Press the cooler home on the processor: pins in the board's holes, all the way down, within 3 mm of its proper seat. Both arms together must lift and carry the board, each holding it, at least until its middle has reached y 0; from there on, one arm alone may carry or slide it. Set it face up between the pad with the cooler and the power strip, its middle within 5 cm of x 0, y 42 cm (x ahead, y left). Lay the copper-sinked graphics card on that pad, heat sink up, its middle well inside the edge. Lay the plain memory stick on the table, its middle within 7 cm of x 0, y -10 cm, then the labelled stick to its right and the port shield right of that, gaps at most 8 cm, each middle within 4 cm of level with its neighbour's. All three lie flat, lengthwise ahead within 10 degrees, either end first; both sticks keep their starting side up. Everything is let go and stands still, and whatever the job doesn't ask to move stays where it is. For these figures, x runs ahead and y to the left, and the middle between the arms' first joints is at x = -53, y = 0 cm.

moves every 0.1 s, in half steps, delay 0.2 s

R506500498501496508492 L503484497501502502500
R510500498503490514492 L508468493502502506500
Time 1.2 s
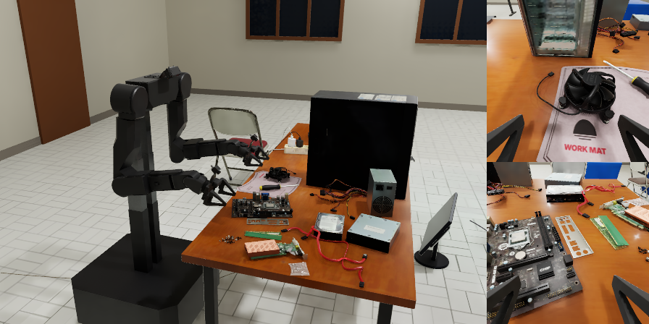C520 R489682634587536467464499407100e374680666 L531681740587534465463499407099e423680794

R521488488503484518480 L520464484509508512500
R527484481501480525485 L534462472512516515500
R531484480502478527476 L544470468513520518500
R530490482502476527485 L540484470517518523500
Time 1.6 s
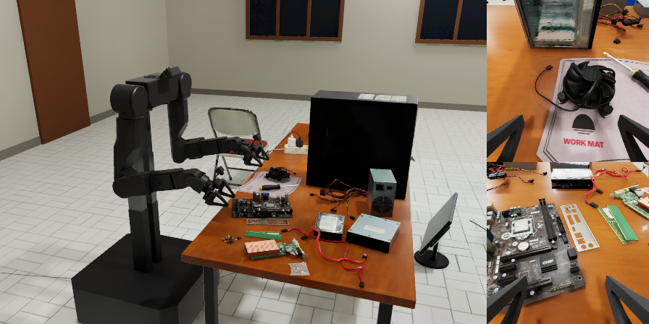C520 R491683633583551477474499404075e377679660 L532680738580547464459500409099e429679793

R528498483502478529476 L540496470518518525500
R525502482503478531485 L539498468516518526500
R526502484502480527480 L541498472518516525500
R521504483500484523489 L539498472518518525500
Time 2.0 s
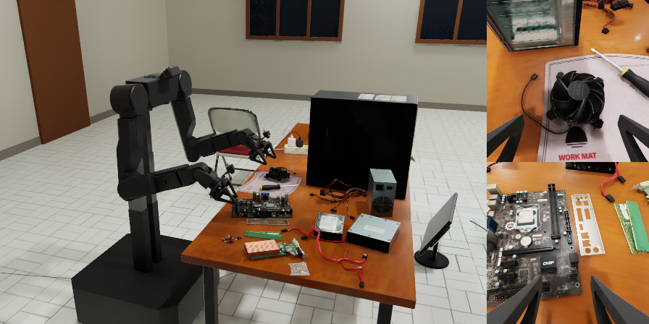C520 R495682632573568493491500400043e386675647 L538678732565565460447501415099e446676792

R511506489501490515494 L528500483511512517500
R517512489500496506500 L525504493509506512500
R519518488 L514510492510508515500
R521518488 L515512488510508515500
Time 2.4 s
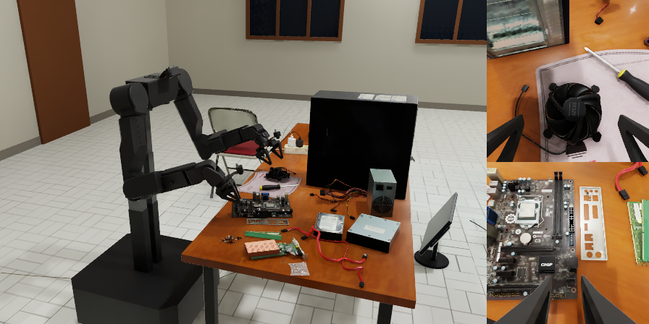C520 R498683630565576499498500400031e393672640 L543676728553575461440501420099e459672790

R514508491 L519494493505504507500
R511510494 L512502498e523484517
R512510493 L505516502e515488522
R514512492 L507522506505500502500
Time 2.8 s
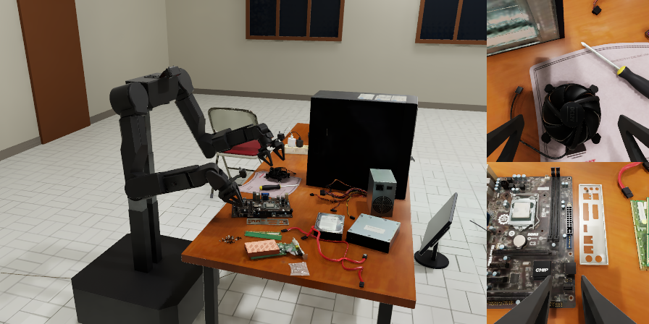C520 R500685629565576500498501400031e394671640 L544678725546579460436498423099e464670789

R514510492 L505518502
R512512493 L504520499
R511510494 L502516499
R507504495 L502510499
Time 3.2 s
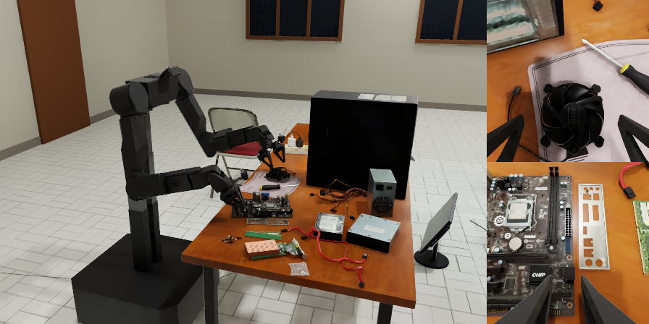C520 R502688628565576500498501400031e395671639 L545680726546580461436500423099e465669791

R506500498 L502504499e509494507
R506498498 L502504499e509494507
R506498498 L501504502
R506498498 L504504505
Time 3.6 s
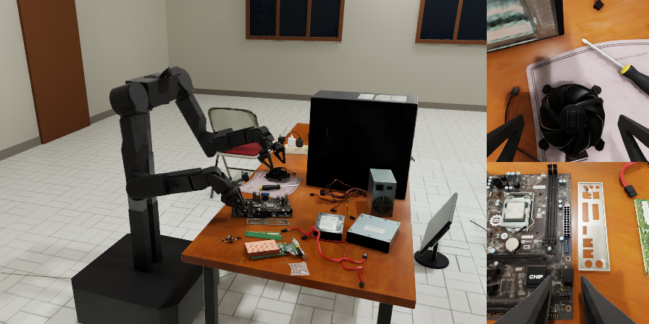C520 R502688628565576500498502400031e396671639 L545682725546580462436500423099e465669791

R504498499 L503502503
L503502503
hold
hold
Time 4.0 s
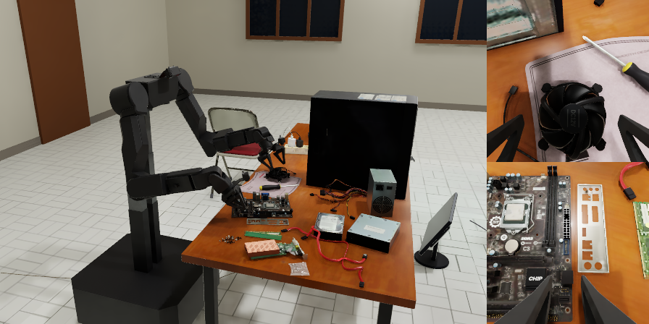C520 R503688628565576500499501400032e396671639 L545682726545581462436500423099e465669792

hold
hold
hold
hold
hold
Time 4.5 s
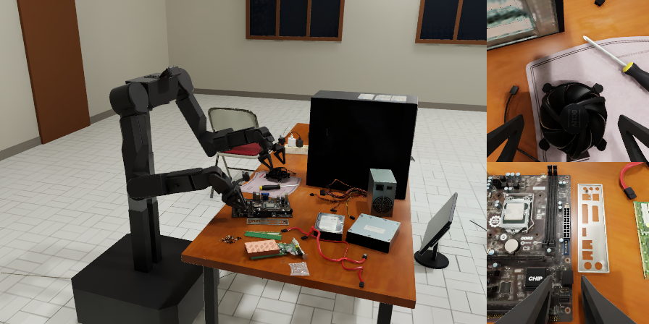C520 R503688628565576500499501400031e396671639 L545682726545581462436500423099e465668792

hold
L497514497502502499500
L495528491
L493538494
L495538498
L493530498
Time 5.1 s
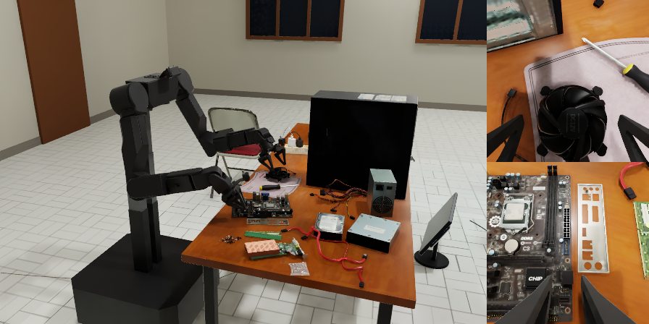C520 R503688628565576500499501400032e396671639 L546684725546580462436500423099e465668792

L489530500
L489530498
L489532498
L489526498
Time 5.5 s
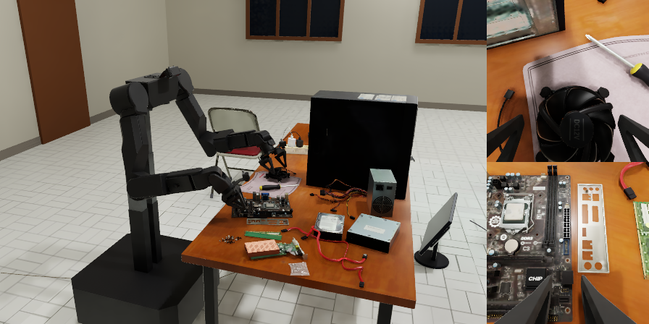C520 R503688628565576500499501400032e396671639 L547687725547580462437500423099e465668792

L490524497
L494524496
L493530498
L491528499
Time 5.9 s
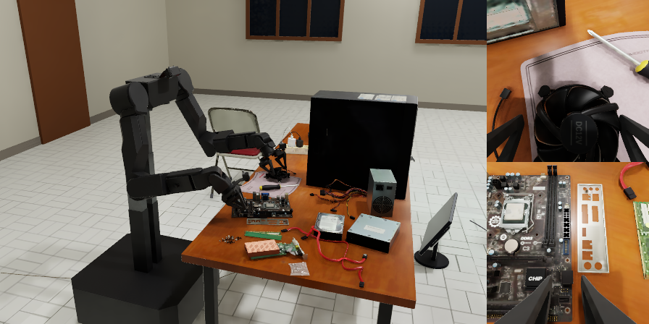C520 R503688628565576500499501400032e396671639 L547689725547580462436501423099e465669792

L489528500
L489528500504502505500
L490528502504502505500
L488528502504500505500
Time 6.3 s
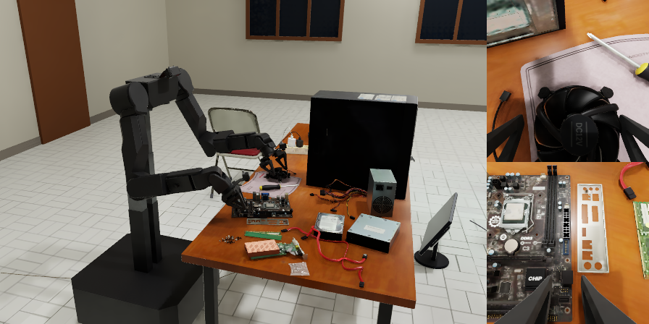C520 R503688628565576499499501400032e396671639 L547689725548579461436501423099e465669792

L487528501502500506500
L487528501502500506500
L488528502504500505500
L487528501505500507500
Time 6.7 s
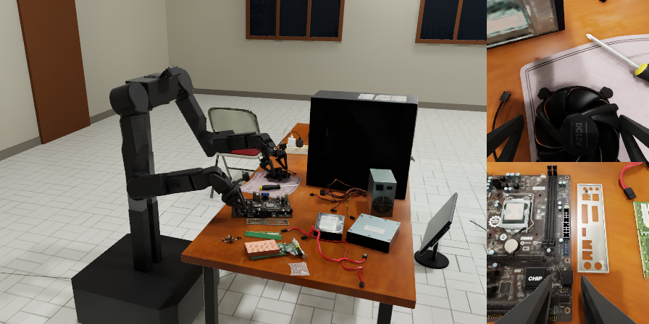C520 R503688628565576499499501400032e396671639 L548689724548578461436501423099e465669792

L487510501505500507500
L489490500504500505500
L493470498
L495452493
L500440489
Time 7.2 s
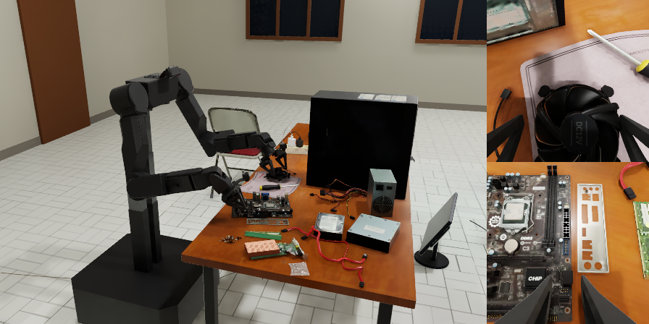C520 R503688628565576499499501400032e396671639 L546689726544582464436501423099e466668792

L506428487494502496500
L502452489494502496500
L499484496496500495500
L493508498e497498514
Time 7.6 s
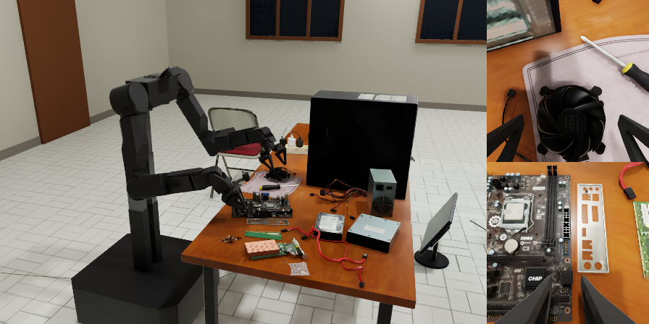C520 R503688628565576499499501400032e396671639 L546680724544582463435500424099e468667791

L491512499e498498516
L489518504
L490514502
L489512500
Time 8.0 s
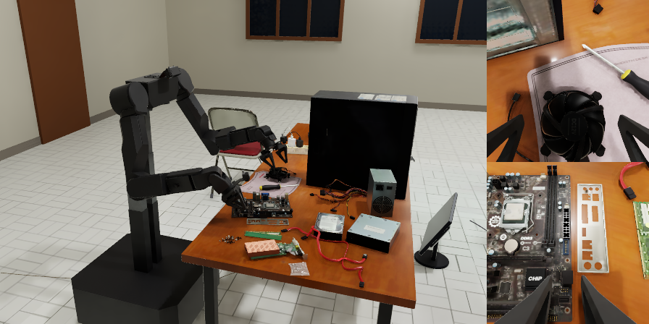C520 R503688628565576499499501400032e396671639 L547680724546580462436500423099e469666793

L489508500
L491506499
L491506499
L493506498
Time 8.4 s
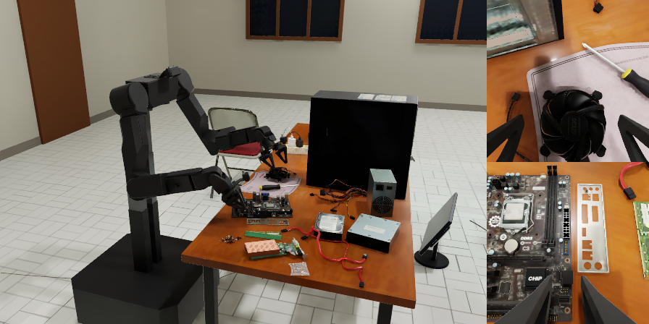C520 R503688628565576499499501400032e396671639 L547681724545581462436500424099e469666793

L495500498
L497498497
L497498497
L499498498
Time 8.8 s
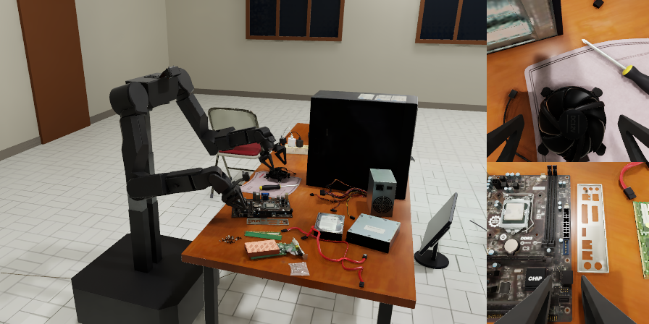C520 R503688628565576499499501400032e396671639 L546682725545581462436500424099e468667793

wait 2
L496510500
L492522501500502500500
L491532504
L495534504
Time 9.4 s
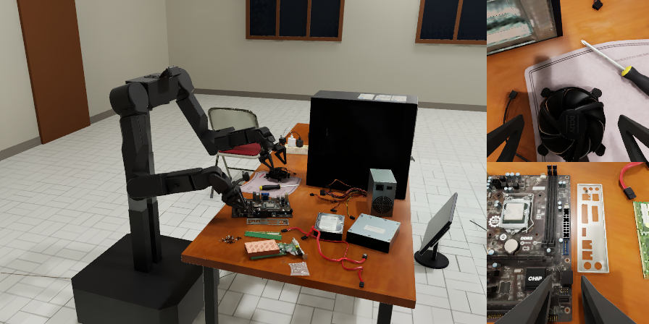C520 R503688628565576499499501400032e396671639 L545683724546580461435500424099e467667793

L499530503
L500534504
L498530505
L500528506
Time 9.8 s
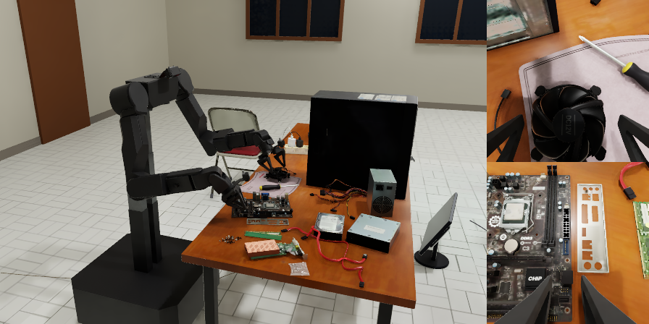C520 R503688628565576499499501400032e396671639 L545686724546579460435500424099e466668794

L503526503
L501528504
L501530504
L503528503
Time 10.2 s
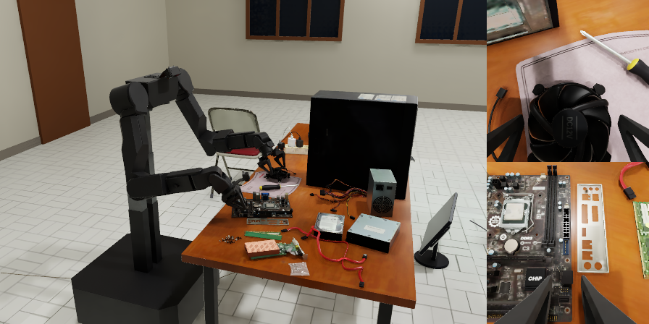C520 R503688628565576499499501400032e396671639 L545689724546580461435500424099e465668794

L501526504
L501520504
L501514502
L499512503
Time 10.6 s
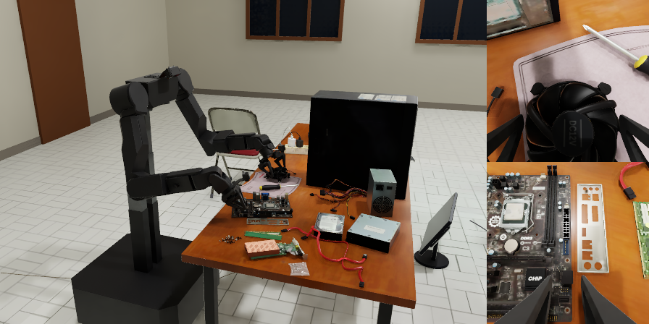C520 R503688628565576499499501400032e396671639 L546691724546580461435500424099e465668794

L499512503
L501512502
L501510502
L500506500
hold
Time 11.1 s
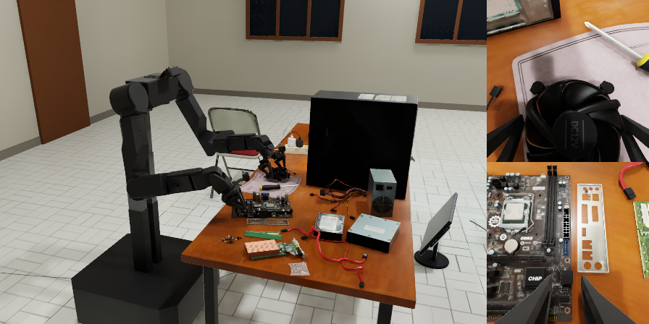C520 R503688628565576499499501400032e396671639 L546693725545581462435500424099e465668794

hold
hold
L499500498500500500460
L499500498500500500460
L500498500500500500460
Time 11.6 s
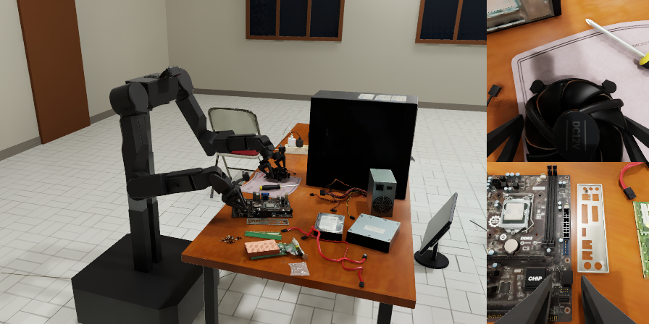C520 R503688628565576499499501400032e396671639 L546693725545581462435500424090e465668794

L500498500500500500460
L500498500500500500460
hold
hold
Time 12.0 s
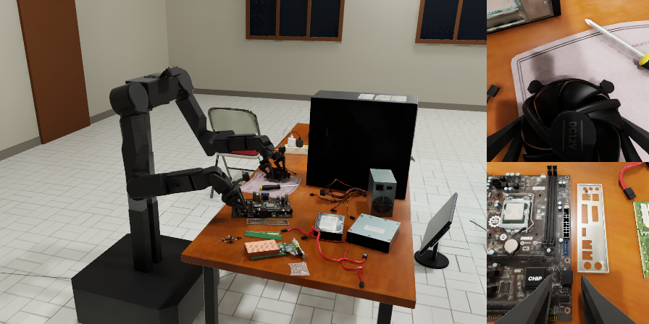C520 R503688628565576499499501400032e396671639 L546693725545581462435500424090e465668794

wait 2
L500476500
L499452498
L501418491
L506384481495502493490
L507392446491514488490
L504422421489524487490
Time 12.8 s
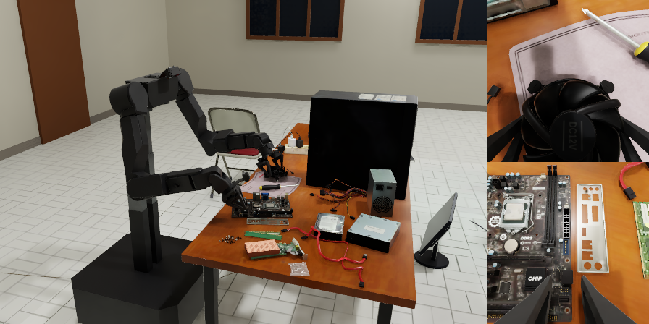C520 R503688628565576499499501400032e396671639 L542687725540585466435500424090e467667793

L493464426494524496490
L487488428497522499490e535478480
L492490428499522498490e539474479
L494490429501524497490
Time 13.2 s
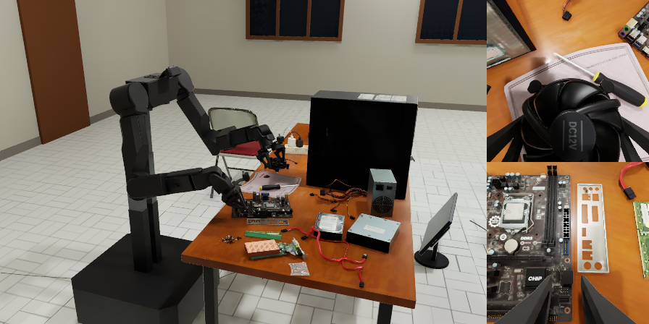C520 R503688628565576499499501400032e396671639 L541678711537581455424499435090e473664788

L497488430499522498490
L494488423497522499490
L489488416497524499490
L491490420497524499490
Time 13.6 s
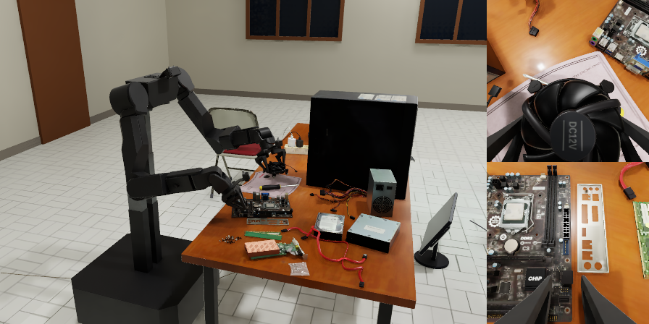C520 R503688628565576499499501400032e396671639 L539677697530581451414500448090e479661782

L492490424498524501490
L494490429498520501490
L495488425497520499490
L492488422497522499490e535458452
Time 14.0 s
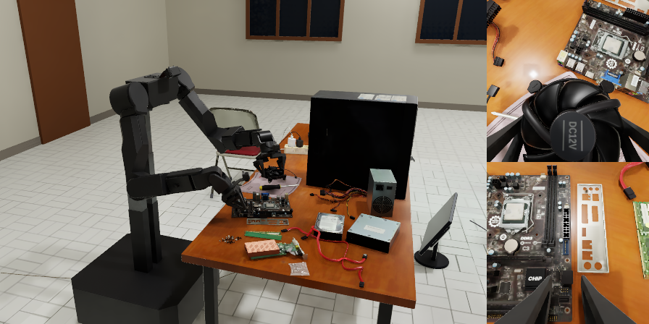C520 R503688628565576499499501400032e396671639 L536678683521581446407500463090e484656773

L495490438500518500490e532462460
L498490443501518497490
L497492435498520501490
L500492455500512500490
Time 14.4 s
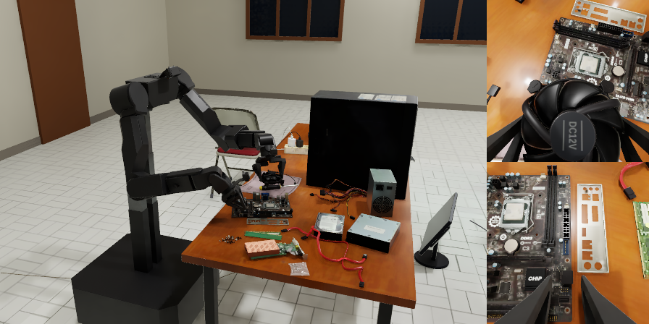C520 R503688628565576499499501400032e396671639 L533677670513581443403500477090e489651764

L499488453500512500490
L495490448497516499490
L497490437500516500490
L494486440500516500490
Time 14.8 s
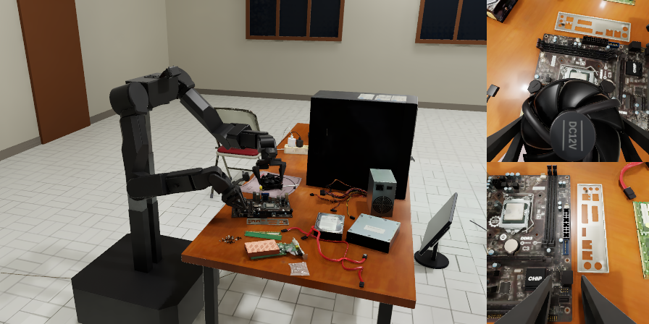C520 R503688628565576499499501400032e396671639 L531678660506581442401500489090e491645756

L501488463500510500490
L507500480500504500490
L509508484499504498490
L504506481501506497490e514466480
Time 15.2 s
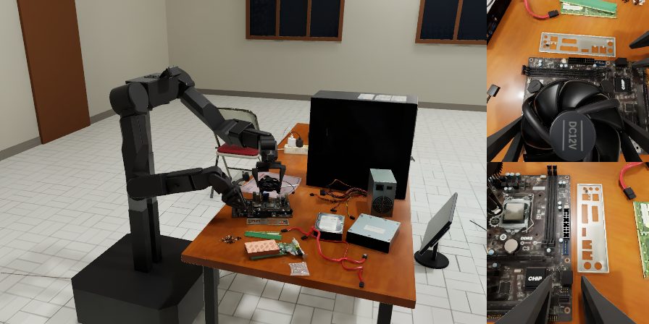C520 R503688628565576499499501400032e396671639 L529677651501581441400499497090e494638748

L502500482e511470485
L508498493
L509502496
L508504499
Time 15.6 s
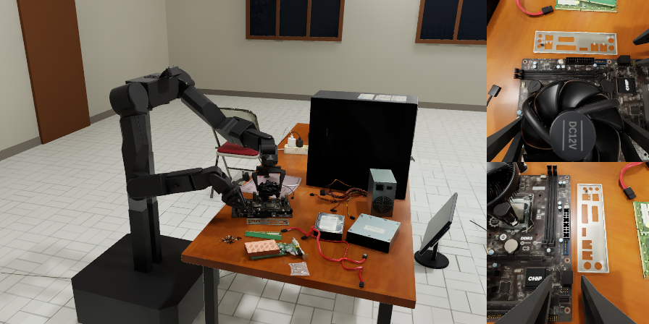C520 R503688628565576499499501400032e396671639 L528681649500581442400500501090e495635746

L507504495
L503500492
L502498495
L505490496
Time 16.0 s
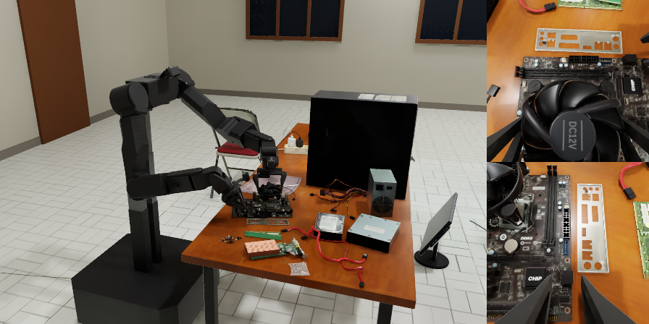C520 R503688628565576499499501400032e396671639 L529684649500581442400500500090e495635745

L505488496
L505488496
L505488496
L505488496
L506490498
L504494499
hold
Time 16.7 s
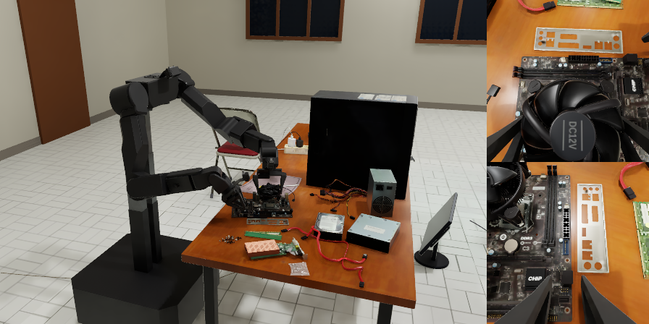C520 R503688628565576499499501400032e396671639 L529683649500581442400500500090e495635745

hold
hold
L499510496
L497518493
L496518495
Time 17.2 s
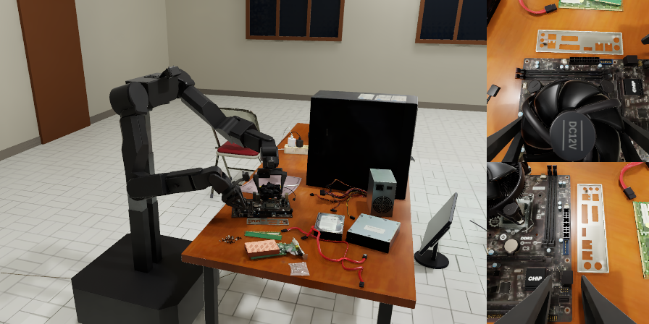C520 R503688628565576499499501400032e396671639 L530683648501581441400501500090e495634745

L495518498
L497516499
L498518501
L496514500e504490494
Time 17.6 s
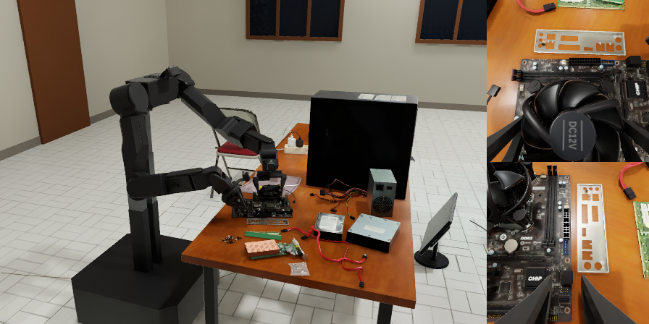C520 R503688628565576499499500400032e396671639 L529686648501581441400501500090e495634743

L499514496e505484490
L506516500
L512514504
L503510503
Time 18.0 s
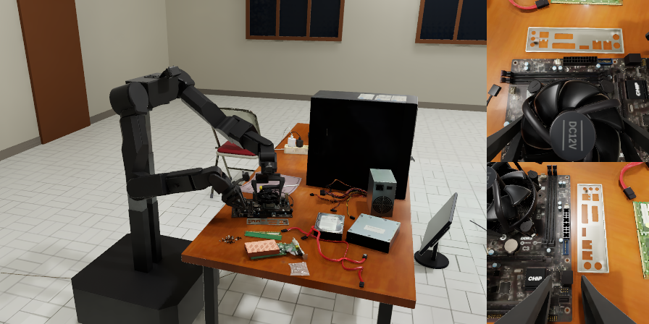C520 R503688628565576499499500400032e396671639 L529688647500581441400501501090e495632742

L497504499
L497502497
L497502497
L497502499
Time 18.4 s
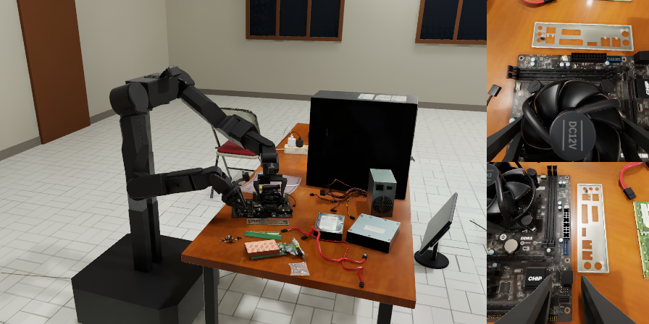C520 R503688628565576499499500400032e396671639 L530689647501581441400501500090e495631741

hold
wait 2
L498506501500502500490
L497512503
L500516504
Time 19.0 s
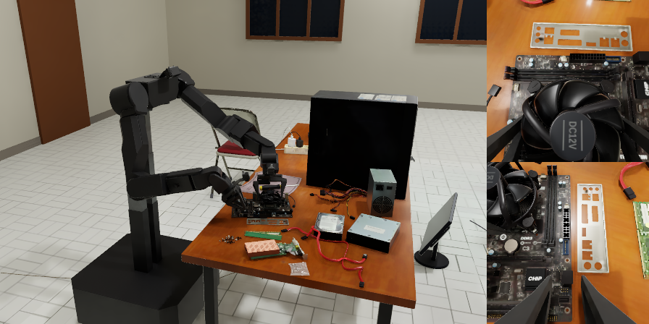C520 R503688628565576499499500400032e396671639 L529689647500581441400501501090e495631741

L500516504
L498520505
L495520504
L494522502
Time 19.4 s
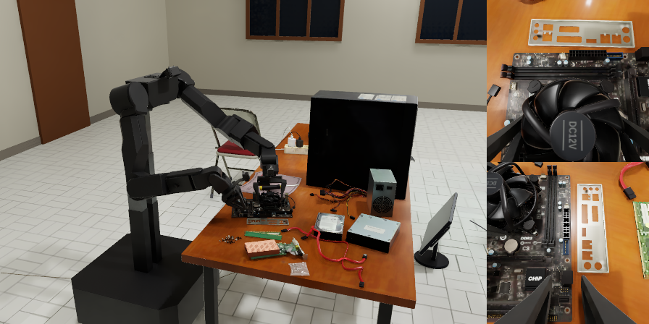C520 R503688628565576499499500400032e396671639 L529692647500581441400501501090e495631741

L495526504e498494490
L494522507
L495522510
L497516508
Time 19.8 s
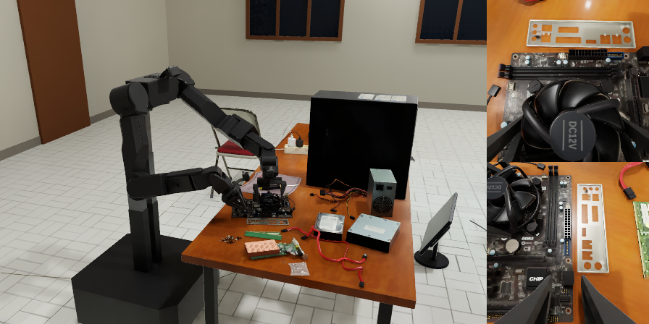C520 R503688628565576499499500400032e396671639 L529692647500580440400501502090e495630740

L497516508
L497516508
L497516508
L498514507
L498508505
L497506503
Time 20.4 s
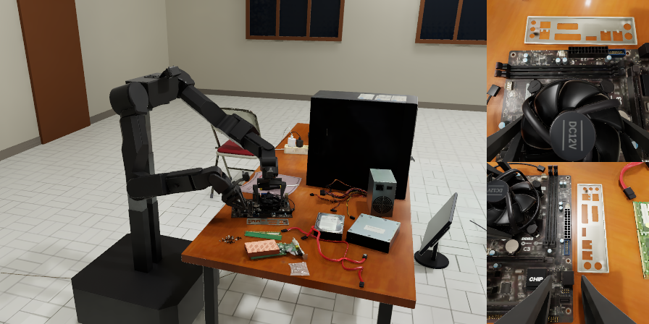C520 R503688628565576499499500400032e396671639 L529694647500581441400501502090e495630739

L497506503
L497506503
L497506503
L496506501
L496506501
L498502501501502502514
L500498500501502502510
L503500501501500502510
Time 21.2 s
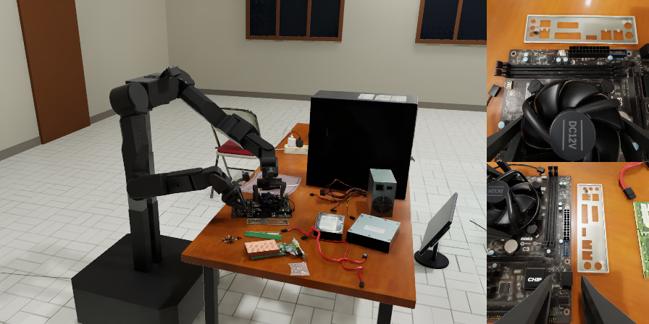C520 R503688628565576499499500400032e396671639 L529694647500580441400501502090e495630739

L505494496
L504468494
L504446494
L501422497
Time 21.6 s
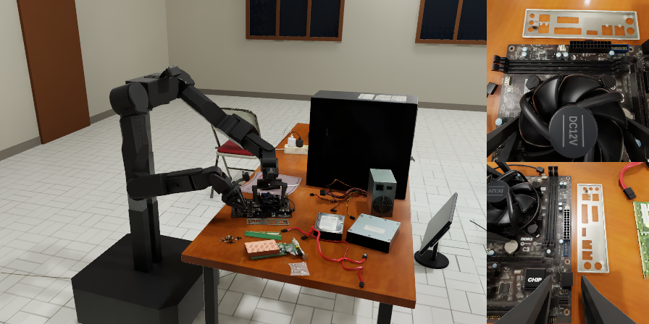C520 R503688628565576499499500400032e396671639 L529695649499582443400499501099e495630741

L503406503492500497500
L494430528490502495493
L482460549490504497493
L477484562495502498500
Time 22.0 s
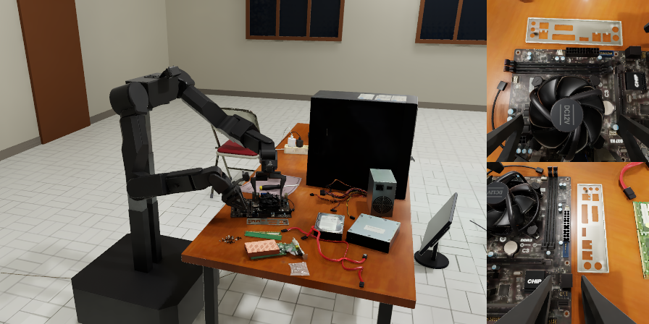C520 R503688628565576499499500400032e396671639 L527684651498582443400499502097e496634748

L484488553
L486474531492504497500
L491470521492504497500
L498478522494500496500
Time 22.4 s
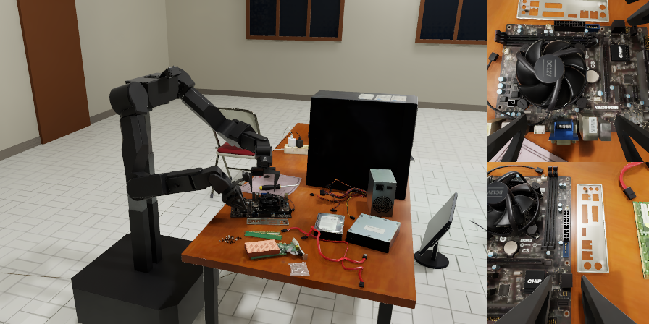C520 R503688628565576499499500400032e396671639 L522686662497582443400498502092e494642761

L500484522
L502490512
L505492502
L508494499
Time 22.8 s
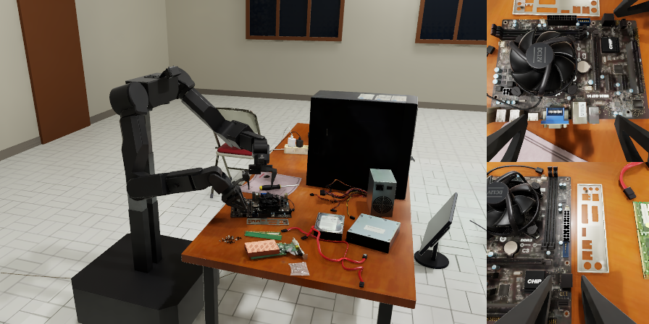C520 R503688628565576499499500400032e396671639 L520686666497582443400498503092e493645766

L509502501
L510506505
L510502505
L513500506
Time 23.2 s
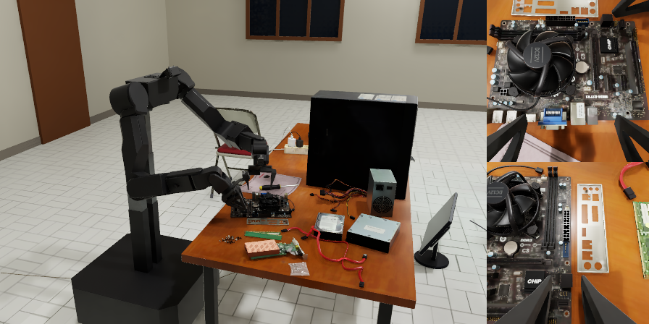C520 R503688628565576499499500400032e396671639 L519686666498580441400499503092e493646766

L515498505
L515496505
L515494505
L515494505
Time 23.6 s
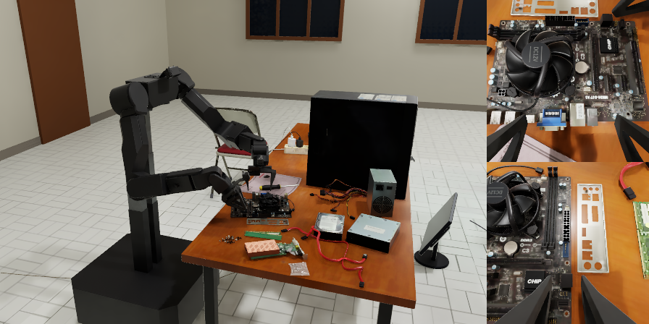C520 R503688628565576499499500400032e396671639 L519687666498580441400499502092e493646767

L512494504
L510496503
L504496500
L504496499
L504496499
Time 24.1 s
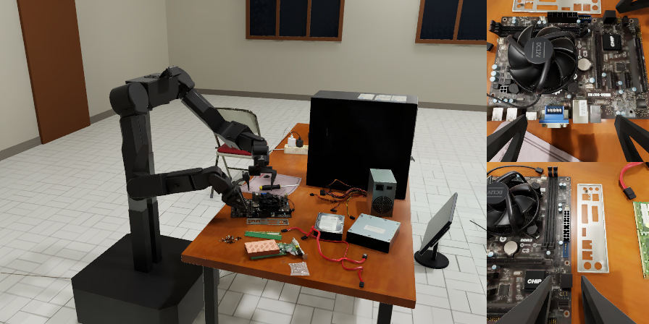C520 R503688628565576499499500400032e396671639 L520687667498581441400499502092e493646767

L504496499
L504496499
L502496499
hold
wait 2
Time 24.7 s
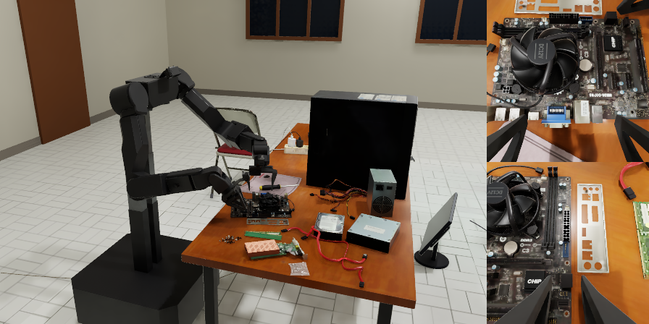C520 R503688628565576499499500400032e396671639 L520687666498581441400499502092e493646767

R502510499 L498508494
R504518500500502500500 L496516491
R503520501 L495514491
R502520506 L493516492
R503520507 L489516487
R502518506 L489514487
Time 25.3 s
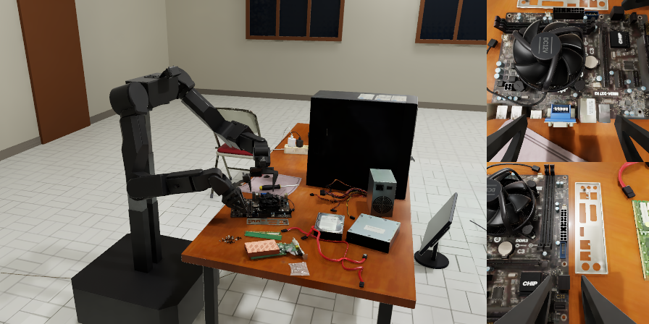C520 R504690627565576499498500400032e396671639 L522689667500581441400500501092e493646767

R501520508 L486512486
R503520507 L486512486
R501520508 L487512488
R499520509 L487514488
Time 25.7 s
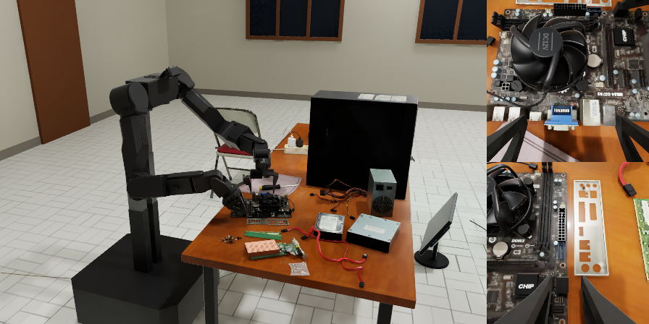C520 R504692626565576498497500400032e396671639 L522691667500581441400500500092e493646766

R502522510 L487516488
R500520511 L487512488
R498516511 L487508488
R500510511 L485504489
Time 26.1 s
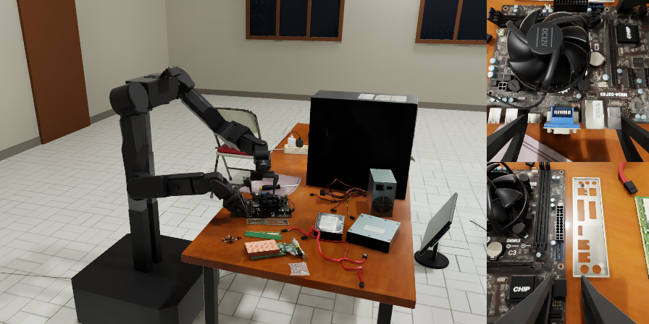C520 R504694626565576498497500400032e396671639 L523693667500581441400500500092e493646766

R500510511 L484502487
R501510513 L484502487
R500508511 L485502489
R499506509 L488502492
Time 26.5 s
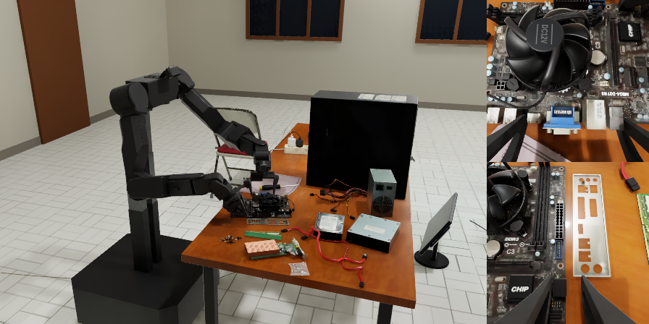C520 R504695626565576498497500400032e397671639 L522693666500581441400500500092e493646765

R499504503 L494502496
hold
hold
hold
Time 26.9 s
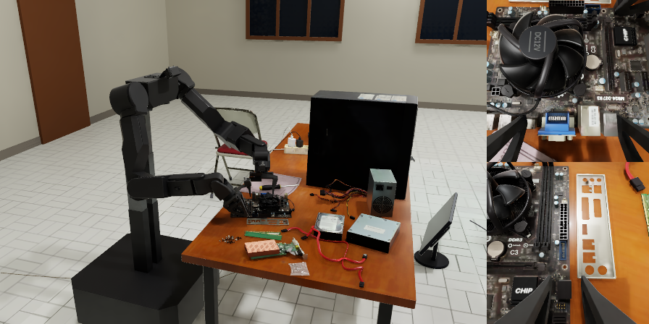C520 R505695627565576499498500400032e397671639 L521693665499581441400500501092e493646764

R500500500500500500468 L500500500500500500460
R500500500500500500468 L500500500500500500460
R500500500500500500482 L500500500500500500460
R499500498500500500486 L503500501500500500460
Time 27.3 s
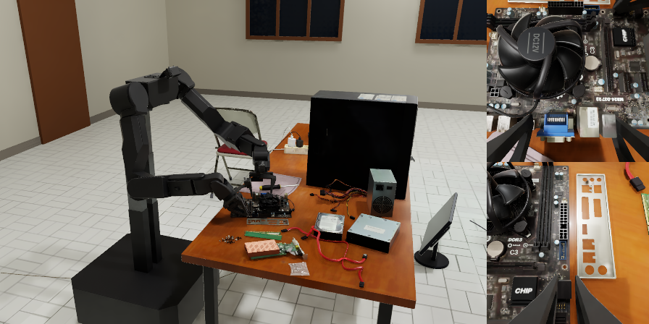C520 R505695627565576499498500400014e397671640 L521693665498580441400500503070e493646764

R499500498500500500486 L503500501500500500460
R499500498500500500486 L501502502501500502460
hold
hold
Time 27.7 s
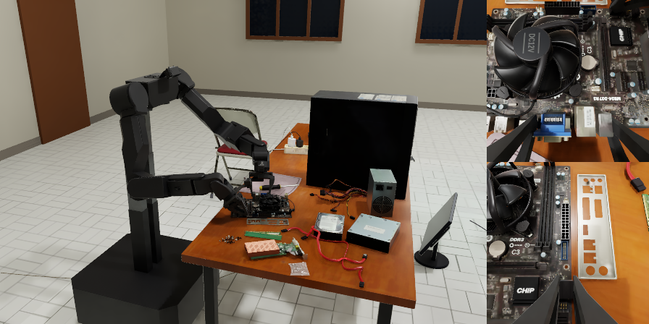C520 R505695627565576499498500400014e397671640 L521693665498580441400500503070e493646764

L503502503
L503504501
L503504501
L503504503
L501504504
L501504504
R500480500 L501480502
R500460500 L500456500
R504430509 L501428508497498499490
R509406518 L504402511494498496490
R528416539497492493490 L514408537491492493490
R544434558498484488490 L522426558489486489490
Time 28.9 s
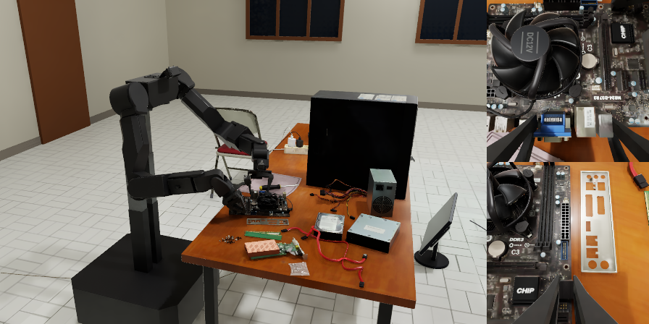C520 R503690630560580500499501400014e399671640 L518689667495584445400495502070e492646767

R542460565499482492490 L519452572491482493490
R536476572500482496490 L515464578492482497490
R540476570500482496490 L517468577494482496490
R547472572500482494490 L523462577493482492490
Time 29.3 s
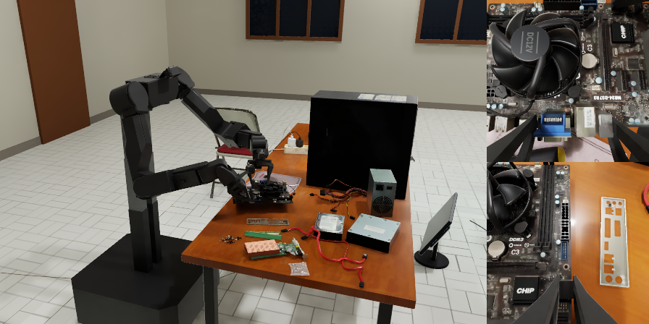C520 R508685640561579506509500400014e404670641 L519684679502583445400496492070e490649778

R545472573500484494490 L521464578493482492490
R542478576502484493490 L520468580493482494490
R542478576500482494490e542490510 L519470578493482494490
R531476548500488494490e532488499 L517466549493488494490
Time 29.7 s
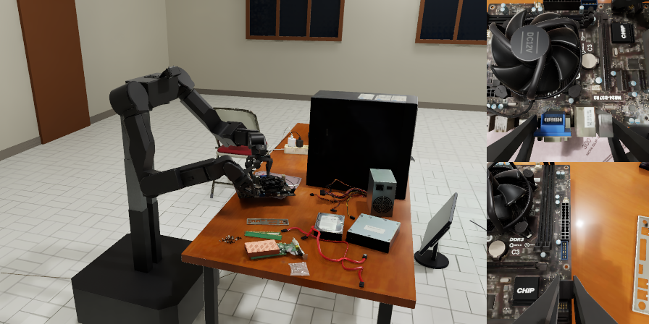C520 R514684654560579513520501402014e410670644 L521683694508583445402497480070e486652790

R533474547500488494490 L519464549495488491490
R534478560500486496490 L518464557495486491490
R543478578502484495490 L519466578495482493490
R533476558502488495490 L518468557495488493490
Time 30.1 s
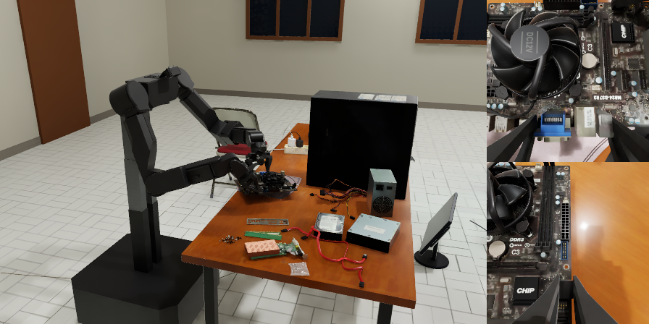C520 R519684663560578518529500404014e415669646 L522683704513583446404497472070e482653800

R530478551500490496490 L519466549495488491490
R535476557498486494490 L519466555495486491490
R544476577500482494490 L520466576495482491490
R534476560502488495490 L519466557496488491490
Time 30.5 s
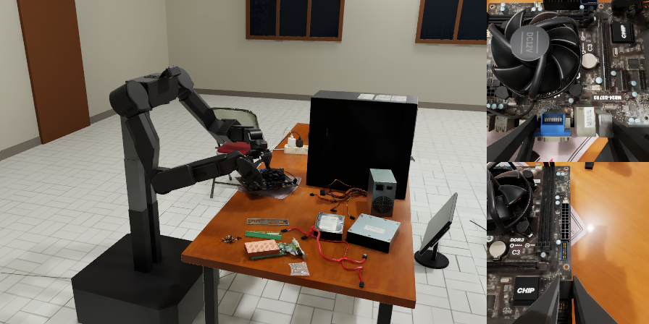C520 R524684674558578523536501407014e421668649 L523683714517583447407496464070e478653808

R531478553500488496490 L517466551496488491490
R534478560500486494490 L519466555495486491490
R543474578500484494490 L520466576496482491490
R532478561500488496490 L519466557497488493490
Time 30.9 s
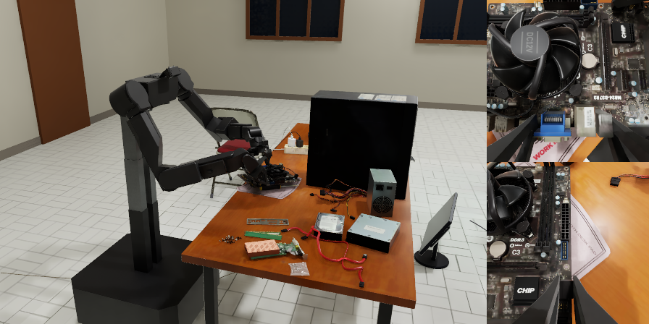C520 R529684685556578529545501411014e428666653 L525683725522583449410497456070e474652816

R531478554500488496490e543474505 L517466551497488493490
R535478559500486496490e549468505 L519468557496486491490
R538478578499482496490 L519468572496482491490
R530478557501488497490 L517466556499488492490
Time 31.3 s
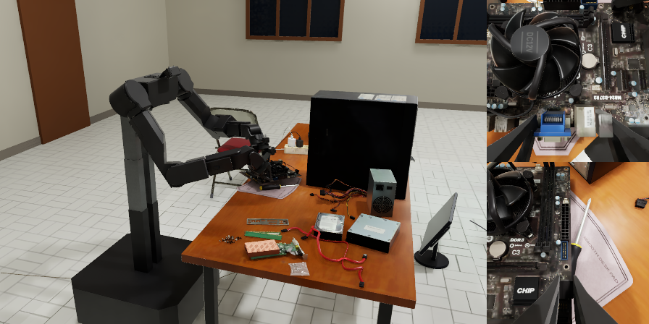C520 R534684696553578533552501415014e435663656 L526683736527583451415497448070e470650824

R530480555500488496490 L518466553499488492490
R534480562500486496490 L519468557496486491490e474488533
R539478579500484496490e560452522 L521470573498482490490e465482543
R530478555500490496490e547460510 L520468552498488490490
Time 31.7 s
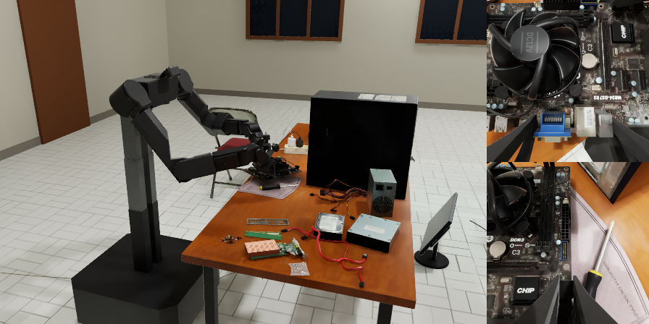C520 R538684707550578538560501420014e442658659 L527683746531583454420497441070e465648830

R522498535499492496490 L517484534499494492490
R517516528499494498490 L516502524497494493490
R516520530 L513510527500494494490
R510518522 L512508519500496494490
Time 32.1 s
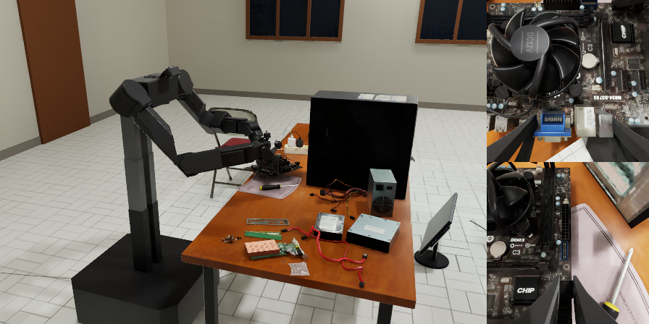C520 R542686715549577542564501424014e448653661 L529685753534582455423497436070e461647834

R511510511e516482496 L514502510499498492490
R510506505e514482491 L512498504499500492490
R507504502 L510496498497500493490
R507502497 L512490498499500492490
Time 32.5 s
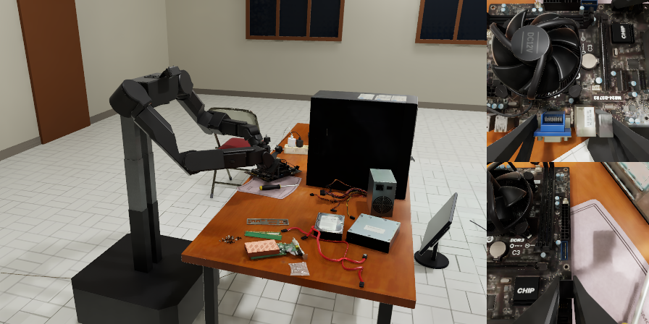C520 R543692718547577542565501424014e450652662 L529691756535583456424497435070e459648835

R508498499 L510492498500500494490
R507500497 L509494496498500494490
R507504497 L507498497
R506508498e510486492 L506500498
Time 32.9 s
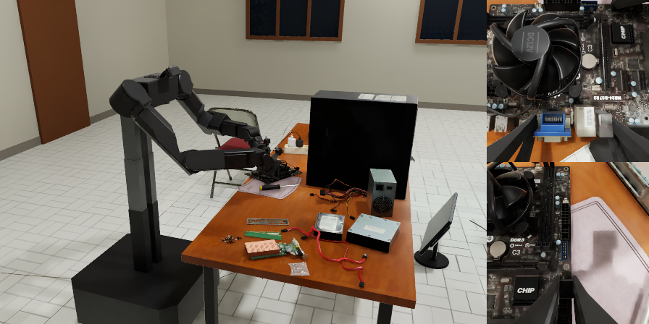C520 R543693718548577543565501424014e451651662 L529692756536582456424499435070e459648835

R504508499e510486492 L504500499
R498506501
R497504499 L500498496
R497506499 L500498496
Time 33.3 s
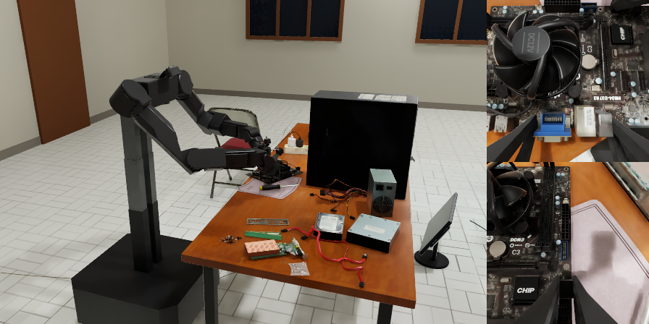C520 R544694718549576543565500424014e452649661 L530692756537582456424499435071e459648835

R497504499 L500498496
R497506499 L500498496
R497504499 L500498496
R497504499 L500498496
R497504499498498501518
R497504499499498498518
R497506499500500500517
R502498493
R504496494
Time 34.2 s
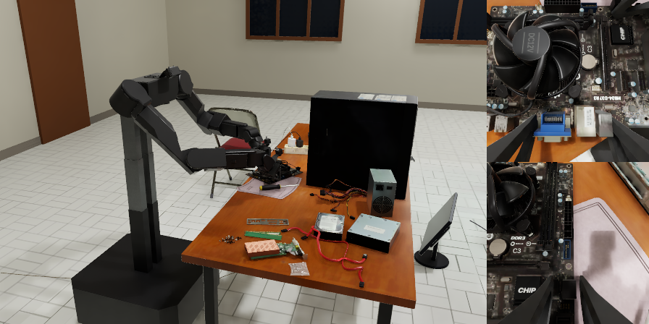C520 R544695719549577542566500425031e452649661 L530692756537582456424499435070e459648835

R503498497
hold
hold
hold
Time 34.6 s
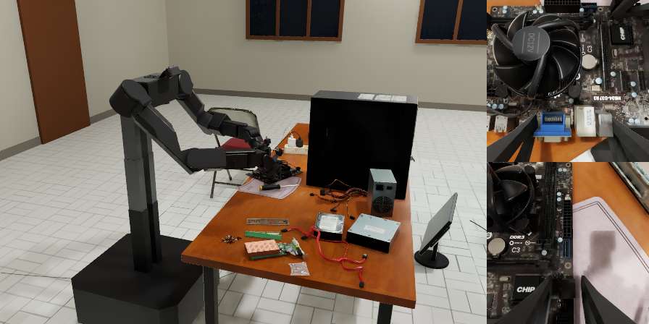C520 R544695718548577542566500425032e452649661 L530692756537582456424499435070e459648835

R500474500
R500450500
R502424489 L505498509
R502410484502502493500 L513496523
R504414481501504491500 L518496532
R497440465503508490508 L524496546
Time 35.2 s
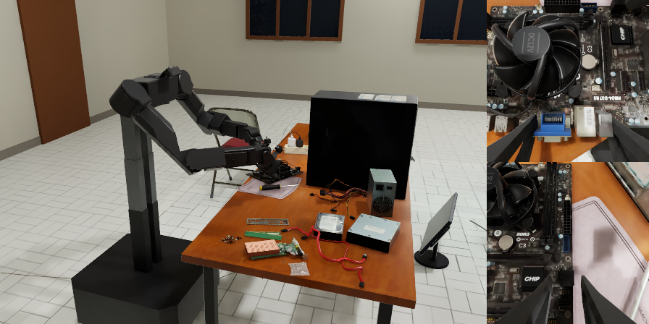C520 R542687715546579540565501424032e451649658 L531692756537581454424499435071e459647835

R490466446503512490508e471508453 L529498560
R483484427502516493505e462514446 L535498570504496500490
R480504448499508496500 L527498554504494500490
R476506466501506497507 L526496552504494499490
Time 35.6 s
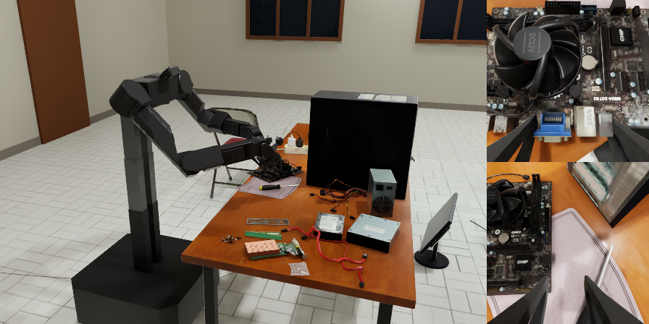C520 R542678703554576536557499418039e448650652 L534692763536581453423498437071e459645838

R479494463503510497507 L526496552
R478490438502514495500 L531496565
R484496446501510497500 L527496554504496500490
R482500453501508497506 L528496556504496500490
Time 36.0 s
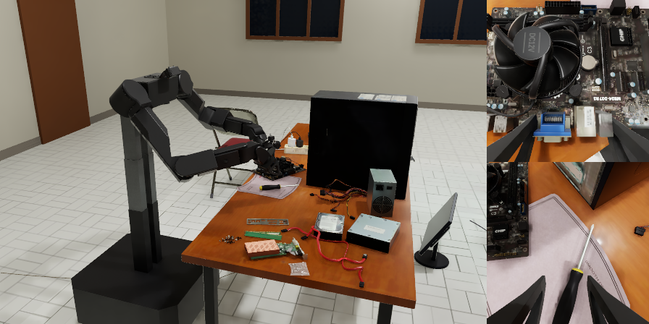C520 R539679694557575533551498414045e442652645 L537693770537580453423498436071e460641840

R482494458503510497506 L528496556
R477494440502514495500 L532496567
R481498451501510497500 L527496554504494500490
R482498453501510497507 L525496555504494500490
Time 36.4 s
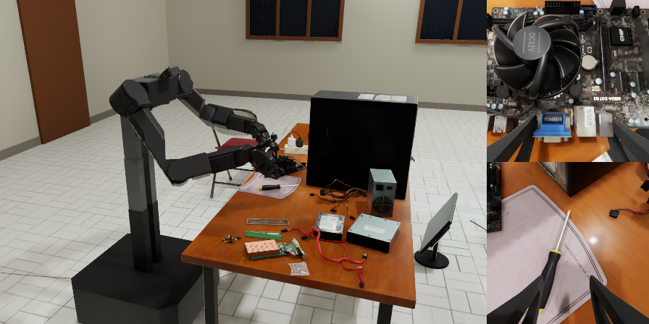C520 R536679682560575528544498410050e436654640 L541693777536580453423498437071e461638842

R482494453503512497507 L525494555
R477494438502514495500 L531496565
R481500451501510497500 L525496555
R483500455501510497506 L523494549
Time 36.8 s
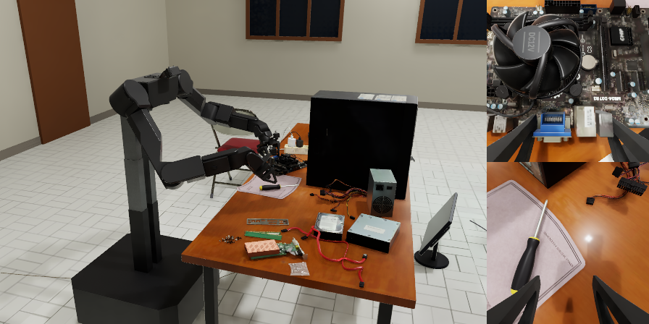C520 R533679671563574523536498407057e430655635 L545693785536581454423498436071e462635843

R483494455503510497506 L519492544
R478496436503514497500 L526492550
R482500447499512498500 L520492542
R482498453501510497507 L515494528
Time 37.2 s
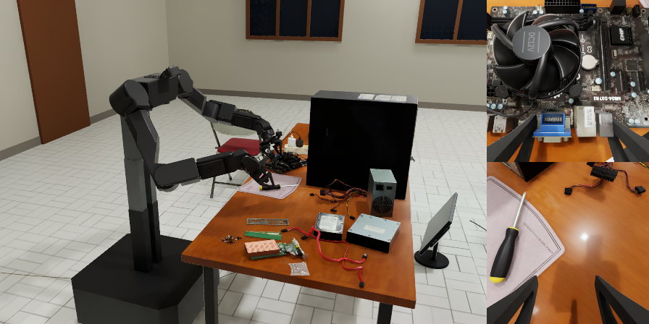C520 R530679660566573518529498404062e424655631 L548693792537581454424498435071e463633844

R483496455502510495507 L508498514
R478498436502514495500e462510489 L507500512
R480502448499510498500e471508492 L506500511
R483498455501510497506 L503498507502500499520
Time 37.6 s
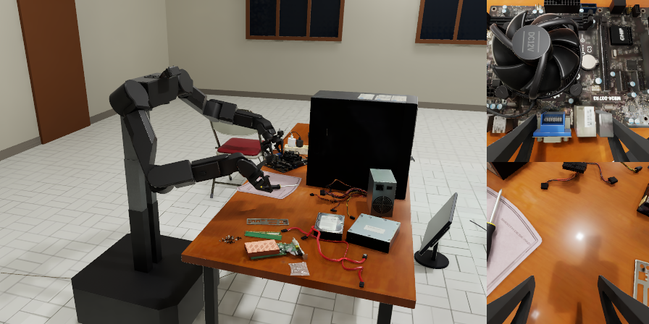C520 R527679648568572513520498402068e419656627 L550693795538581455425499434071e464632844

R485496450499512496506 L502498506502500499520
R478500431499514496500 L500498506502500499519
R480502448499510498500 L499496503
R481502450500510500507 L500494500
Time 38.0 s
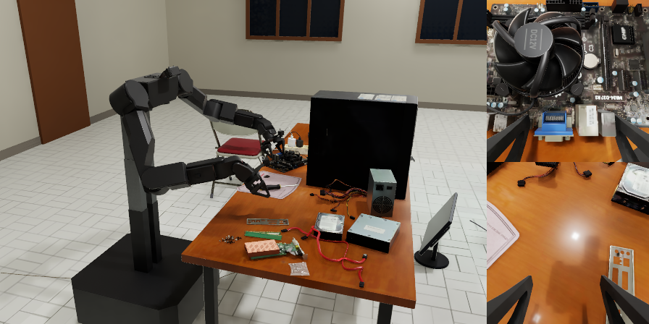C520 R525679638570571508513498401074e414656625 L551694796538581455425499434089e464632844

R483504449502512499507 L500494500
R478504431501516497500 L500494500
R480504448499512498500 L501494502
R480508448502512499506 L500482500
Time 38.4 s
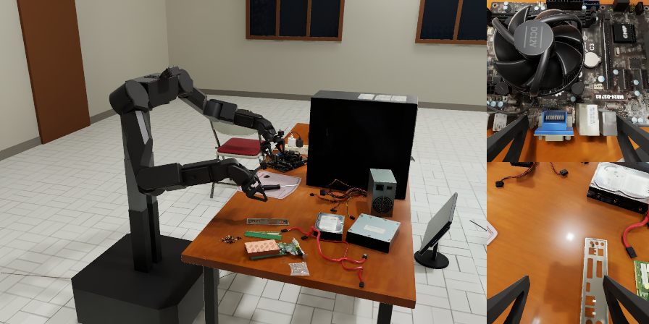C520 R522677627572569502505497400080e410655622 L551694796538581456425499434089e464632844

R482510447504512499506 L499470496
R475510424502516499500 L502458493
R478510442501512502500 L502470493
R480510448501512502507 L502464495
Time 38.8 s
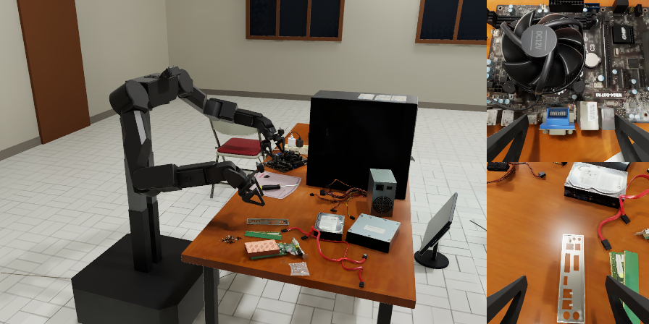C520 R519676616573568497497498400085e407653619 L550690797537582457425499434089e464630845

R482510447502514499507 L498452494
R475510428502518499500 L500440496
R476512443501512502500 L499458496
R479512446500512500506 L487474494497494499500
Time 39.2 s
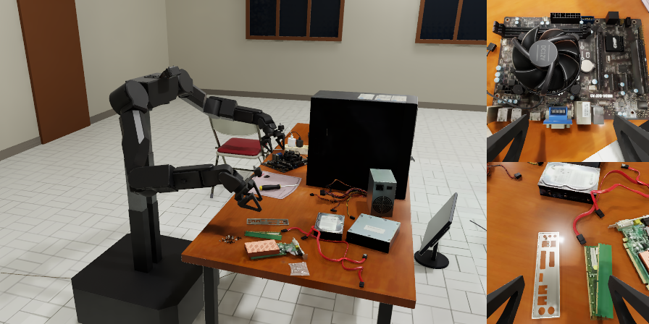C520 R517676605573567491489498401092e404652617 L551683797538582457425500434089e463628847

R484512442502514499506 L474476495496486500500
R479512427502516499500 L466470494497488497500
R483508444502512499500 L477476491e473502513
R490504446502508499500e500496496 L470472488497488497500e465504515
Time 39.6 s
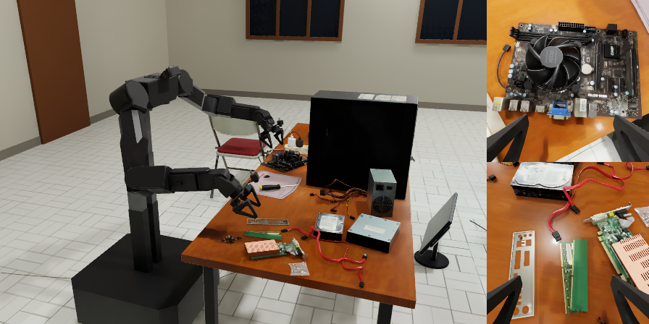C520 R513678593573567485480499402097e402651615 L548678798543581460432500427089e459626850

R496504444501506497500 L459468494494474496500
R497508430502508499500 L443478481495486498500
R502500433 L458476480497492497500
R502498433 L485478489497494497500
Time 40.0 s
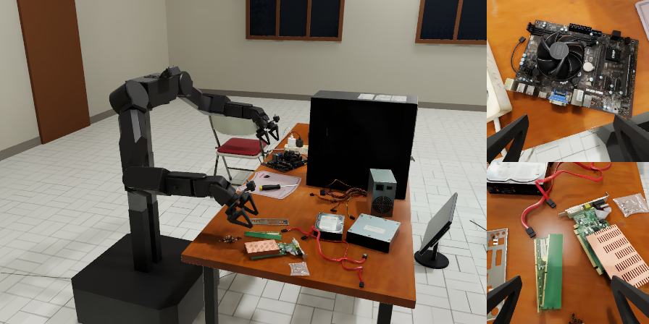C520 R511681583572567483477501403097e401649613 L541675798548580465442500418089e453625853

R502502439 L493482488
R503508447 L493498494
R504506456 L495500498
R502504471 L495500498
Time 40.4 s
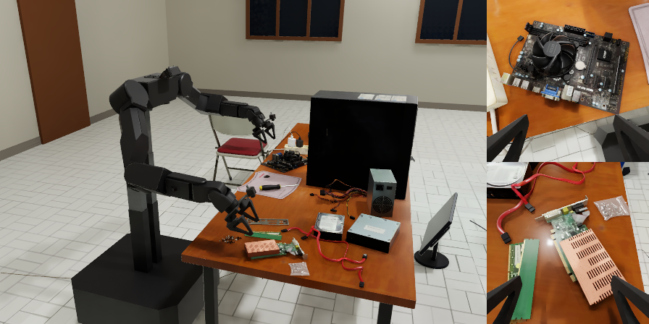C520 R511681572573566482475501403097e404644610 L540672797551579466445500417089e450625854

R501502474 L497498497
R504502477
R507498474
R506496481
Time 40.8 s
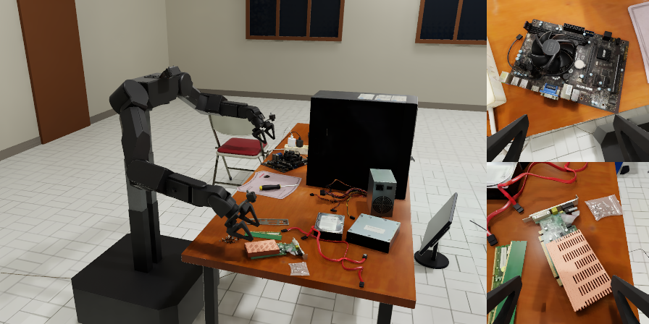C520 R511683567573567482475502403097e407641609 L540672797551579466444500417089e449625855

R504498483
R502498484
R504498481
R506496481
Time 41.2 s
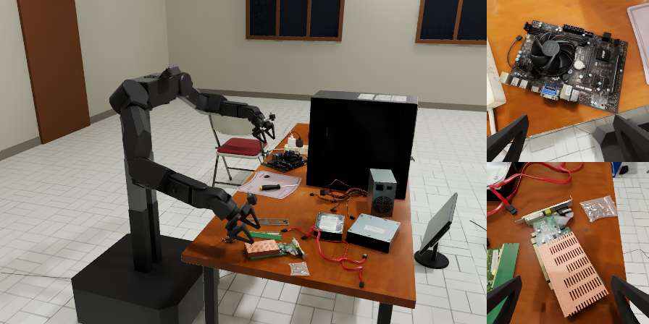C520 R511683564572567482475502403097e409639608 L540672797551579466444500417089e449625855

R505496485
R503496492
R503496497
R504494499
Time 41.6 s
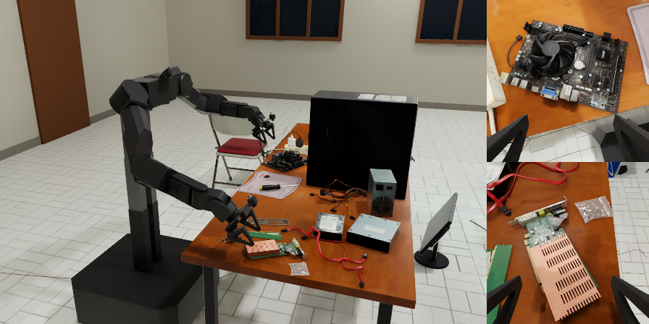C520 R512684561572567482474502403097e410637607 L540672797551579466444500417089e449625855

R504494499
R504494499
R504492500
R504494500
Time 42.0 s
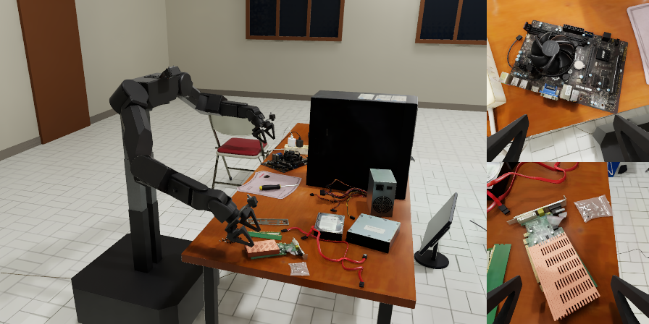C520 R512684561572567482474501403097e410637607 L540672797551579466444500417089e449625855

R503496501
R503496501
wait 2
R499514498
R499530496
R497536499
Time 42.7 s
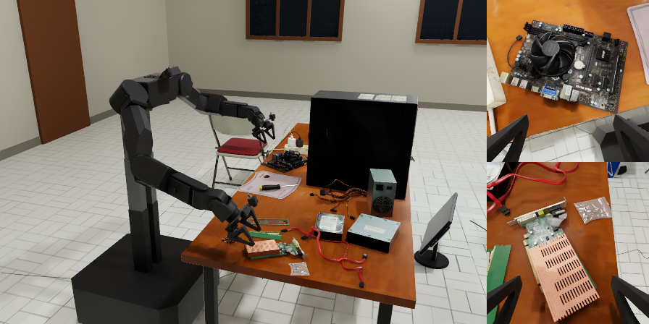C520 R512683561573566481475500403097e411637607 L540672797551579466444500417089e449625855

R497540503
R504534511
R509532514
R511530517
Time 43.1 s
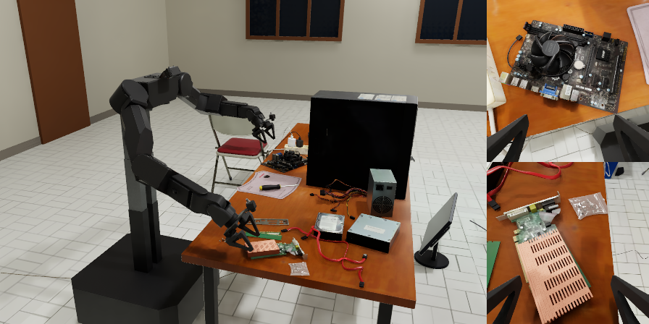C520 R510688558572566480474499404097e412636607 L540672797551579466444500417089e449625855

R508530516
R506528515
R506526515
R508524516
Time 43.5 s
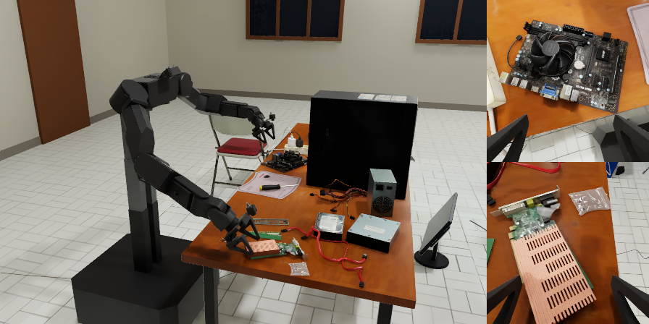C520 R511691558572566480474499403097e414635607 L540672797551579466444500417089e449625855

R508526516
R506522517
R504518516
R508514527503492501500
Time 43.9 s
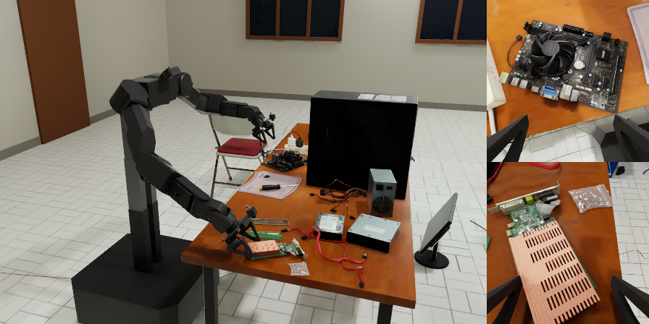C520 R511693559572566480474499403097e416635608 L540672797551579466444500417089e449625855

R512514538503484501500
R512512543501482502500
R512510536503484501500
R511508528502490499460
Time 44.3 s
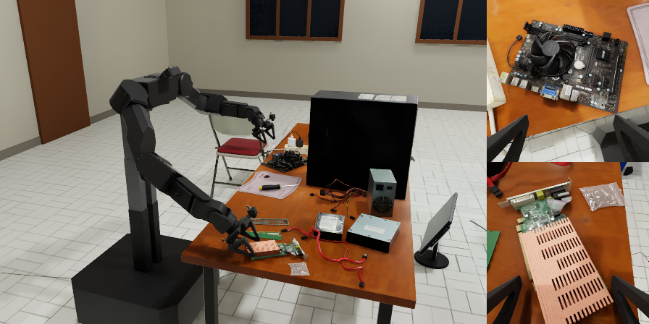C520 R512694562573567486481499402097e416634608 L540672797551579466444500417089e449625855

R508506514502496499460
R507506512502498499460
R506506511503500501460
R506506511503500501460
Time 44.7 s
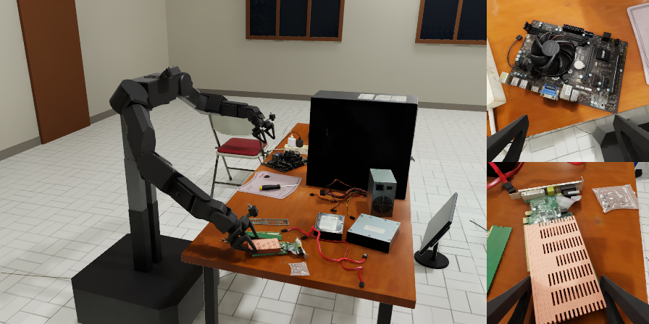C520 R512694565574566489486499401073e416634608 L540672797551579466444500417089e449625855

R507506512502500499460
R500484511
R491464510
R480440525
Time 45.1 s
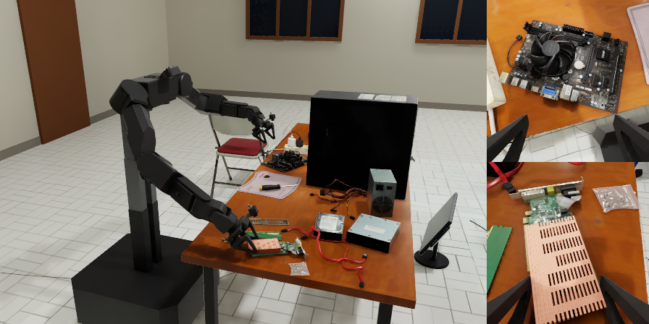C520 R513694565572568489485499401073e414635608 L540672797551579466444500417089e449625855

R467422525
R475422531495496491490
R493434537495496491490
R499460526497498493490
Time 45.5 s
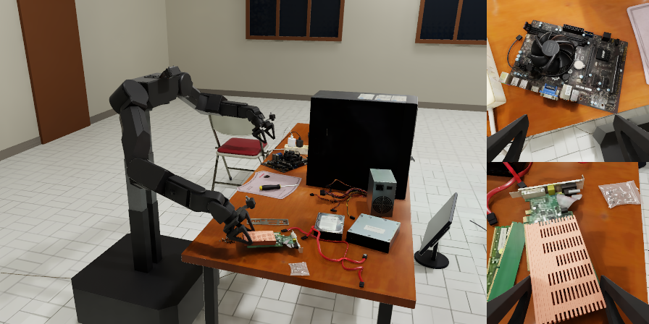C520 R507686571571570490486500401073e406640608 L540672797551579466444500417089e449625855

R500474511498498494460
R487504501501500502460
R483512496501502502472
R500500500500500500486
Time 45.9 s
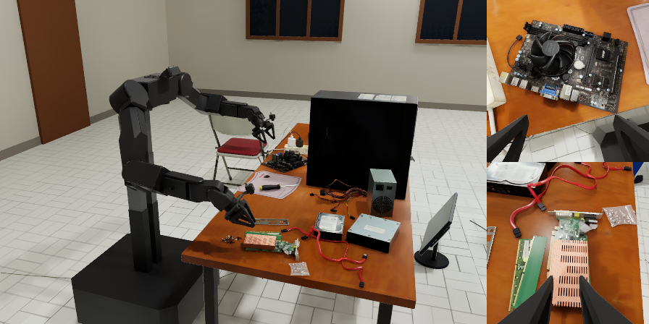C520 R510678575574566490488499401014e402642608 L540672797551579466444500417089e449625855

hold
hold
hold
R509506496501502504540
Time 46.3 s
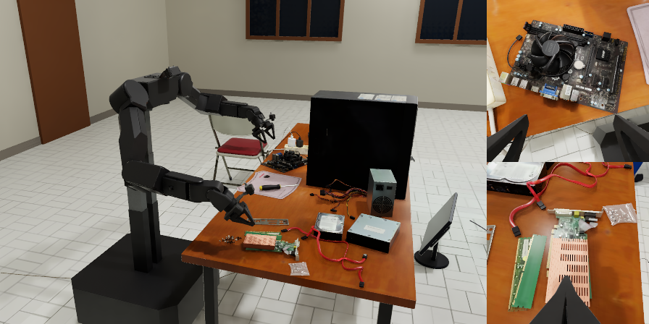C520 R510679575574566490487499401000e403642608 L540672797551579466444500417089e449625855

R519512495503504507540
R529512493504506509540
R536516499502504510540
R530522501502504512540
R525524497502506512534
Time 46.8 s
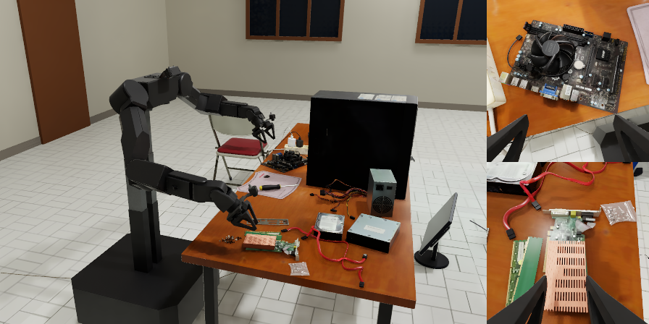C520 R514680574571570489485500401055e408640608 L540672797551579466444500417089e449625855

R518522497503504507518
R515520499501502504506
R508524499
R507526502
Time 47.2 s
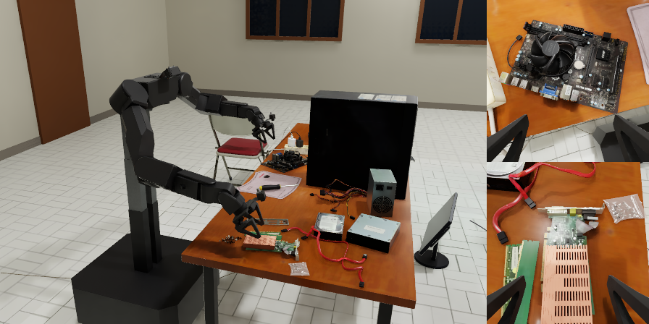C520 R516685573567574488481500402089e414639609 L540672797551579466444500417089e449625855

R506528504
R506526504
R506516504
R508512503
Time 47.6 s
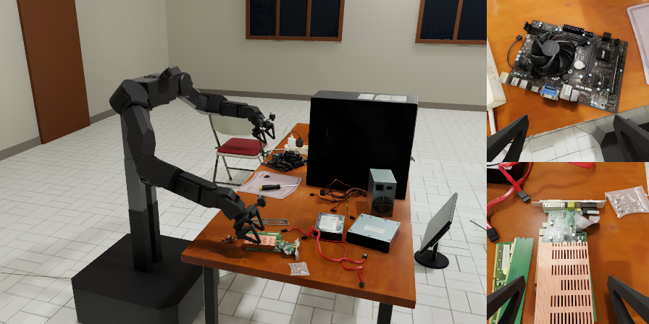C520 R516690572566574487481500402089e415639610 L540672797551579466444500417089e449625855

R510508505
R508510505
R508510505
R510510503
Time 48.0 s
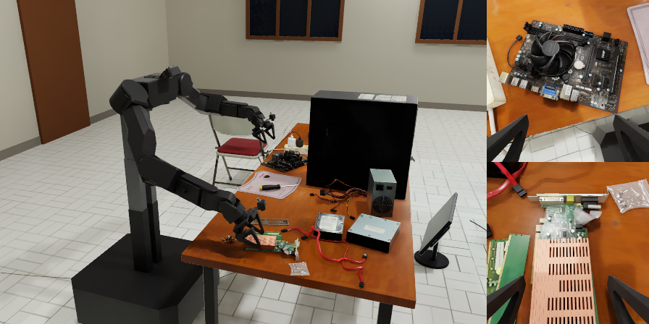C520 R516692572566574487481500402089e417638610 L540672797551579466444500417089e449625855

R510510503
R510510503
R508506505
R508502503
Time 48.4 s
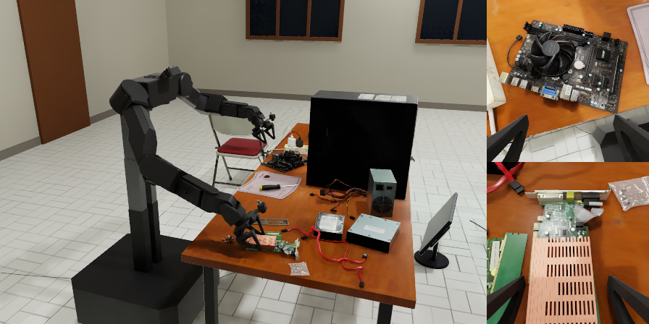C520 R517695572566574487481500402089e418638611 L540672797551579466444500417089e449625855

R508496505500498500460
R508496505500498500460
R508496505499498498460
R508496503499498498460
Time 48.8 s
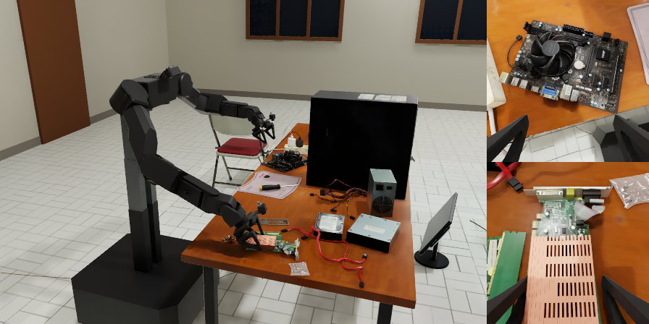C520 R517695572566574488481501402064e419638611 L540672797551579466444500417089e449625855

R508496503498498501460
R505496502500500500460
R505496502
R503496501
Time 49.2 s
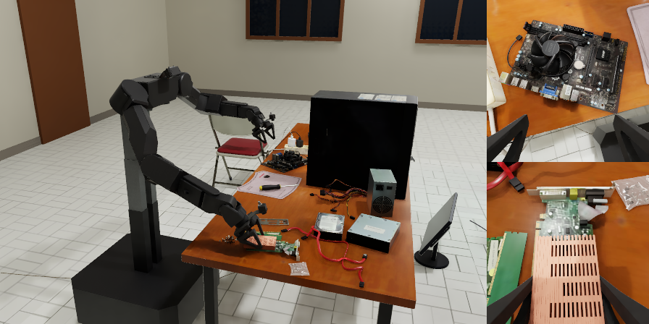C520 R517695573566574488482500402064e419637611 L540672797551579466444500417089e449625855

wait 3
R496480500
R490460502
R482438515
R468424518
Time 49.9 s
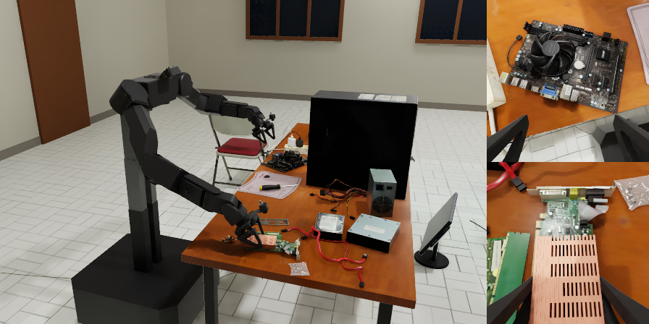C520 R518692574565576489482501402064e417639611 L540672797551579466444500417089e449625855

R468436523496498495490
R480448527495496493490
R491468516496498495490
R491486504
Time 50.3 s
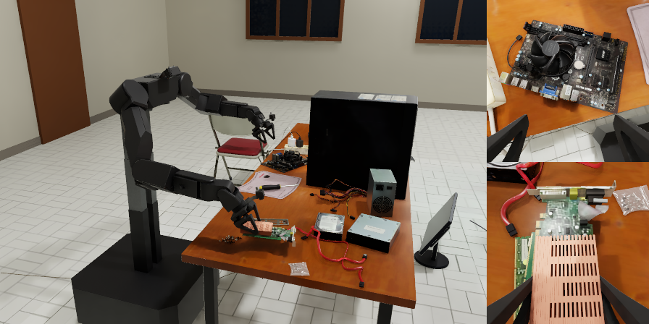C520 R514682579565575488482500402064e410642611 L540672797551579466444500417089e449625855

R486498492
R486502490
R486502490
R486502490
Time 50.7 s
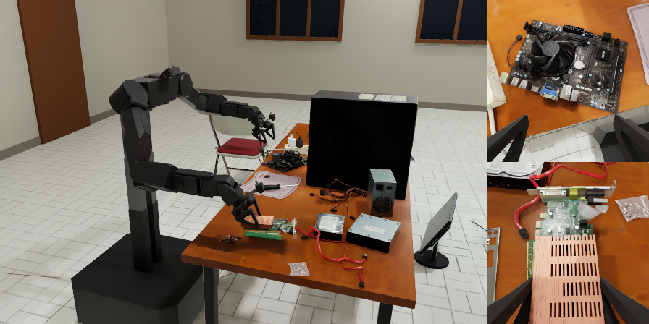C520 R515680581566574488483500401064e408643611 L540672797551579466444500417089e449625855

R488500490
R495498493
hold
hold
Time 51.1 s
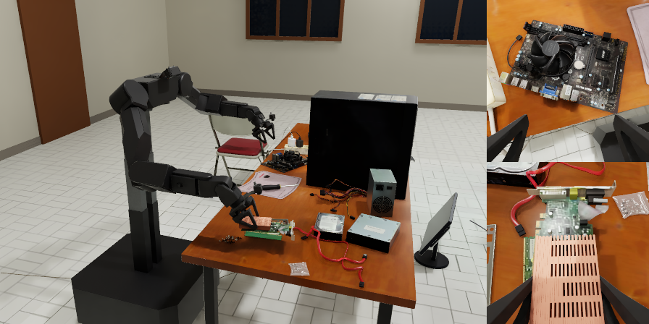C520 R513680580566575488482499402064e407643611 L540672797551579466444500417089e449625855

hold
R501500525
R501500549
R505502580
R510502593
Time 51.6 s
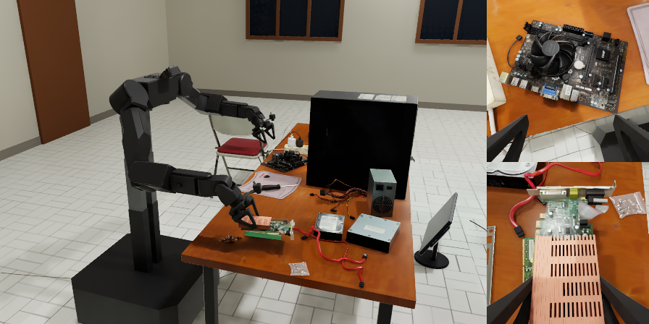C520 R512680581565574486480499402064e406645612 L540672797551579466444500417089e449625855

R515500601501494497490
R513498568
R510500565
R505502569
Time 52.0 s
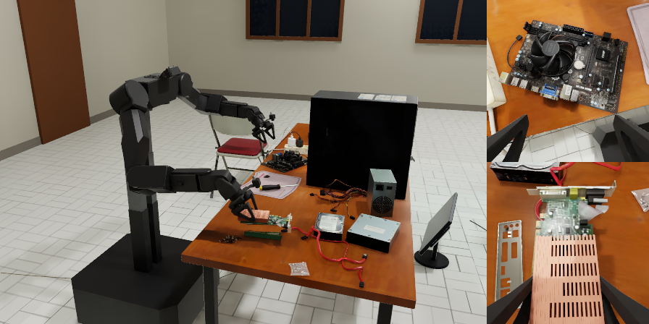C520 R513680596566574488482500402064e404651616 L540672797551579466444500417089e449625855

R506506594
R512506581502494499490
R510504577502494499490
R507504574
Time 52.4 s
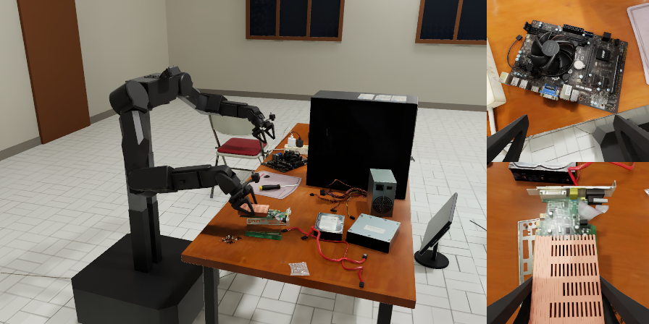C520 R513680607566574488481501402064e404655620 L540672797551579466444500417089e449625855

R505506592
R508504578500494500490
R508504578500494500490
R505502575
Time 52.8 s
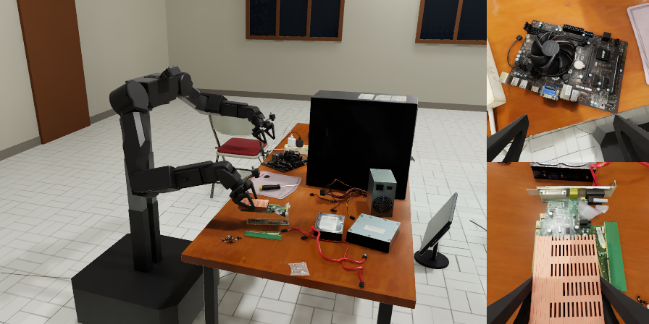C520 R513680619566574488481501402064e405659625 L540672797551579466444500417089e449625855

R506504594
R507506581502494499490
R506506579502494499490
R503504576
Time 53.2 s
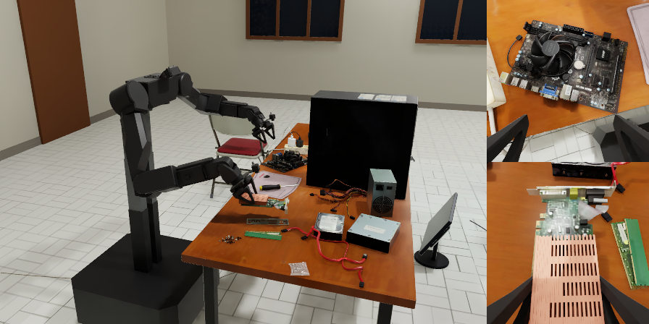C520 R514680631566574488481501402064e406663630 L540672797551579466444500417089e449625855

R505502592e515530556
R507502581502494499490e514524548
R505504581
R502504574
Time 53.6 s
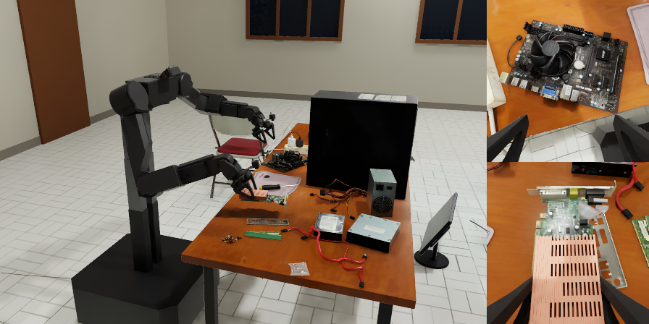C520 R514680643566574488481501402064e408667637 L540672797551579466444500417089e449625855

R503504593
R506502583500494500490
R505502581502494499490
R502500574
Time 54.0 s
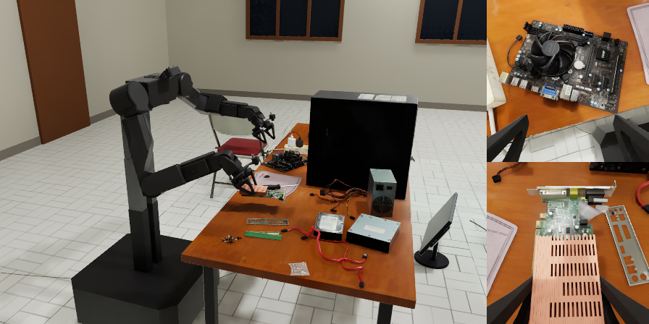C520 R514680654566574488481500402064e411670644 L540672797551579466444500417089e449625855

R503502593
R503502582502494499490
R505502580500494500490
R505502575
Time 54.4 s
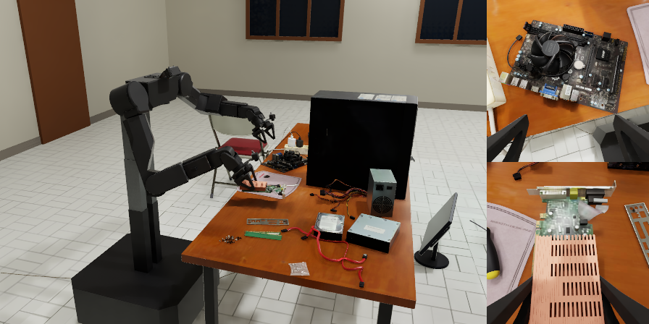C520 R515680666566574488481501402064e413672652 L540672797551579466444500417089e449625855

R508502593
R506506583503494503490
R508512576501488504490
R513512572499484503490
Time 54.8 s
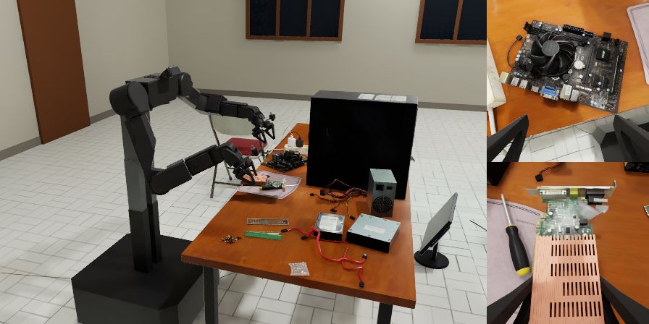C520 R516678679567573488482501402064e416673659 L540672797551579466444500417089e449625855

R518512585499482503490
R516506575501484502490e529492515
R520506574500480500490e534488506
R530500568496476500490
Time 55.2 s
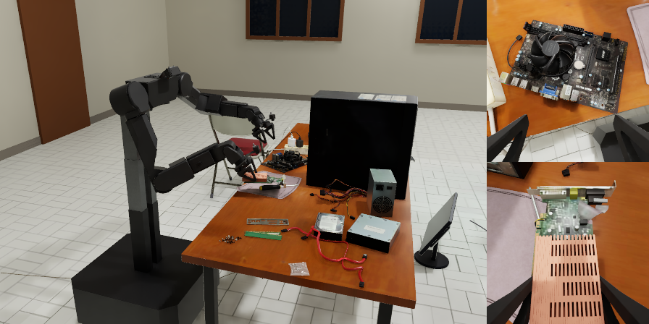C520 R517681690567574495490502400064e419673663 L540672797551579466444500417089e449625855

R537498569496474500490
R530496555497482499490
R528496567498482501490
R531498576497476499490e550476509
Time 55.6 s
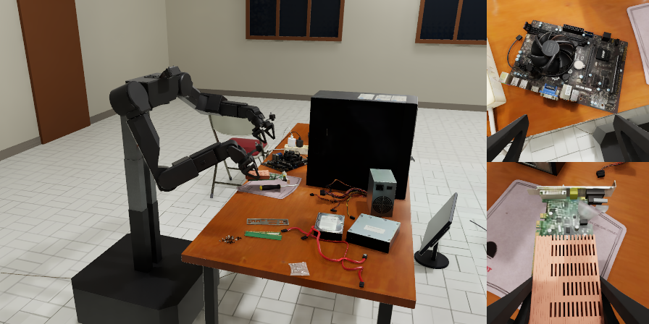C520 R521682700567574503504501400064e424671663 L540672797551579466444500417089e449625855

R537492586499474498490e559470508
R529492560495482498490
R520512542497488499490
R516528530498490501490
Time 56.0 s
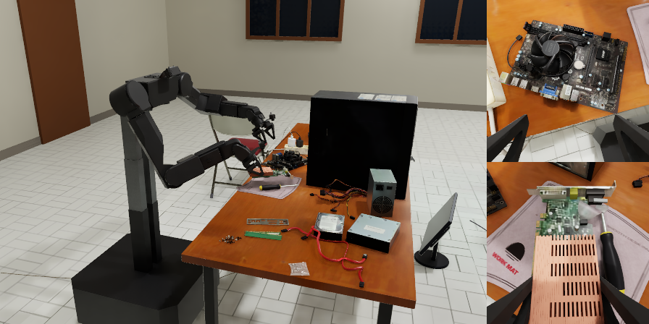C520 R525682712566574512517501401064e430669665 L540672797551579466444500417089e449625855

R511536530499492503490
R510518526e521486498
R507514523e521486494
R509510514492494497490
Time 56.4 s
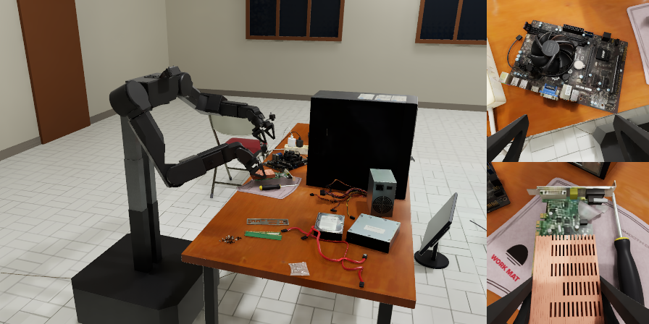C520 R526689715564575515520503402064e431668665 L540672797551579466444500417089e449625855

R509516496493498498490
R508516493
R507516495
R506516498
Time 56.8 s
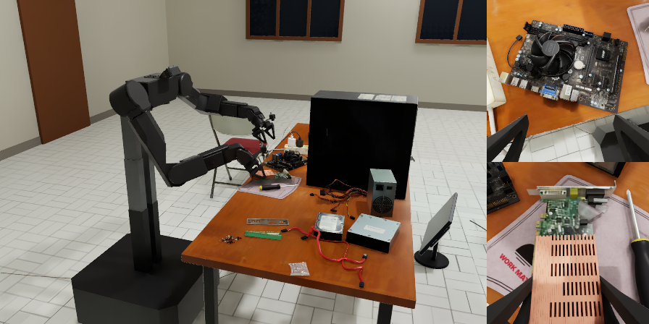C520 R526690717566574516522501403064e432667665 L540672797551579466444500417089e449625855

R504518500e514490491
R503518501e513488489
R504510499494498500525
R509498496496500500524
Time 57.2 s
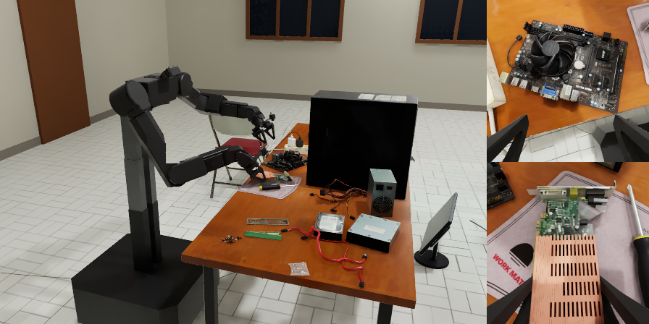C520 R526694718565574516523501403064e433667664 L540672797551579466444500417089e449625855

R510498498497500499522
R508498499497498499505
R504502500
R504502499
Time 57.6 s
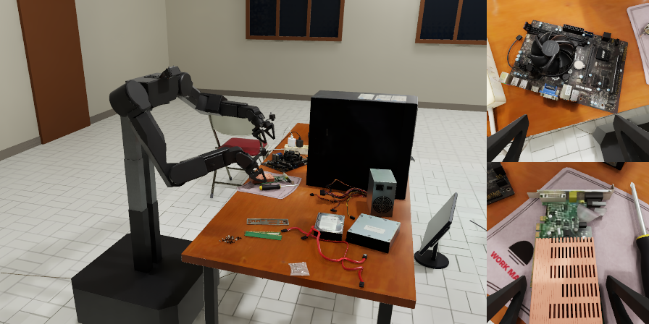C520 R527693717566573516522501403087e433666664 L540672797551579466444500417089e449625855

R502504499
hold
hold
hold
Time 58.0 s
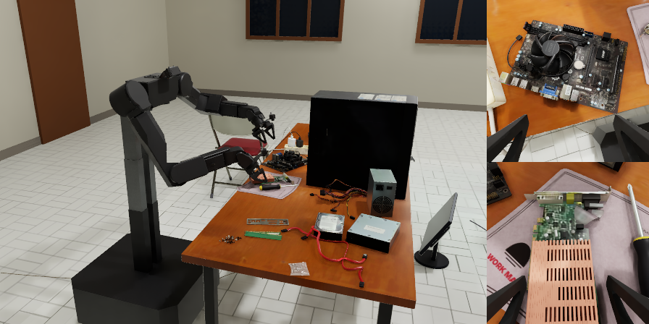C520 R527694716566574515522500402087e434666663 L540672797551579466444500417089e449625855

hold
R499476503
R501452502
R504426500
R507408502502500495500
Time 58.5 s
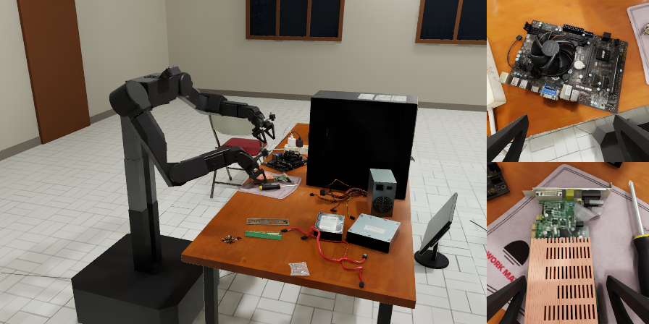C520 R526692716564576514522500403087e435665663 L540672797551579466444500417089e449625855

R502430471502504495500
R499456442503506497500
R496482433502508499500e490492450
R500494421500510500495e486492447
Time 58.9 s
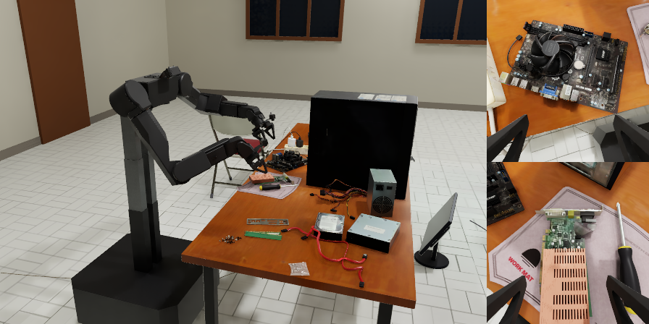C520 R526681714564575515522500403087e437663660 L540672797551579466444500417089e449625855

R500490427500508500495
R495494425503508501500
R497494441502506499500
R497496437502508499500
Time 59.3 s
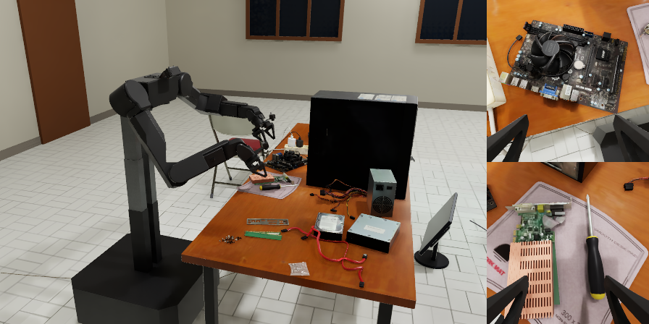C520 R526681700563577512517501401082e434662652 L540672797551579466444500417089e449625855

R495494438503506501500
R495496419503508501500
R496498433500508500500
R497496437500508500493
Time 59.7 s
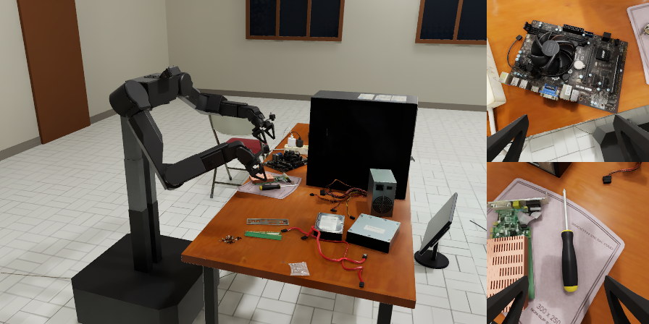C520 R525682689562578510513503401082e431661646 L540672797551579466444500417089e449625855

R496494439503506501493
R497496418503510501500
R498494428500510500500
R498496434500508500500
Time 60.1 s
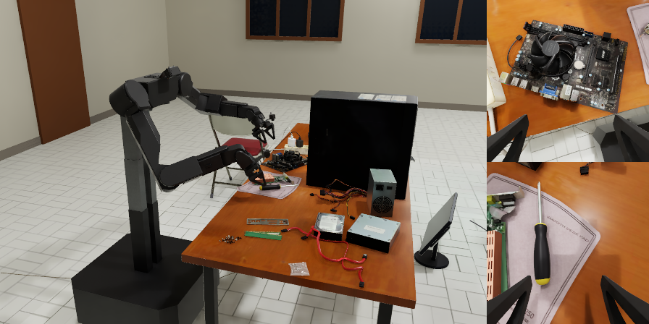C520 R524683677561579508509504400075e427660640 L540672797551579466444500417089e449625855

R500496438503506501500
R498500415501510502500
R499500423498510501500e481496477
R496502429499510503494e480498482
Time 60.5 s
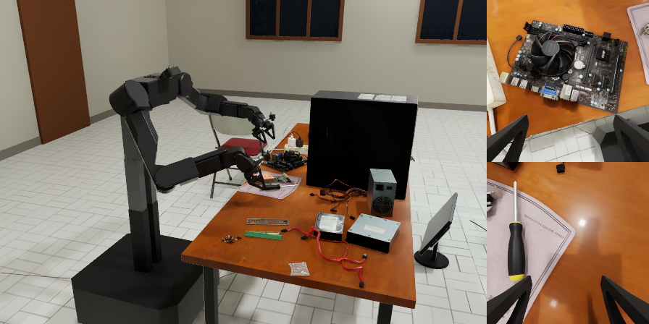C520 R524682666560580507505505400075e424658635 L540672797551579466444500417089e449625855

R494506434503508503494
R492512417501510504500
R490510424500510504500
R494506429499510503500
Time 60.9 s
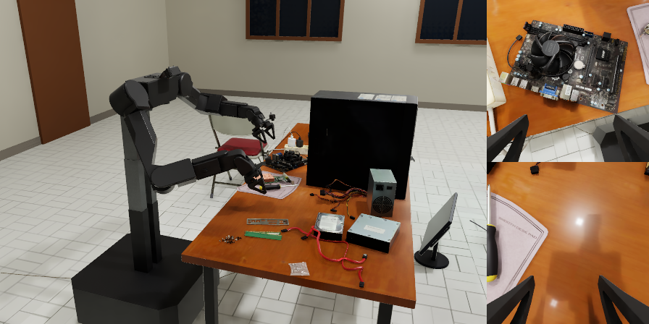C520 R524683655559580506502506400069e422657630 L540672797551579466444500417089e449625855

R498500432501508502500
R495502414501510504500
R494500423499510503500
R496502427499510503493
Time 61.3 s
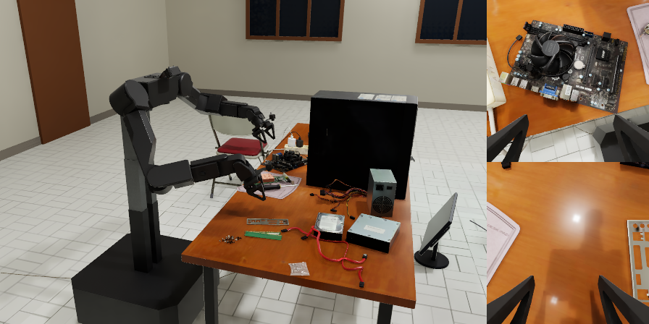C520 R523684643557582504498506400069e419654626 L540672797551579466444500417089e449625855

R498504432501508502493
R495504414501512504500
R492500424499510503500
R494502427499510503500
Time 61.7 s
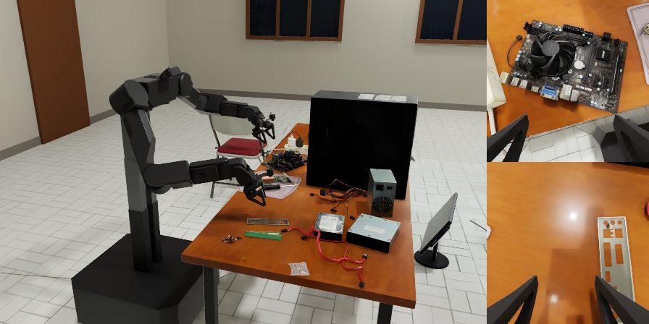C520 R523685631556583502493507400062e418651622 L540672797551579466444500417089e449625855

R494504429501508502500
R494504412501510504500
R490500424501510502500
R493500426501512502493
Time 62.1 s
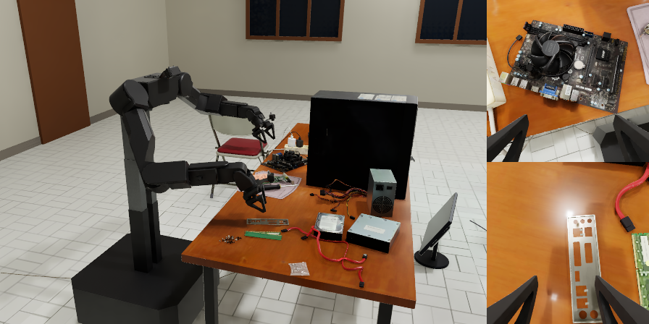C520 R522686620554584500489507401062e418648619 L540672797551579466444500417089e449625855

R493506430501510504493
R493506415501512504500
R492500428501510502500
R490502429501510504500
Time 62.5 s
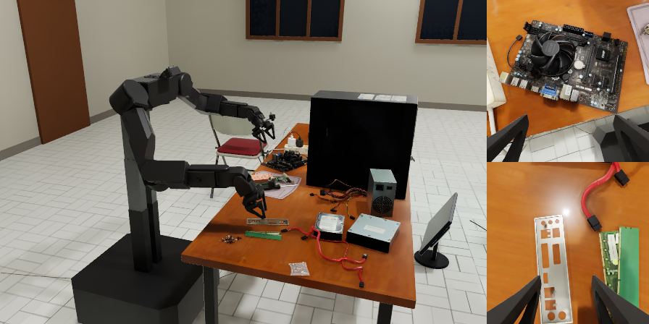C520 R522687608553585498485507401055e418644616 L540672797551579466444500417089e449625855

R494504438501508502500
R494502434501510502500e509486495
R490502446501508502500
R491512459501508502500
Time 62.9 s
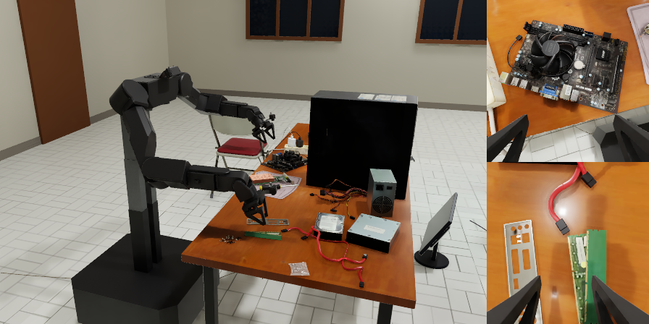C520 R521687597552586497481508402055e420641614 L540672797551579466444500417089e449625855

R494518474
R496518478
R497518486
R499516492
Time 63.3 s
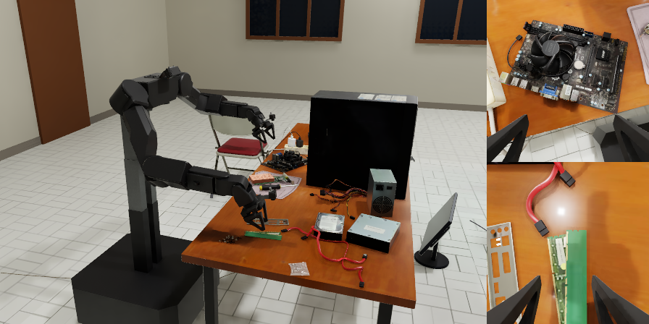C520 R520690591551586496478509403055e420640613 L540672797551579466444500417089e449625855

R499516496
R500518500
R504518505
R503514507
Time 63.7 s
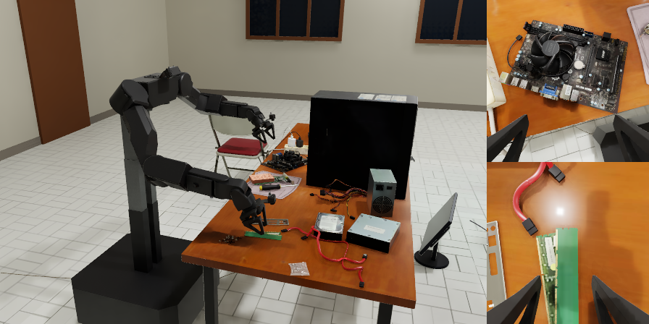C520 R520692589551586495476509403055e421639613 L540672797551579466444500417089e449625855

R504508509
R505504509
R505504507
R503504507
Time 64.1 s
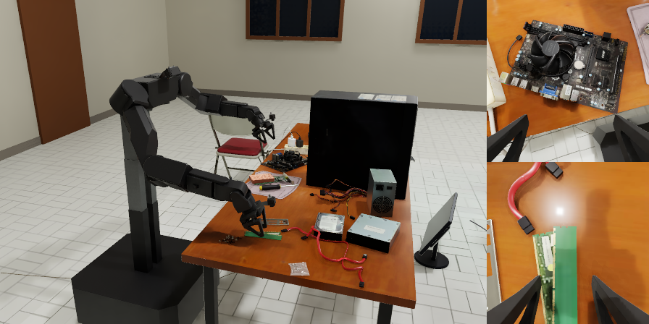C520 R520694589551586495476509403055e421639613 L540672797551579466444500417089e449625855

R505502507
R501500504
hold
hold
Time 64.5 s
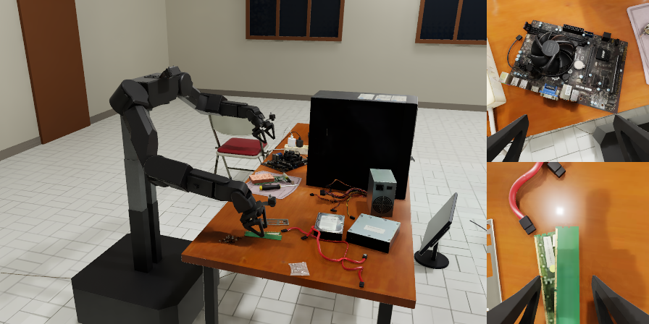C520 R520694590551586495477508403055e421640614 L540672797551579466444500417089e449625855

hold
R501506502
R501512504
R502514506
R500520504
R497520499
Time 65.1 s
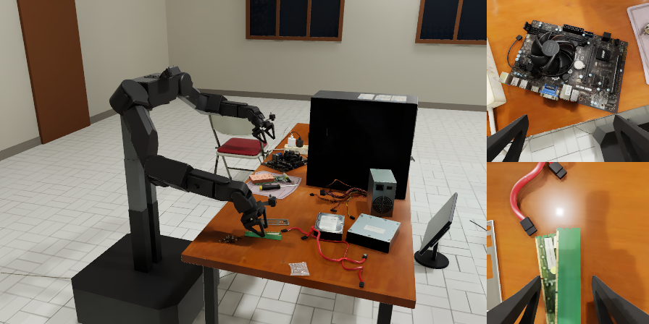C520 R521695590551586495477508403055e422640614 L540672797551579466444500417089e449625855

R497516497
R497514497
R499512498
R500500500
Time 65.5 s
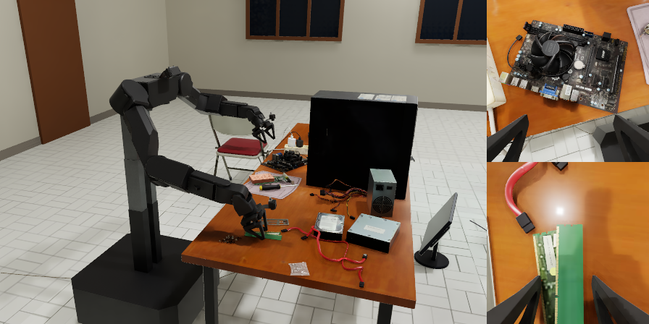C520 R521697590551586495477508403055e423640615 L540672797551579466444500417089e449625855

R500500500500500500500
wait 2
R500504500
R500506500
R498506501500500500495
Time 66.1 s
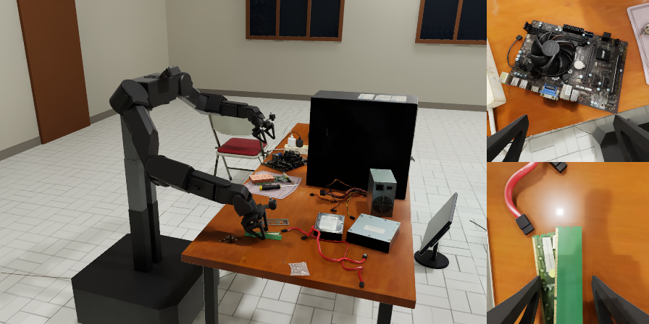C520 R521697590552585495477508403055e423640615 L540672797551579466444500417089e449625855

R498506501501500502495
R498506501501500502495
R498506501500500500495
R498506501500500500495
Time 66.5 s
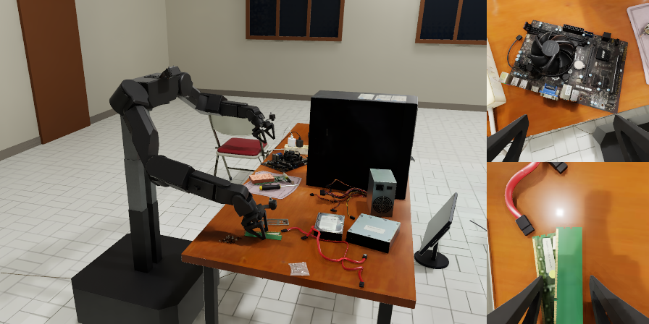C520 R521697590552585495477508403049e423640615 L540672797551579466444500417089e449625855

R498506501501500502495
R498506501501500502495
R498504501500500500495
R499504503500500500495
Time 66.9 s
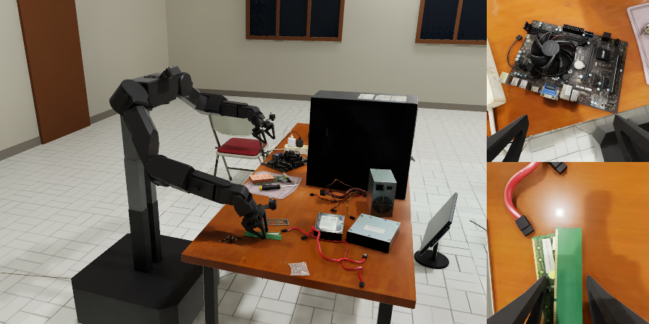C520 R521698590552585495477508403041e423640615 L540672797551579466444500417089e449625855

R499502503500500500495
R501498502500500500495
R501500502500500500495
R503498501500500500495
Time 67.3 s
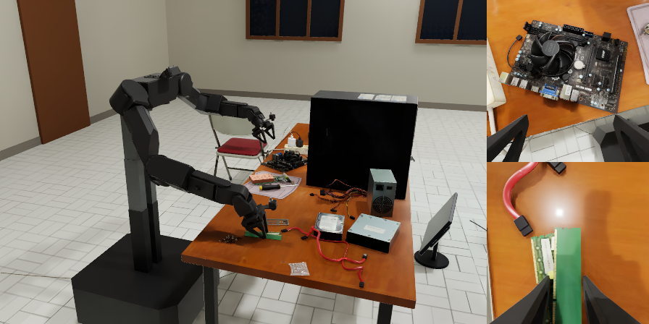C520 R521698590552585495477508403034e423640615 L540672797551579466444500417089e449625855

R500498500500500500495
R500500500500500500495
R500500500500500500495
R499498498500500500495
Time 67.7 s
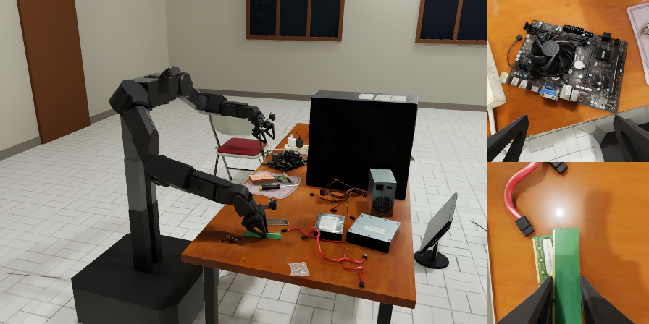C520 R521698590552585495477508403029e423640615 L540672797551579466444500417089e449625855

R494484500500500500508
R490466502
R489456498
R483458489
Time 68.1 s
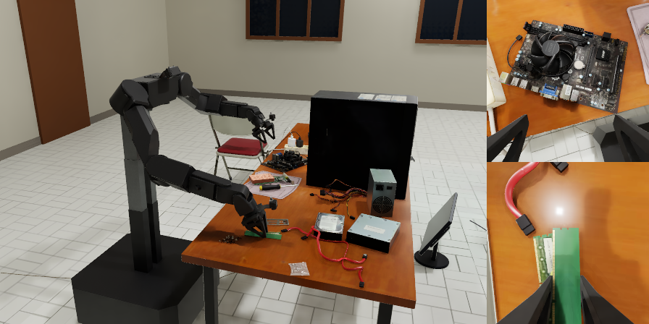C520 R521696592550586495478507403029e423640615 L540672797551579466444500417089e449625855

R485472482
R488486485
R490498491
R489500489
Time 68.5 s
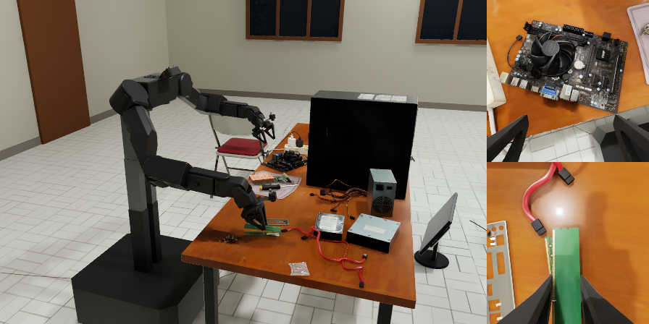C520 R521690592551586495479507403029e420640613 L540672797551579466444500417089e449625855

R489500489
R489500489
R489500489
R493500492
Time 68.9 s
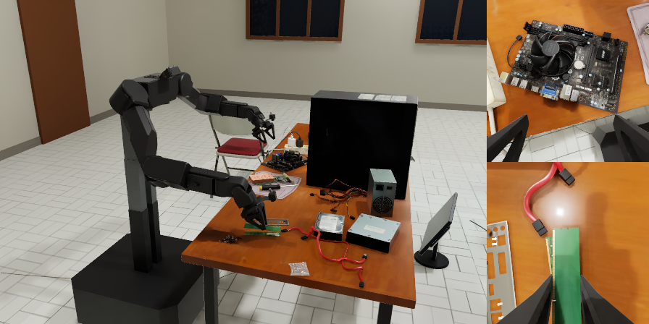C520 R520691592551586495478507403029e420640613 L540672797551579466444500417089e449625855

R497500497
hold
hold
R501500525
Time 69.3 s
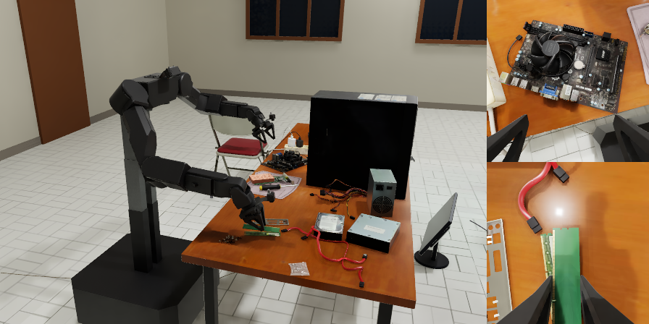C520 R519691591551586494478507403029e418641613 L540672797551579466444500417089e449625855

R501500549500502500500
R506500577497500499500
R511498590497500499500
R518494604
R518494575
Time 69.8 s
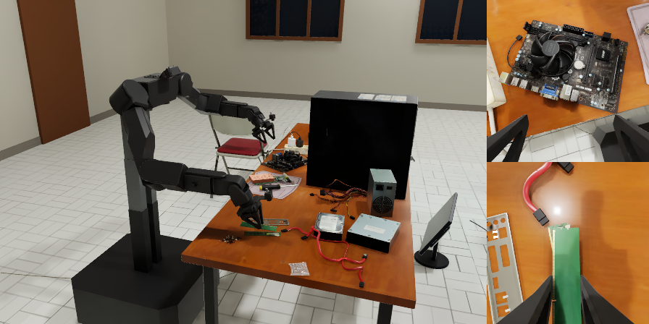C520 R517691599549586491472506404029e416645615 L540672797551579466444500417089e449625855

R513496568497498499500
R507500568
R512502598497498499500
R514504587
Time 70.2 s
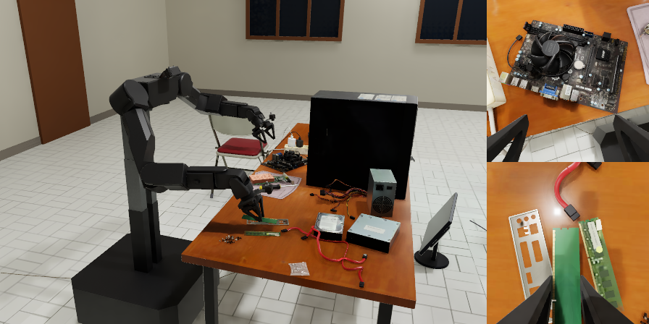C520 R518689609550586489469505405029e417650620 L540672797551579466444500417089e449625855

R512502583499496498500
R506498573
R509500591498498501500
R512502581
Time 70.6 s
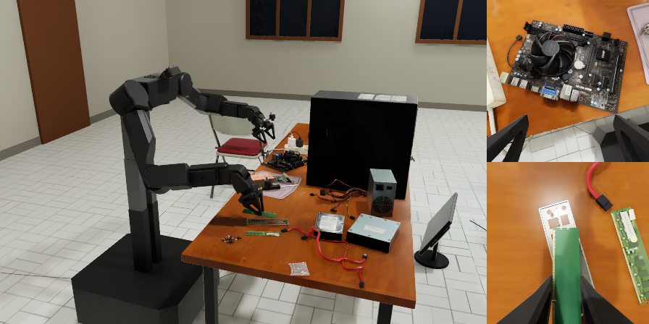C520 R519690621549586487468504406029e418654625 L540672797551579466444500417089e449625855

R512500581499496498500e518524542
R506500573496502500500
R507504596500502500500
R512500581
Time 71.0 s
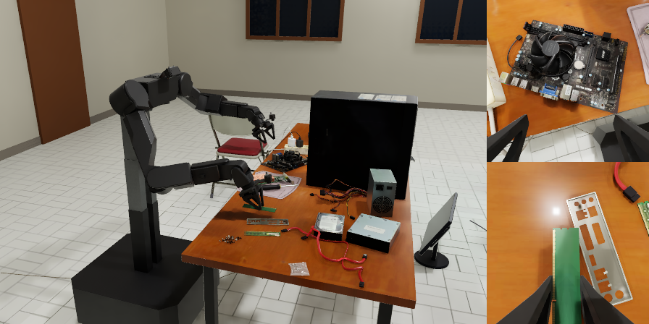C520 R519690633548586484466502406029e420658631 L540672797551579466444500417089e449625855

R510498577
R506498571496502501500
R504500584
R511500584
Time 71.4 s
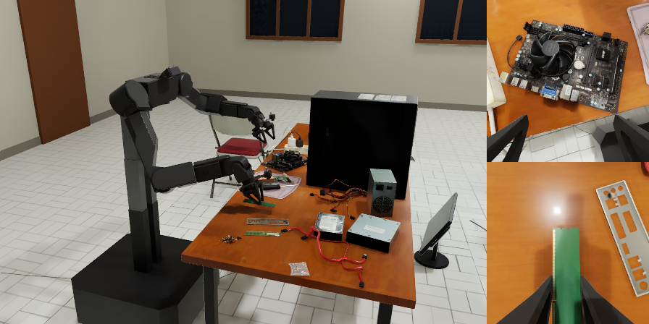C520 R519690644547586482462501407029e423661638 L540672797551579466444500417089e449625855

R507504564499496498500
R504508544
R503512546498500501500
R504510544
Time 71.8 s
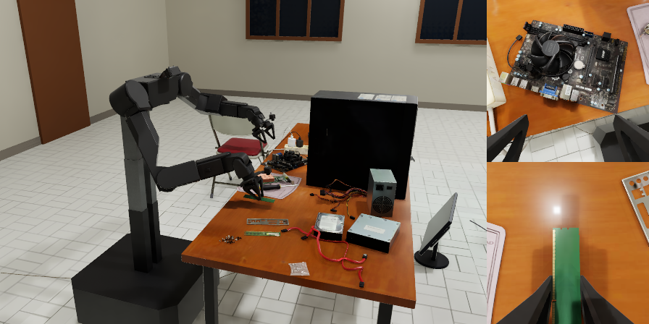C520 R520691655547586482463501407029e425663643 L540672797551579466444500417089e449625855

R505514530
R503520514e505498502
R500524511e504498500
R499526509
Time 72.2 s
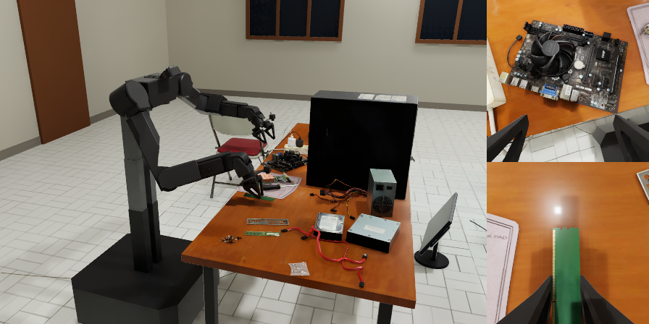C520 R521692659549585482463502407029e426664646 L540672797551579466444500417089e449625855

R502518499
R500522500
R499524503
R497522503
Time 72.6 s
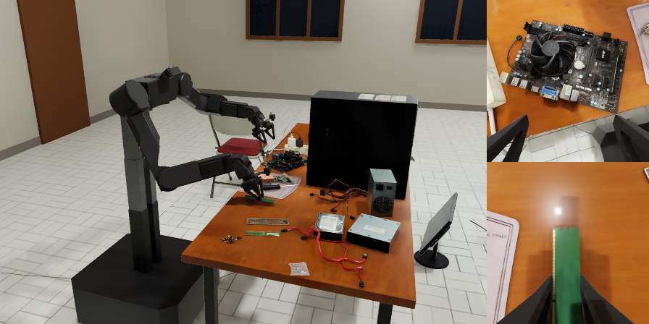C520 R521694660549585482464501407029e426664646 L540672797551579466444500417089e449625855

R498516505500500504523
R500510504499500503523
R501508504498500501515
R502506506
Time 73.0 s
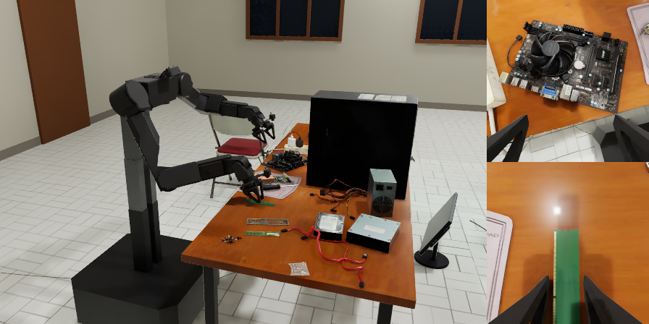C520 R521696660548586482463501407050e426664646 L540672797551579466444500417089e449625855

R500508506
R501506508
R501504508
R501502508
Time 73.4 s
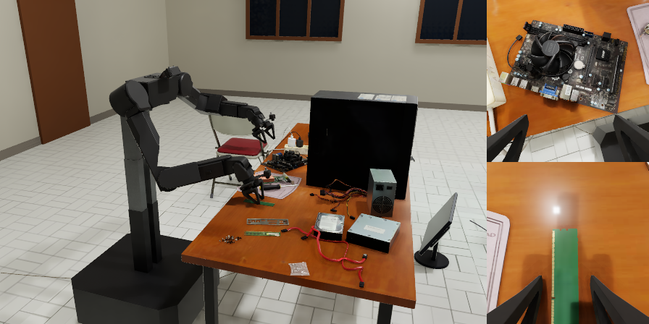C520 R520697660547586481463500407052e426664646 L540672797551579466444500417089e449625855

hold
hold
hold
hold
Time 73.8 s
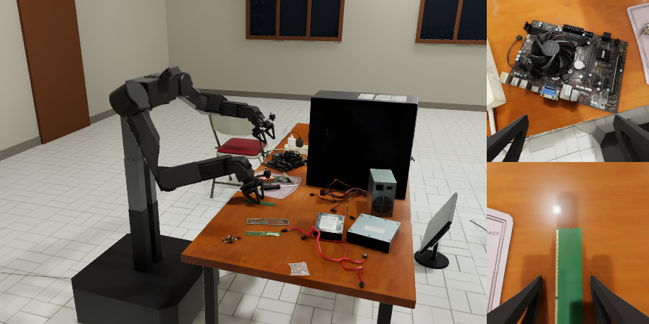C520 R521697661548586482463501407052e426664647 L540672797551579466444500417089e449625855

R500478500
R500456500
R506432489501498497500
R511416479500496494500
R517428438496494491500
R515452411496492491500
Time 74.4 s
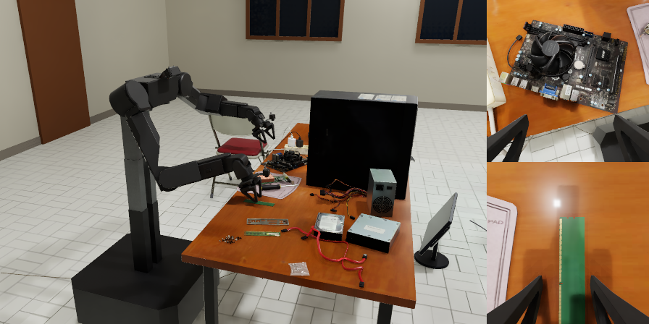C520 R518693662543589484464501407052e426663644 L540672797551579466444500417089e449625855

R505476406496496495500
R505478402496498495500
R510476408499494496500
R509476400499496496500e487460437
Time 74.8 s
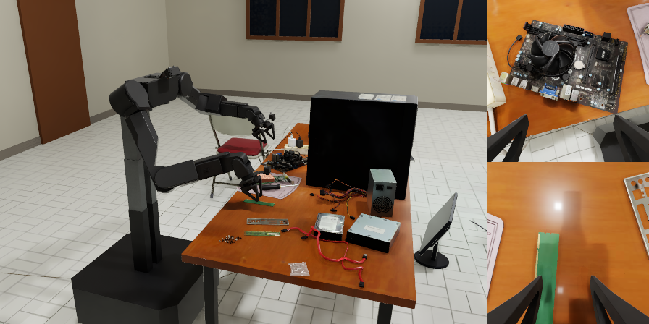C520 R519690651547587487472501404052e423659636 L540672797551579466444500417089e449625855

R506480391497498497500
R505482389495496498500
R505484400497496497500
R506480397497496497500
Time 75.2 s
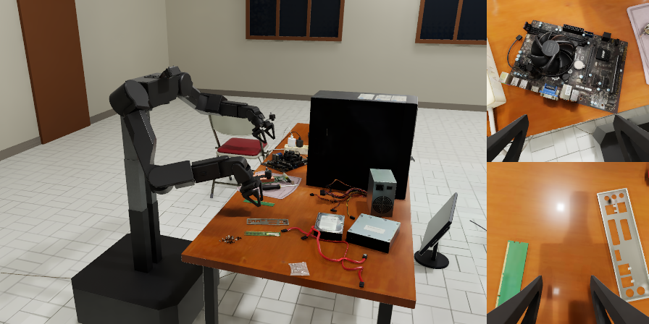C520 R519690637548587491479501402052e420655627 L540672797551579466444500417089e449625855

R504478393497496497500
R505478389497498497500
R504478392499498498500
R504480393499498498500
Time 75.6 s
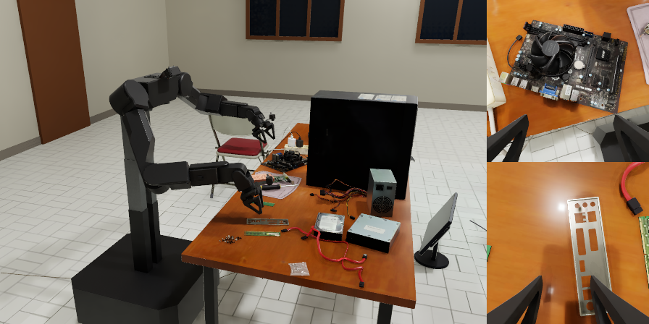C520 R519691622549587494487501401052e418649620 L540672797551579466444500417089e449625855

R504478393497498497500
R501480397497500497500
R502480409499500498500
R502480422
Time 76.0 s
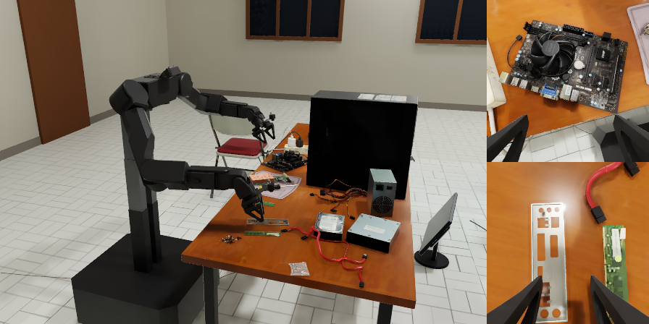C520 R519691608549587497493500400052e418643615 L540672797551579466444500417089e449625855

R503478441499502498500
R502486454
R502492461
R503494463
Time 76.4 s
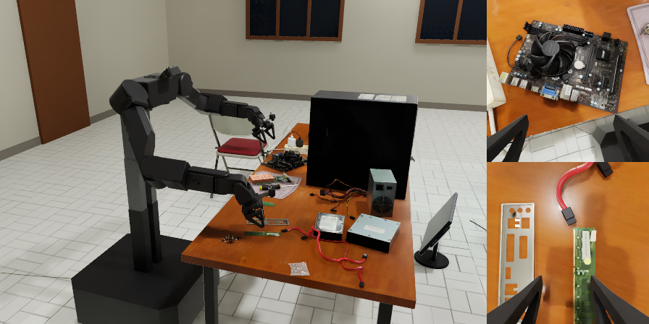C520 R519692600549587498494501400052e419639612 L540672797551579466444500417089e449625855

R505492473
R507490480
R510490486
R508492486
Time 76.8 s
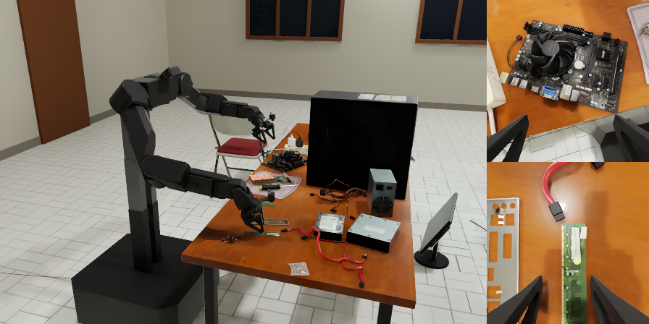C520 R519695597549587498493502400052e419639612 L540672797551579466444500417089e449625855

R511492489
R512488493
R513482495
R515478494
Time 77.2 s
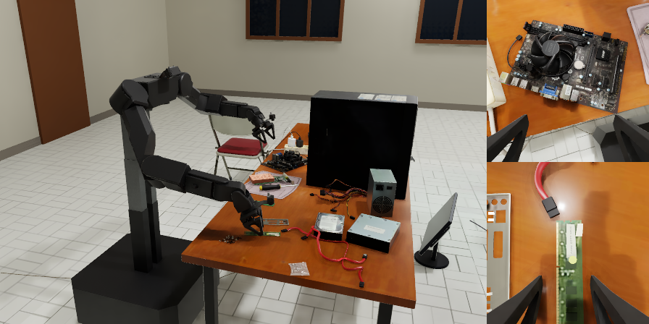C520 R518697596549587498492502400052e420639612 L540672797551579466444500417089e449625855

R512478493
R512476493
R515476494
R513478495
R507488497
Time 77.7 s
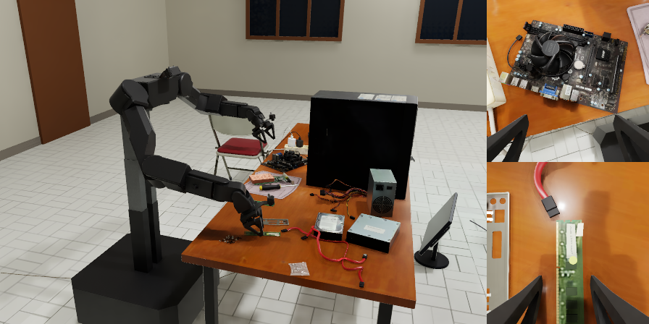C520 R519696595549587497492501400052e420639612 L540672797551579466444500417089e449625855

hold
hold
hold
R500506500498498501500
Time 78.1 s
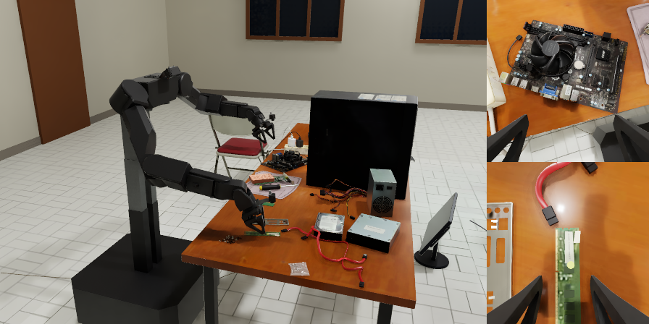C520 R520695595550586497492501400052e421638612 L540672797551579466444500417089e449625855

R501512502
R499514503498498501500
R499516503
R498518501
R497516499
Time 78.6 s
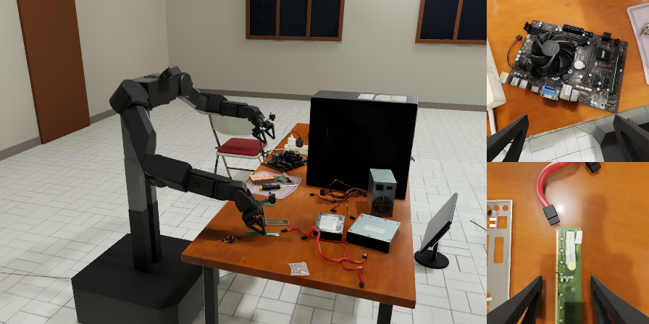C520 R520696595551586496494499400052e421638612 L540672797551579466444500417089e449625855

R497518499
R497518499
R498520501
R500500500500500500500
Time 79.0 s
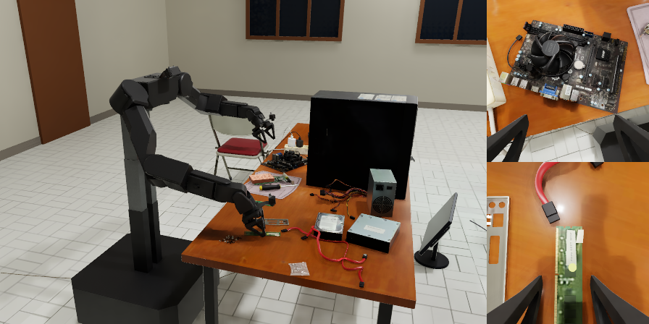C520 R520698595551586497494499400052e421638613 L540672797551579466444500417089e449625855

R500500500
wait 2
R500502500
R500506500
R500506500500500500495
R500506500500500500495
R498506501500500500495
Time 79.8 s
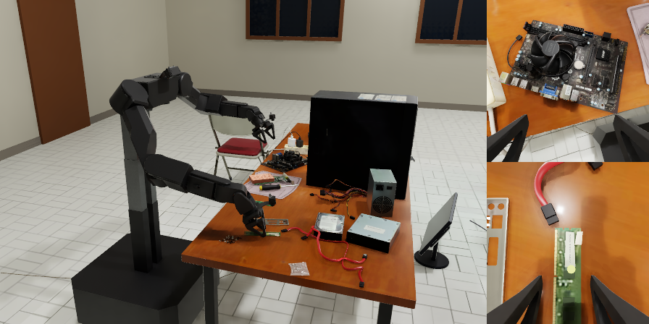C520 R521698595552586497495499400050e422638613 L540672797551579466444500417089e449625855

R497506499501502502495
R497506499501502502495
R497506499500500500495
R497506499500500500495
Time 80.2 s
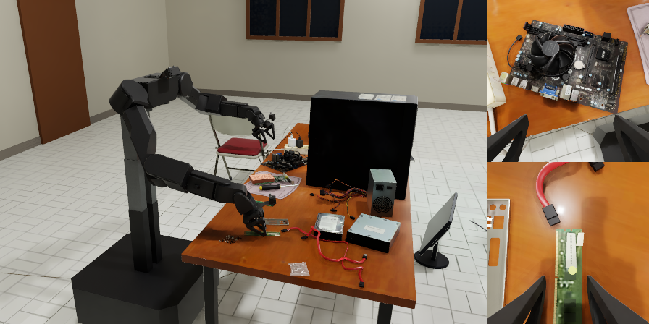C520 R521698595552585497495499400042e422638613 L540672797551579466444500417089e449625855

R497506497501502502495
R495506498501502502495
R497506497500502500495
R497506497500500500495
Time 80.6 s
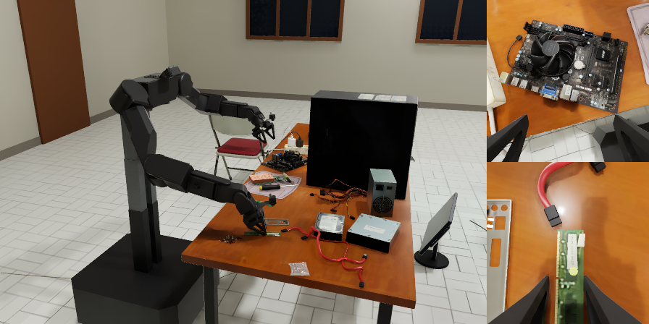C520 R521698595552585497495499400035e422638613 L540672797551579466444500417089e449625855

R495504498501500502495
R494506496499502503495
R494504496499502503495
R495504498500500500495
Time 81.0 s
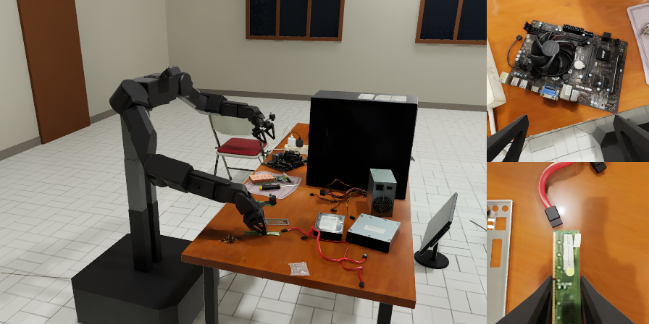C520 R521698595552585497495499400030e422638613 L540672797551579466444500417089e449625855

R497502499500500500495
R493484498500500500508
R490466497
R489454500
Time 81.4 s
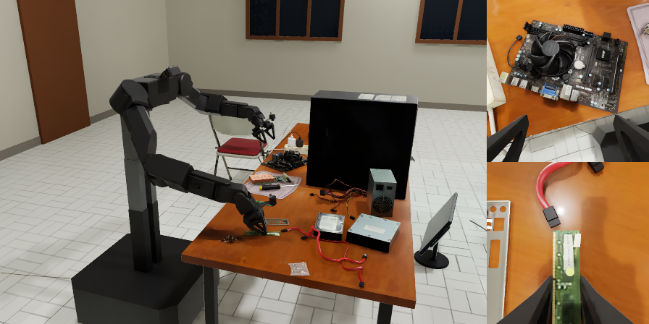C520 R521698595551586496494499400029e421638612 L540672797551579466444500417089e449625855

R489452498
R494468502
R498484505
R498494507
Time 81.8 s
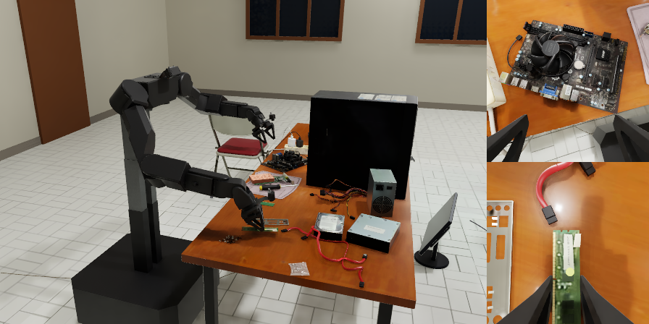C520 R519692594551586495494498400029e419637611 L540672797551579466444500417089e449625855

R496496506
R498496505
R498496505
R497496499
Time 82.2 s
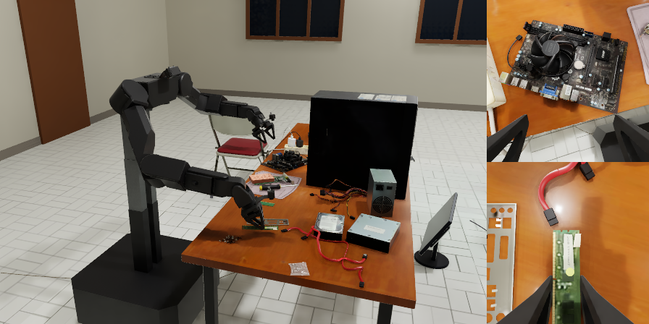C520 R519692595551586496495498400029e419637611 L540672797551579466444500417089e449625855

R497496499
R497498499
R500498500
hold
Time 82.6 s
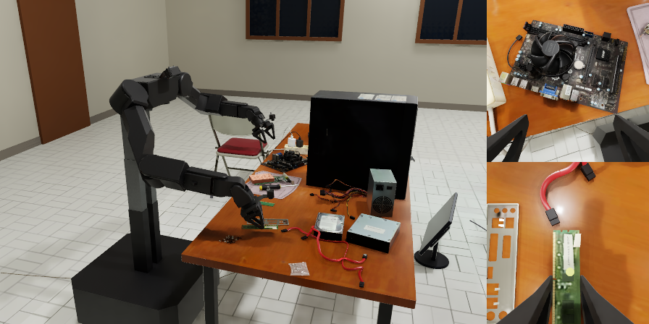C520 R519691595552586496495498400029e418638611 L540672797551579466444500417089e449625855

hold
R500500522501504502500
R497500542501508502500
R501500575501506497500
R503500593501506497500
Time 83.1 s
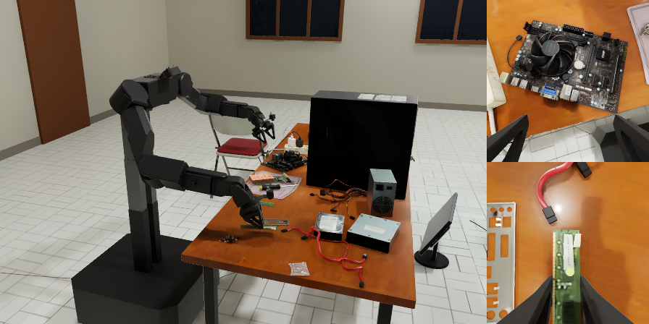C520 R517691596550586493490498401029e417640612 L540672797551579466444500417089e449625855

R511496596501504497500
R514492599500502496500
R510492593500506496500
R503496593501506497500
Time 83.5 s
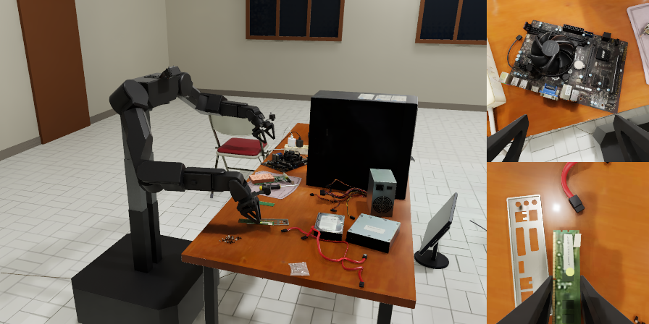C520 R516691609549587490481499402029e414647616 L540672797551579466444500417089e449625855

R505498599502506499500
R507496598501506497500
R507496596501504497500
R502502600502504499500
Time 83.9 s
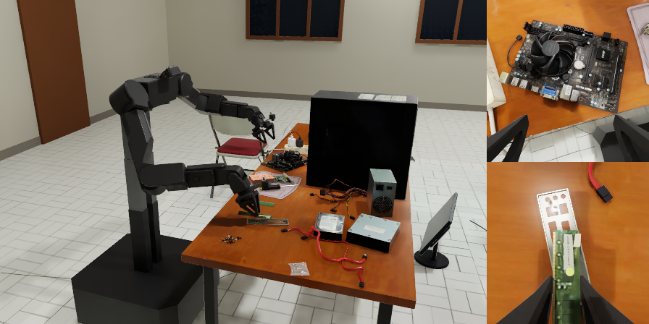C520 R516690622548586485472499404029e415653622 L540672797551579466444500417089e449625855

R503502593500506500500
R505500586501504497500
R506498562
R503506546500500500500
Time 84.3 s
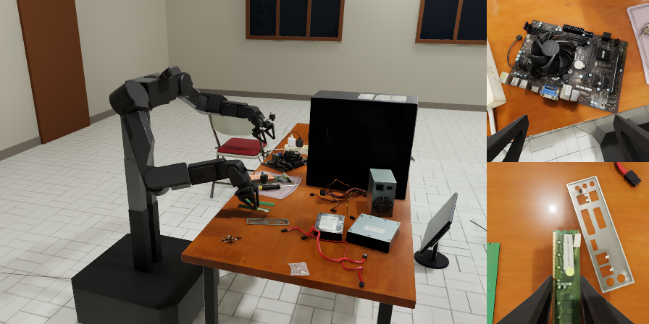C520 R515691637547587482465500406029e418657629 L540672797551579466444500417089e449625855

R501512536498504501500
R503516546
R503514542
R502514523
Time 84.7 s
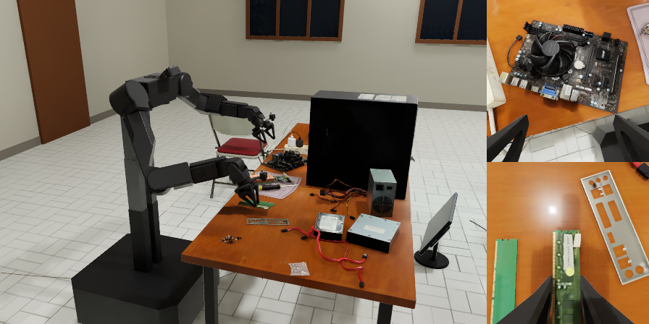C520 R515692642547587482463500407029e419659632 L540672797551579466444500417089e449625855

R504514509
R502520510
R501522513
R501524513
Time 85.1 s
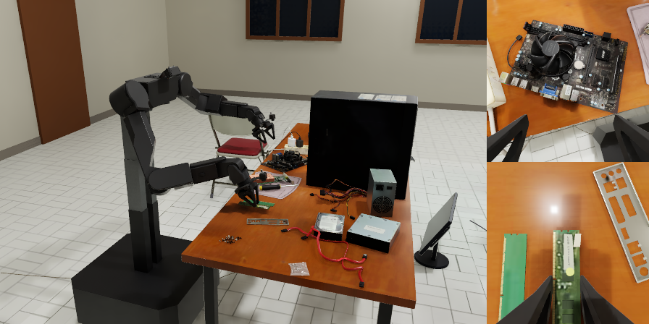C520 R515693644548586482464500407029e419661634 L540672797551579466444500417089e449625855

R502524512
R502518512
R502514512501500502523
R503510514501500502523
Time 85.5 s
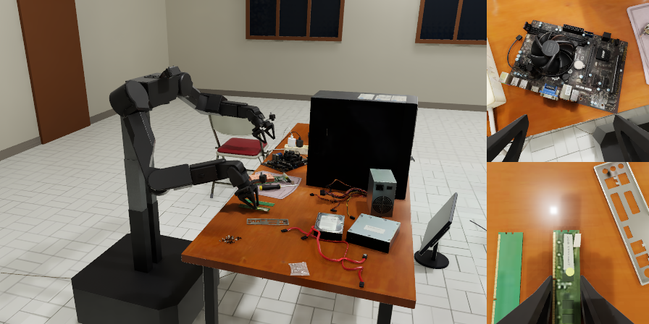C520 R515696643547586481464500407029e419661634 L540672797551579466444500417089e449625855

R501510515501498502514
R503508514
R502508510
R502506510
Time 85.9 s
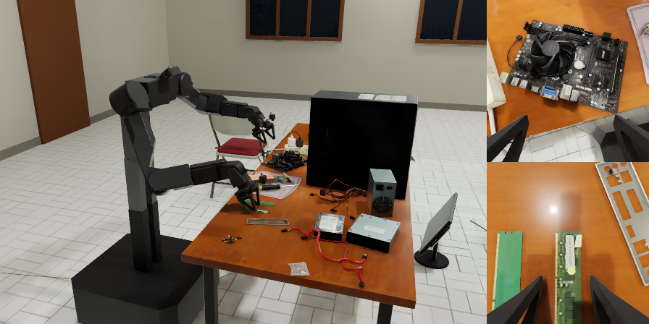C520 R515696644547586481464500407051e419661635 L540672797551579466444500417089e449625855

R500504506
R500504504
hold
hold
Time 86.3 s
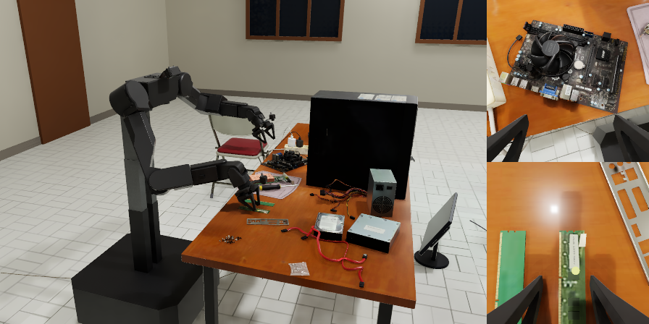C520 R515697645547586482464500407051e419662635 L540672797551579466444500417089e449625855

hold
hold
R500478500
R500458500
R507434491
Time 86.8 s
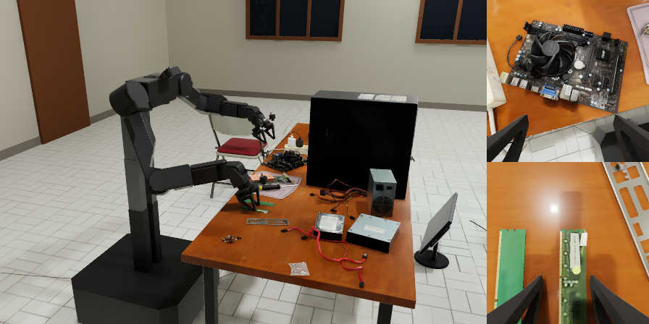C520 R515698645546587483464500407051e419662635 L540672797551579466444500417089e449625855

R515416484497498493500
R529430446496490491508
R539450417495482491508
R526474411496488495505
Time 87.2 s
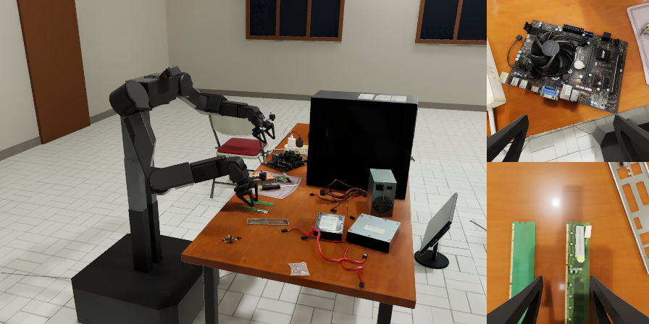C520 R515690647546588487470501405054e420659633 L540672797551579466444500417089e449625855

R524484401495490498508
R529488408497484499507
R532486400497488499500
R529482397497492497506
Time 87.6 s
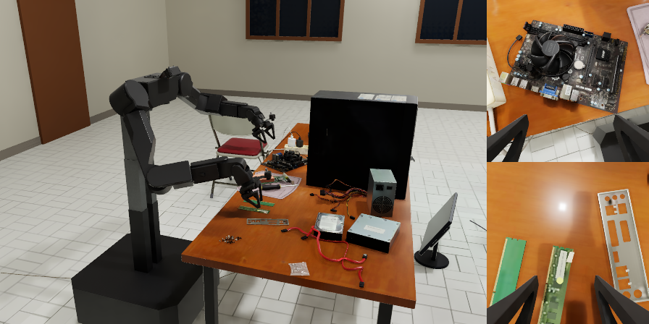C520 R520690637548587495486501401064e420653625 L540672797551579466444500417089e449625855

R522486410497492499506
R516488425497494499500
R514484441
R510490453497502499500
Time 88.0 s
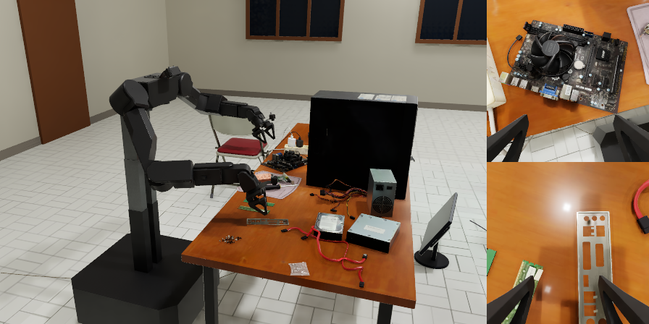C520 R524691624549587499496501400070e422647620 L540672797551579466444500417089e449625855

R510496464
R511496466
R510494475
R510492481
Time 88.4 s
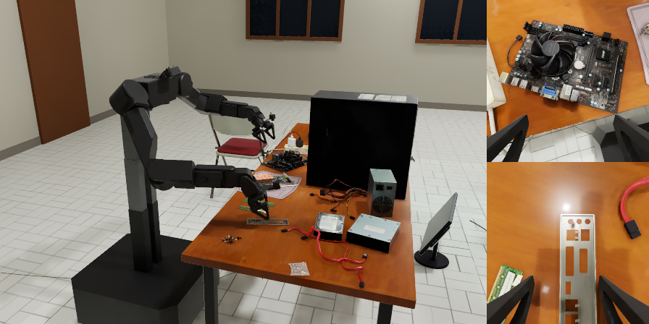C520 R525694620549587499496501400070e423645619 L540672797551579466444500417089e449625855

R510492486
R510492488
R509494490
R510490492
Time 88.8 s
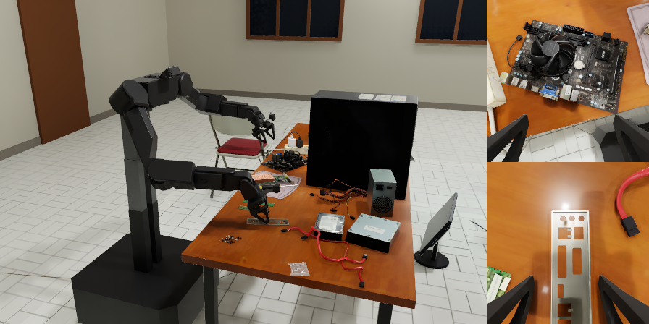C520 R525696618549587498495501400070e423645619 L540672797551579466444500417089e449625855

R511486496
R511484496
R512484498
R511482496
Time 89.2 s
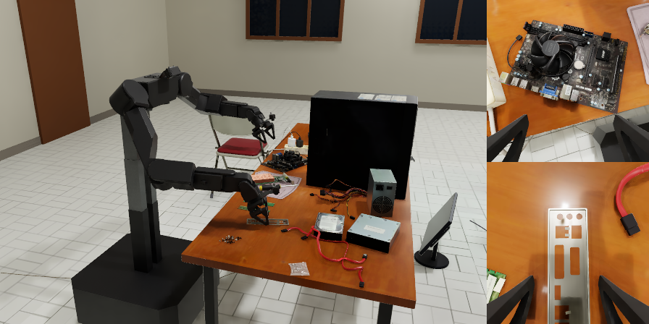C520 R525697618549587498495501400070e423645619 L540672797551579466444500417089e449625855

R511482496
R511482496
R507486497
R504494499
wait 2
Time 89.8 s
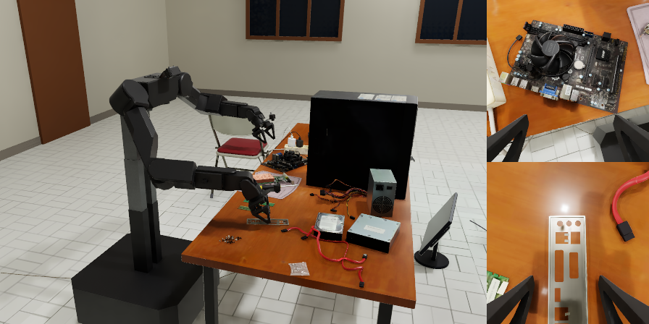C520 R526695617550587498495500400070e424644619 L540672797551579466444500417089e449625855

R501504502500498500500
R501510502
R501514502
R501516502
R500516500
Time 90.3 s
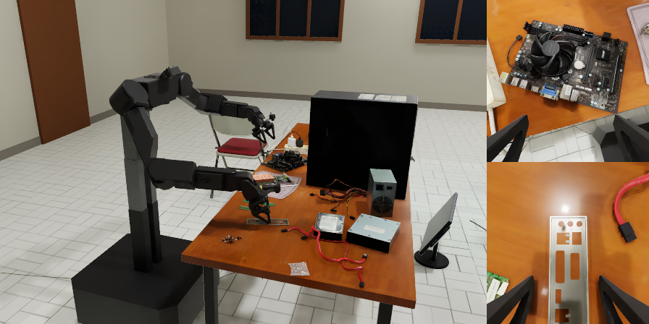C520 R526696618550587498496501400070e424645619 L540672797551579466444500417089e449625855

R497518499
R497518497
R497520499
R500500500500500500500
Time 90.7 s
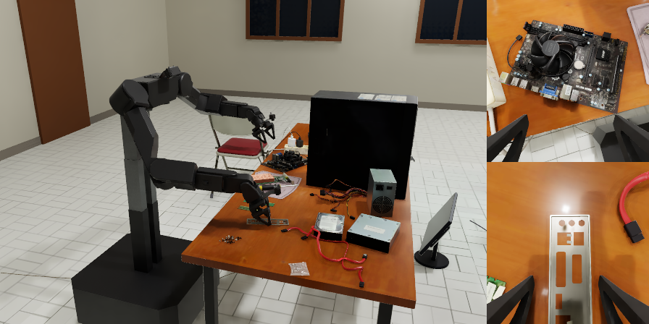C520 R527698618551586499496501400070e425645620 L540672797551579466444500417089e449625855

R500500500
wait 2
R500502500
R500506500
R500506500500500500495
R500506500500500500495
R498506501500500500495
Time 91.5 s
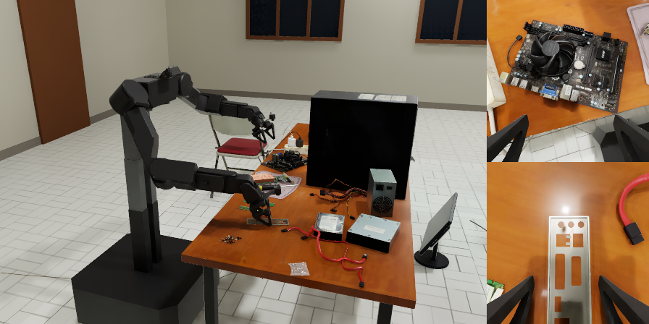C520 R527698618551586499496501400069e425645620 L540672797551579466444500417089e449625855

R496506501500500500495
R496506501500500500495
R496506501500500500495
R496506501500500500495
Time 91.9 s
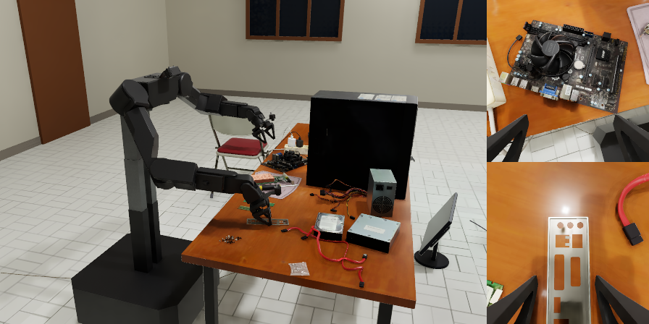C520 R527698618551586498496501400060e425645620 L540672797551579466444500417089e449625855

R498504501500500500495
R500502500500500500495
R500502500500500500495
R499502498500500500495
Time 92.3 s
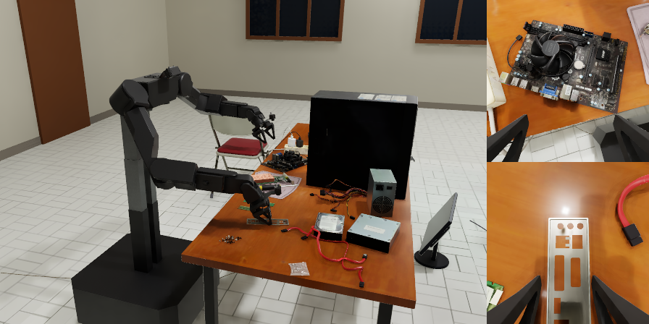C520 R528698618552586498496501400053e425645620 L540672797551579466444500417089e449625855

R497502499500500500495
R497502499501500502495
R497502499501500502495
R499502498500500500495
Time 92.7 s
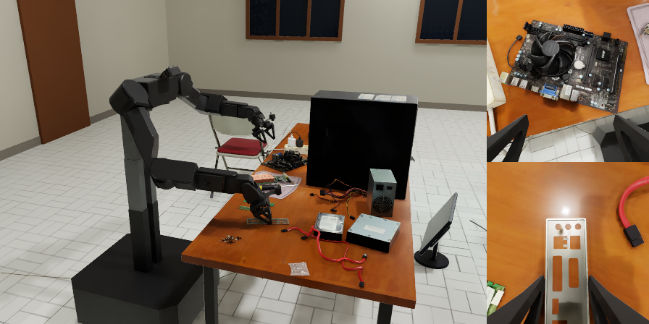C520 R528698618552585499496501400046e425645620 L540672797551579466444500417089e449625855

R499502498500500500495
R497502499501500502495
R493484498500500500507
R490466497
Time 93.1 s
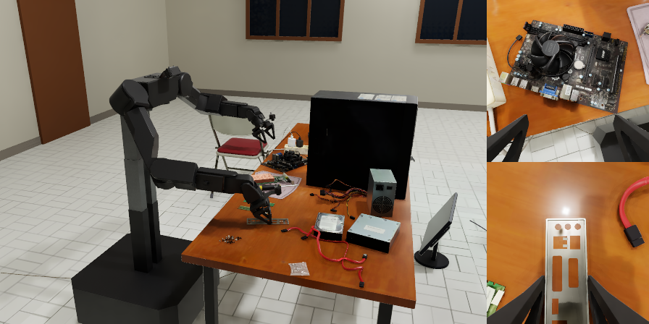C520 R528698618552585499496501400045e425645620 L540672797551579466444500417089e449625855

R489458498
R488454496
R490472495
R493486498
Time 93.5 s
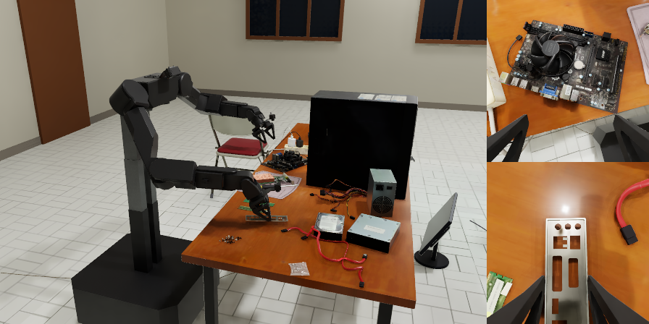C520 R526693618550586498497500400045e424644619 L540672797551579466444500417089e449625855

R493498498
R493498498
R493498498
R493498498
R494498496
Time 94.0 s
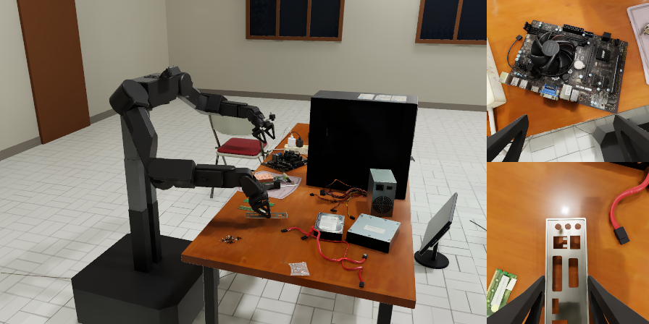C520 R526691619551586499497500400046e423644618 L540672797551579466444500417089e449625855

R496498495
hold
hold
hold
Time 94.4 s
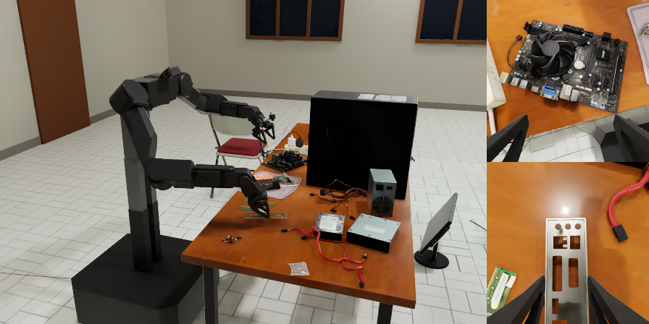C520 R525691618552586498497500400046e422645618 L540672797551579466444500417089e449625855

hold
R488500507499508503500
R475500514499514503500
R461500532500520500500
R451498536497526499500
R452492544499524496500
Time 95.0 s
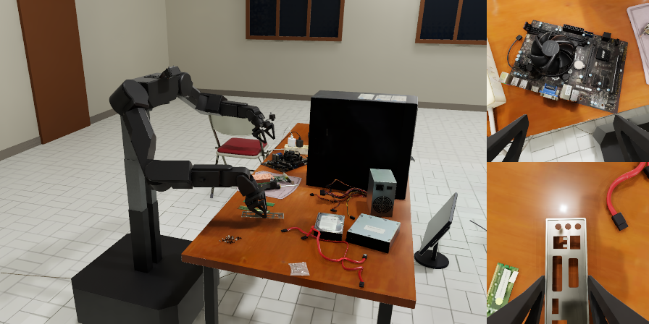C520 R520692619549587493484501401046e419648619 L540672797551579466444500417089e449625855

R464490546499520496500
R478488538499514496500
R490498536501508497500
R494508530501506497500
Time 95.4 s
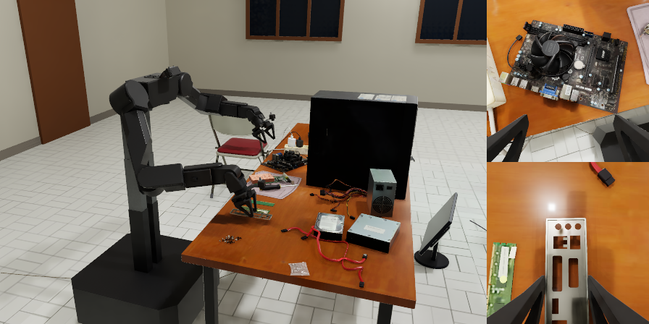C520 R510692623546587483467499406046e412654622 L540672797551579466444500417089e449625855

R495512521
R500514517
R507510512
R509514512
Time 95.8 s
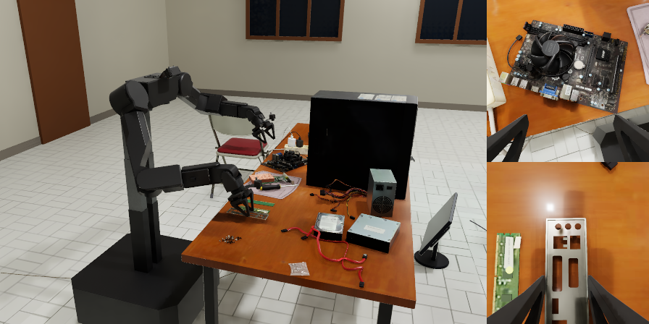C520 R508694626545587482464499407046e411657624 L540672797551579466444500417089e449625855

R506518511
R504520511
R503524507
R503520507
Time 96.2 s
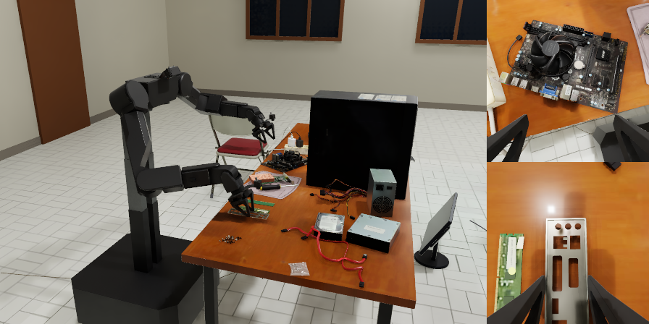C520 R509695627547586482464500407046e410657624 L540672797551579466444500417089e449625855

R503514507501500502523
R505510509501500502523
R505508509500500500515
R505504507
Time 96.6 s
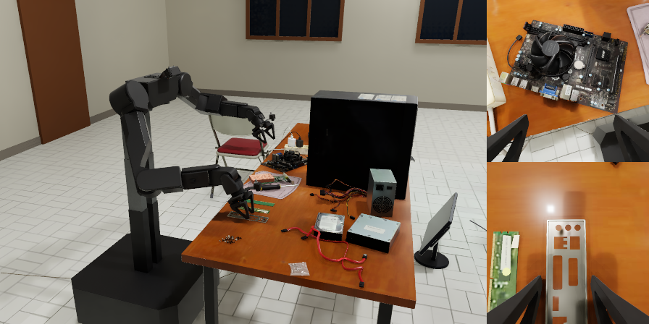C520 R509697627546587482464500407066e410658625 L540672797551579466444500417089e449625855

hold
hold
hold
hold
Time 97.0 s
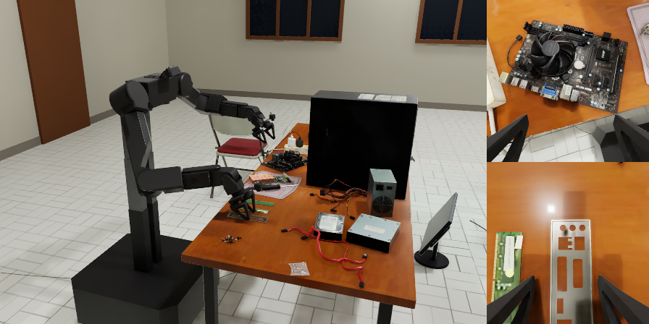C520 R509697628547586482464500407068e411658626 L540672797551579466444500417089e449625855

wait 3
R501478502
R500454500
R497426499
R497408497496498491500
R469402486490498474500
R442404483486500463500
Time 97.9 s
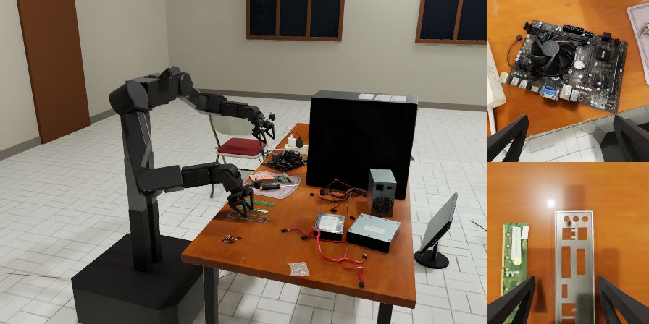C520 R506692630544588483464500407068e407658624 L540672797551579466444500417089e449625855

R426430492489498470500
R435462503493496481500
R473464502494498485500
R492472495495500493500
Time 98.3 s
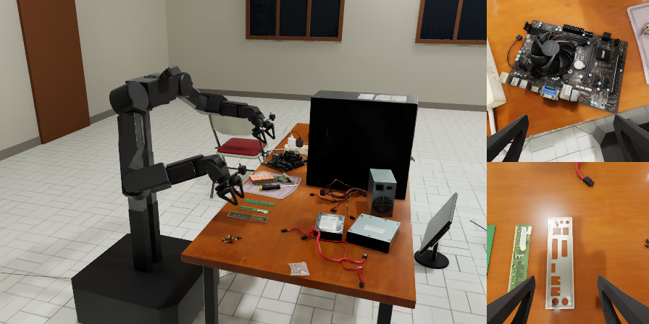C520 R496680628559577478464500407068e397658621 L540672797551579466444500417089e449625855

R497484493
R499486492
R499486492
R499486492
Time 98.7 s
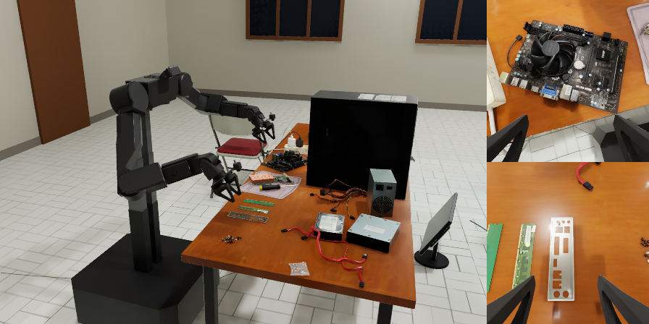C520 R495678629561575477464500407068e394658621 L540672797551579466444500417089e449625855

R500488494
R501492497
R502494499
hold
hold
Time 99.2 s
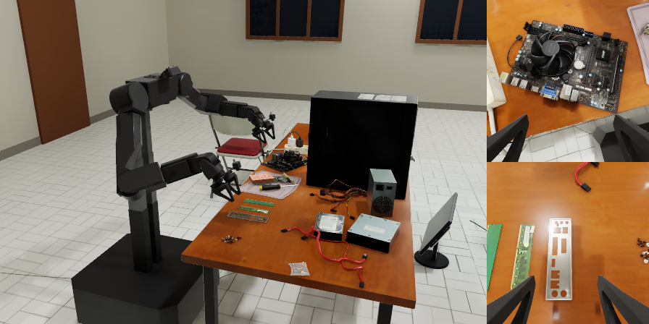C520 R495677628561575476464500407068e393658620 L540672797551579466444500417089e449625855

hold
hold
hold
hold
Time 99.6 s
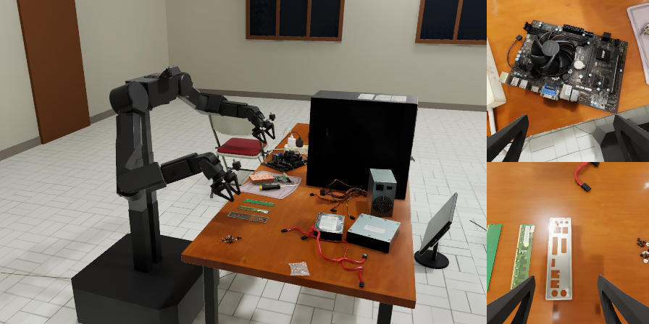C520 R495677628561575476464500407068e393658620 L540672797551579466444500417089e449625855

hold
hold
hold
hold
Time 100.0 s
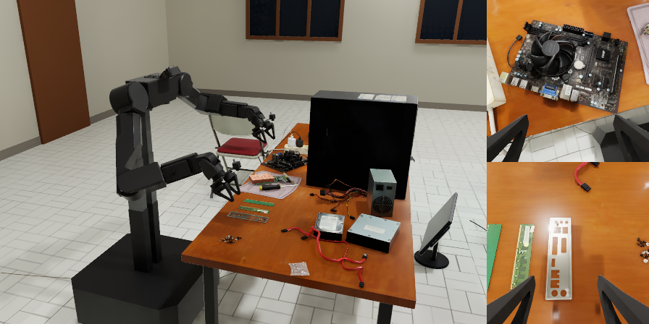C520 R495677628561575476464500407068e393658620 L540672797551579466444500417089e449625855

hold
hold
hold
hold
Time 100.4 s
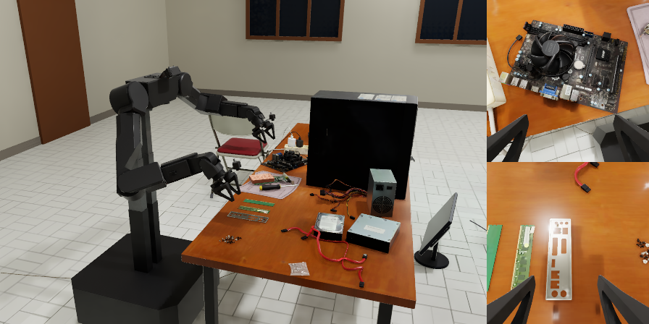C520 R495677628562575476464500407068e394658620 L540672797551579466444500417089e449625855

done
